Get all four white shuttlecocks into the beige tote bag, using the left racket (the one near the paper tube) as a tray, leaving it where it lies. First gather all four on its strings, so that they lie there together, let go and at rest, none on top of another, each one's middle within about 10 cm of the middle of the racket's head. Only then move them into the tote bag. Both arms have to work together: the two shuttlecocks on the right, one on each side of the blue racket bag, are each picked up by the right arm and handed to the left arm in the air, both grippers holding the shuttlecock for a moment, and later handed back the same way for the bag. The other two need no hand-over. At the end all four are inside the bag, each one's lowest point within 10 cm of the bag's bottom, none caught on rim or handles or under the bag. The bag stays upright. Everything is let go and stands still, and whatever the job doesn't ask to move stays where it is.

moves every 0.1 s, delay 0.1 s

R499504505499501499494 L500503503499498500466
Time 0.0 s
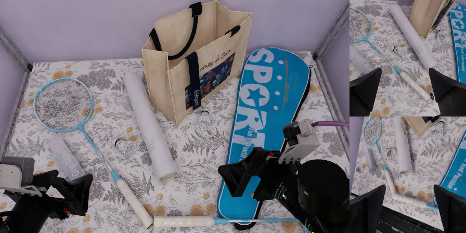C561 R531632295456546578584552517083 L443629290520530593597481485084

R498508511498502498495 L501506505497497500466
R496517522496503496500 L502512511495493499477
R495522532496505495500 L503516516493489499500
R496516532498505496500 L502514515494489499500
R496513535500505496500 L501513517494487498500
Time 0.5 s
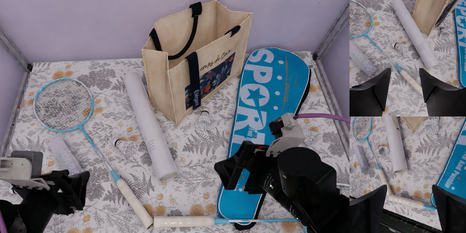C561 R529643301462557573588546509078 L444634293515538591598482491050

R496510538501506496500 L499509519496485497500
R495508544502507496500 L500509521496484496500
R496503539503506496500 L501504518498487496500
R497501540504507496500 L501501518499487496500
R497500542505507496500 L501498519499486495500
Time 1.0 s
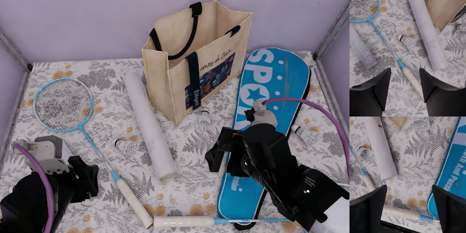C561 R526653309470566569592540502078 L444643298503549587598482506050

R497504549504508495500 L502499522499484495500
R498503542504507496500 L502496519500487496500
R499505541503507495500 L501502519499486497500
R499504542503507495500 L501504519498486497500
R497507548502508494500 L501503521498484497500
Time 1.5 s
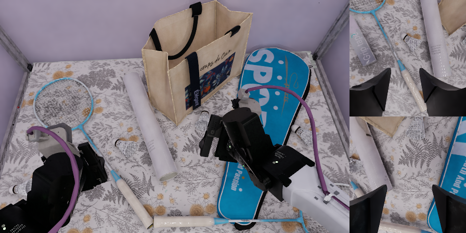C561 R523661322479571567594533495078 L445649304492557582596482522050

R499506541503507495500 L501501517499487497500
R501510539502507494500 L499505516498486498500
R501510539501508493500 L497507516497485498500
R500512546501509493500 L497509520495483499500
R502509536501508494500 L496507515496486500500
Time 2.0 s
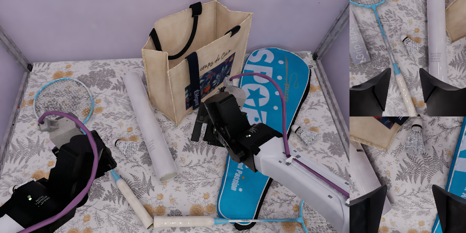C561 R520669333487574565596526489078 L448652310485562577592480534050

R506516530498508492500 L495510515494484500500
R507518529497509491500 L493512517493482500500
R506515530498509492500 L493512518494482500500
R508511520499508494500 L492519520491480501500
R512504508499507496500 L492522519489478501500
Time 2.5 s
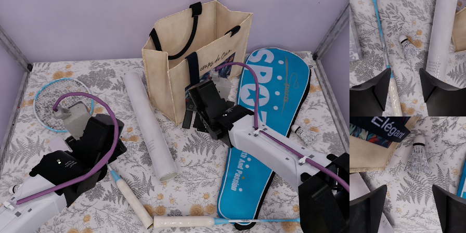C561 R518678344496578563597518484078 L450659318476571567585482549050

R511494505501506497500 L493523525488476501500
R509491507503505498500 L493526525487475502500
R508491507503505498500 L490519512490481502500
R508491507503505499500 L489517508491483502500
R507491507503505499500 L489514504491485502500
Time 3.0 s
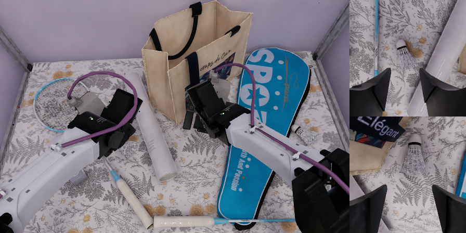C561 R519679344499579561597516482078 L451670328464580548571490570050

R507491507503505499500 L491513508491485502500
R507491507503505499500 L492514505492488502500
R507491507503505499500 L491514498492490502500
R507492507503504499500 L491510496493491502500
R506492506502504499500 L492508498494492502500
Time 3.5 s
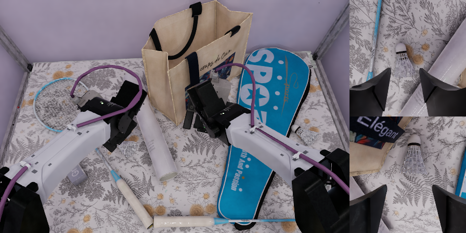C561 R519679345500579562597516481078 L451675332459583537561495579050

R505494504501503499500 L492509499494493502500
R504495503 L491509498494493502500
R503497502 L491509497494493502500
R503498501 L491508498494493502500
R503498501 L492506497495495502500
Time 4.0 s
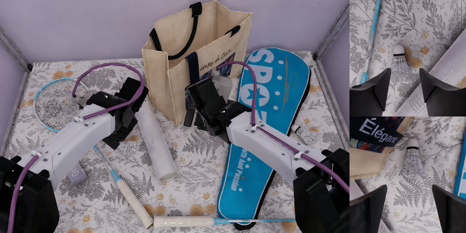C561 R520678346501578562597516479078 L451678334458585532556496582050

R503498502 L492503495496496502500
R502498502 L492501494496497502500
R502498502 L492500494497498503500
R502498501 L492500495497498503500
R501499501 L492500495497498503500
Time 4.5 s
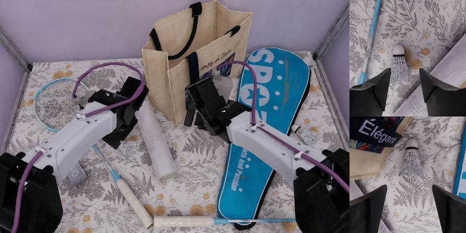C561 R520678346501578562597515479078 L451679335458585530555497584050

R502499501 L492500495497498503500
R502499501 L492500495497498503500
R501499501 L492500495497498503500
R502499501 L492500495497498503500
R501499501 L492500496498499503500
R501499501 L493500497498499502500
R501499501 L493500497498499502500
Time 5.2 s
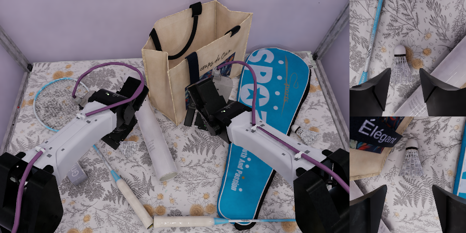C561 R520677346501578562596515479078 L451679334457586529554499584050

R502499501 L493500497498499502500
R502499501 L494500497498499502500
R501499501 L494500497498499502500
L494500497
L495500497
L495500497
L495500497
L494500497
L494500497
L495500497
L496500498
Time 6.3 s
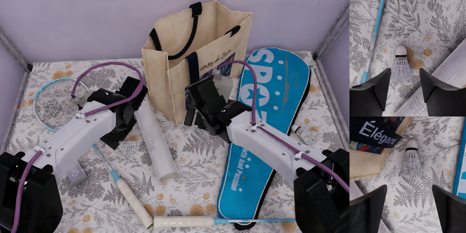C561 R520677346502578563596515478078 L450679334457586528554499584050

L496500498
L496500498
R501502502 L495503498
R500504503501500500500 L495506498
R500507505 L494509498
R499509506 L493512498
R499509506 L492513496
R498509507 L492514496
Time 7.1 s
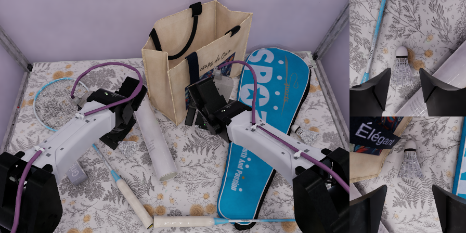C561 R521678347503578562596514477078 L449679334457586528553500585050

R498507508503499501500 L493515497
R497507508503499501500 L493515498498500501500
R497509508503498501500 L493516498
R498510506 L494514497
R499512505 L494514497
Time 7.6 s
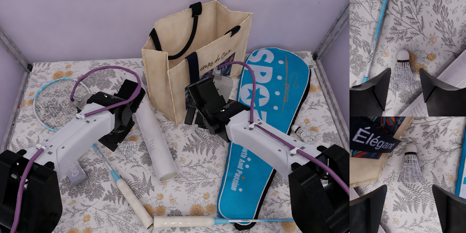C561 R521680349502577564596516477078 L448683334456586527552500585050

R499514503 L495514497
R499515502 L495515498
R499516502 L494517497
R499516501 L495515497498502501500
R500517500 L495515497498502501500
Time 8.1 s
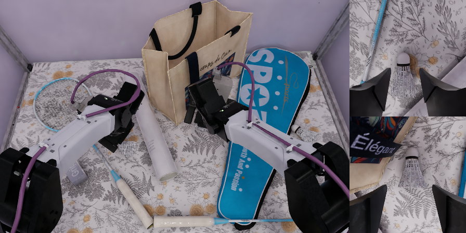C561 R520682350502576564596517477078 L447686334456586527552500586050

R500517499 L495514498
R500518499 L495515498
R500519499 L495516497498502501500
R500519499 L495515497497502501500
R500518499499497499500 L495515497498502501500
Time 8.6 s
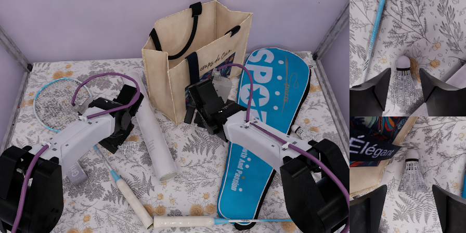C561 R520685352502576565596517476078 L447689334457586527552499585050

R500518498499497499500 L495514498498502501500
R500518498499497499500 L494515497498502502500
R500520498499497499500 L495515497498501502500
R500518498499497499500 L495515497498501502500
R500516497499497499500 L495512496498501502500
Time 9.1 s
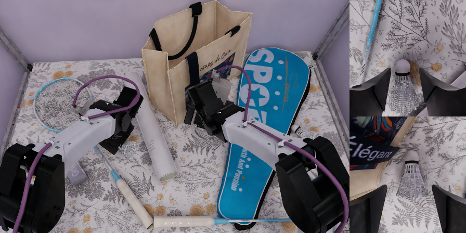C561 R520687352503576565596517476078 L446692335457586527552499585050

R500513497499497499500 L495509496
R500511497499497499500 L495506496
R500511496499497499500 L495506496
R500511496499497499500 L494506495498501502500
R500511496499497499500 L494506496498501502500
R500511496499497499500 L494506495498501502500
R500511496499497499500 L494506495498501502500
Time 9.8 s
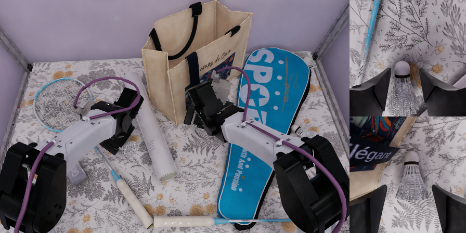C561 R520688353502576565596517476078 L446693335457586527552499585050

R500510496498497499500 L495506495498502502500
R499506498 L495506495498502502500
R498502499 L495505495498501502500
R498500500 L495505495498501502500
R498499500 L495505495498501502500
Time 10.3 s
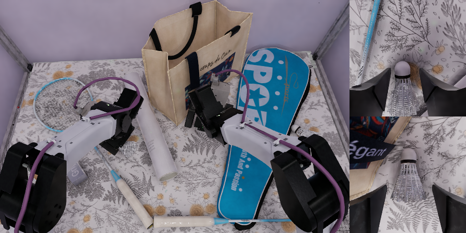C561 R521691352503577564596515477078 L446694335457586527552499585050

R498499500 L495505495498501502500
R497499500 L495505495498501502500
R497499499 L495505495498501502500
R497499499 L495504496
R497499499 L496502498
R497499499 L498501500
R497499499 L498501500
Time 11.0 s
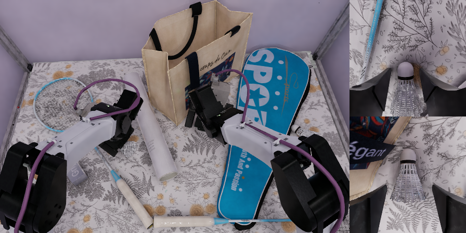C561 R521691352503577564596515477078 L446695334457586526553501585050

R497499499 L498501500
R498499500 L498501500
L498501500
L498501500
L498501500
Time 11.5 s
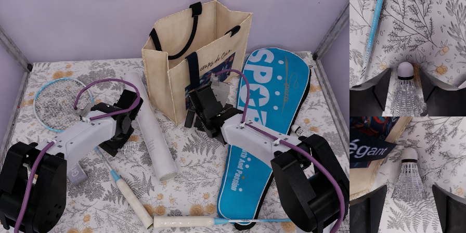C561 R521691352502577564596516478078 L446695334457586526553501585050

L498501500
R500499500501500500495 L498501500499501501495
R500499500501500500495 L498501500499501501495
R500499500501500500490 L498501500499501501490
R500499500500500500490 L498501499499500501490
R500499500500500500490 L498501499499500501490
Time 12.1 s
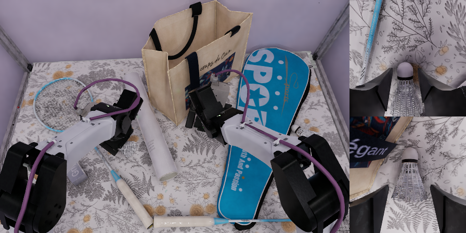C561 R521691352501577564596516479069 L446695334457586527553501585042

R500499500500500500490 L498501498499500501490
R500499500500500500490 L498500498499500501490
R500499500500500500490 L498501498499500501490
R500498500500500500490 L498501498499500501490
R500499500500500500490 L498501498499500501490
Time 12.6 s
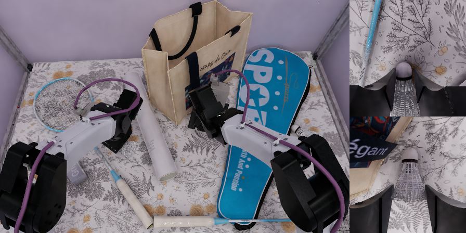C561 R520691352501577564596516479051 L446695334457586527553500585029

R500499500500500500490 L498501498499500501495
R500499500500500500490 L498501498499500501495
R500499500500500500495 L498501498499500501495
R500498500500500500495 L498501498499500501505
R500499500500500500495 L498501498
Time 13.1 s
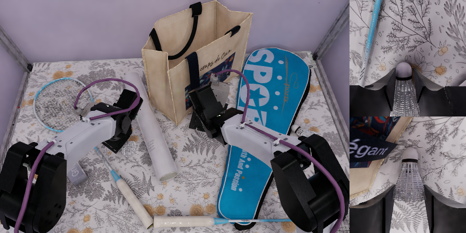C561 R520691352501577564596516479047 L446695334457586527553500585029

R500499500500500500505 L498500498
L498500499
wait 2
R500493498500500502507 L500494499501502501507
R500487497500499504500 L501487498503503502500
R498474492500497509500 L499475502506506503500
R495462487500496514500 L496464506509509504500
R491453481501494518500 L488457518511510504500
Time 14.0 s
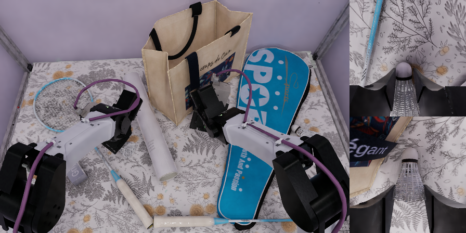C561 R521689350497578562596520480047 L444694333456585527556503583029

R486450479501494521500 L483452530513511503500
R485460480501494519500 L483456535514509502500
R482472480499495518500 L478464539513507502500
R481482479499495517500 L477469543512506502500
R480483479499496518500 L477470548512506501500
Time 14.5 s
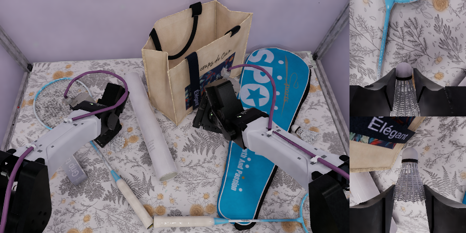C561 R518677344479576562592537487047 L437687338456583535563501577029

R482482485501497516500 L483471545512505500500
R480475488503497518500 L483475545511506500500
R478472489504497519500 L484482543509507500500
R477472485503496520500 L481485547509507500500
R480474488503497517500 L485485542509506499500
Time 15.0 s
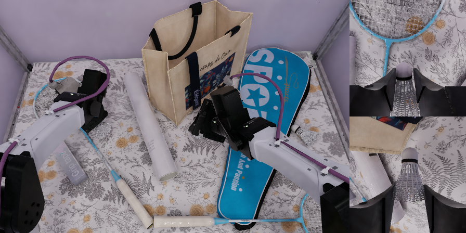C561 R514675337465573558586550490047 L425682350454579541566499575029

R479474489503497517500 L485482544509506498500
R478475488503496518500 L486480545510507498500
R476475485502495519500 L483479551510508498500
R479476487502496517500 L486481543510507498500
R478474489502496518500 L485482543509507498500
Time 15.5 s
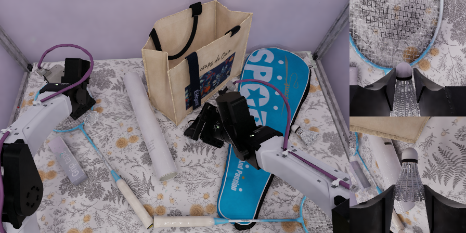C561 R509671331450567556577564492047 L413681363455577546569498572029

R479474490502496519500 L486481544510507498500
R478474489502495520500 L483478551511508498500
R480476491502495517500 L486480543510507498500
R480475492502495518500 L484480542510507499500
R479473492502494519500 L484479543510507499500
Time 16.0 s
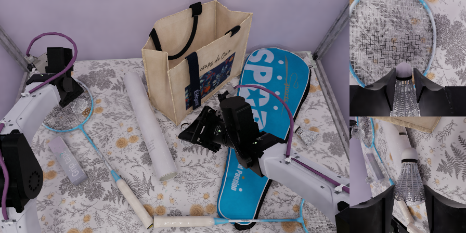C561 R504668328439559553566575494047 L403680373456575550572496569029

R479473491501494520500 L482478549511508499500
R482475492501494517500 L486480541509507499500
R481474492501494519500 L485487537509508500500
R480474491501493520500 L486494537509510500500
R481476491500494520500 L488495538510511500500
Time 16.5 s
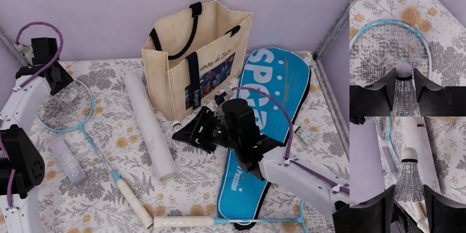C561 R500664326428549549554584496047 L394679384458572555575494566029

R479478493500493520500 L490499539513512501500
R478481495500493520500 L493499536514511501500
R478486496499493518500 L498495535516511501500
R480490495498494516500 L502495533516511501500
R480491496499494514500 L505493526513509501500
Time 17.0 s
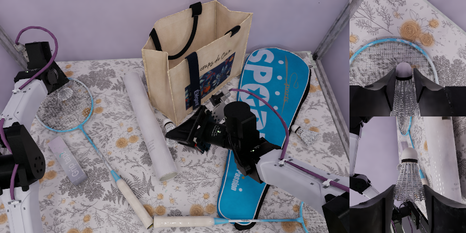C561 R494660325417534544536593497047 L388686391462568563581492558029

R481490497500495512500 L506489522511507500500
R481492497500495511500 L506484519510505499500
R481493496500495510500 L506485517509504499500
R481492496500495509500 L505485515509503499500
R482492497500495509500 L505485515509503499500
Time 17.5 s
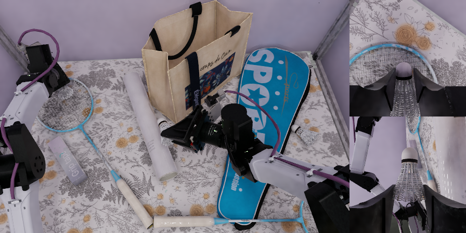C561 R490660325414527543528596497047 L388687393463566566583492555029

R482491498500495509500 L505486515508503499500
R484490498501495508500 L505486514508503499500
R487488498501496506500 L505486514508503499500
R488485498502496505500 L505486514508503499500
R489485498503497505500 L505486513508503498500
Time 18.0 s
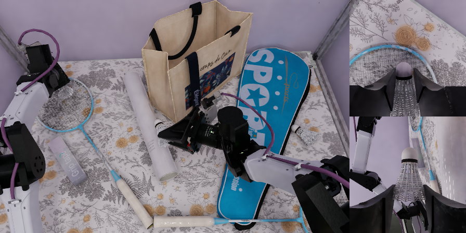C561 R488661325412524541524597495047 L388687394463565566583492555029

R489485498503497504500 L505486513508503498500
R489486497502497504500 L505486513507502498500
R490488497502497504500 L505486513507502499500
R490488498502497504500 L505486513507502499500
R491488498502497504500 L505486513507502499500
R491488498502497503500 L505486513507502499500
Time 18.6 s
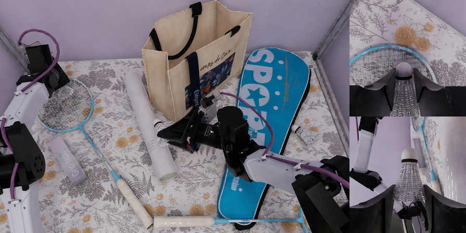C561 R488660325412523541523597496047 L388687394464565566583491554029

R491489498501497503500 L505486513507502499500
R491489497501497503500 L505486513507502499500
R491489497501497503500 L505486512507502499500
R491489497501497503500 L504487510506502499500
R491489498501497503500 L504490506504501499500
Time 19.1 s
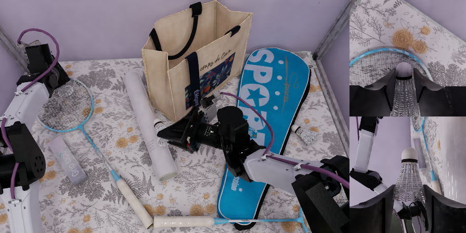C561 R488660325412523541523597496047 L388686396464563569584489553029

R491489497501497503500 L503492504
R491489497501497503500 L502493503
R491489498501497503500 L502493503
R491489497501497503500 L502493502
R491489497501497503500 L502494502
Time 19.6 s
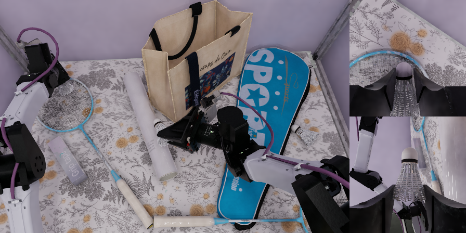C561 R488660325412523541523597496047 L388685397465562570584488552029

R491489498501497503500 L502495501
R491489497501497503500 L502495501
R491489498501497503500 L502495501
R491489497501497503500 L502495501
R491489497501497503500 L502496501
R491489497501497503500 L502496501501500500522
R491489497501497503500 L502495501501500500522
R491489498501497503500 L502495501501500500517
R492490498501497503500 L501496501
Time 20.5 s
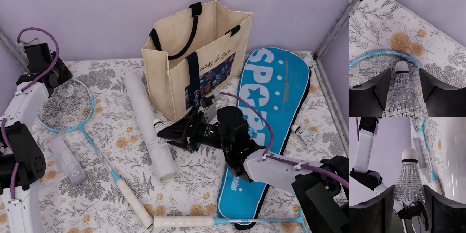C561 R487660325411522540523597496047 L388685397465562570584488552050

R494492498501498503500 L501496501
R496495499 L501496501
R497496499 L501495501
R497497499 L501494500501500499500
R497497499 L501492500
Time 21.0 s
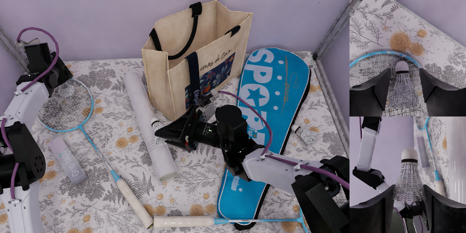C561 R486658325410521539521598496047 L388685397465562571584488552050

R497498499 L504483495501501495500
R497498499 L507473491502502491500
R497498499 L517462480502503486500
R497498499 L523450469502503483500
R497498499 L528446463503502483500
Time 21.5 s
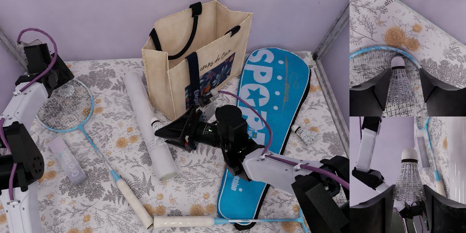C561 R486658325410521539521598497047 L392685394472565571585482550050

R497498499 L532447465505502484500
R498499499 L534458465504502485500
L526474476503501489500
L528481476502501489500
L534482475503502490500
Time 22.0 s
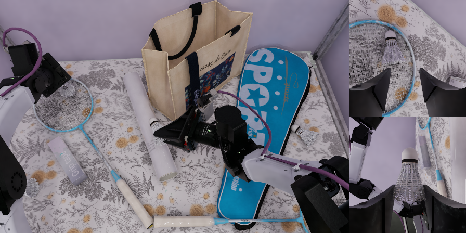C561 R486657325410519539520598497047 L400672383483566573581468549050

L542480468503503489500
L537473476504503491500
L536467479506502490500
L535469477506501490500
L537477467504501489500
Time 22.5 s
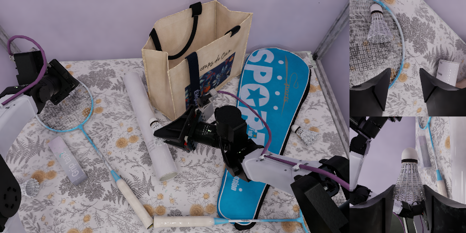C561 R485657325410519539520598497047 L412669373492567574578458546050

L532481473503502491500
L534478475504502490500
L534478474504502490500
L538480467503502489500
L533481472503502491500
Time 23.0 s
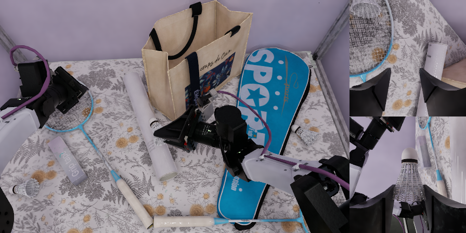C561 R485657325410519539520598497047 L423666363500567574574450545050

L534479474504502490500
L533480473504501490500
L537484466502501489500
L531485472502502490500
L532483472503502490500
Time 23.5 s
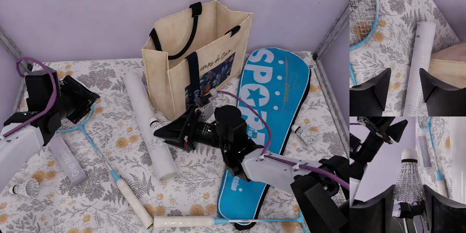C561 R485657325410519539520598497047 L436662353509565576570442542050

L531484471503501489500
L536486465502502489500
L530486471502502491500
L530484472502501490500
L530486471502501490500
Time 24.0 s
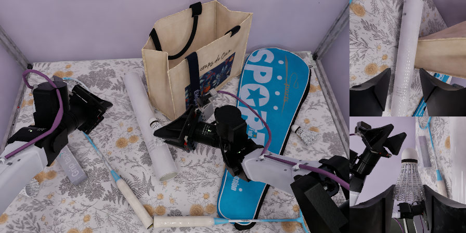C561 R485657325410519539520598497047 L446658345517562577565435538050

L534489464500501489500
L529490470500501491500
L527488472501500490500
L527490471501500490500
L531492465500500490500
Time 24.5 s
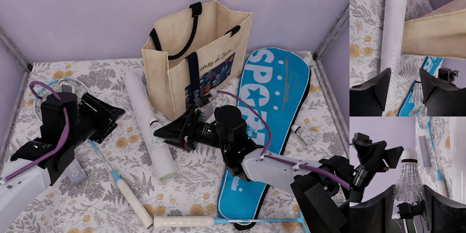C561 R485657325410519539520598497047 L457654336526558577559427535050

L525493472501500492500
L523493480501499490500
L520497487501498490500
L521501487500498490500
L519500488501499491500
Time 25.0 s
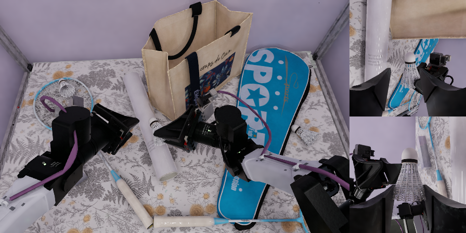C561 R485657325410519539520598497047 L470652327535554576550420533050

L515500495502499492500
L511500500502498492500
L510501503502499493500
L510506502500500494500
L510511501499501495500
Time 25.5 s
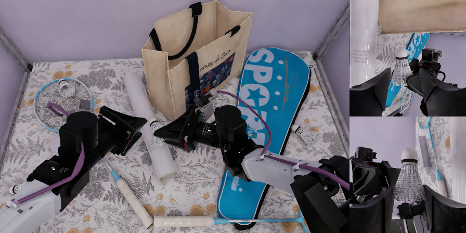C561 R485657325410519539520598497047 L474650328539548578543415531050

L511512499498501495500
L511511498499502495500
L510509497499502496500
L508508495499502497500
L505508494498501498500
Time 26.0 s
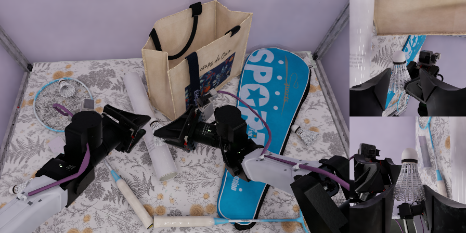C561 R485657325410519539520598497047 L476652331541546579539413530050

L504508493
L504509493
L503510493
L503510492
L503510493
L503510493
L503510492
L503510492
L503510493
L503510492
L503510492
L503510493
L503510493
L503510492
L503510492
L503510492
L503510493
L503510493
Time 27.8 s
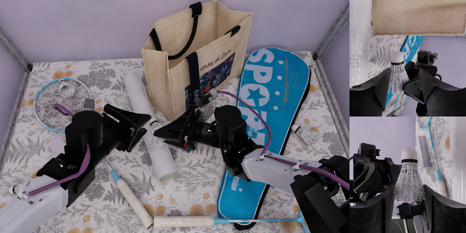C561 R485657325410519539520598497047 L476651331542545579538412530050

L503509493
L503507495
L502507495
L502506495
L502506495
L503508497
L505510499
L506512500498500499500
L507513501
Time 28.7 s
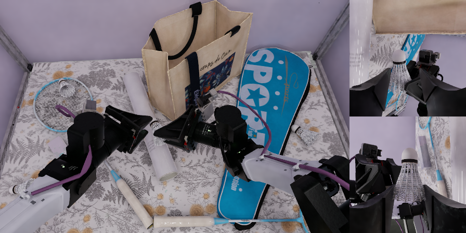C561 R485657325410519539520598497047 L477653331542546578538413531050

L507510502
L505508501
L505507502500499499500
L505506503
L506507504
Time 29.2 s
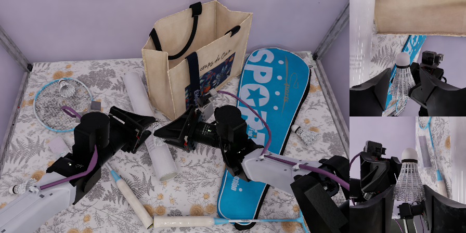C561 R485657325410519539520598497047 L479656332543546578537412531050

L505508505
L505507506499498499500
L504503505
L504500507
L505498509
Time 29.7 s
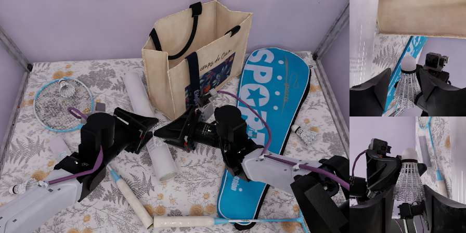C561 R485657325410519539520598497047 L481660333543548577536413534050

L506498510
L506499511
L506498511
L505497510
L503496507502498500500
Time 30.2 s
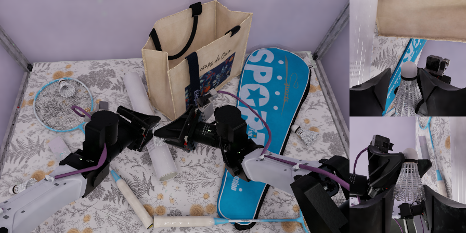C561 R485657325410519539520598497047 L482661335543548576536413534050

L502494505503498500500
L502494504503498500500
L502494504
L501495504
L501496503
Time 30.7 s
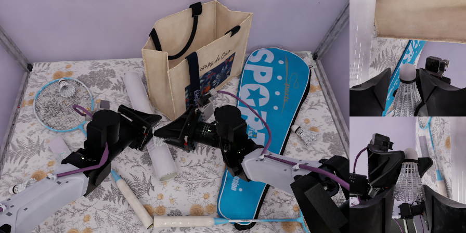C561 R485657325410519539520598497047 L483661336543547577536413533050

L501496503
L501496503
L501496503
L501496503
L501496503
L500496503
L500497503
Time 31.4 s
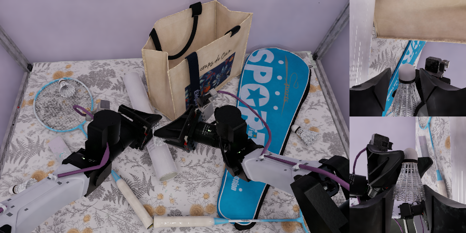C561 R485657325410519539520598497047 L483661336542546578536413533050

L500498501
hold
hold
L500500500499500500495
L500500500499500500495
L500500500500500500490
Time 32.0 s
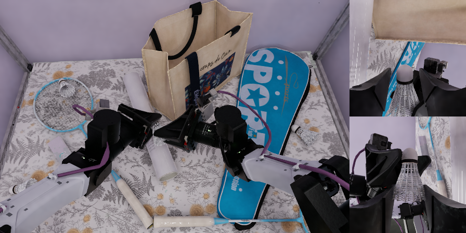C561 R485657325410519539520598497047 L483660337542546579535412532046

L500501499499500500490
L500502499499500500490
L500502499499501500490
L500502499499501500490
L500501499499501500490
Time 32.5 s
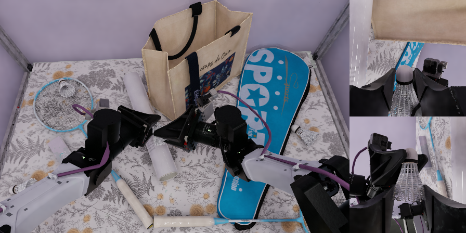C561 R485657325410519539520598498047 L483660337541546579535412533032

L500500499500501500490
L500499499500501500490
L500499499500501500495
L500500499500501500495
L500500499500501500495
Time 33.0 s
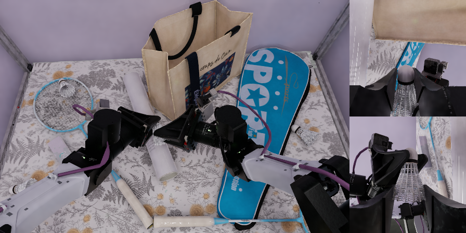C561 R485657325410519539519598497047 L483660337541546578535412533028

L500500499500501500505
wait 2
R500501500500500499531 L500500499500501500507
R500501500500500499531
R500501500500500499523
hold
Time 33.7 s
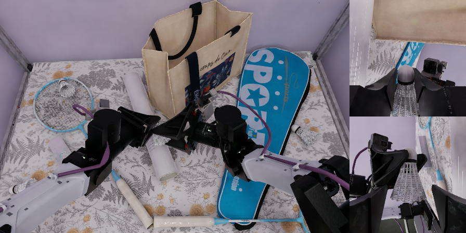C561 R485657325410520539520598497078 L483660337541546578535412533028

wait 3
R501499500
R503498499
R508497497 L497498497
R513496494 L496496494
R524495491502499499500 L490494491500500502500
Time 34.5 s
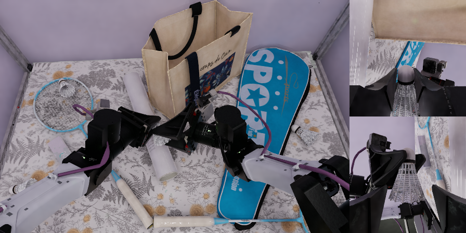C561 R485658324410520538520598496078 L483660337542546578535412533029

R533495487502499498500 L484493488
R545495490504499494500 L473496492497499506500
R551498493506498490500 L463501499495498508500
R543505494504498490500 L464505503495498508500
R541510493504496488500 L464509509494499510500
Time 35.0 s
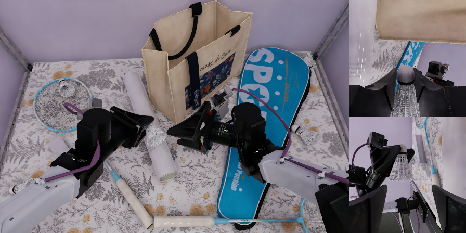C561 R497655324411522539525597501078 L476658336540548578538414533029

R540515491504494486500 L467509513494500511500
R545516491505493484500 L463508519493500513500
R535508494505495488500 L471511514494500511500
R534503495506494489500 L470521511491500512500
R534502494507493488500 L469525509489501512500
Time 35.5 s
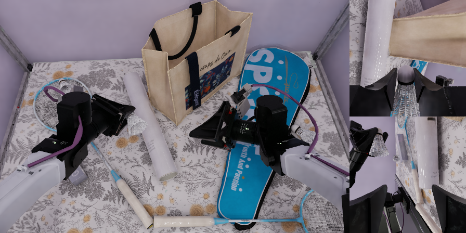C561 R513661325414535538540591507078 L463658343531554578547420537029

R541503496508493486500 L463524516489500513500
R536501496507495489500 L467519513491499511500
R536502495506494489500 L468519511491500511500
R536503492506493488500 L468520510490500512500
R541503494507493486500 L462520516490500513500
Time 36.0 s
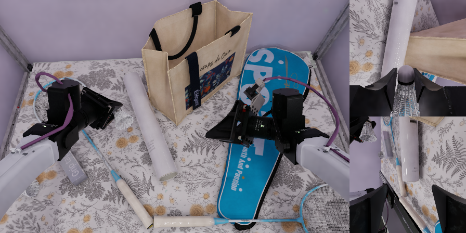C561 R526663326418545536553583516078 L452662350524563574556429543029

R535502494506494489500 L466519512491499511500
R535505493505494489500 L466520510490499511500
R536507492504493488500 L466521510490499512500
R543508494505493487500 L461520516490499513500
R536508495503495489500 L464519511491498511500
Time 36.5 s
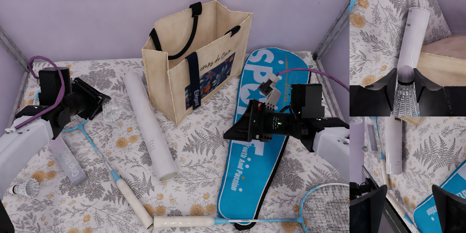C561 R538663328423552537562574527078 L441665358517569571562437546029

R537513494502494489500 L462520509490497512500
R538516492501494487500 L462521509489497513500
R546515495503493486500 L458521515489497515500
R539513495502495488500 L463520509490497512500
R539512494502494488500 L461522506489497513500
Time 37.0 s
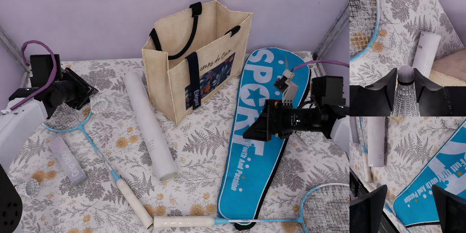C561 R554665331429560538571560537078 L427668368506574567569449551029

R540513492502494487500 L460522506488497513500
R546513494503493486500 L456520513489497514500
R540511493501495489500 L463519507490497512500
R539512493501494488500 L465525502489496512500
R539512492501493488500 L468529501488496513500
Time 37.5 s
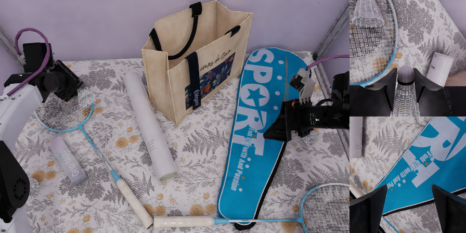C561 R567667332435566538575548545078 L416672374496578563573459554029

R545512493502493486500 L468531507488496515500
R538510493501495489500 L472528502489496513500
R539511492501495489500 L474532497488496513500
R539511492501494488500 L476533494488496513500
R546512494502493487500 L477534499489495514500
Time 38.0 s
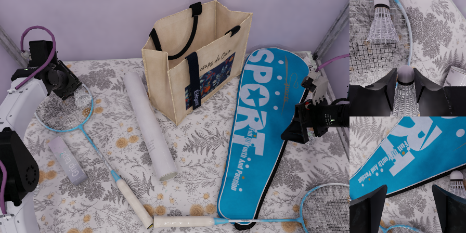C561 R581669334443572539578533554078 L410680379486581557577472558029

R538510493501495490500 L481529496491496511500
R537512492501495490500 L486522491491496508500
R533512492500495490500 L490513488493497506500
R533512494500495490500 L492506490495497505500
R532511494500496491500 L493506491495498504500
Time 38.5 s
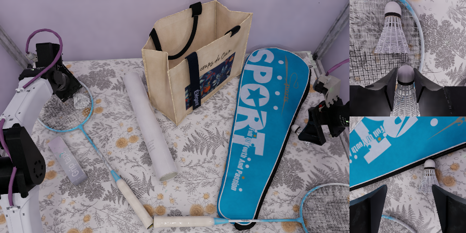C561 R595671335451577541578518560078 L405686380478582553577482561029

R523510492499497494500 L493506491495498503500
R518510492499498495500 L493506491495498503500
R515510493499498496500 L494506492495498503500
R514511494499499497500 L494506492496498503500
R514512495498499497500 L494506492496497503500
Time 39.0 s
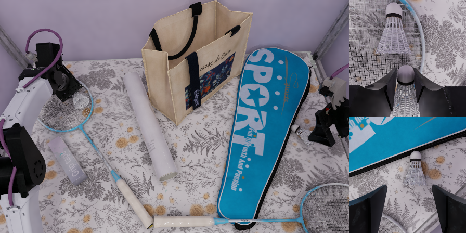C561 R602673336455579542576509564078 L405686380478582553578482560029

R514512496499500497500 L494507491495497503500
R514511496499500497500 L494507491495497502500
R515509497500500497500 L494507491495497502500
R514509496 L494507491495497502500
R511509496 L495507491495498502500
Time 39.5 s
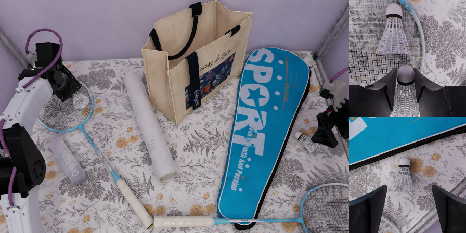C561 R605676336458580542575505566078 L405686380477582553578483561029

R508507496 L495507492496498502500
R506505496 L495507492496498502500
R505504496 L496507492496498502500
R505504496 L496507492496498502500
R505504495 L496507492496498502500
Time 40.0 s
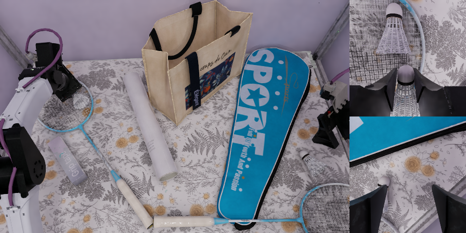C561 R606677336458581542574504567078 L405686380477582553578483561029

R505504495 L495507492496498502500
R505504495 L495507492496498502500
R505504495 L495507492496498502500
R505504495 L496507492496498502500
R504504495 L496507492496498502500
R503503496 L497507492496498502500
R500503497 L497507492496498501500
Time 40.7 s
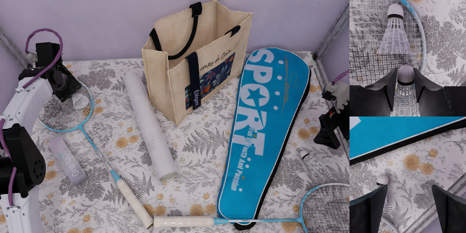C561 R608677336459581542575504566078 L405686380476582552577483561029

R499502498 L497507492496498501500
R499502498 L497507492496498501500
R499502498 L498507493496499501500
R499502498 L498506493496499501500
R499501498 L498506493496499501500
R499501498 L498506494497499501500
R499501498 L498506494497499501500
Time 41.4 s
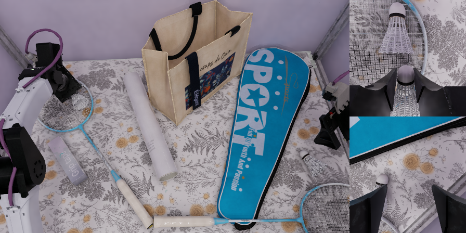C561 R608677336459581542575505566078 L404686379476582551577484561029

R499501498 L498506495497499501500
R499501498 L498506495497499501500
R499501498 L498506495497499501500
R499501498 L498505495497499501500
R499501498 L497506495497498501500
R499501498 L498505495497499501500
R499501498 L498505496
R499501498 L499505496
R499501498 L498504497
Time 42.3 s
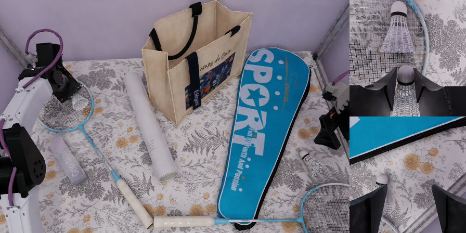C561 R608677336459581542575505566078 L404687379476583550577485562029

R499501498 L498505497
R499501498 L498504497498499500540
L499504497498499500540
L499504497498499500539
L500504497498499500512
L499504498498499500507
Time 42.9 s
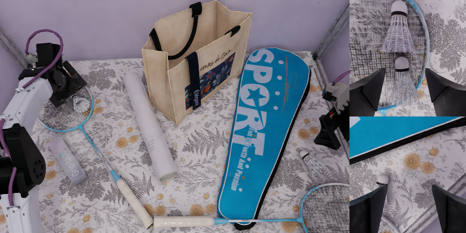C561 R608677335459581541575505565078 L404687379476583550577485562077

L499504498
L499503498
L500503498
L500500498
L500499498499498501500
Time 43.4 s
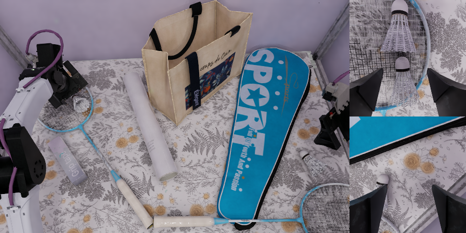C561 R608678335459581541575505565078 L404687378476583550577486562078

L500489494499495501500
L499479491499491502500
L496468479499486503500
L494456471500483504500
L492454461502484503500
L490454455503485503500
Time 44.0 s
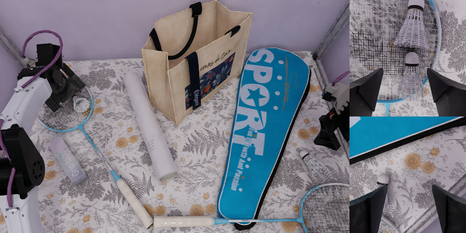C561 R608678335458581541575505565078 L402684371468585542570492571078

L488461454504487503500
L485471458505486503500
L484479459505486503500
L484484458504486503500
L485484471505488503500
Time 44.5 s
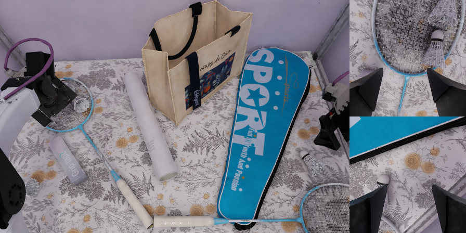C561 R608678335458581541575505565078 L401677354461585537562495578078

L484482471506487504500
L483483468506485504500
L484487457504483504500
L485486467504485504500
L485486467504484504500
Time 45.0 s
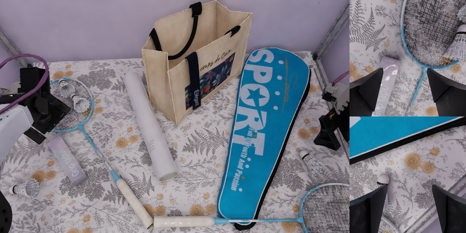C561 R608678335458581541575505565078 L398676340455583532553497585078

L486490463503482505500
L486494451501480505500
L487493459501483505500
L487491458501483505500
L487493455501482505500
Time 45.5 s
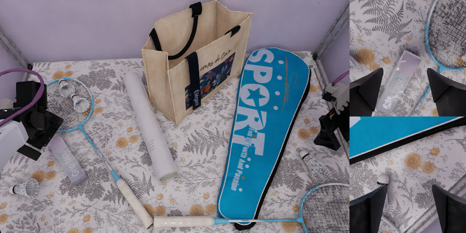C561 R608678335458581541575505565078 L395674327446581525538497592078

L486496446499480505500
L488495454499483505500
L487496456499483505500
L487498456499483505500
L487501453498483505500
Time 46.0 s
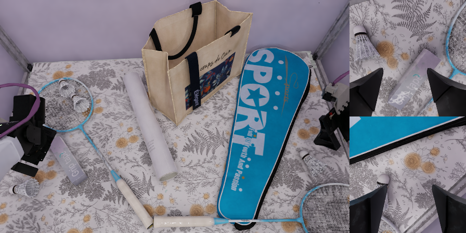C561 R608678335458581541575505565078 L394674313441579516523498597078

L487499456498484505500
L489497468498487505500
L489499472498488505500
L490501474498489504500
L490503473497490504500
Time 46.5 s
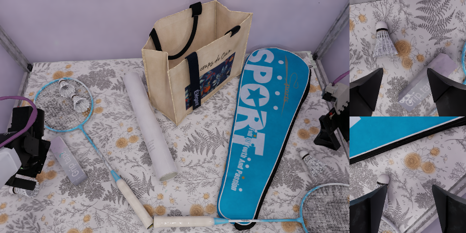C561 R608678335458581541575505565078 L392675305438578508512499599078

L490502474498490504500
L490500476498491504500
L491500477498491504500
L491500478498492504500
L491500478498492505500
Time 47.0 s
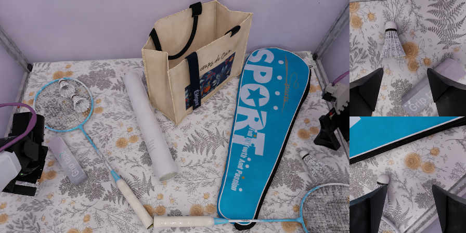C561 R608678335458581541575505565078 L391677301437577503504499600078

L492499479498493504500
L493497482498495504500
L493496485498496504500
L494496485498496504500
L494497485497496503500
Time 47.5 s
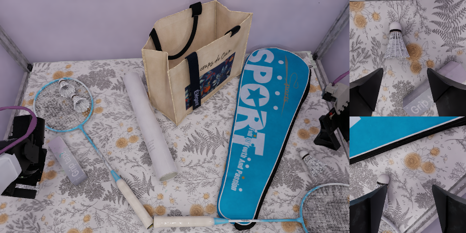C561 R608678335458581541575505565078 L391677300436577502501499600078

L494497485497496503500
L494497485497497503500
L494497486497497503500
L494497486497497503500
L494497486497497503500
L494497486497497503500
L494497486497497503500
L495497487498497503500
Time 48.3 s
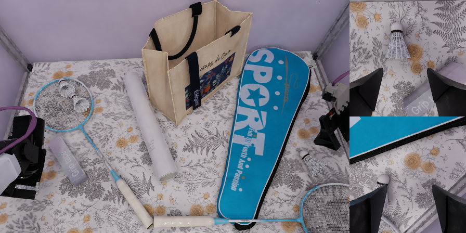C561 R608678335458581541575505565078 L390677298435576500500500600078

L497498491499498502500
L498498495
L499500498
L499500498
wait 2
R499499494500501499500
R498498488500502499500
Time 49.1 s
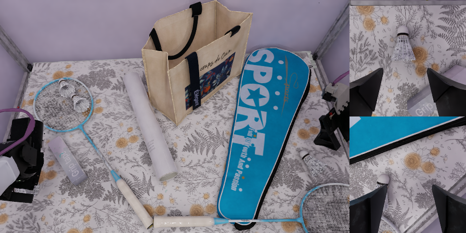C561 R608678335458581541575506565078 L389677296434575499499501600078

R497496474501505499500
R499487467503508497500
R503482475505508496500
R504481479506509495500
R503488482505509496500
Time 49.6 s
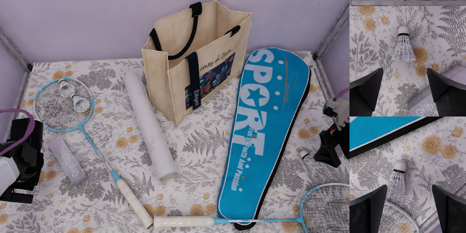C561 R606678322460582541579508561078 L389677296434575499499501600078

R500495477503509497500
R501494480503509498500
R504492490504507497500
R504494494504507497500
R504497496503507497500
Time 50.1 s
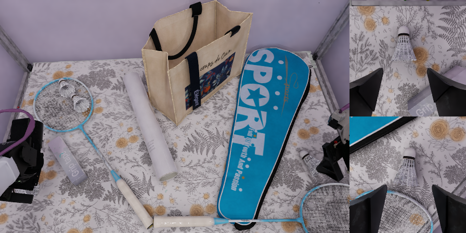C561 R605677313464582545583506555078 L389677296434575499498501600078

R503499495502507498500
R504498496502507498500
R504497497503506498500
R504498497503506498500
R503497497503506498500
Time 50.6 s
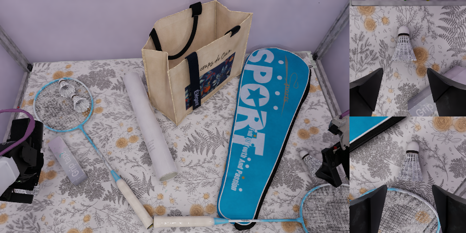C561 R604679309467582546586506550078 L389677296434575499498501600078

R504496500503505497500
R505495503503504497500
R505495505503503498500
R505495505503503498500
R505495504502503498500
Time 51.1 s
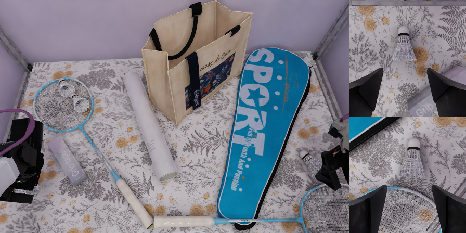C561 R604679308469582548587505548078 L389677296434575499498501600078

R504496504502503498500
R504495504502503498500
R504495504502503499500
R504495505503502498500
R504495505503502498500
R504495505503502498500
R504495504503502498500
R504495504502502499500
R503495504502502499500
R504495504502502499500
R503495504503502499500
R504495504502502499500
R503495505503502499500
R503495505502502499500
R503495505502502499500
R503494505503502498500
R503495505503502499500
R503495505502502499500
R503495505502502499500
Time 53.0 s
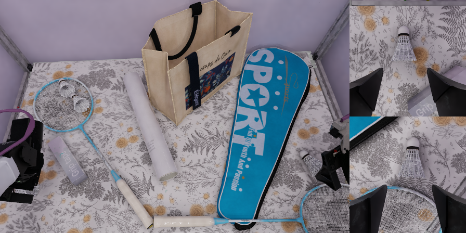C561 R605679307469582548588505548078 L389677296434575499498501600078

R503495505502502499500
R503495505502502499500
R502497505502502498500 L499503500
R502500506503502498500 L498505500
R501502507503502498500 L496508499
R500505506502502499500 L496509501
R500504505 L496508503500500500500
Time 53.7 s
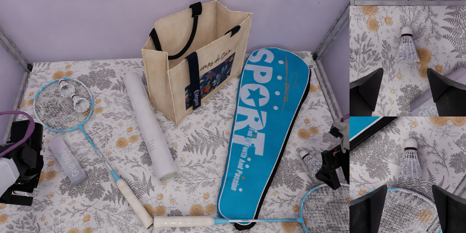C561 R605680308471582550589504545078 L388678294434575496497502600078

R500505506 L497507505
R498507505 L496509505
R497509505 L496511504
R497511505500501499500 L496513503
R497510506 L497512504
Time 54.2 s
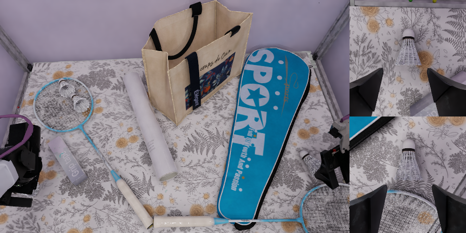C561 R605681309472581551590503544078 L387680294434575496496501600078

R497511506 L497513505
R497511506 L497514505
R497513505 L497516505
R497514504 L497516505
R497513504 L498514505
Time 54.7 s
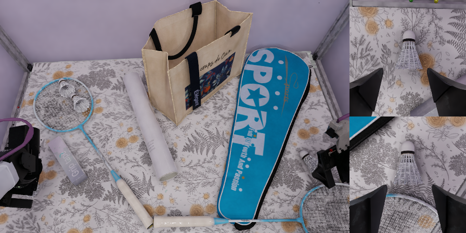C561 R605684310473581552590502543078 L386683294434575496496501600078

R497512505 L498514505
R497512505 L498514505
R496513505 L498515505
R496514504 L497516504
R496513504 L498514505
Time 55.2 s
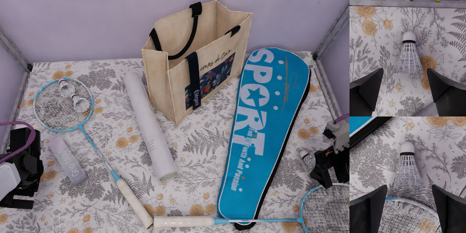C561 R605686310474581552590502543078 L385686294434575496496501600078

R497513504 L498514505
R497513505 L498514505
R497514505 L498515505
R496514505 L498516504
R496512504 L498514505
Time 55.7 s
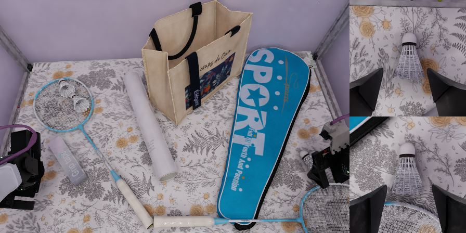C561 R604690311473582551590502543078 L384689293434575496496501600078

R497509504 L499511505
R497507503 L500509505
R497506503 L501508504
R497506502 L501508503
R497506502 L501507503
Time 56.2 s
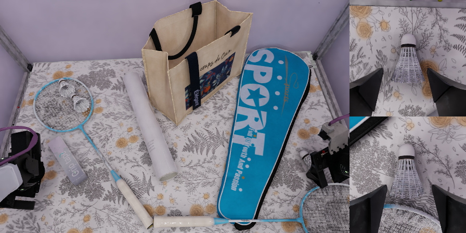C561 R604691312474581552590502543078 L383690294433575497496501600078

R496506502 L501507503
R496506502 L501507503
R497506502 L501507503
R497506501 L501507503
R497506501 L501507503
R497506502 L501506503
R497506501 L501504502
R497506501 L501502502
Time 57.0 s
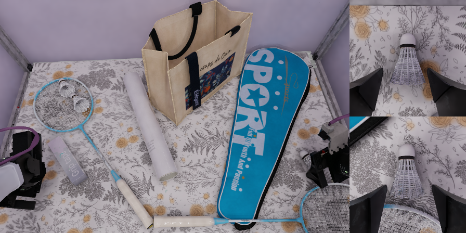C561 R604691312474581552590502543078 L383692294434575496497502600078

R497506501 L501501502
R497506501 L501501501
R497506501 L502501501
R497506501 L502501501
R497504501 L502501501
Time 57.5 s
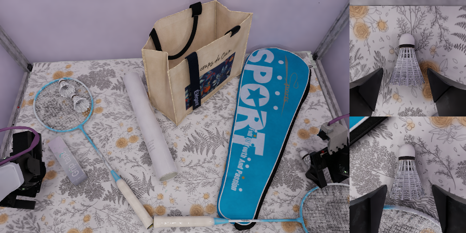C561 R604691312473582551590502543078 L383692294433575497497502600078

R499501501 L502501501
L502501501
L502501501
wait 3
R500500501500500500495 L501500501501500499495
R500500501500500500495 L501500501501499499495
R500500501500500500490 L501500501501499500490
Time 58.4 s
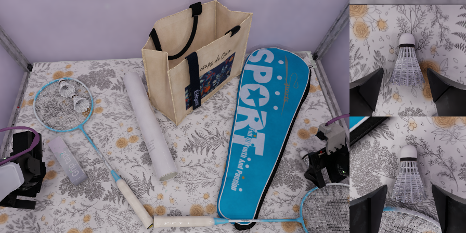C561 R603692312473582551590503543073 L383692294434575497498502600073

R500500501500500500490 L500500501501499500490
R500500500500500500490 L500500500501500500490
R501500500500500500490 L500499500501499500490
R501499500500500500490 L500499501501499500490
R501500500500500500490 L500499501501499500490
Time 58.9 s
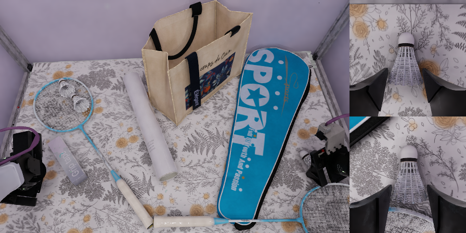C561 R603692312473582551590503543058 L383692294434575497498502600059

R501499500500500500490 L500499500501500500490
R501499500500500500490 L500499500501500500490
R501499500500500500490 L500499501501499500490
R501499500500500500490 L500499500501499500490
R501499500500500500495 L500499500501499500495
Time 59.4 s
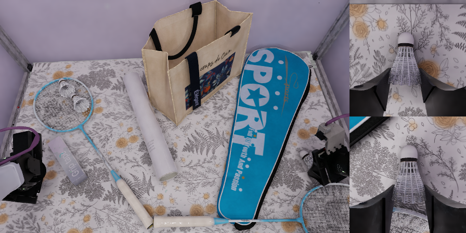C561 R603692312473582551590503543047 L383692294434575497498502600047

R501500500500500500495 L500499501501500500495
R501499500500500500495 L500499500501500500495
R501499500500500500505 L500499500501500500505
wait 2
R501493499500500502507 L502493501501501500507
R502487497499500504500 L504487501
R497474495497499509500 L507476506501506500500
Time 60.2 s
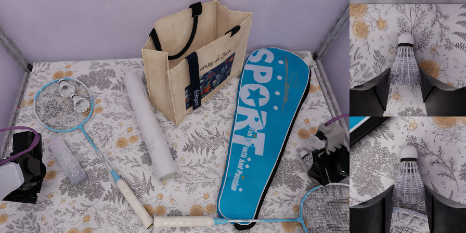C561 R603692312472582550590504543047 L383692294434575497498502600047

R491463494496498513500 L508465512501509500500
R477461493495498517500 L508460526502514500500
R462463490494498520500 L508461536501517500500
R457470488494498519500 L507469534500517500500
R451472491495498519500 L506478535498518500500
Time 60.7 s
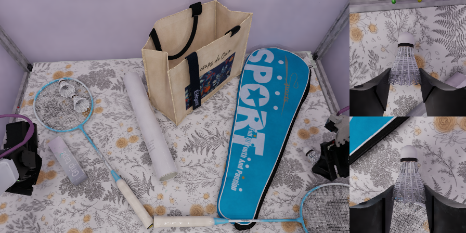C561 R601683311464582545589516542047 L384682301434575505508500600047

R447471496497499517500 L504486538497518500500
R445471499498500517500 L503489544497519500500
R456474500499501514500 L503492538499516501500
R456477499498501514500 L503491541501516501500
R455479498497501515500 L503489545502517501500
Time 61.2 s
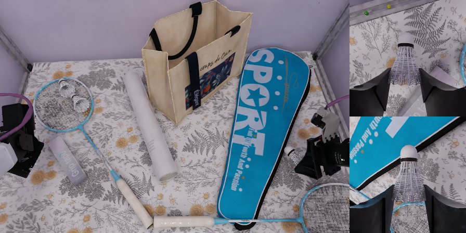C561 R585676310451578539585532543047 L384679313436576514525503597047

R448478498497501516500 L502488554502518500500
R456480497498501514500 L502489547503515500500
R456479496498502515500 L502490546503516500500
R455480497497502515500 L502491546503517501500
R449480497496501516500 L501491553503518501500
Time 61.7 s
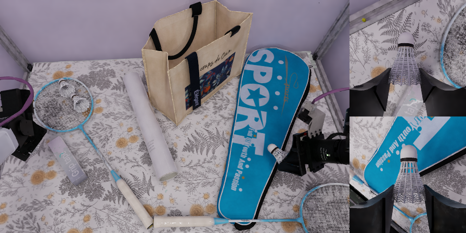C561 R569671309442574534580545540047 L383677328441577525543503590047

R457482499498501514500 L500492546503515501500
R458481500498501514500 L500493546503515501500
R458480500498502515500 L500493547503516500500
R451479500498501516500 L500493555504518500500
R459481500499500514500 L500493546505515500500
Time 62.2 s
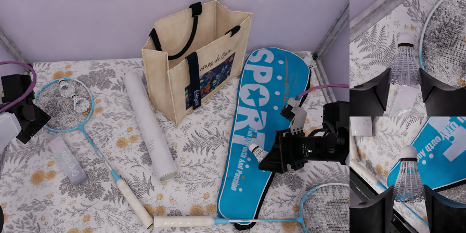C561 R556668308434569530575555537047 L383678341446577533556504583047

R459479501500501514500 L500495545504515501500
R458478502499501514500 L499495546504516501500
R452477501499501516500 L497494554505517501500
R460479501500500514500 L497494544505514500500
R461478501500501514500 L496499539504513500500
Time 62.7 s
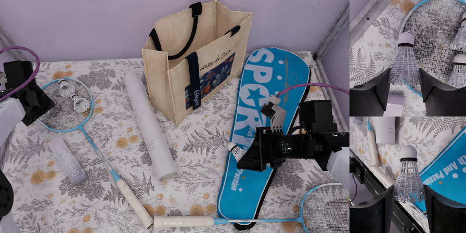C561 R540664308426562526567566534047 L383679357453577543570503571047

R460477503499501514500 L496502537504514500500
R452475502499500516500 L495505542504515501500
R461478501500500514500 L496504535504512501500
R461478501500500514500 L496507530505511501500
R461477502499500514500 L496508526506510500500
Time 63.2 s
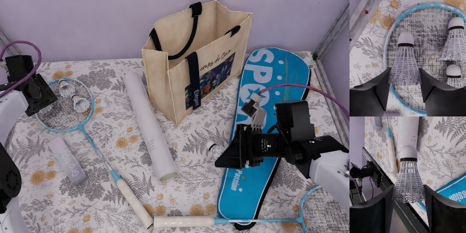C561 R525660307420554524559575529047 L382685366460578548579503561047

R454474502499500516500 L494510529507510500500
R462478502500499514500 L493506527507508501500
R463480503499500514500 L494499523507506501500
R461481504498500514500 L497491518507504501500
R454481502498499514500 L497491515506503501500
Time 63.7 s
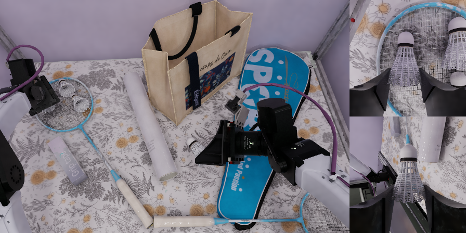C561 R511655307413544523549583526047 L381691370464578551584503554047

R463484502499499512500 L497491514506502501500
R464483504499501512500 L497491514506502501500
R463481507499503512500 L497491514506502500500
R457480507499502513500 L497492513505502500500
R463482506500502511500 L497492513505501500500
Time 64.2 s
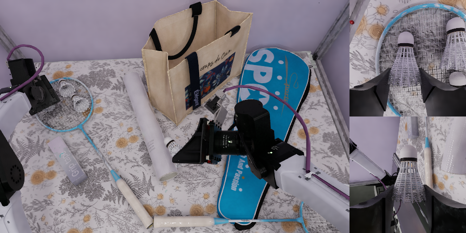C561 R496651306408535518538590520047 L381691371465578552585503553047

R464479510501502513500 L496491513505501501500
R463474513502503514500 L496491513505501501500
R460472513503503515500 L496491512505501501500
R463472511504502514500 L496491512505501501500
R469472512504503513500 L496491512505501501500
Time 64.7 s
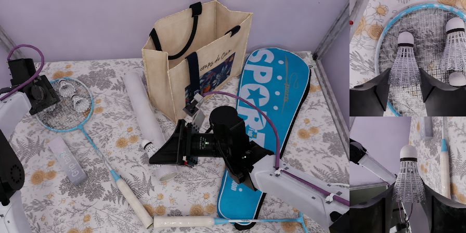C561 R481651305405527515529595512047 L381691371465578552585502553047

R474473513505503513500 L496491512505501501500
R478475513505503512500 L496491512505501501500
R480477510505502511500 L497491512505501500500
R483478509505502509500 L498493509504501500500
R485477508506502509500 L499496506
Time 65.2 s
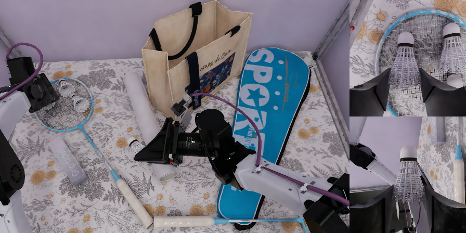C561 R474650306403520515522597509047 L380689373465576554585502553047

R486478508506502508500 L500499503
R487480507506502508500 L500499502
R487481507505502508500 L500499502
R490481506505501507500 L500499502
R492481506506501506500 L500499502
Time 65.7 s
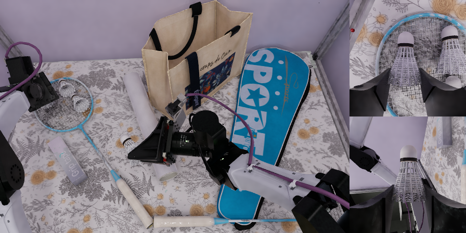C561 R470649307403516516517598508047 L380689373465576555585501552047

R495481506507501505500 L500499502
R496481506507501505500 L500499502
R496483505506501505500 L500499502
R496483505506501505500 L500499502
R496483505506501505500
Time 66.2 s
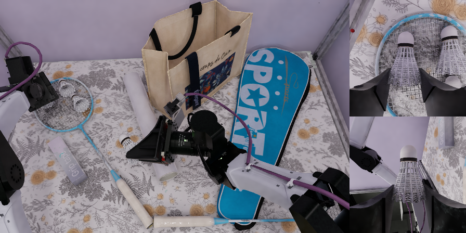C561 R469648307402515516516598508047 L380689374465576555585501552047

R496484505506501504500
R496484505506501504500
R496484505506501504500
R497485504506501504500
R497485504506501504500
R497485504506501504500
R497485504506501504500
R497485504506501504500
R497485504506501504500
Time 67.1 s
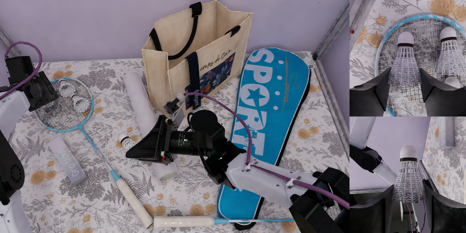C561 R469648307402514516516598508047 L380689374465575556585501552047

R497486504506501504500
R497489503504501503500
R498493502503501502500
R499497500
R499498500
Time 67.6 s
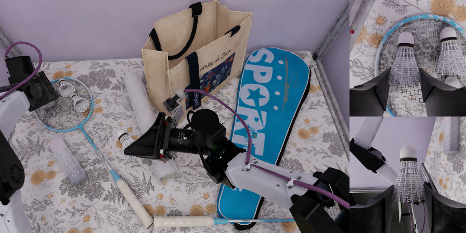C561 R469645308402511517513598512047 L380689374466575556585501552047

hold
hold
hold
L500500500500500500522
L500500500500500500522
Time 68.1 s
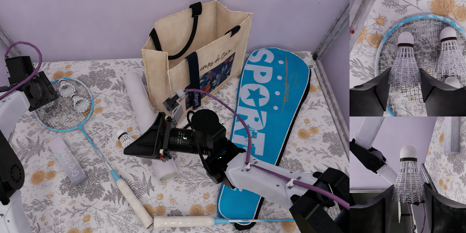C561 R468644308402510518512598513047 L380689374466575556585501552050

L500500500500500500517
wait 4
L500498499
L501496499501500499500
L503487495502500496500
L506477492504500493500
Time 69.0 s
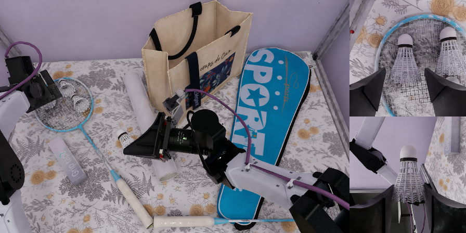C561 R468644308402510518512598513047 L380689374466576556586500552069

L515463482507499488500
L523449472509499484500
L531443469511499484500
L535443472512499485500
L537454472511499486500
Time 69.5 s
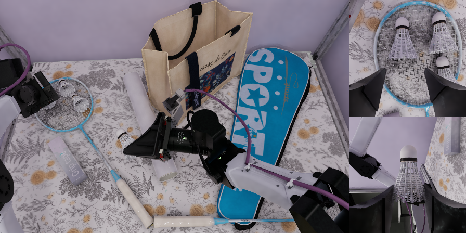C561 R468644308402510518512598513047 L386680366476576560585487551069

L529474479507499489500
L530481477506499489500
L535481476506500489500
L542478469506500488500
L537474477507500491500
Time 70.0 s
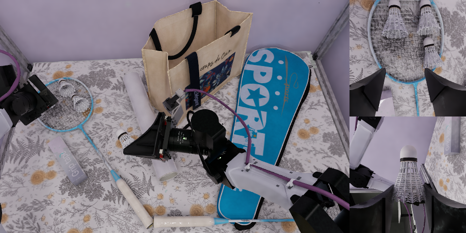C561 R468644308402510518512598513047 L393673357483575564581474552069

L537470480509500491500
L537473477509500490500
L540478469507500489500
L535481475505500490500
L535477477507500490500
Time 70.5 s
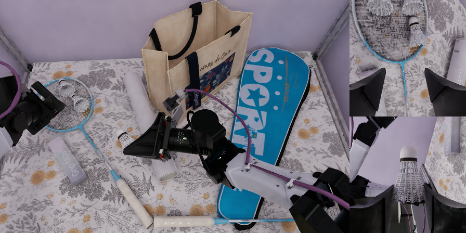C561 R468644308402510518512598513047 L405666348490571569578463550069

L536479475507500489500
L540482466505500488500
L534483473505501490500
L534481474506501490500
L535484471505500490500
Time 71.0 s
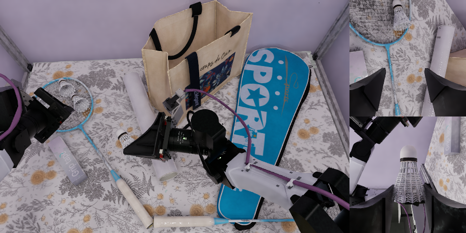C561 R468644308402510518512598513047 L416657340497565576574451546069

L540487465504500488500
L534487472503500490500
L531486472504500490500
L531489470503499490500
L536492463502500489500
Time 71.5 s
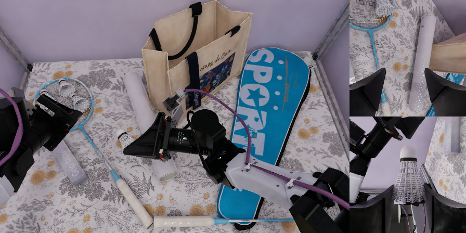C561 R468644308402510518512598513047 L426652332503560580570441542069

L530492470502500490500
L527491471502498491500
L526495469500497491500
L532497463500498490500
L524498468499498492500
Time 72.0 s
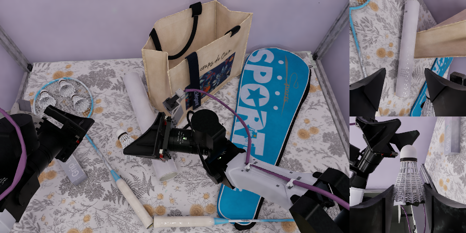C561 R468644308402510518512598513047 L441644322513553584563430534069

L521498469500496492500
L521499470499496491500
L526502465499496491500
L519502471499496493500
L517503479500495492500
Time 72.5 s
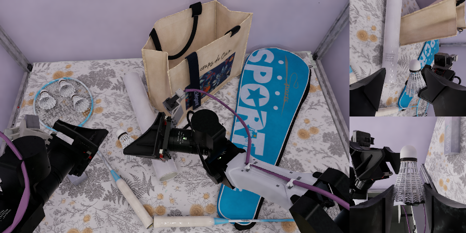C561 R468644308402510518512598513047 L453638311520546587555422528069

L514507486499494491500
L516510488499495491500
L513507491501496492500
L509503498503496492500
L506502504504496492500
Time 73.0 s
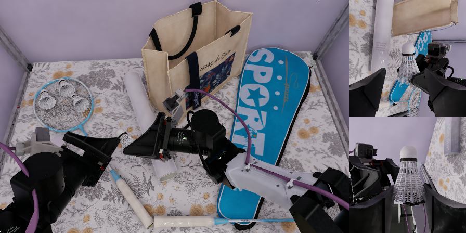C561 R468644308402510518512598513047 L459639308523544587548417529069

L506504506504496493500
L507506506503497494500
L508508506502498494500
L507508506502499494500
L507507505502499495500
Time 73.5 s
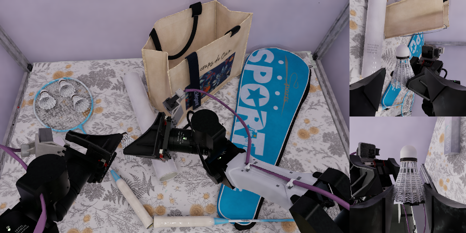C561 R468644308402510518512598513047 L461639311523538589542413526069

L505506502502499496500
L504506499501499497500
L502506497
L502508496
L502508496
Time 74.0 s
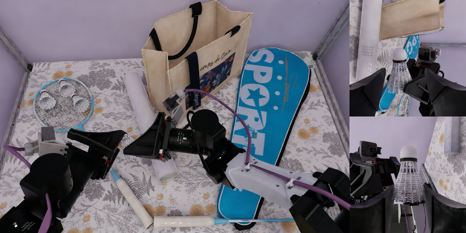C561 R468644308402510518512598513047 L462638313524535590539411524069

L501509496
L501509496
L501509496
L501509496
L501509496
L501510496
L501508496
L500504498
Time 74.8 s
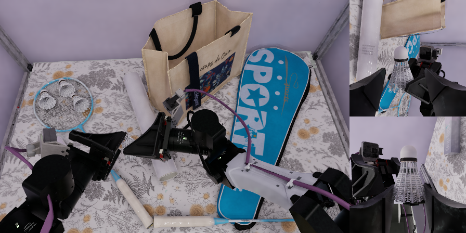C561 R468644308402510518512598513047 L462640312524536590539411525069

hold
hold
L499502502501499500481
L499503505501498500481
L499505507501497500486
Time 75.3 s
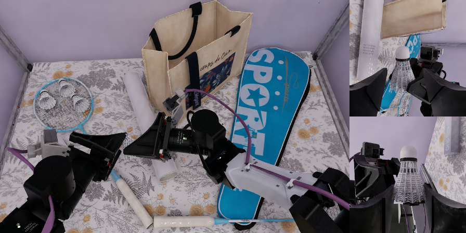C561 R468644308402510518512598513047 L462640312524535590538411525051

L500506509501497501500
L500506508501497501500
L500505508
L500505508
L501505508500498500500
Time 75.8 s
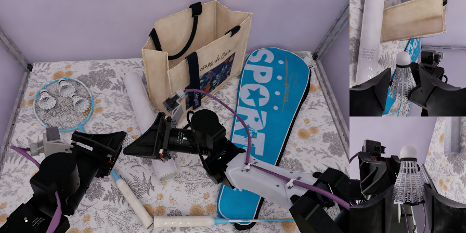C561 R468644308402510518512598513047 L463642315522535591538411525050

L500506509
L499504508
L499502509
L499501510
L500500511
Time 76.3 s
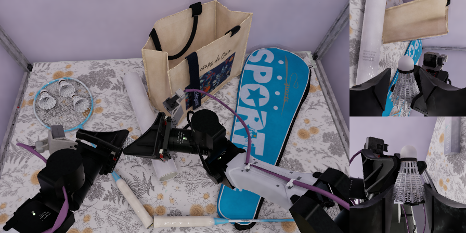C561 R468644308402510518512598513047 L464644317521536591539412526050

L501500511
L500497511
L499495509
L498494507
L498493505
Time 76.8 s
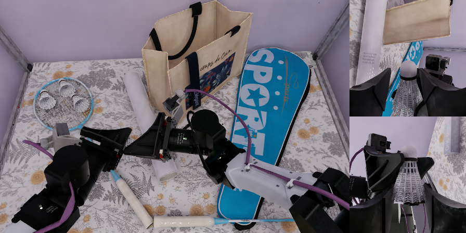C561 R468644308402510518512598513047 L465646319521536591539412527050

L498493504
L498493504
L498493504
L498493504
L498493505
L498493504
L500494503
L501495502
L501495502
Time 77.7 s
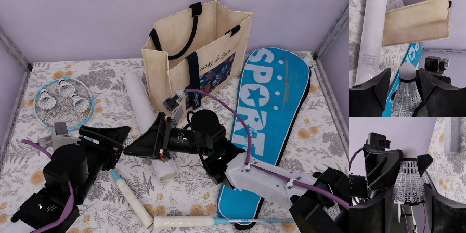C561 R468644308402510518512598513047 L464645320520536591538411526050

L501495502
L501495502
L501495502
L501495502
L501496502
L501498501
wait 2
L500501500501500500495
L500500500501500500495
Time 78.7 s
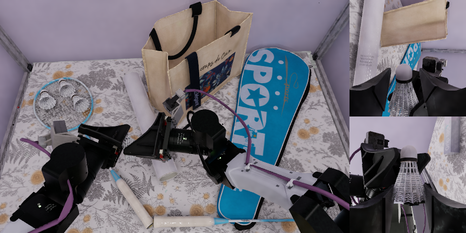C561 R468644308402510518512598513047 L464644321520535591538411526050

L500501500500500500490
L500502499500500501490
L500503499500500501490
L500502499500500501490
L501502499500500501490
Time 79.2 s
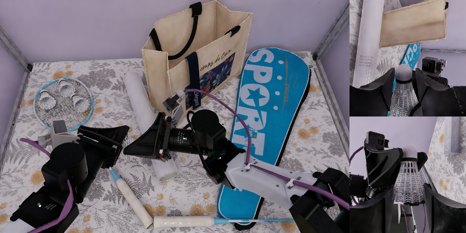C561 R468644308402510518512598513047 L464644321520535592538411525035

L501501498500501500490
L501500499500501500490
L501500499500501500490
L501500499500501500495
L501500499500500500495
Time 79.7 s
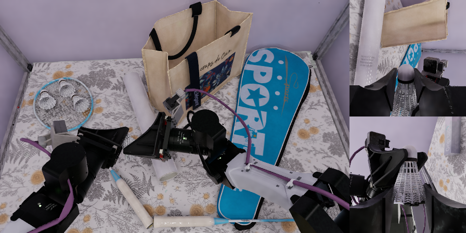C561 R468644308402509518512598513047 L464644321520535592538411526029

L501500499500500500495
L501500499500500500505
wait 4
R500501500499500499531 L500500499500500500507
R500501500499500499531
R500500500500500500523
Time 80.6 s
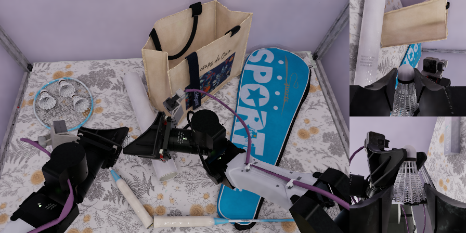C561 R468645308402511518513598512077 L464644321520535592538411526029

R500497501
R500496501
R500496501
R500496501
R501496501
R503496500
R508495499 L498499497
R514495498 L498498494
R525494495 L494497489
R533494492 L491499486498500501500
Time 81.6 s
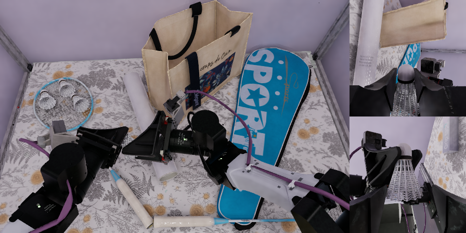C561 R469645307402512518514598511078 L463643321520534592538411525029

R541493493 L481507490495500504500
R544496493 L473515497492500507500
R532500495 L467524508488500510500
R518500495 L465530515486502512500
R506501496501497500500 L471528517486504512500
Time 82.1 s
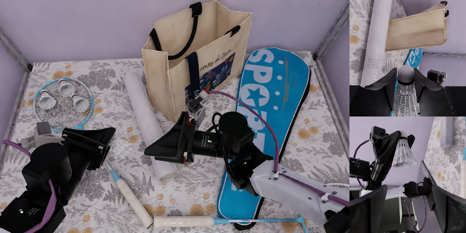C561 R482642306403510520513599511078 L454643320515538591539413530029

R504503497 L473528518486506512500
R503503498 L474528518486506512500
R503503499 L472527519487506512500
R504503499 L481521512490506509500
R503503499 L481522511490506509500
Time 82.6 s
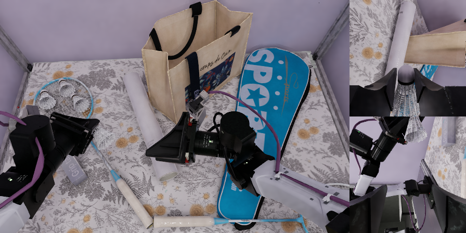C561 R483642305402510518512599512078 L439651331508553584549424543029

R503503499 L479521513489506509500
R504503500 L471523520488505510500
R504503500 L478521513490504508500
R503503499 L478523511489504508500
R503503500 L478523511488505509500
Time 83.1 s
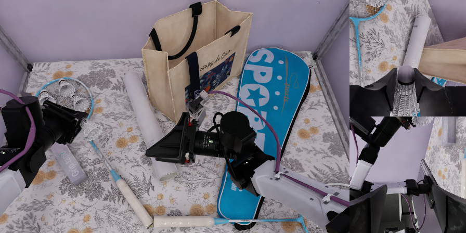C561 R483642305402510518512599512078 L431656337505561579555433549029

R504503500 L471523519487504510500
R504503500 L476521513489503508500
R503503500 L476524509488504508500
R503503500 L475525509487504508500
R503503500 L468525517486503510500
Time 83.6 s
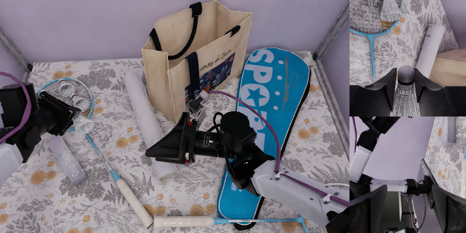C561 R483642305402510518512599512078 L422661344500569572561443554029

R504503500 L475523511489502507500
R504503500 L475525508487502508500
R503503500 L472526507487502509500
R503503500 L464525516486502511500
R503503500 L470524509488501509500
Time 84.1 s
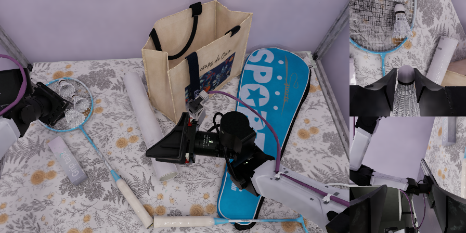C561 R483642305402510517512599512078 L412666353496576565566453559029

R503503500 L470527506486501509500
R503503500 L471527505485501509500
R503503501 L465527513485501511500
R503503500 L463535512483501512500
R503502500 L466540505482500512500
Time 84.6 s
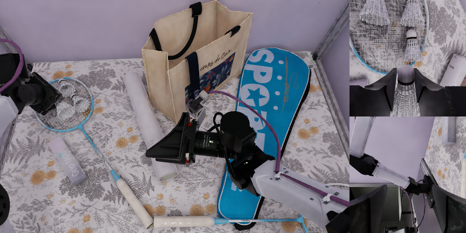C561 R483642305402510517512598512078 L400671362488581558570466562029

R503503500 L473540500482501511500
R502502500 L480533495484501509500
R502502500 L484528492486501508500
R502502500 L487525491488500507500
R502502500 L488524491489500506500
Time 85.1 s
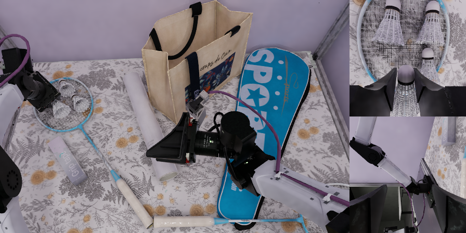C561 R483642305402510517512598512078 L393681367480586547573481565029

R502502500 L490524492489500505500
R502502501 L492523491490500505500
R502501500 L493521491490500504500
L494520490490500504500
L495519492491500504500
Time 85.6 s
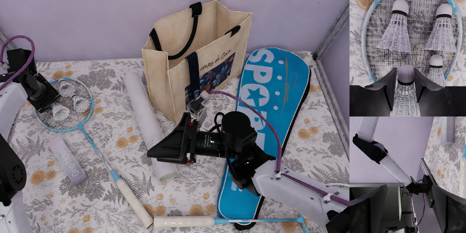C561 R483642305402510517513598512078 L390685367476587543573488567029

L496519491491500504500
L496517489492501503500
L496514490493501502500
L497511490493501502500
L498511490494501502500
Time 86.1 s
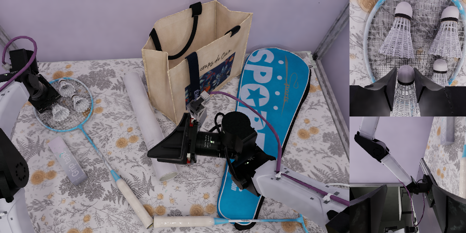C561 R484643305402510517513598512078 L389687368474588540573491567029

L499511490494500502500
L498512490494500501500
L498512490494500501500
L498512490494500501500
L499512490494500501500
L499512490494500501500
L499512490494500501500
L498512490494500501500
L498512490494500501500
L499512491494500501500
L499511491495501501500
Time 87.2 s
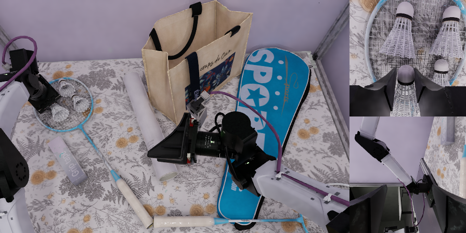C561 R484642305402510517513598512078 L389687367473588540573492567029

L499510492495501501500
L499509492495500501500
L499509493495500501500
L499509493495500501500
L499508493496500501500
L499508493496500501500
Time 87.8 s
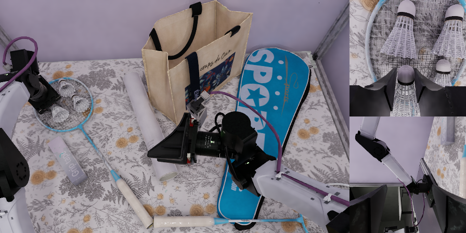C561 R484642305402510517513598512078 L389688367473588538573493568029

L499507493496500501500
L499507493496500501500
L499507493496501500500
L499507493496501500500
L499508493496501500500
L501508493496501500500
L501508493496501500500
L501508493496501500500
L500508493496501500500
L500508493496501500500
L500508493496500500500
L501508494497500500500
L501508494497500500500
L500508494497500500500
L500508494497500500500
L500508494497500500500
L500508494497500500500
L500508494497500500500
L500508494497500500500
L501507494497500500500
L500505496
L500504497
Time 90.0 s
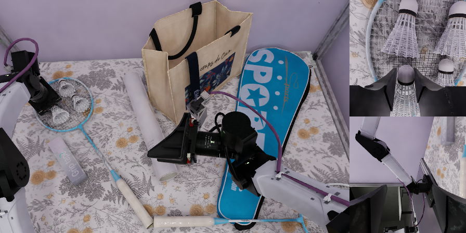C561 R484642305402510517513598512078 L389689366473589537574494567029

L499503497
L500502498
L500501498
L500501498
L499501498
L499501498
L500501498
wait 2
L500501499499500501540
L499501499499500501540
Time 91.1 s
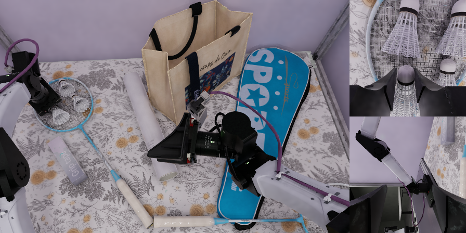C561 R484642305402510517513598512078 L389690365473589536574495568034

L499501499499500500538
L499501499499500500511
L500501500500500500507
hold
hold
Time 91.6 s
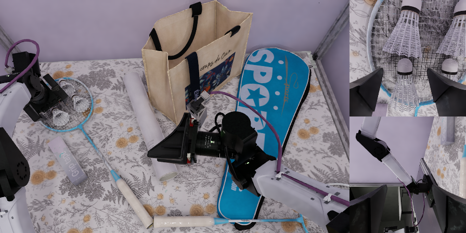C561 R484642305402510517513598512078 L389690365473590535573496568077

hold
L500498501
L500497501
L501487499
L502478498
L509461497504501502500
L515444497508502504500
L528432500514503506500
L541426503519504507500
L534438508518502506500
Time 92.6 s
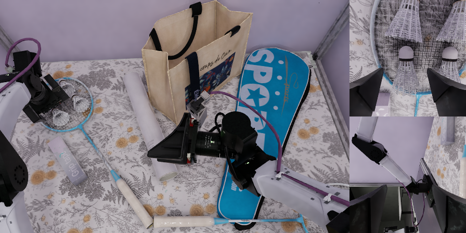C561 R484642305402510517513598512078 L393684361471589535575499566077

L533456513518501504500
L526473513516498503500
L526484508514498502500
L523480509514497502500
L522474514516498501500
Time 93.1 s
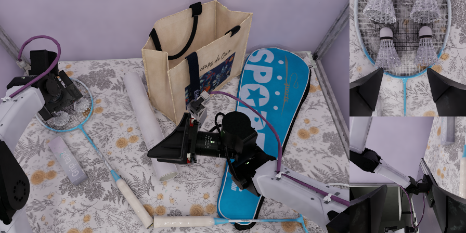C561 R484642305402510517513598512078 L406680360467584544578498562077

L518470517517498501500
L513472515516497500500
L511475514514497500500
L511476513513498500500
L512476513512498500500
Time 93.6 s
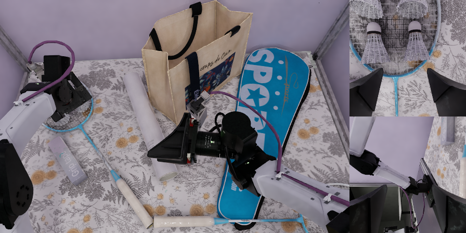C561 R484642305402510517513598512078 L410680362466580550578495562077

L512477512512498499500
L510476511512498499500
L508476510511498499500
L506473510510498499500
L505470511510499499500
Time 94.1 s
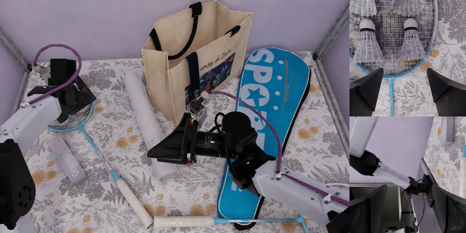C561 R484642305402510517513598512078 L412682362465579551578495562077

L505470511510499499500
L505470511510499499500
L505470511510499499500
L505471510510499499500
L505471510510499499500
L505473509509499499500
L504480507507499499500
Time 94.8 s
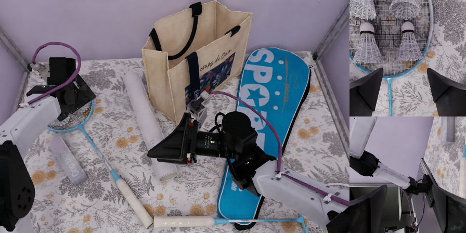C561 R484642305402510517513598512078 L413679363465577554578492562077

L503484505505499499500
L503485505505499499500
L503485505505499499500
L503485505505499499500
L503485505505499499500
L503485505505499499500
L503486505505499499500
L502487504504500499500
L502492503
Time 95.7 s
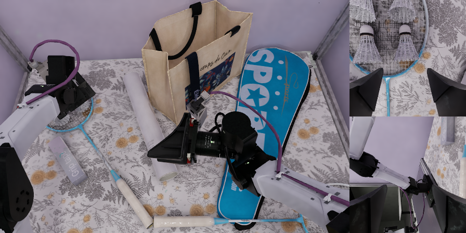C561 R484642305402510517513598512078 L413676364465575556577490562077

L500497502
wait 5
L500502503500499500500
L500505504500497500500
L500507505499496500500
L499510506498495500500
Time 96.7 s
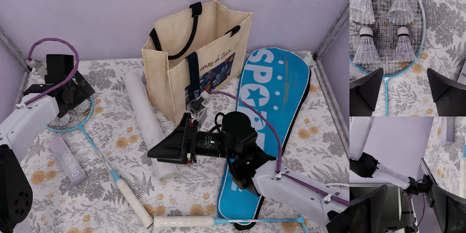C561 R484642305402510517513598512078 L413674365464574558576488563077

L499513506498495500500
L499522502495495501500
L499529499493495501500
L499530499492495501500
L499528500493495501500
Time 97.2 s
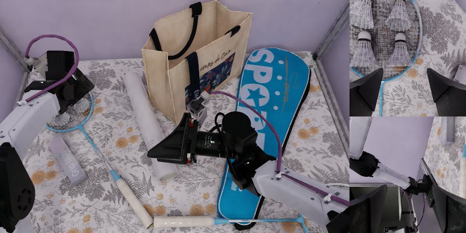C561 R484642305402510517513598512078 L413673368462572558573485566077

L498525499493496501500
L498526498493497501500
L498527497493498501500
L498528497494499501500
L497529497494499502500
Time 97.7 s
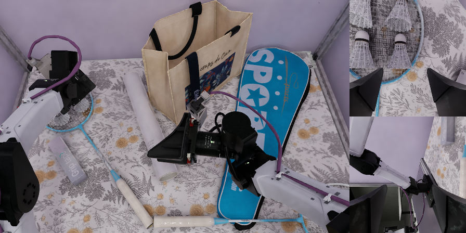C561 R484642305402510517513598512078 L413676369460573556571486569077

L497527497494499502500
L497529498495499502500
L497531499495499501500
L496531499495499501500
L496532499495499501500
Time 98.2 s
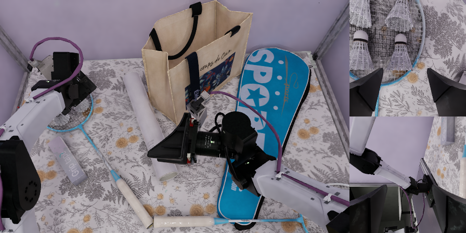C561 R484642305402510517513598512078 L413679370460573555571486569077

L496531498494499501500
L495531498495499501500
L495532498495499501500
L494531499495499501500
L493533498495499501500
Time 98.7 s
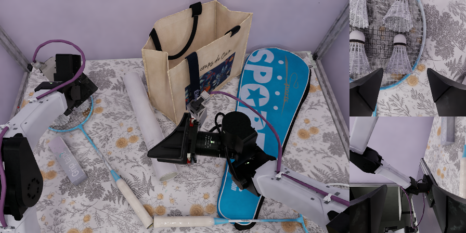C561 R484642305402510517512598512078 L413681371460573555571486569077

L493533496494499501500
L494529496494500501500
L495527495494500501500
L495526494494500501500
L496525494494500501500
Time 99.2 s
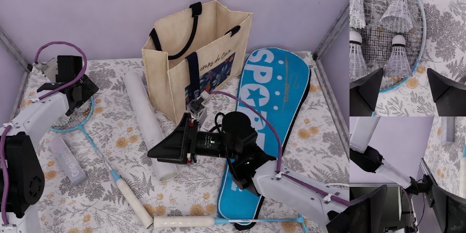C561 R484642305402510517512598512078 L413683372460573556571486569077

L496526494494500501500
L496526494494500501500
L495526494494500501500
L495526493494500501500
L495526493494500501500
L495526493494500501500
L495527492493500501500
L495526492493500501500
L496527492493500501500
L496526492493500501500
L495526492493500501500
L495527492493500501500
L495526492493500501500
L496527492493500501500
L495527492493500501500
L495527492493500501500
L495527492493500501500
L496526492493500501500
L496527492493500501500
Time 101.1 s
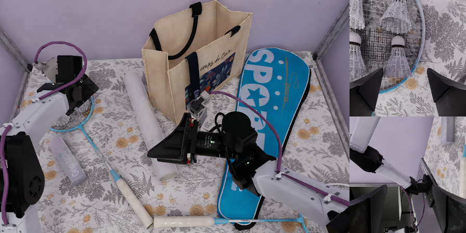C561 R484642305402510517512598512078 L413683372460572556571486569077

L496524493494500501500
L496519493495500501500
L496517494495500501500
L496517494495500501500
L496517494496500501500
L496517494496500501500
L496517494496500501500
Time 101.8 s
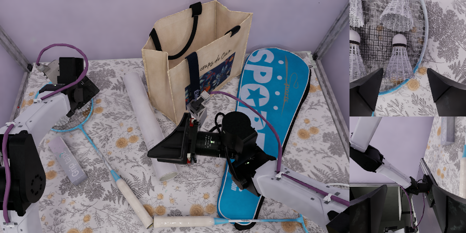C561 R484642305402510517512598512078 L413686372460573555571487569077

L496516494496500501500
L496515495496500501500
L496514495496500501500
L496513496496500501500
L496512496496500501500
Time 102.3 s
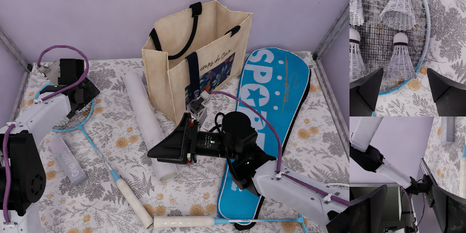C561 R484642305402510517512598512078 L413687371460574554571488569077

L496511496497500501500
L496511496497500501500
L496510496497500501500
L496510496497500501500
L496510496497500501500
L496510497497500501500
L496510496497500501500
L496510496497500501500
L496509497497500501500
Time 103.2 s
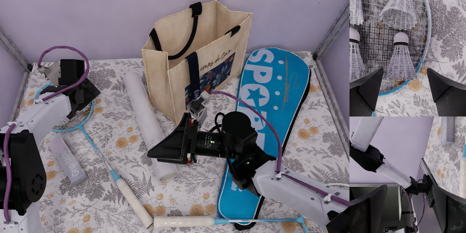C561 R484642305402510517512598512078 L413688371460574554571488569077

L496508497
L496508497
L497507497
L496507497
L496507497
L496507497
L497507497
L497507497
L497507497
L497506498
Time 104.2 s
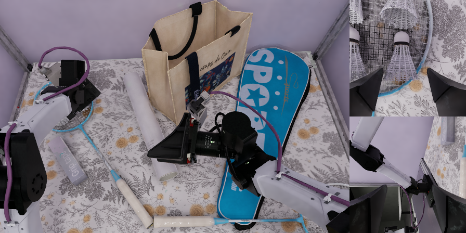C561 R484642305402510517512598512078 L413689371460574553571489570077

L497505498
L497505498
L497504498
L497504498
L497503498
L497502498
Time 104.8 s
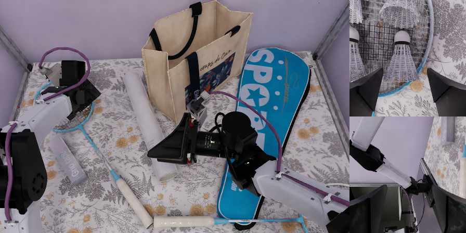C561 R484642305402510517512598512078 L413689371460575553571489569077

L497501499
L497501499
L497501499499500500495
L497501499499499500495
L497500499499499500490
L498500499499500500490
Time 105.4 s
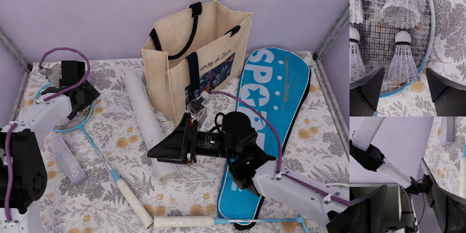C561 R484642305402510517512598512078 L412690370460575552571490569071

L498500499499500500490
L499500499499500500490
L498500499499500500490
L498500499499500500490
L499500499499500500490
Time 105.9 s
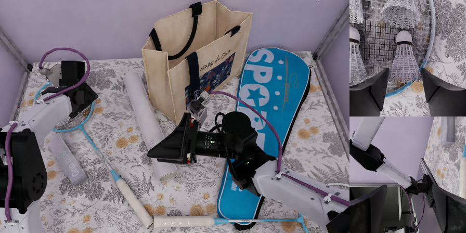C561 R484642305402510517512598512078 L412690370460575552571490569054

L499500499499500500490
L499500499499500500490
L499500499499500500495
L499500499499500500495
L499500499499500500495
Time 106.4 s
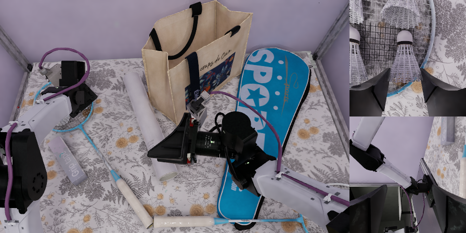C561 R484642305402510517512598512078 L412690370460575552571490569051

L499500499500500500505
hold
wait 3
R500500500500500500495 L500496500500500500507
R500500500500500500495 L500494500
R500500500500500500494 L500486500
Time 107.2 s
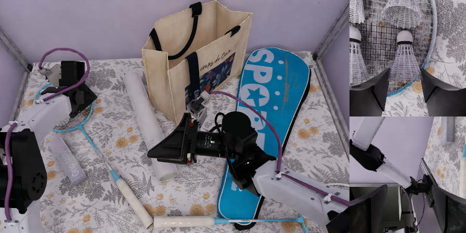C561 R484642305402510517512598512074 L412690370460575552571491570052

R500500501500500500494 L500479501
R500500500500500500494 L504468498502501498500
R500500500500500500494 L509459495504502497500
R500500500500500500494 L517453487507504494500
R500500500500500500494 L526446481511506490500
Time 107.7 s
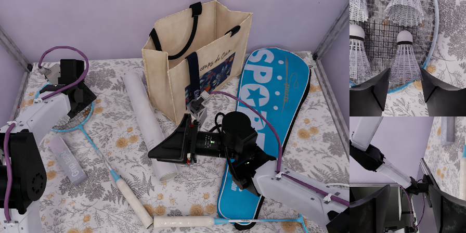C561 R484642305402510517512598512064 L412687368460577550571492570052

R500500500500500500494 L528450482511506490500
R500500500500500500494 L533453484513507488500
R500500500500500500494 L540458486515508486500
R500500501500500500494 L546463479514510484500
R500500500500500500494 L539467488513508487500
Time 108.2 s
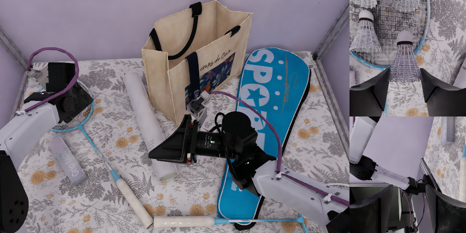C561 R484642305402510517512598512054 L419676356470576557574481564052

R500500500500500500495 L539462492515508486500
L540461491516508485500
L544462481515509484500
L538464487513507486500
L539460489515508486500
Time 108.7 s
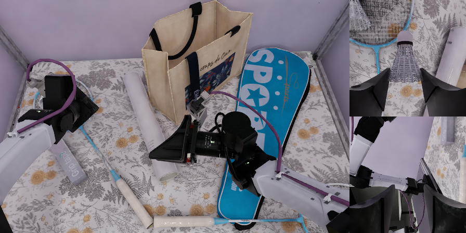C561 R484642305402510517512598512050 L427670350482573566576468557052

L539461487515508485500
L543464477514509484500
L537467484512508486500
L538462486513508486500
R500500501 L538463485513508485500
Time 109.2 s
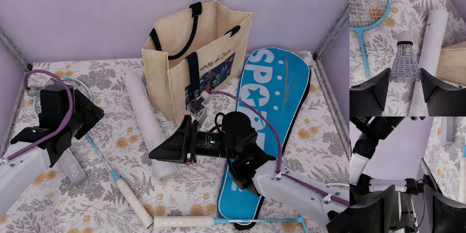C561 R484642305402510517512598512050 L437660343495566575575453546052

L542465476513510484500
L536468482512509486500
R502495504501501500500 L537464483513509485500
R504491506501502500500 L538464483513509485500
R505487509 L543464475513510484500
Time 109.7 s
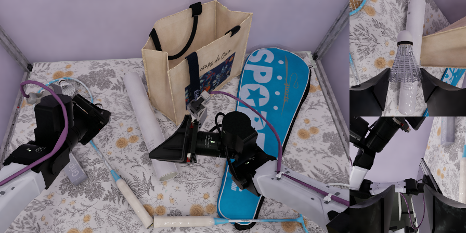C561 R484642305402510518513598512050 L446654336506559581573442537052

R504488507 L536468480511509486500
R506481510501504501500 L535465481512508485500
R509476512501505500500 L535465480512508484500
R512470516501507500500 L541465473512510483500
R509475514501506500500 L534468478510509486500
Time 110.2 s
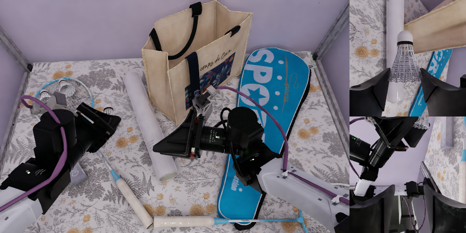C561 R487638309403509522512598513050 L456648328519550585568431526052

R509477515501508500500 L533464479512509485500
R510482516499511499500 L533465478512509485500
R513480520499514499500 L539466471512510484500
R511481517499512500500 L533468477510509486500
R506482518500513500500 L531467483511508485500
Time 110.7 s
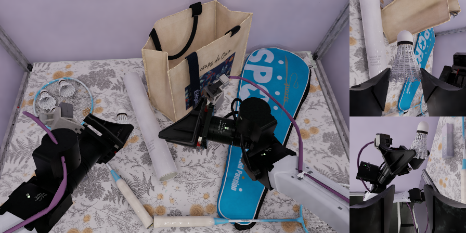C561 R491631314405508531513598514050 L467640319532538587561422512052

R501487518499512500500 L527470488511507485500
R499491519498513500500 L530473487510508486500
R498491516498511500500 L528472487510507487500
R495492515498509500500 L524471493510506487500
R491492513499507500500 L520474496510505487500
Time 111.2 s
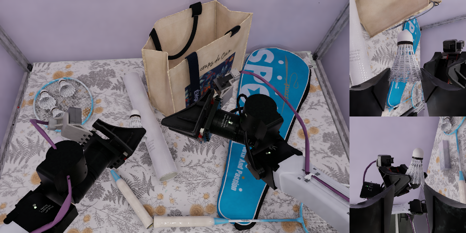C561 R493628320410508544515598514050 L476635316542527587553415501052

R488492511499505500500 L517479499509505488500
R486496510498504500500 L517482499508505490500
R486501510497503500500 L519485499506506491500
R487505511496503499500 L520485497506507491500
R487507511495503499500 L520485497506507491500
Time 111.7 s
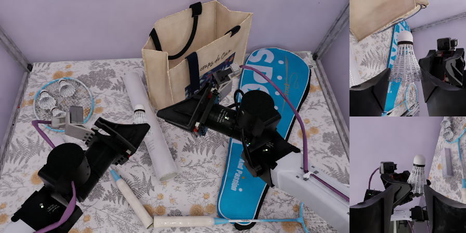C561 R490624322412506547515598516050 L478632318544519588548412495052

R488505509496503500500 L517486495505507492500
R490504507496502500500 L515488494504507493500
R492504505496502500500 L513489492504506494500
R493503504497502500500 L512490492503506494500
R493502504497501500500 L512491492503506495500
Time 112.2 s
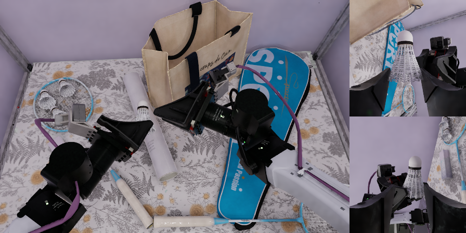C561 R489625324413506549515598515050 L480631319545515588545411492052

R493502503497501500500 L511492492502506495500
R493502503497501500500 L511492492502505496500
R493502503497501500500 L511493492502505496500
R493502503497501500500 L511492492502505496500
R493502503497501500500 L511493492502505496500
R493502503 L511493492502505496500
R494503502 L511493492502505496500
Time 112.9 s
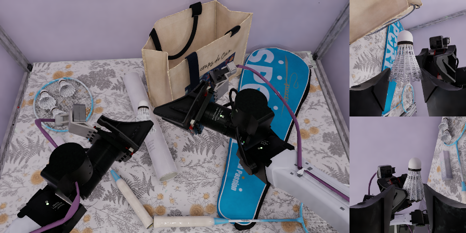C561 R488625324413506549515598515050 L480630319546515588545411491052

R496504502 L511493493502505496500
R499504501 L511493493502505496500
R500502501 L509493494502505496500
L507494495501504496500
L507495495501504497500
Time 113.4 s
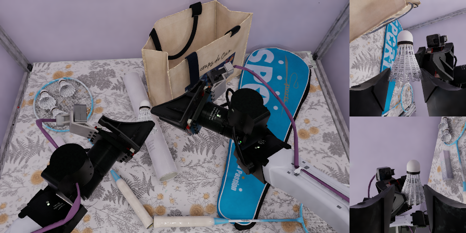C561 R487625325413507549515598513050 L481630318547514587544411490052

L506495495501503497500
L506496495501503497500
L506495495501503497500
L506496495501503497500
L506495495501503497500
L506495495501503497500
L506495495501503497500
L506495495501504497500
L506495495501504497500
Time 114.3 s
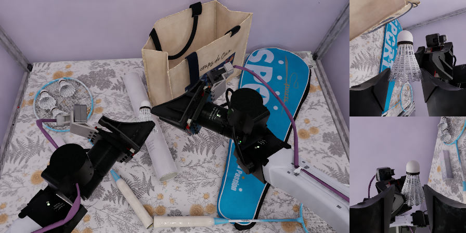C561 R487625325413508549516598512050 L481630318547513587543410490052

L506495496501503498500
L505495497501503498500
L504496497501502498500
L504496497501502498500
R497501501 L504496497501502498500
R495501503501502500500 L504496497501502498500
R492502504 L504496497501502498500
R492502504501503501500 L504496497
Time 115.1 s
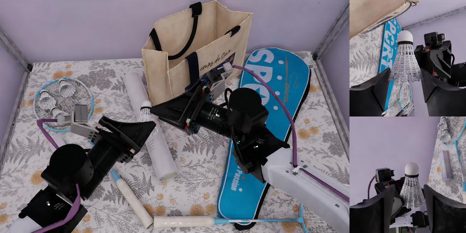C561 R486626325414509550516598511050 L482629317549513587542410490052

R493500505502503501500 L503497498
R494497506502503501500 L502498498
R494494507503503502500
R493492507504503502500
R492494506504502502500
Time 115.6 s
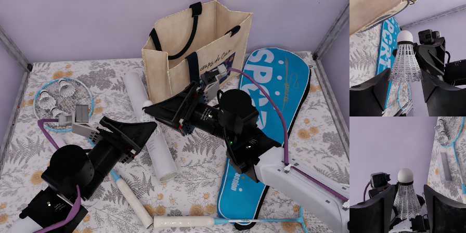C561 R483628327415510552518598510050 L482629317550512586541410489052

R493495505503502502500
R493494505503501502500
R493492506504501502500
R493492506504501502500
R492493506503500502500
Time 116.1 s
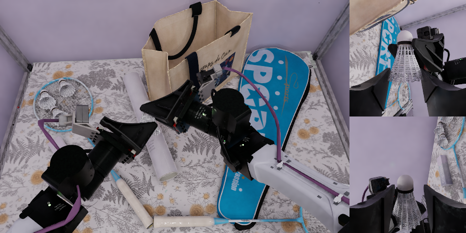C561 R481629328416510554518598510050 L483629317550512586541410489052

R493493505503500502500
R495493503503500502500
R498493501503500502500
R499494500503500502500
R499494500503500502500
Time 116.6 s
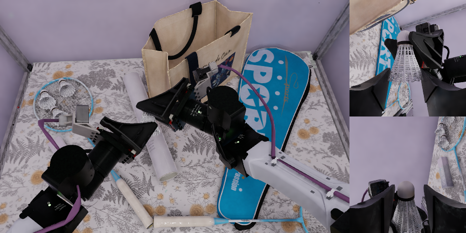C561 R479629330416510554518598510050 L483629317550512586541410489052

R499494500503500502500
R499494500503500502500
R499494500503500502500
R500494500
R500496500
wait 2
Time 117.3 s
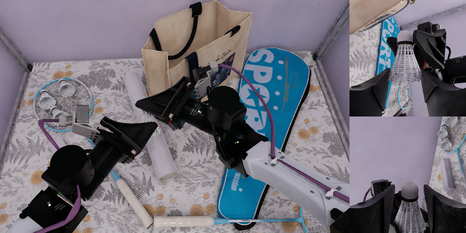C561 R478627330416507554516598513050 L483629317550512586541410489052

hold
R500501499500500500495
R500501499500500500495
R500501499500500499490
R501502499499500499490
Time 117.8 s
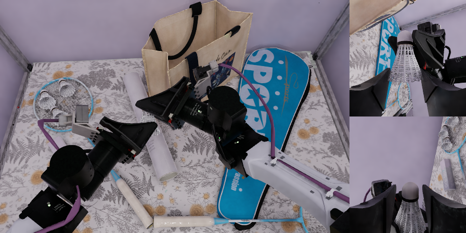C561 R478627330416506554515598513043 L483629317550512586541409489052

R501502500499500499490
R501502499499500499490
R501502499499500499490
R501502499499500499490
R500502499499500499490 L500503501
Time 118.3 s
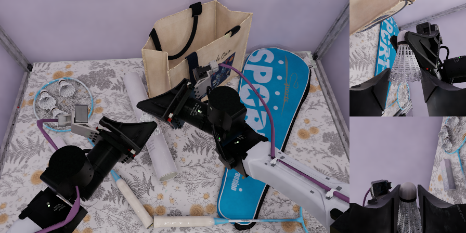C561 R478627330416506554516598513028 L483628317550511586540409488052

R500502499499500499490 L500503501
R501502499499500499495 L500503501
R501502499499500499495 L500503501
R500502499499500499495 L500503501
R500502499499500499505 L500503501
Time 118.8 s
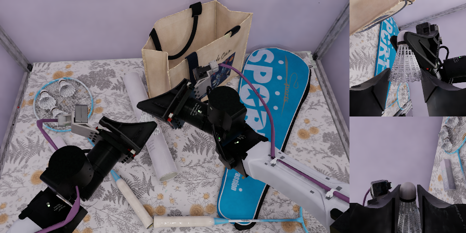C561 R478627330416506554516598513027 L483628317550511586540409488052

R500502499 L500503501
R501502499 L500503501
R501502499 L500503500
R500502499 L500503500
R500502499 L500503500
L500503500
L500503500
R500502499 L500503500
R501502499 L500503500
L500503501
L500503501
L500502500
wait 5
R500500499500500500507 L500501501501500501526
L500501501501500501526
L499500501501500501520
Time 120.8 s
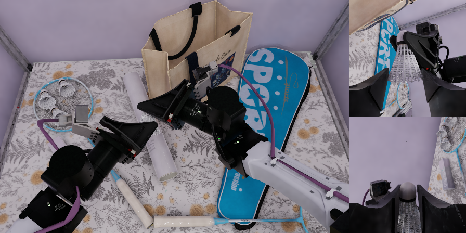C561 R478628330416508554517598511028 L483629317550512586540409489076

R501498500 L499499501
R501497500 L499499501
R501497500 L498498501
R501497500 L498498501
R501497500 L497498500
R501497500 L497498499
R504497497 L493497494
R507497495 L490496490
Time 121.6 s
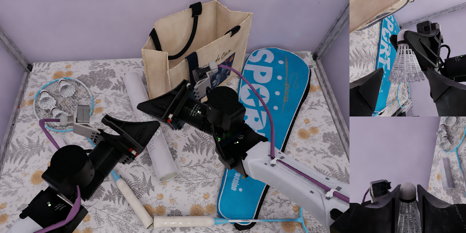C561 R478628330416508554517598511028 L483629316551512585541409489077

R514495493502500500500 L484496484501498501500
R520493492503501499500 L479495482501498502500
R526487498506502496500 L471501489499496505500
R530484506508504492500 L465509497496495509500
R532480517511506488500 L459521509492493514500
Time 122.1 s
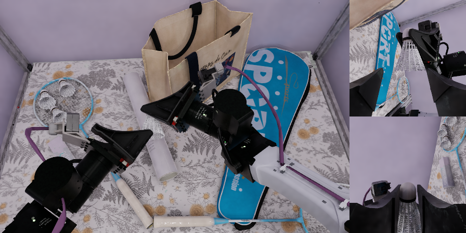C561 R483625328418508556519597514028 L477626310551512585542410488077

R531476523512507486500 L456530516488492518500
R523475522512506487500 L465523515490494516500
R522476523513506486500 L467515516492495515500
R524479524512507485500 L467514517492495515500
R524481525511508485500 L467513517493495514500
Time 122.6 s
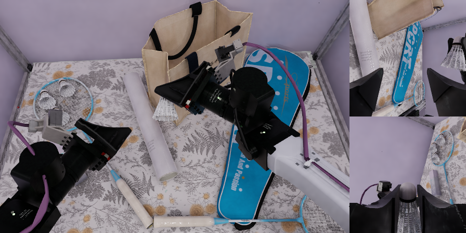C561 R490616335422509562531592525028 L463637315539532586556418506077

R526479528512509485500 L465513519493494515500
R526482529512509484500 L464513519493494516500
R524486528511508484500 L466511518493495515500
R525490533510509483500 L464511520493494516500
R524496538509509482500 L462512520493494516500
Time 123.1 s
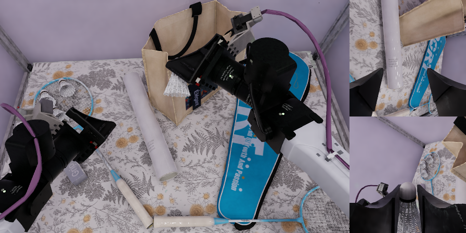C561 R499602344430507571547580538028 L450645322524550583569431522077

R522502538507509483500 L464511519494494515500
R522506543507509482500 L461512521493493516500
R522507546508508481500 L459512522493492518500
R521506545508507482500 L461510523494492517500
R521509548508507482500 L460511523494492517500
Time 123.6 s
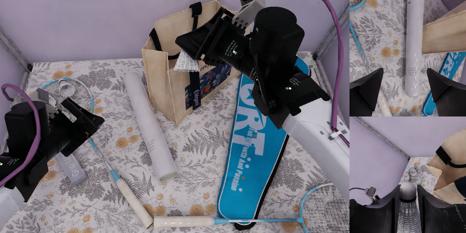C561 R504597358438508578563565543028 L438652330511563577577446533077

R520512549507507482500 L460511522494492517500
R519512552507506482500 L459511523494491518500
R520514554507506482500 L458511524494491518500
R521515554507506481500 L457511524493491519500
R522516552507507481500 L457511524493491519500
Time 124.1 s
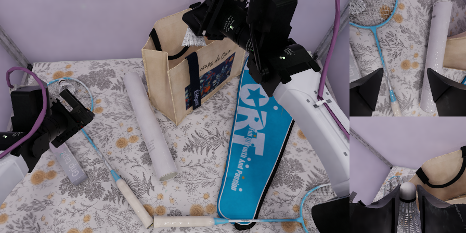C561 R508597374444508582574549546028 L428658336497571570582461543077

R519520551508507480500 L454511525492490519500
R518527549508507480500 L453513525492490520500
R516529544507507482500 L456510521493490519500
R513538540507507482500 L456512519492490519500
R511541536508508483500 L458510517492490518500
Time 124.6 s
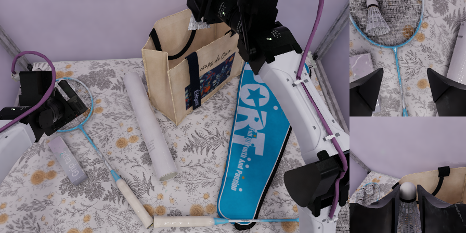C561 R510601391450508586584528546028 L417666346480577560583482552077

R510538532509507485500 L459508518493491518500
R507528526509506488500 L465505512495492515500
R505527523508505491500 L470504506496493513500
R503526520507504492500 L474502504497493512500
R501526518506504493500 L476500506497493511500
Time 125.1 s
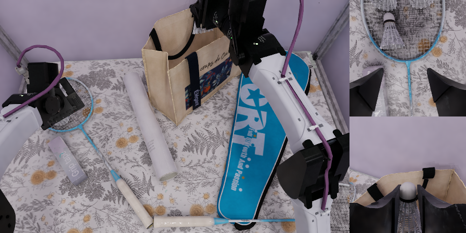C561 R513610398458508590590512541028 L408672351466579552582497557077

R499525516506503494500 L477500507498494510500
R497524515505502495500 L479500505498494509500
R497524513504502495500 L480499503498495509500
R497522512504502496500 L480497503499494508500
R497523511503502496500 L480497504499495508500
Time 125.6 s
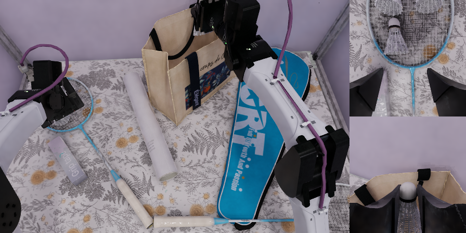C561 R513614401461505592592505539028 L406675353461578548581504559077

R497523511503501496500 L480498503499494508500
R497521510502501497500 L481496502499495507500
R498519509 L483495501499495507500
R498518508 L484493500500496506500
R498517507 L485492501501496506500
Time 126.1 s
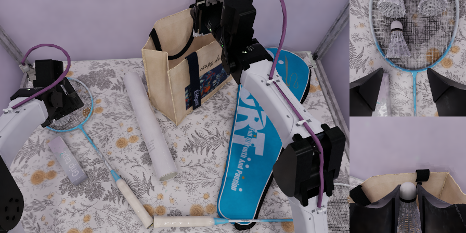C561 R513616403462503592592501538028 L404676354458578546580507560077

R498517506 L486493500501496505500
R498517506 L486493500501496505500
R497517506 L486493500501496505500
R497517506 L486493500501496505500
R497517506 L486493500501496505500
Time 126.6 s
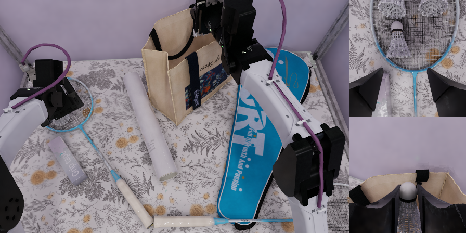C561 R513616403462502592592501538028 L404676354458578546580508560077

R497517506 L486493500501496505500
R498517506 L487494501501496504500
R498517506 L491494501501497503500
R498516505 L496495502
R498514504 L499497501
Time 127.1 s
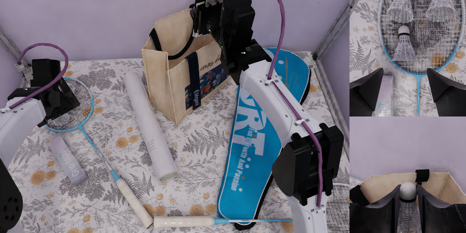C561 R512617403462502592592501538028 L400675354454576545578510562077

R498512504 L500498501
R498511504 L500498501
R499509503 L501498501
R500505501 L501498501
L500498501
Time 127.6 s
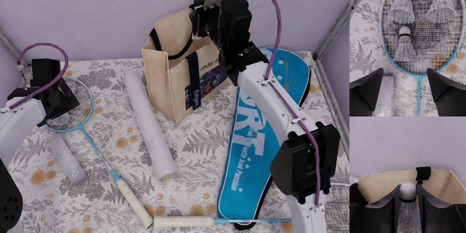C561 R512620404462503592592501538028 L400675354453576545577510563077

L501498501
L501498501
L501498501
L501498501
L501498501
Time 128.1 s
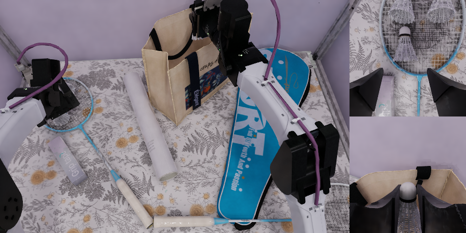C561 R512621404462504592592500538028 L400675354453576545577510563077

hold
hold
hold
hold
hold
R500499500500500500540 L500503501
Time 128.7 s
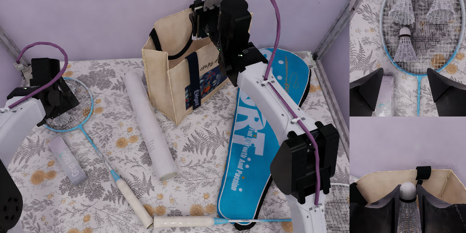C561 R512621404462503592592500538028 L400674354453576545577511563077

R500499500500500500540 L498506501
R500499500500500500540 L497508502499500501500
R500499500500500500517 L497511502
R500499500500500500513 L496511503
L496510504
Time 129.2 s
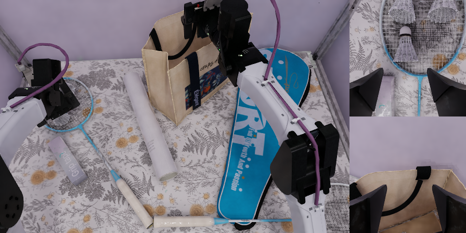C561 R512621404462503592592500538080 L400676353453576544577512563077

L495509504
L494509505501499501500
L493511504
L493512503
L493511503
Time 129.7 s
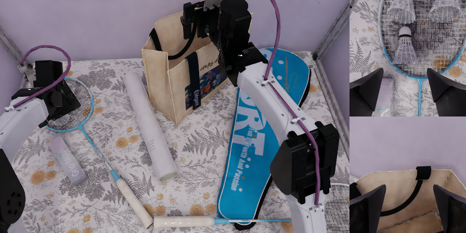C561 R512621404462503592592500538082 L399679354452577543577513563077

L493510504
L494512504
L494514503
L495515502
L494515501
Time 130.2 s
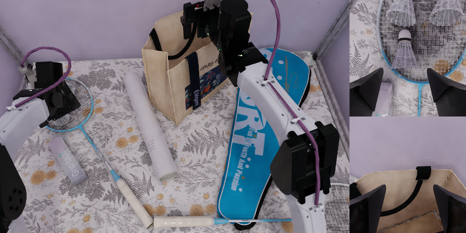C561 R512621404462503592592500538082 L398681356452576544576512563077

L494515500
L494517500
L495518499
L495517498
L495518498
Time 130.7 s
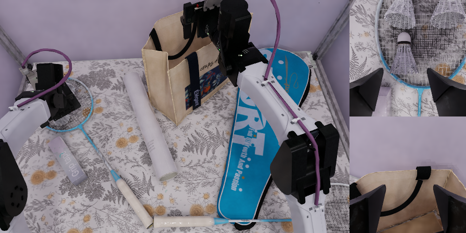C561 R512621404462503592592500538082 L397683357451576544576512564077

L495517499
L495518499
L495519499
L496517498
L496514498
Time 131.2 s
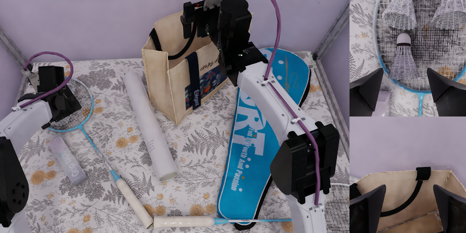C561 R512620404462503592592500538082 L396687357451576544576512564077

L497512498
L497510497
L497510497
L497510496
L497510496
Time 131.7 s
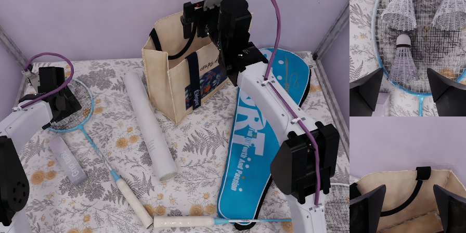C561 R512621404462503592592500538082 L396687358451575544576512564077

L498510496
L498510496
L498510496
L498510496
L498510496
L498509497
L499506499
L500503500
L500502500
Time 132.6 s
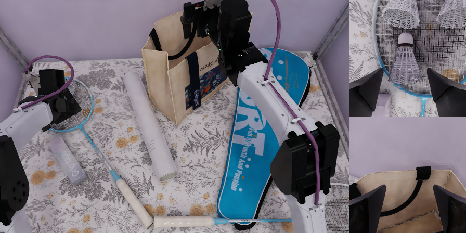C561 R512621404462503592592500538082 L396689357451576543576513564077

L500502500
L500502500
L500502500
L500502500
L500503500
L500502500
L500502500
L501502499
L501503499
L501503499
L501502499500501500495
L501502500500501500495
L501502500500501500490
L501501500500501500490
L501501500500500499490
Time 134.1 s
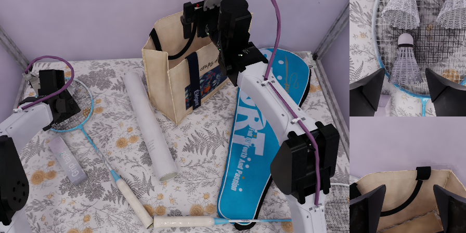C561 R512621404462503592592500538082 L395689357451576543576513563069

L501501500500500499490
L501501500500500499490
L501501500500500499490
L501501500500500499490
L501501500500500499490
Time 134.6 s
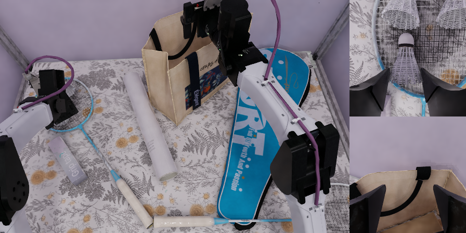C561 R512621404462503592592500538082 L395689357451575543576513563053

L501501500500500499490
L501501500500500499495
L501501500500500499495
L501501500500501499495
L501501500500501500505
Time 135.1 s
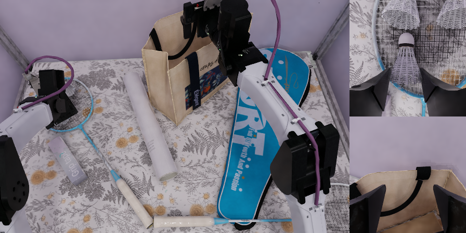C561 R512621404462503592592500538082 L395689357451576543576513563051

hold
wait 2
R501499499500500500495 L501498500500500500507
R501497497501499499495 L501495500
R503490488502497498494 L501487499
R506482479504496497494 L501479499
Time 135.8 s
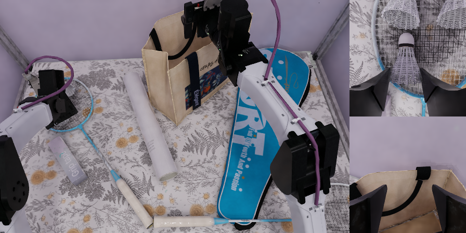C561 R512621404462504592592500538078 L395689357451576543576513563052

R506473465508492495495 L506468497500501497500
R504451454515489495494 L510457495501502495500
R501440462517489497494 L509458497502502495500
R493436463522487497494 L516450494504503491500
R487448463522486495494 L523445492505504487500
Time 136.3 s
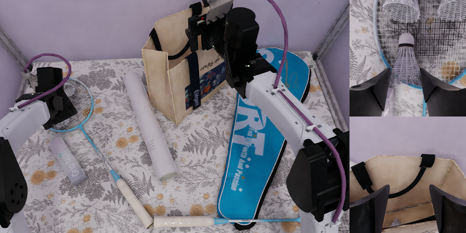C561 R513617393455502589589491545067 L397685354455579541578512561052

R487472467516488494494 L522450491505504487500
R484480468515487492494 L527448489505504484500
R478478467517486492494 L530449486504505482500
R476477464517486492494 L531453485503505482500
R474474461519485492494 L533451483503505480500
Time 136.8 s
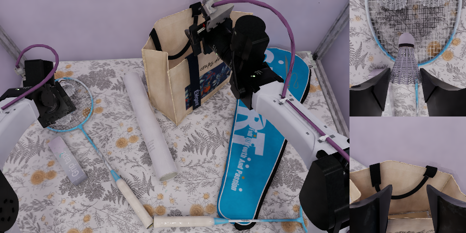C561 R509616384443496582581477554057 L406674350472585544582498556052

R474470459520484492494 L535449481504505479500
R477471462519485493495 L533451482503505480500
R477475461519485493500 L534450480503505479500
R477479460519484492500 L535449479503505478500
R479483461518485492500 L532453480503505480500
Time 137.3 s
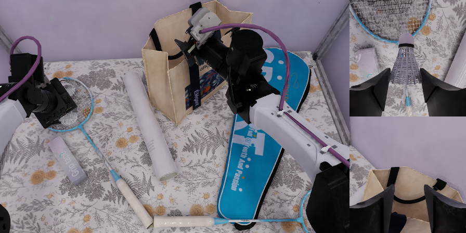C561 R500613373431489571569460561051 L417664344494588547583479551052

R479487460518485493500 L534451478503505479500
R479490458519484493500 L535449478503506478500
R481491459517485494500 L534451479503506479500
R481495458518484494500 L534449478503506479500
R482496457518483494500 L536448477503506478500
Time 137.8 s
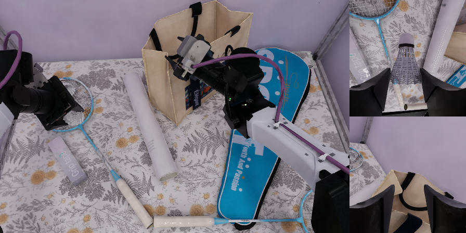C561 R494615364420487558555446564051 L426654339514587547580462547052

R484497458518484495500 L534451477503506479500
R483499457518484495500 L536449476503506478500
R482500456518483495500 L537448475503507478500
R484500457517484495500 L536450476503506479500
R484501457518483495500 L537448475503507478500
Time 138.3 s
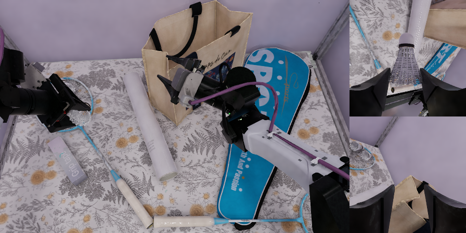C561 R488621352410485541540433562051 L436644333535581546572445542052

R484502456518483495500 L539447473503508477500
R486502458517484495500 L537449474503507478500
R481504460516484495500 L540452475502508477500
R479504464515485495500 L541457476502508478500
R478505468514486495500 L541463478502509479500
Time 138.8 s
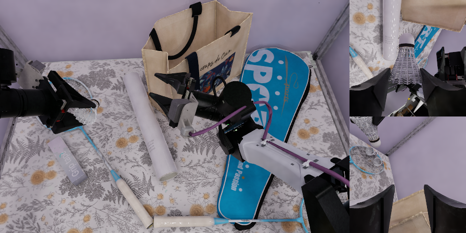C561 R481623339403485520524419554051 L447631328556569546559428537052

R484508475510489495500 L533470482502508483500
R486511483507491495500 L528476487503507486500
R487512489505493495500 L525479491503506488500
R485513491504493496500 L524482491503505489500
R485512492502494496500 L523482491503505489500
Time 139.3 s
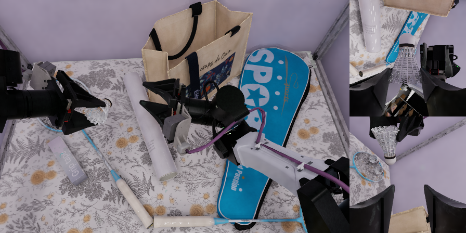C561 R475623334401486509517412545051 L454628326566562543550421536052

R486512493501494496500 L520482492504505490500
R488511494501495496500 L519481492504505491500
R489511495500495496500 L519480492505505491500
R489513495500495496500 L520481491504505491500
R491513495498495496500 L517482490504505492500
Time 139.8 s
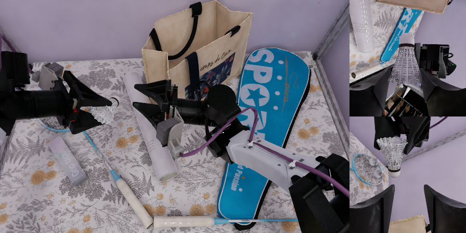C561 R471624332401487505514410540051 L458629327570557542545418535052

R494512495498496496500 L514481490504505494500
R496511495497497497500 L511480490505504495500
R497510495497497497500 L510481490504504496500
R497510496497498497500 L510482490504504496500
R497510496496498497500 L510482489504504496500
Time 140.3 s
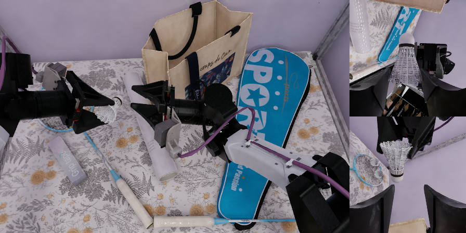C561 R471625332401488503512409540051 L459628327572556542544417535052

R497509496496498498500 L510482489504504496500
R497508496496498498500 L510482489504504496500
R498508496497498498500 L510482489504504496500
R498508496497498498500 L510482489503504496500
R498508496497498498500 L509484490503504496500
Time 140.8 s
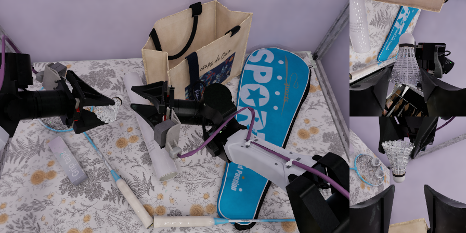C561 R470625332401489503512409540051 L459627326572554542544416533052

R498508496496498498500 L507488492502503497500
R498508496496498498500 L506490493502503497500
R498507496497498498500 L506490494502503498500
R498507496497498498500 L506490494502503498500
R498506496497498499500 L506490494502502498500
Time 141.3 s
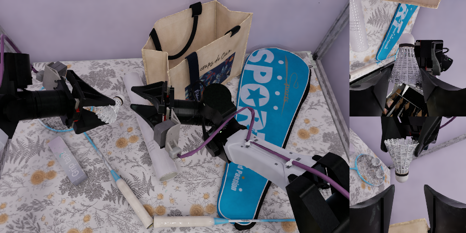C561 R470625332401489503511409540051 L460626326573554542543416533052

R498506497497498499500 L506490494502502498500
R499506497497498499500 L506490494502502498500
R499506497497498499500 L506490494502503498500
R499506497497498499500 L506490494502503498500
R499506497497498499500 L505491494502502498500
R499506497497498499500 L504491495502502498500
R499506497497499499500 L504491495502502498500
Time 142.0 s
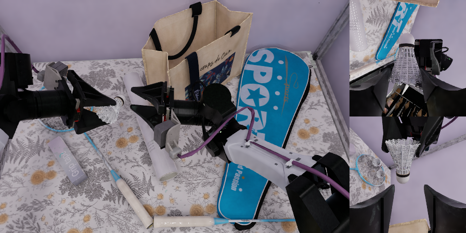C561 R470626332401489502511409540051 L460626326574553542543416532052

R499505498497499499500 L504492495502502498500
R499505499 L503493496
R499505499 L503493496
R499505499 L503493495
R499505499 L503494495
R497503499497501499500 L503494495
R494502498497501498500 L503494496
R492501498496502498500 L503494496
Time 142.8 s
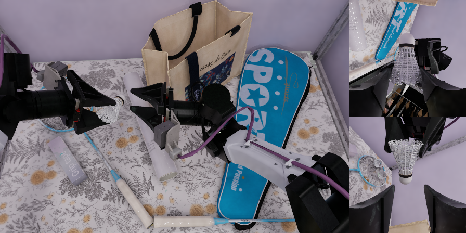C561 R469627331400490501509410542051 L460626326574553542543415532052

R492497499497504499500 L503494496
R496493502499505500500 L503494496
R496491505500505500500 L503494496
R496488506501505501500 L503494496
R495487506502504501500 L503494496
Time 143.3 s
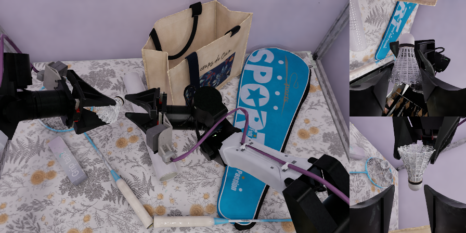C561 R466629329400493501507412546051 L461625325574553542543415531052

R493488505502504501500 L503496497
R495492505502504501500 L502498498
R495494506502504501500
R495496507501504500500
R493496507501503500500
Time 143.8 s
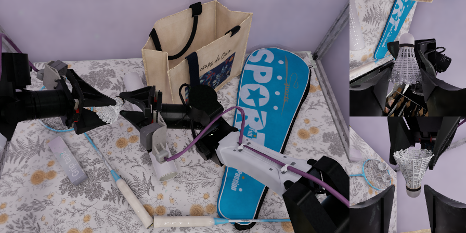C561 R463627329400493502508411546051 L461624325575551542542414530052

R492495507502503500500
R494495506502503501500
R497497506502503501500
R500497506502504500500
R501496506502504501500
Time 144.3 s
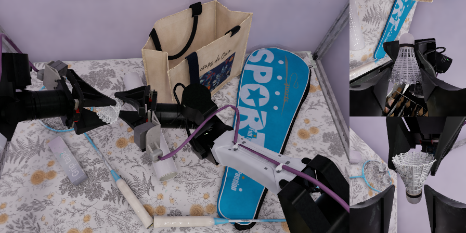C561 R461627329400493502507412547051 L461624325575551541542414530052

R502495506502503501500
R501494505503503501500
R501494504503503501500
R501494505503503501500
R501494505503503501500
R501494505503503501500
R501494505503503501500
R501494505503503501500
R501494504503502501500
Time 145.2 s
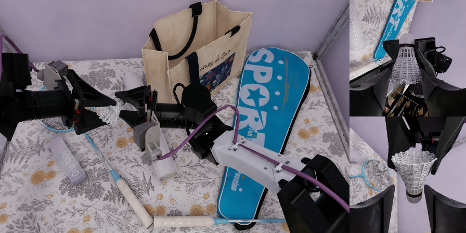C561 R461627330400493504508412546051 L461624325575551541542414530052

R501495503
R501497501
R501498501
R501498501
R501498501
R501498501
R501498501
R501498501
R501498501
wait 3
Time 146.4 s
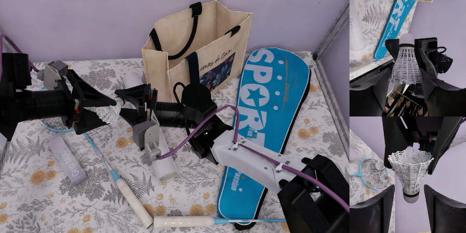C561 R461626330400493504509411545051 L461624325575551541542414530052

hold
R501499500500501500495
R501499500500501500495
R501499500500500500490
R500499500500500500490
R500499499500500500490
R500499499500500500490
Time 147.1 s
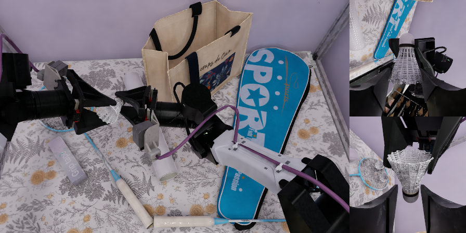C561 R461626330400492505509411545038 L461624325575551541542414530052

R500499499500500500490
R500500499500500500490
R500500499500500500490
R500500499500500500490
R500500499500500500495
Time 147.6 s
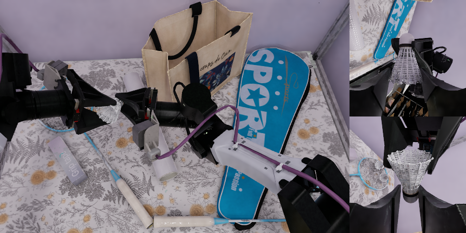C561 R461626331400492505509411544028 L461624325575551542542414529052

R500500499500500500495
R500500499500500500495
R500500499500500500505
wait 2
R500500499500500500507 L500501500499500500526
L500500500499500500526
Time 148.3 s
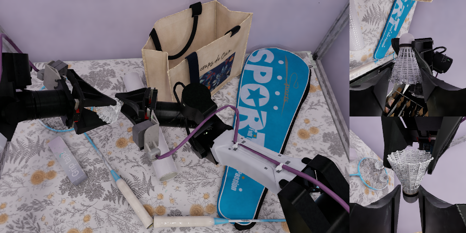C561 R461626331400492505509411544028 L461624325575551542542414529058

L500500500499500501520
hold
hold
hold
hold
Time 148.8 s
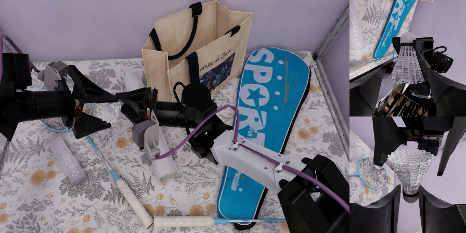C561 R461626331400492505509411544029 L462624324575551541542414530077

L498498501
R501500499 L497498501
R505500498 L493495499
R508501498 L488494497
R516500499499500500500 L480491496502499501500
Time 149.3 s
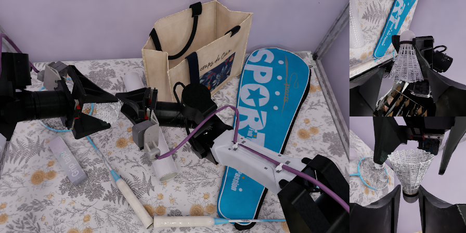C561 R461627331400493505509411545029 L461623323575552540542415531077

R523496501498501501500 L475490496502499502500
R527488505496504504500 L469496503503498507500
R531480511494507506500 L468502509503498511500
R529475517490510508500 L468514519503497515500
R526475521487512509500 L466529527501495519500
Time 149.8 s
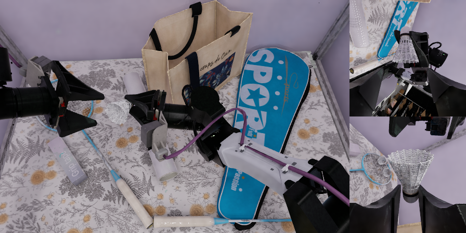C561 R467627332401492510512414549029 L453620325571555544548417528077

R521479520487512508500 L469532526500494518500
R520480523486513509500 L467532528501494520500
R521479525485515509500 L466530530503493522500
R520478525486514509500 L467526530504493520500
R522473527486515509500 L464529532503493521500
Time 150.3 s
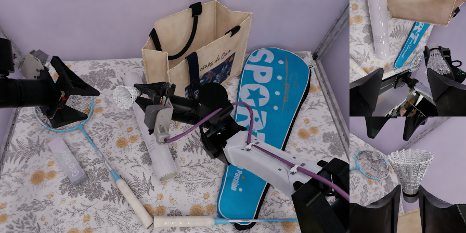C561 R471625338404490524523422558029 L446629333558567546561427531077

R523470528485515510500 L463529534504493522500
R522471526486514509500 L464525534504493521500
R522472526485515509500 L463527534505492522500
R523474527485515509500 L462527536505492523500
R521476524486514509500 L464523535506493521500
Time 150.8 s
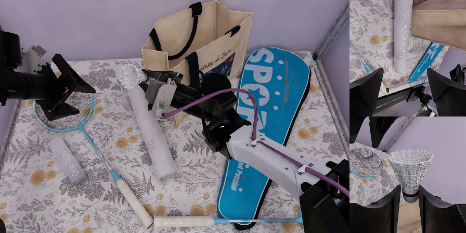C561 R476620348410488542539435565029 L436639342538579549574443535077

R523476525485515509500 L463523538506493522500
R524476526484516510500 L462524539507493523500
R523476524486514509500 L465521536506494522500
R527476526485515509500 L464522537507493522500
R530480528484516509500 L464523539507493523500
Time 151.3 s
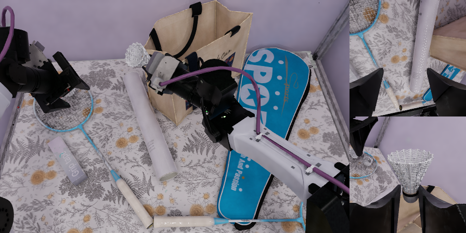C561 R480615356419490558554449567029 L426648352517584552582459539077

R529483526485515508500 L468520536507494522500
R534487528485515508500 L467520538507494523500
R537493531484516507500 L466520539507494524500
R536496529485514507500 L467516537507494522500
R539499532484515507500 L466517538507493522500
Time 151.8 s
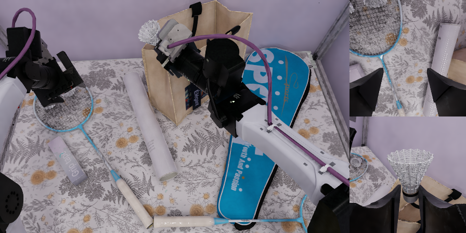C561 R489609364429494570567461563029 L418657361498584554587475542077

R539506534483515506500 L465517538507493523500
R536512533482514505500 L467515536507493522500
R537516535481515505500 L466518536506493523500
R537519536480516506500 L465519536506493524500
R532518531483514506500 L467515533507493522500
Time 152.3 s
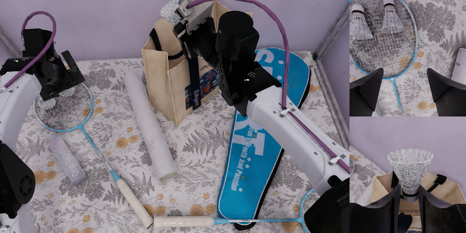C561 R501607377444503583580475555029 L409667373476580555589495546077

R527526532482515506500 L468516531507493522500
R521532530483514506500 L471514527506493521500
R516532529484514506500 L473511527507493520500
R512533524486512505500 L479505520506494515500
R511529519488510505500 L483499513505495511500
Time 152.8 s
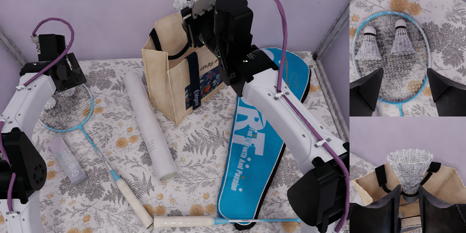C561 R506615387457515589588486545029 L402676380460573555586511549077

R509522516491508505500 L486493509505496508500
R507515513494507505500 L488490509505496507500
R506511512495506504500 L489492508505496506500
R506510511496505504500 L490493507504496505500
R504509511496505504500 L490495506504497505500
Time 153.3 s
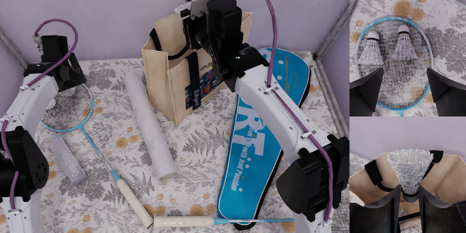C561 R507621391462521590591491540029 L401675381457571556586512550077

R504511510496505504500 L491495505503497505500
R503511510496504503500 L491496505503497505500
R504509508497503503500 L491496504503497505500
R504506506498503503500 L491496504503497504500
R504503504498502503500 L491496504503497504500
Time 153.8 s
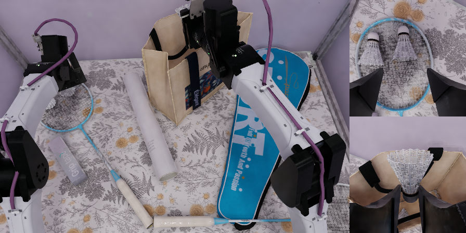C561 R507624393465524591592493538029 L401675381457571556586512550077

R503502504499502503500 L491496504503497504500
R504502505 L491496504503497504500
R503501505 L491496504503497504500
R503501505 L491496504503497504500
R503501505 L491496504503497504500
R504501505 L491497503502497504500
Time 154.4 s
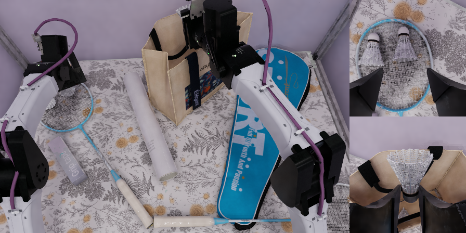C561 R507624393466524591593494537029 L400675382456569557585513551077

R504501505 L493499502501497503500
R504501505 L495500501501498502500
R503501505 L496501501
R503501504 L497501501
R503501504 L497502500
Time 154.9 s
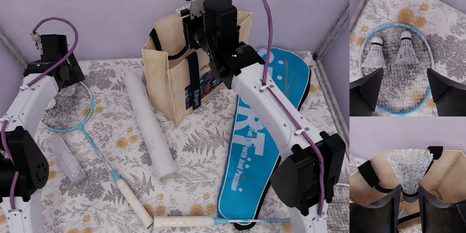C561 R507624393466524591593494537029 L399674383454567557584514552077

R504501505 L497503499
R504501505 L498503498
R504501505 L498504498
R503501504 L498504498
R503501504 L498504498
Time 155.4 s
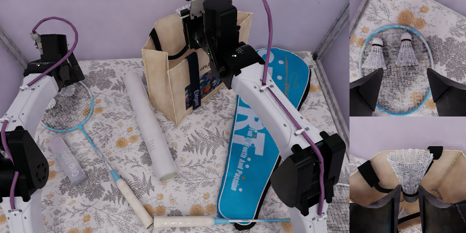C561 R507624393466524591593494537029 L399673383453567558584513553077

R502501504 L498504497
R501501504 L498504497
R502501504 L499504498
R502501504 L499504498
R502502503 L498504497
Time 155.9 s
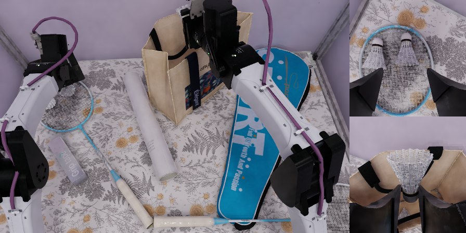C561 R507624393466524591593495537029 L399673383453567558584513553077

R502502503 L498504497
R502502503499501501540 L498507498
R502502503499501501540 L497510499
R502502503499501501540 L496512500498500501500
R502502504500501501516 L496516500
R502503504500500501512 L496517499497500501500
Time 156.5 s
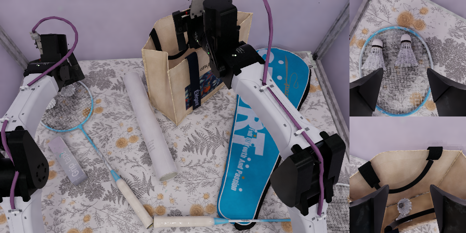C561 R507624393466524591593495536075 L399673384453566558584513553077

R501503503 L495517499
R501502503 L494515499
R501502503 L494515500
R501502503 L495517500
R502502503 L496518499
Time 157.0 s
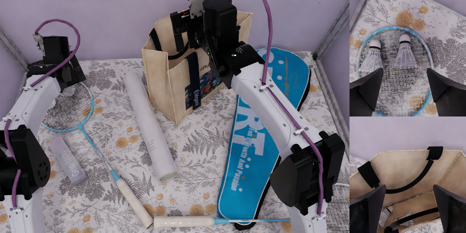C561 R507624393466524591593495536082 L399676385453566559584514552077

R501502503 L495518499
R501502503 L495517499
R501502503 L495518499
R501502503 L494519499
R501502503 L494517499
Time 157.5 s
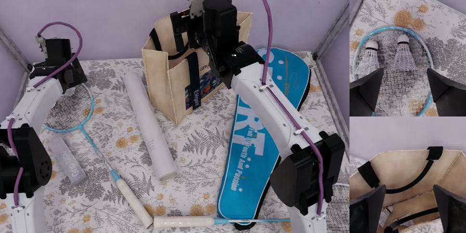C561 R507624393466524591593495536082 L398679386453566559584514552077

R501501503 L494518498
R501500502 L493518499
R502500502 L492517499
R502499502 L492518499
R502499502 L492516499
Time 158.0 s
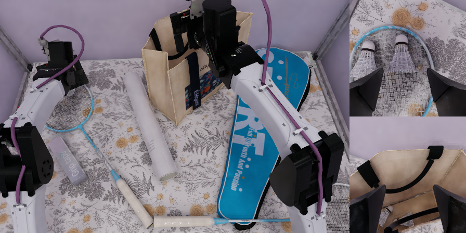C561 R507625393466524591593495536082 L398682386453566559584515551077

R501499502 L491516499
R502499502 L491517499
R502499502 L491517500
R501499502 L491517500
R501499502 L492515500
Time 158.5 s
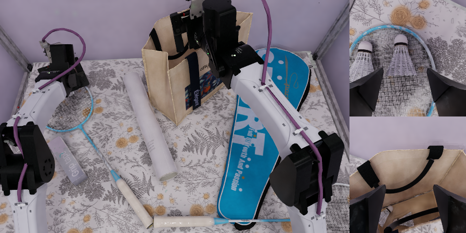C561 R507625393466524591593495536082 L398686387453566558584515551077

R502499502 L492511499
R502499502 L493508499
R502499502 L493505499
R502499502 L493505499
R502499502 L494506498
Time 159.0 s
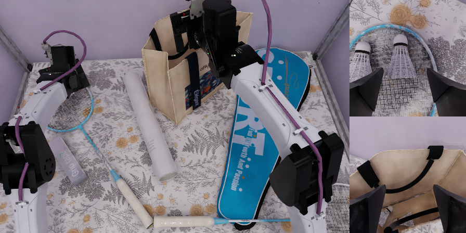C561 R507625393466524591593495536082 L397688387452566558584515552077

R501499502 L494506498
R501499502 L493506498
R501499502 L494506498
R501499502 L494506498
R501499502 L493506498
R501499502 L494506498
R501499502 L494506498
R500497501 L494506498
R499497500 L494506498
R499496500 L494506498
R498496500 L494506498
R498496500 L494506498
R498496500 L494506498
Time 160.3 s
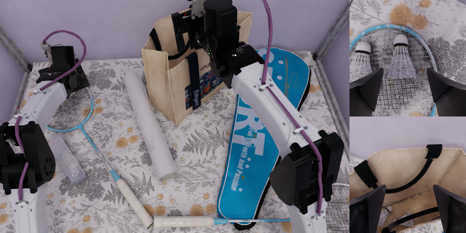C561 R508625394466525591593495536082 L397688387452566558584515552077

R498496500 L495506498
R498497500 L496506498
R498496500 L497505498
R499497500 L499505499
R499497500 L502505499
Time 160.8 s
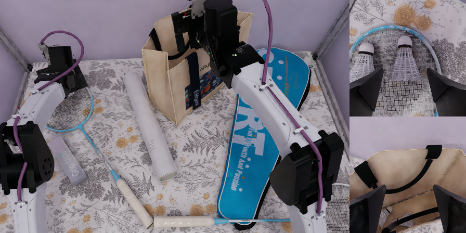C561 R508625394466524591593495536082 L395688387452566557584516553077

R499499499 L503504499
R499498499 L502504499
L502504499
L502504499
L502504499
L502504499499501500495
L502504499499501500495
L502503499499501500490
L502503499499501500490
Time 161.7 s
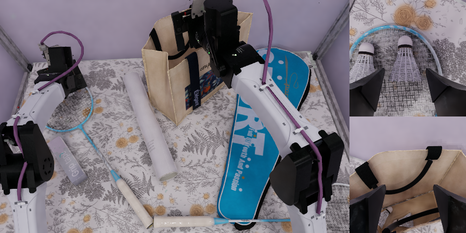C561 R508624394466524591593495536082 L395688387452566557584516552072

L502503499499501500490
L502503499499501500490
L502503499499501500490
L502503499499501499490
L502503499499500499490
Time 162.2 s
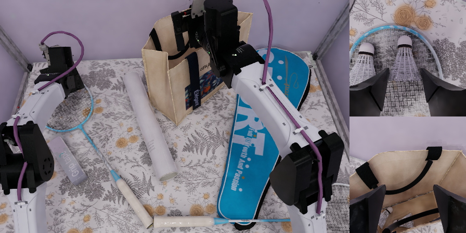C561 R508624394466523591593495536082 L395688387452566557584516552053

L502503499499500499490
L502503499499500499490
L502503499500500499490
L502503499500500499495
L502502499499500499495
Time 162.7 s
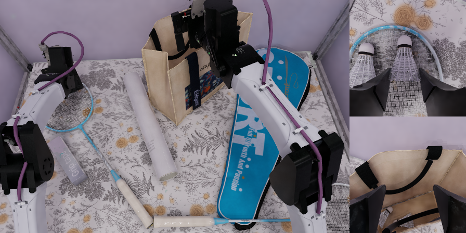C561 R508625394466524591593495536082 L395688387452566557584516552048

L502502499499500499495
L502502499499500499505
L502502499
L502502499
L502502499
L502502499
L502502499
L502502499
L502502499
L502502499
L502502499
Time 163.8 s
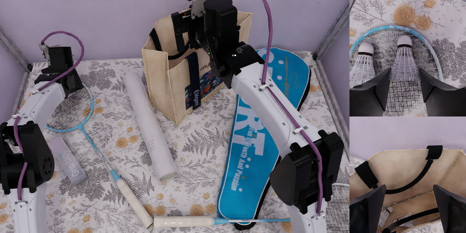C561 R508625394466524591593495536082 L395689387452566557584516552048

L502502499
L502502499
L502502499
L501502499
L501502499
L501502499
L501502499
L501501499
L501501499
L500501499
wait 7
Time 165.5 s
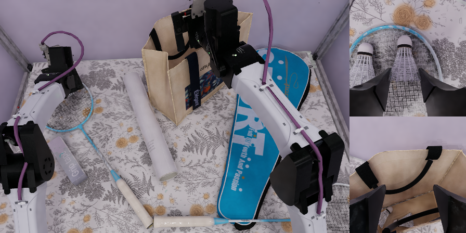C561 R508624394466524591593495536082 L395689387452567557584516552048

hold
R501496497 L500498499500500500507
R502492493 L500495499
R506481484 L501487499
R510471476 L501479499
R514468468 L505470498501502500500
R518470464 L508460498503503501500
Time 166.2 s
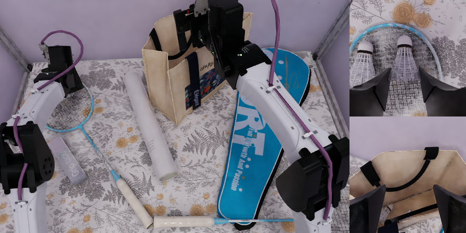C561 R510618389466522591593495536082 L396688386453569556584516551048

R517481467 L508455500506503501500
R520496469497501499500 L516444497508506500500
R523508471496501499500 L524433496511509500500
R525518473495501498500 L529425498514510500500
R518511485 L523429505515508501500
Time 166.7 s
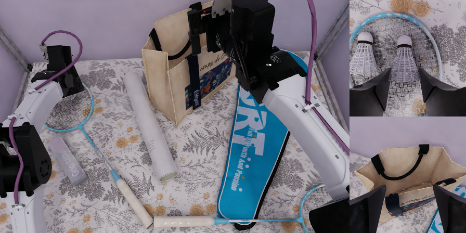C561 R519610373466524591593495536082 L401684381459572556587514547048

R517504486 L525429508517509501500
R518504483 L525434505517510501500
R523510476501499500500 L530434500516512501500
R520506482 L526435503516511501500
R520502483503499500500 L529427506519511501500
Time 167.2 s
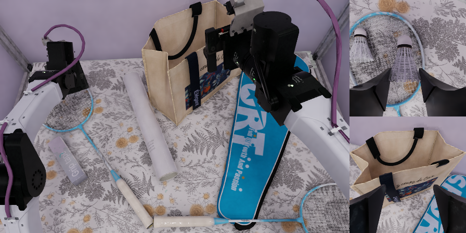C561 R528613363467525591594496535082 L410673379467570564592509538048

R519503484503499500500 L529426505519511501500
R523512479 L532426500519512501500
R519511485 L527432502518511501500
R520509486 L528431501518511500500
R520510486 L528430501519511500500
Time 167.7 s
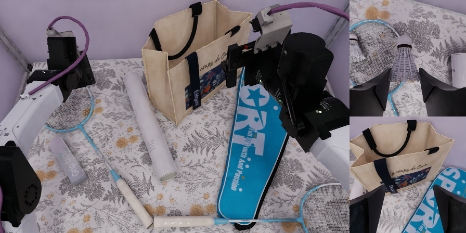C561 R536612354467522592594497534082 L421661378476564573596503528048

R525516482 L531429498519512500500
R520514486499498498500 L528435498517511500500
R518511488499498498500 L529431498518511500500
R516512489499497498500 L529430497519511500500
R519518487498498497500 L532429495519512499500
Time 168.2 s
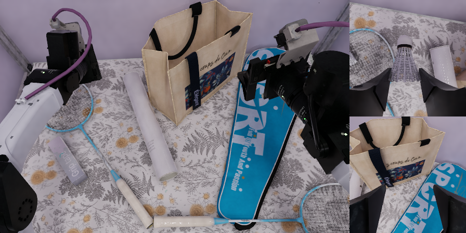C561 R545614347467521592594498534082 L430651376486559579598499518048

R515517490497498497500 L527434496518510500500
R508512497498498498500 L529431496519511499500
R501510503498497498500 L529431495519511499500
R499514505497498498500 L531428493519512499500
R500515506496499498500 L527432494518510499500
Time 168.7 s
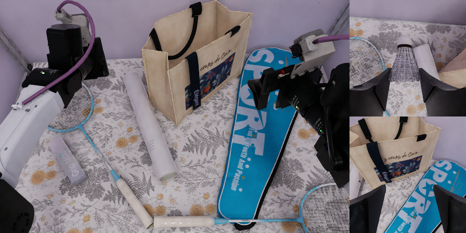C561 R550614342466520592594497535082 L440641374497553584600496506048

R501515507497499498500 L529429493519510499500
R501514507497499498500 L531426494520511498500
R501514507497499497500 L524431496519508499500
R501513507497500497500 L527425495520509498500
R501513507497500498500 L518430496519507498500
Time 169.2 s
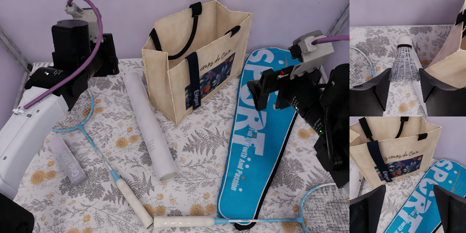C561 R549615342466520592594497535082 L451634372508549587600493495048

R501513507497500498500 L526430496519507498500
R501513507497500498500 L534432495519508498500
R501513507497500498500 L542432495519509498500
R501513507497500498500 L548440496517509499500
R501513507497500498500 L547450499515508500500
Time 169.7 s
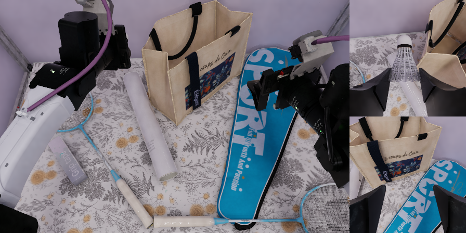C561 R549615342466520592594497535082 L463624371517541589599492485048

R501513507497500498500 L546462503512506500500
R501512506497500498500 L533477504509504501500
R501508504 L532485505507503502500
R501503502 L532485505507502502500
L538478507509502501500
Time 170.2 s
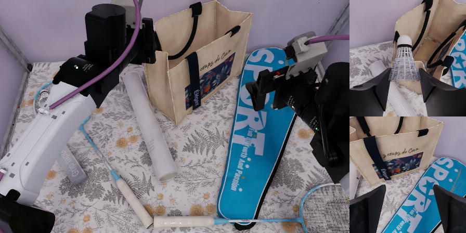C561 R549618344466523591593497536082 L480619372527537589596491475048

L531476504509502501500
L529482507510504500500
L524486511511504500500
L523487515512505499500
L523483513512505498500
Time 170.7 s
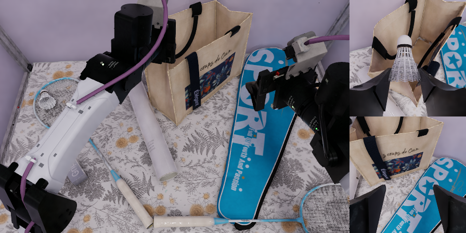C561 R549618344466523591593496536082 L492623375531537588595493470048

L521479512514506497500
L519483510512507498500
L517485511512507498500
L514486511512506498500
L511483510512505498500
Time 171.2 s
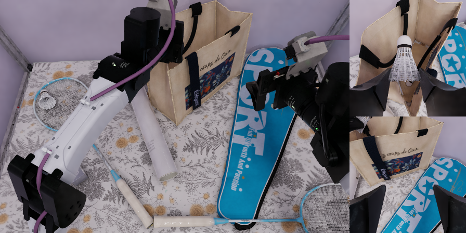C561 R550618344466523591593496536082 L498627379537534586593492463048

L509478510513504497500
L507476510513504497500
L507478511513503497500
L506482510512503498500
L505481508511502499500
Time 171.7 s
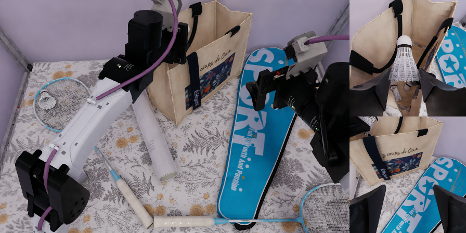C561 R550618344466523591593496536082 L501628381541531586591492459048

L502479507511501499500
L501476506511501499500
L500475506511501498500
L501476505510501499500
L501476505510500499500
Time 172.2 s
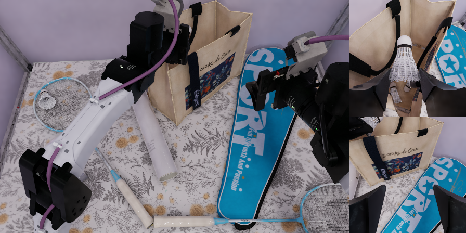C561 R550618344466523591593496536082 L502629382543530585590492457048

L501477504510500499500
L500477505510500499500
L499476505510500499500
L499476505510500499500
L500476505510500499500
L500476505510500499500
L500476505510500499500
L500476505510500499500
L500476505510500499500
L499477504509500498500
L499480503507499498500
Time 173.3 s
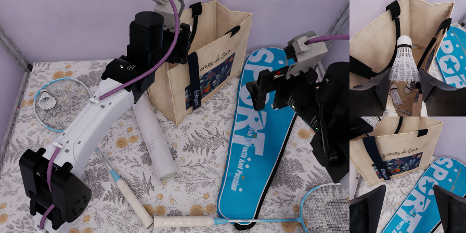C561 R550618344466523591593496536082 L502628382543528586590494457048

L499484502505499498500
L499486500504499499500
L498487500504499499500
L498487500504499498500
L498487500503499498500
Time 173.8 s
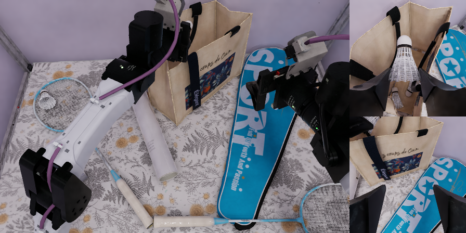C561 R550618344466523591593496536082 L502627383544526586590495456048

L498487500503499498500
L498485499503499498500
L498485499503499498500
L498485499503499498530
L498485499503499498530
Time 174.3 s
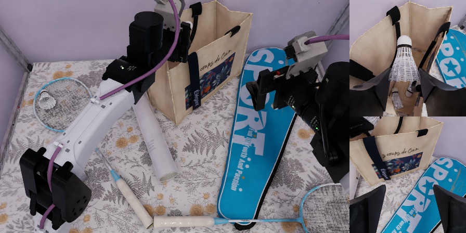C561 R550618344466523591593496536082 L502627383544526586590495456056

L498485499503499498522
L498486499503499498500
L498487499
L498488499
L497489498
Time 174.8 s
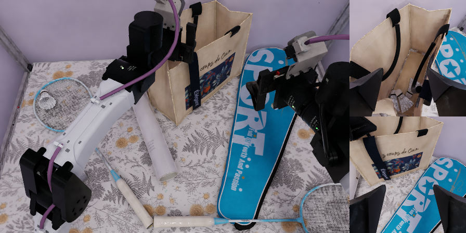C561 R550618344466523591593496536082 L502626383544524587590495456077

L497490498
L497490498
L498490498
L497490498
L496486495
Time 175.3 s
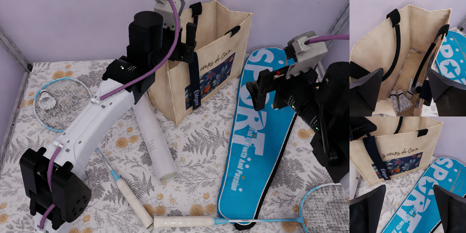C561 R550618344466523591593496536082 L502626383544524587590495456077

L494483492
L488473483500498500500
L482460475
L471455471500495499500
L462457470499493500500
L466471477497493500500
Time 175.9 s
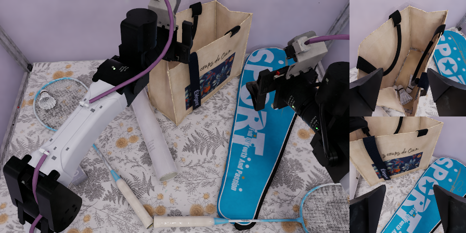C561 R550618344466523591593496536082 L499619377543524587590495457077

L460491486494491501500
L454510494491489502500
L450523497489487503500
L448522498489486503500
L448516497490486502500
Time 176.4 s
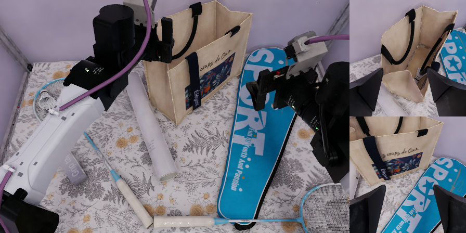C561 R550618344466523591593496536082 L486616373534528590594496465077

L448511496491486501500
L459506495493489500500
L458508495493489500500
L457511495493489500500
L452515494492487501500
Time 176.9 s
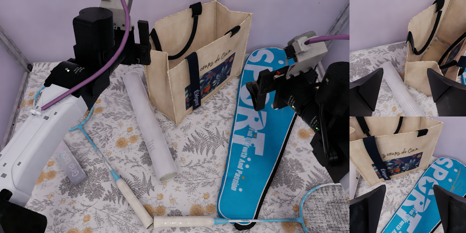C561 R550618344466523591593496536082 L470621373522536591597496478077

L459511495493489501500
L458510495493488501500
L458511494493489501500
L452515493492487501500
L460512493493489500500
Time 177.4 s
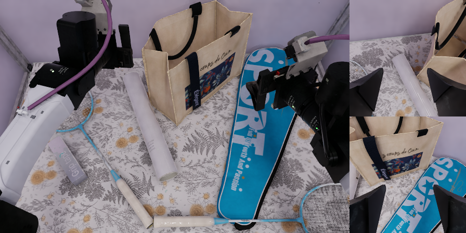C561 R550618344466523591593496536082 L455627373510543590599497490077

L460513494493489500500
L461515493492489500500
L456520493491488500500
L462516493492489500500
L462520492492489500500
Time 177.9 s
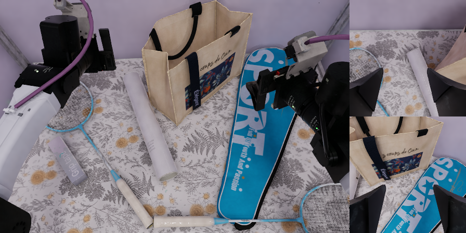C561 R550618344466523591593496536082 L440633373499549587600497502077

L463523492492489500500
L459529492491489500500
L465522493492490500500
L464523494492490500500
L465527495491490500500
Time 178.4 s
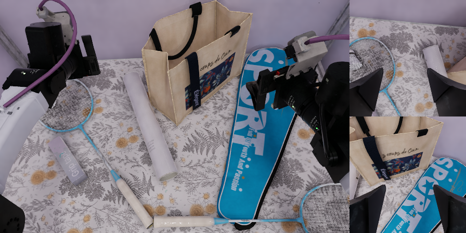C561 R550618344466523591593496536082 L428638372491554584599498512077

L461535494490489500500
L465535494490490500500
L464542494488489500500
L465545495488489500500
L461548495487489500500
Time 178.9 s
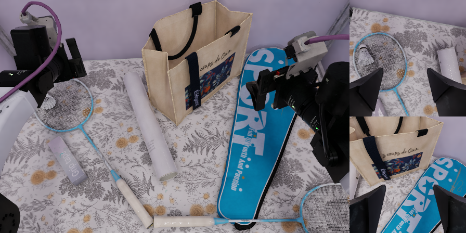C561 R550618344466523591593496536082 L417644372484557580598499521077

L466541494488490500500
L465541493488489500500
L465541493488489500500
L461542494488489500500
L466536494489490500500
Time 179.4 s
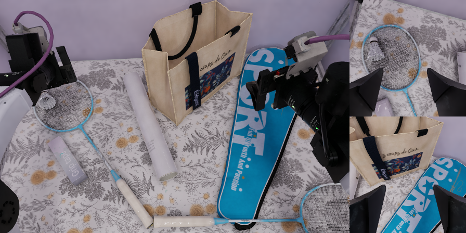C561 R550618344466523591593496536082 L404655371476564573595501530077

L465535495489489500500
L467530496491489501500
L468527498492489501500
L470527496492490500500
L473526496492491500500
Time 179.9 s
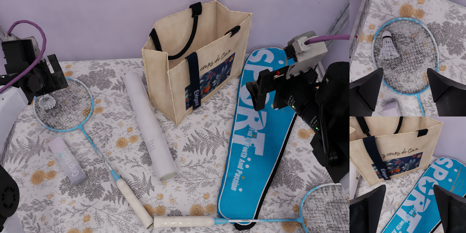C561 R550618344466523591593496536082 L394664371470569566592504538077

L478524496492491500500
L482521496493492500500
L485520496493493500500
L487519494494493500500
L486517494494493500500
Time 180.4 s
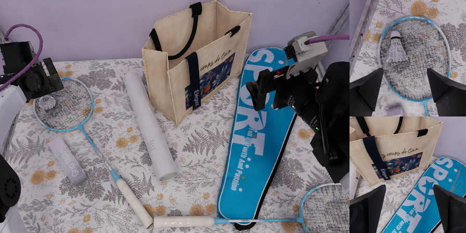C561 R550618344466523591593496536082 L388670372466572561590507543077

L487517494494493500500
L486517495494493500500
L487517495494494500500
L489515494494495500500
L491512493495495500500
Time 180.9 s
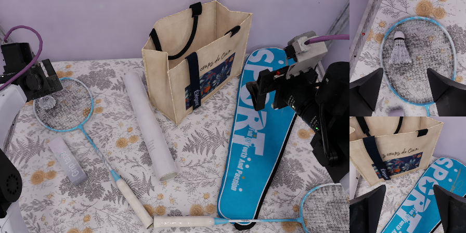C561 R550618344466523591593496536082 L386672372464572559589508545077

L492510493495495499500
L493509494496496500500
L493509494496496499500
L493510494496496500500
L493510494496496500500
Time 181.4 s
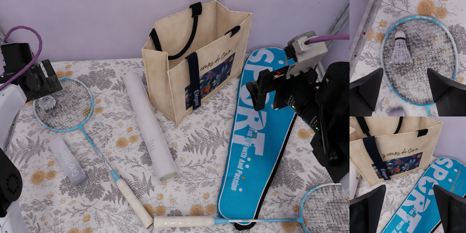C561 R550618344466523591593496536082 L386672372463573558588508546077

L493510494496496500500
L493510494496496500500
L493510494496496500500
L494510494496496499500
L496508495497497499500
L498504497
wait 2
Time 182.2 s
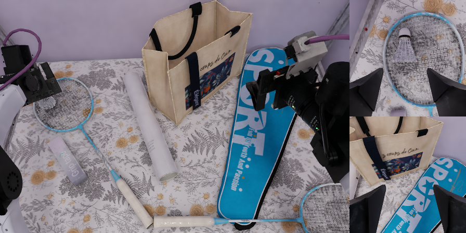C561 R550618344466523591593496536082 L384675370462575555587509548077

hold
L499502500
L498504501
L497507502499500501500
L496509502
L497508503
L496507503
L495506504
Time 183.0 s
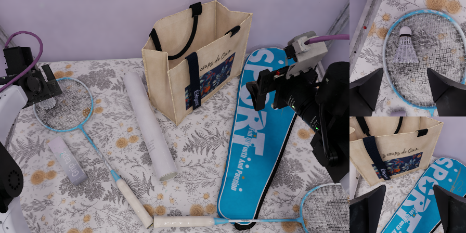C561 R550618344466523591593496536082 L383678370462576553587510549077

L495506505
L495508506
L496507506501501502500
L497507507
L497507507
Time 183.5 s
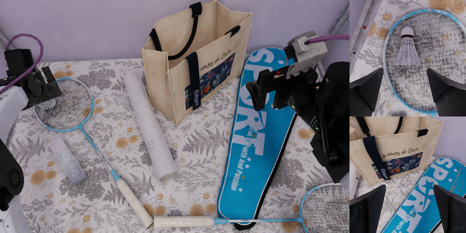C561 R550618344466523591593496536082 L382681370461577551586510550077

L497507508502501502500
L497505508503501502500
L497503508503501502500
L497504507503501502500
L496507507
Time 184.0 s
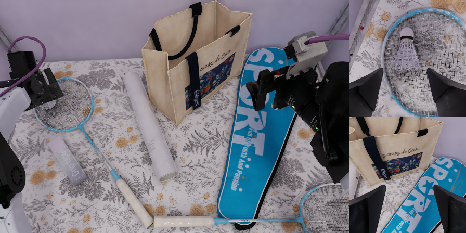C561 R550618344466523591593496536082 L382684371461576552586510550077

L496510506
L497512505
L497510504
L497509504
L497509505
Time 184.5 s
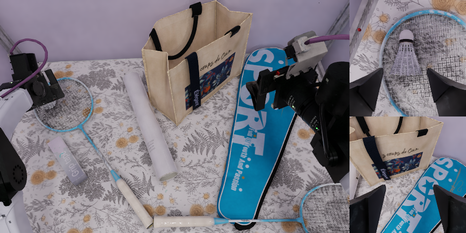C561 R550618344466523591593496536082 L381686372461576552586510550077

L497511504
L496513504
L497511504
L497507503
L498504503
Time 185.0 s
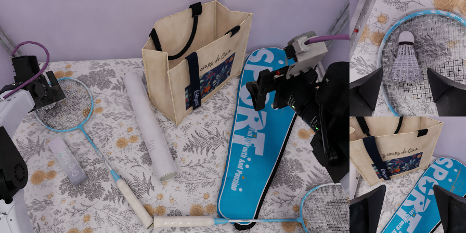C561 R550618344466523591593496536082 L380690373460576552586510550077

L499501503
L499501503
L499501502
L499501502
L499501502
L499501502
L499501502
L499502501
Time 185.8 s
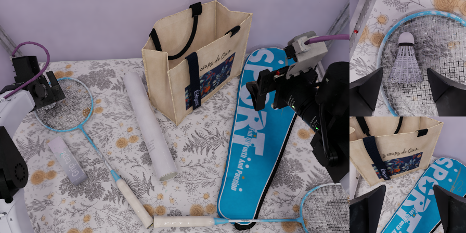C561 R550618344466523591593496536082 L380690374460575553586510550077

L500503500
L500503499
L500504498
L500504498
L500504498
L500504498
L500504498
L500504498
L500504498
L500504498
L501504498
L501504498
L500504498
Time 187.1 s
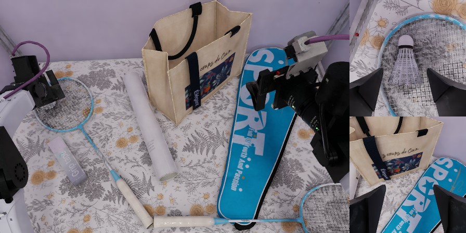C561 R550618344466523591593496536082 L380689374460574554586510550077

L500504498
L501504498
L500504498499501500495
L501504498499501500495
L501504498499501500490
L501504498499501499490
L501505498499501499490
L501504498499501499490
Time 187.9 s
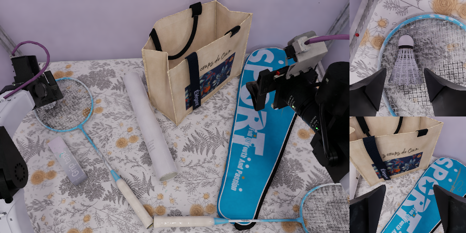C561 R550618344466523591593496536082 L380689374460574554586511550065

L501504498499501499490
L502504498499501499490
L502504498499501499490
L502504498499501499490
L502504498499501499490
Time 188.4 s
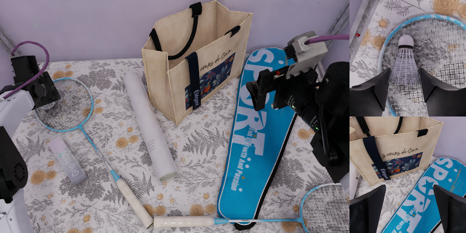C561 R550618344466523591593496536082 L379689374460574554586511550048

L502504498499501499490
L502504498499501499495
L502504498499501499495
L502504498499501499495
L502504498499501499505
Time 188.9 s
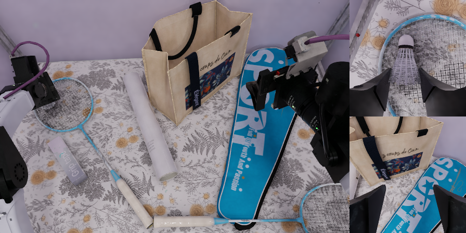C561 R550618344466523591593496536082 L379689374460574554586511550047

L502504498
L502503498
L502503498
L502503498
L502503498
L502503498
L502503498
L502503498
L502503498
L502503498
L502503498
L502503498
L502503498
L502503498
L502503498
L502503497
L501503497
L501502497
L501499498498500500507
L501496498
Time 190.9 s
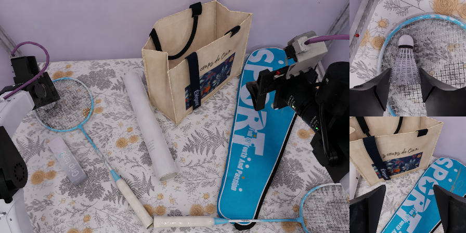C561 R550618344466523591593496536082 L379689374460574554586510549047

L502488497
L502481498
L509469496499502500500
L516458496501503500500
L529445495504506500500
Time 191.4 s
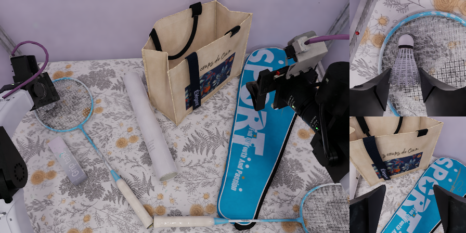C561 R550618344466523591593496536082 L380689373461576552587511549047

L540432494507509500500
L537435499509508501500
L547429502513510501500
L551430500514511501500
L559431494513513501500
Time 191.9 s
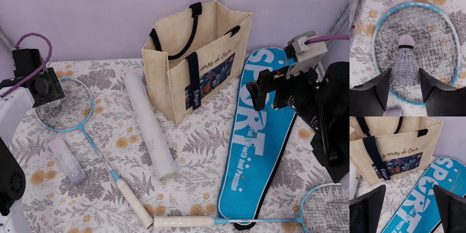C561 R550618344466523591593496536082 L393677369468576556591509540047

L546437501513510501500
L548432502515510501500
L548433499515510500500
L556431494514512500500
L546438497513510500500
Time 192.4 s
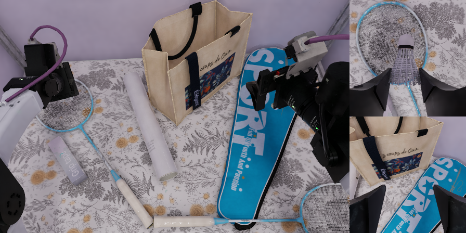C561 R550618344466523591593496536082 L412663367476571566596506528047

L549435496514510500500
L549436493513510499500
L556432489513512499500
L545440491512509499500
L548434491513510499500
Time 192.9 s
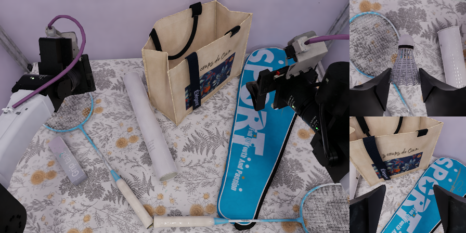C561 R550618344466523591593496536082 L429651365486567573599504516047

L548429492514510499500
L537436495513507499500
L545429492515509498500
L549427492515510498500
L536435494514507498500
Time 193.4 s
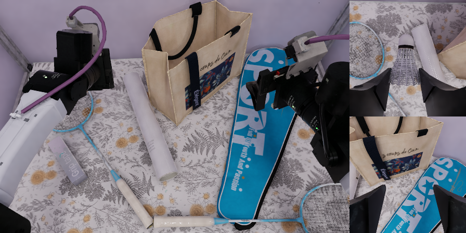C561 R550618344466523591593496536082 L447640363497562578600502502047

L544431494515508498500
L541441498514508497500
L544443502514508497500
L547448506515509496500
L534464506511506497500
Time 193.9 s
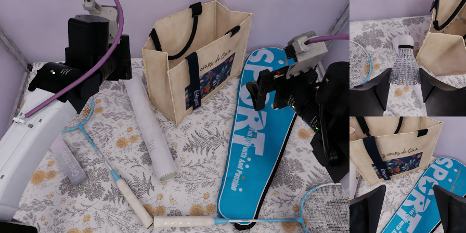C561 R550618344466523591593496536082 L464623363509552585599500490047

L534474509509506497500
L538473514510507496500
L547466518513509494500
L542467513512508495500
L543466513513509494500
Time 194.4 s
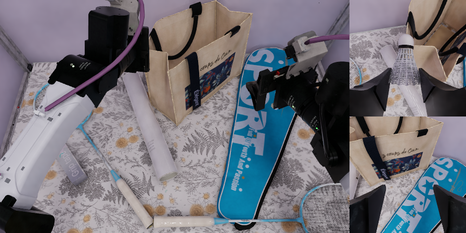C561 R550618344466523591593496536082 L475623367515549586599499483047

L543465516514509493500
L548463520516510492500
L539466515514508493500
L539473515515510493500
L536477516515512493500
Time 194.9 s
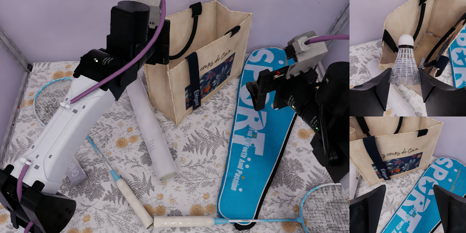C561 R550618344466523591593496536082 L488623373526543586596497472047

L536477520517512492500
L531477516515510493500
L526479514514509494500
L521482511512508494500
L519484511512508495500
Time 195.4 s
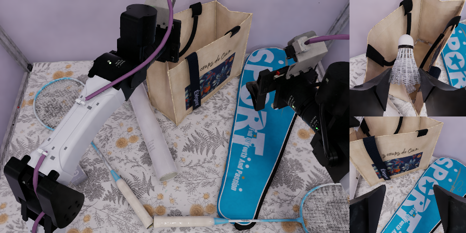C561 R550618344466523591593496536082 L495624379536535587593496463048

L516485510511507495500
L513485509511506496500
L512485508510505496500
L511484509510504496500
L510484509510504496500
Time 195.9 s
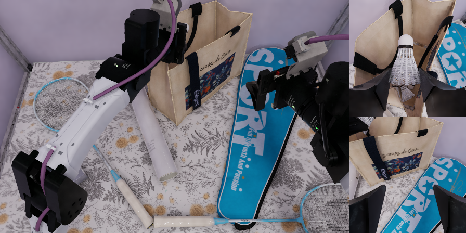C561 R550618344466523591593496536082 L500627381543531585590496456047

L508485509509504496500
L506483508509503496500
L504481507508501496500
L502479506508500496500
L501479505507500497500
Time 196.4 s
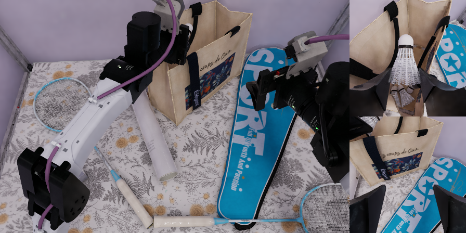C561 R550618344466523591593496536082 L502629382546528584588496453047

L501480505507500497500
L501480504507500497500
L501480504507500497500
L501480504506500497500
L500479504506500497500
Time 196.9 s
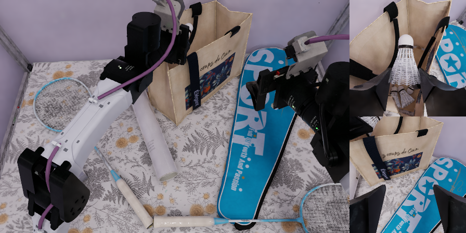C561 R550618344466523591593496536082 L502629382547528584588496453047

L500478504507500497500
L500479504507500497500
L500478505507499497500
L500479505507499497500
L500478504507499497500
L500478504507499497500
L500478505507499497500
L500478505507499497500
L500478504507499497500
L500478504507499497500
L500478504507499497500
L500478505507499497500
L500478504507499497500
L500479504506500497500
L500481503505500497500
L500481503505499498500
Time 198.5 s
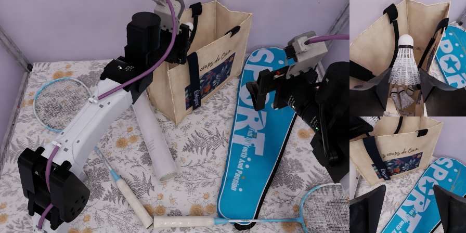C561 R550618344466523591593496536082 L502628383547526584588496452047

L500481503505499498500
L499481503505499498525
L500481503505500497525
L500481503505500497518
L500482503505500498500
L500481503505499498500
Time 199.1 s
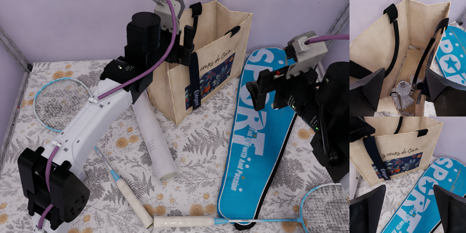C561 R550618344466523591593496536082 L502628383547526584588496452072

L500481503505499498500
L500481503505499497500
L500481503505500497500
L500482503505500497500
L500481503505499497500
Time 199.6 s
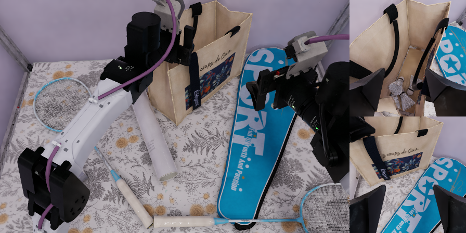C561 R550618344466523591593496536082 L502628383547526584588496452072

L500481503505499497500
L500482503505499498500
L500482503505499498500
L500482503505500498500
L500482503505500497500
L500482503505500497500
L500481503505499497500
L500482503505499498500
L499482503505499498500
L500482503505499498500
L500482503505500498500
L500482502505500498500
L500482503505500497500
L500482503504499497500
L500482503505499497500
L500482503504499497500
L500482503504499497500
L499483503504499498500
L500482503504499497500
L500482503504499497500
L500482503504499497500
L500482503504499497500
L497478499504499498512
L495474494504500498512
L489468483504500498508
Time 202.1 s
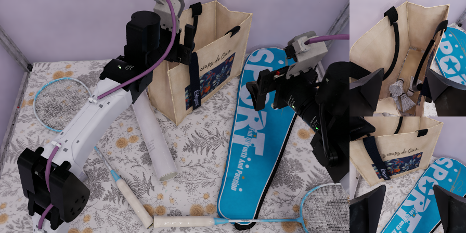C561 R550618344466523591593496536082 L502627383547525585588497452078

L483459472503500498500
L476453461504499498500
L473442456507499496500
L473445457507499496500
L474458459507499496500
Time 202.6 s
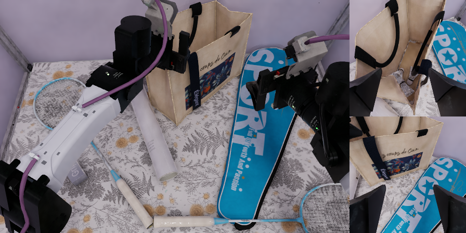C561 R550618344466523591593496536082 L496621370547528584588497452082

L476473462506499497500
L478488465504499498500
L482489473504499498500
L486485478505499497500
L487483481506499497500
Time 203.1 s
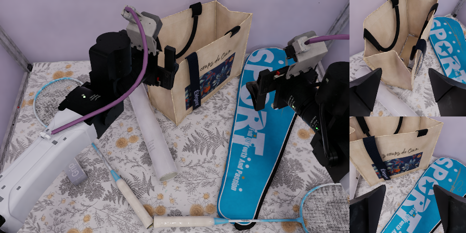C561 R550618344466523591593496536082 L490621359547527584588497452082

L488483482506499497500
L489482483506500497500
L491481486506500497500
L491482487505500497500
L492484488505500497500
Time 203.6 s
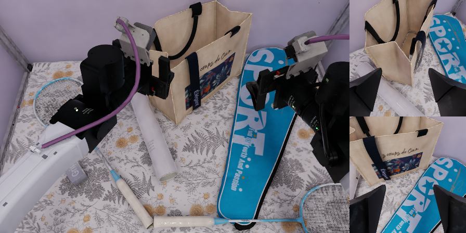C561 R550618344466523591593496536082 L487622354547526584588497452082

L492485488505500497500
L492486487504500498500
L494484490504500498500
L495482492505500497500
L496483494504500498500
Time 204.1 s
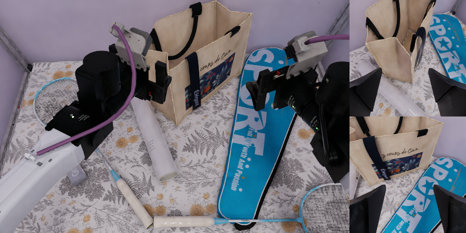C561 R550618344466523591593496536082 L486622352547525585588497452082

L496485494504500498500
L496485494504500498500
L496485494504500498500
L496485494504500498500
L496484494504500498500
L496484494504500498500
L497484495504500498500
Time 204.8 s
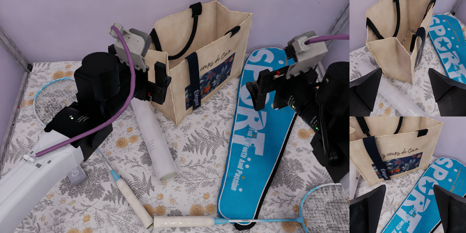C561 R550618344466523591593496536082 L485621351547524585588497452082

L498488497503500498500
L498491497
L498493497
L498493497
L498493497
L498493497
L498493497
L498493497
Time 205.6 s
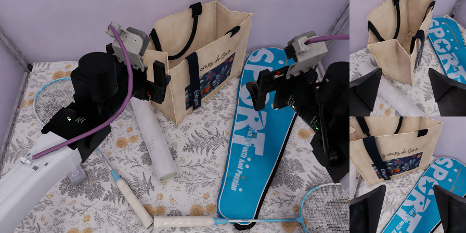C561 R550618344466523591593496536082 L485620351547523585588497452082

L499493498
L500495499
hold
hold
L501502500
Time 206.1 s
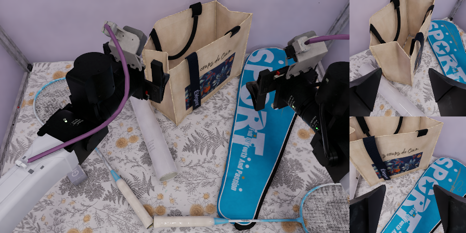C561 R550618344466523591593496536082 L485618350547521586588497452082

L501502500
L501502500
L500502500
L501502500
hold
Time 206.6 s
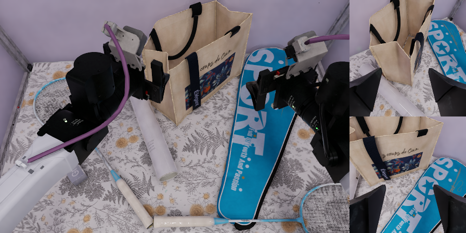C561 R550618344466523591593496536082 L485618350547521586588497452082

hold
hold
hold
hold
hold
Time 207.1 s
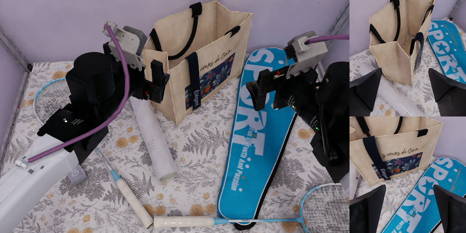C561 R550618344466523591593496535082 L485618350547521586588497452082

done
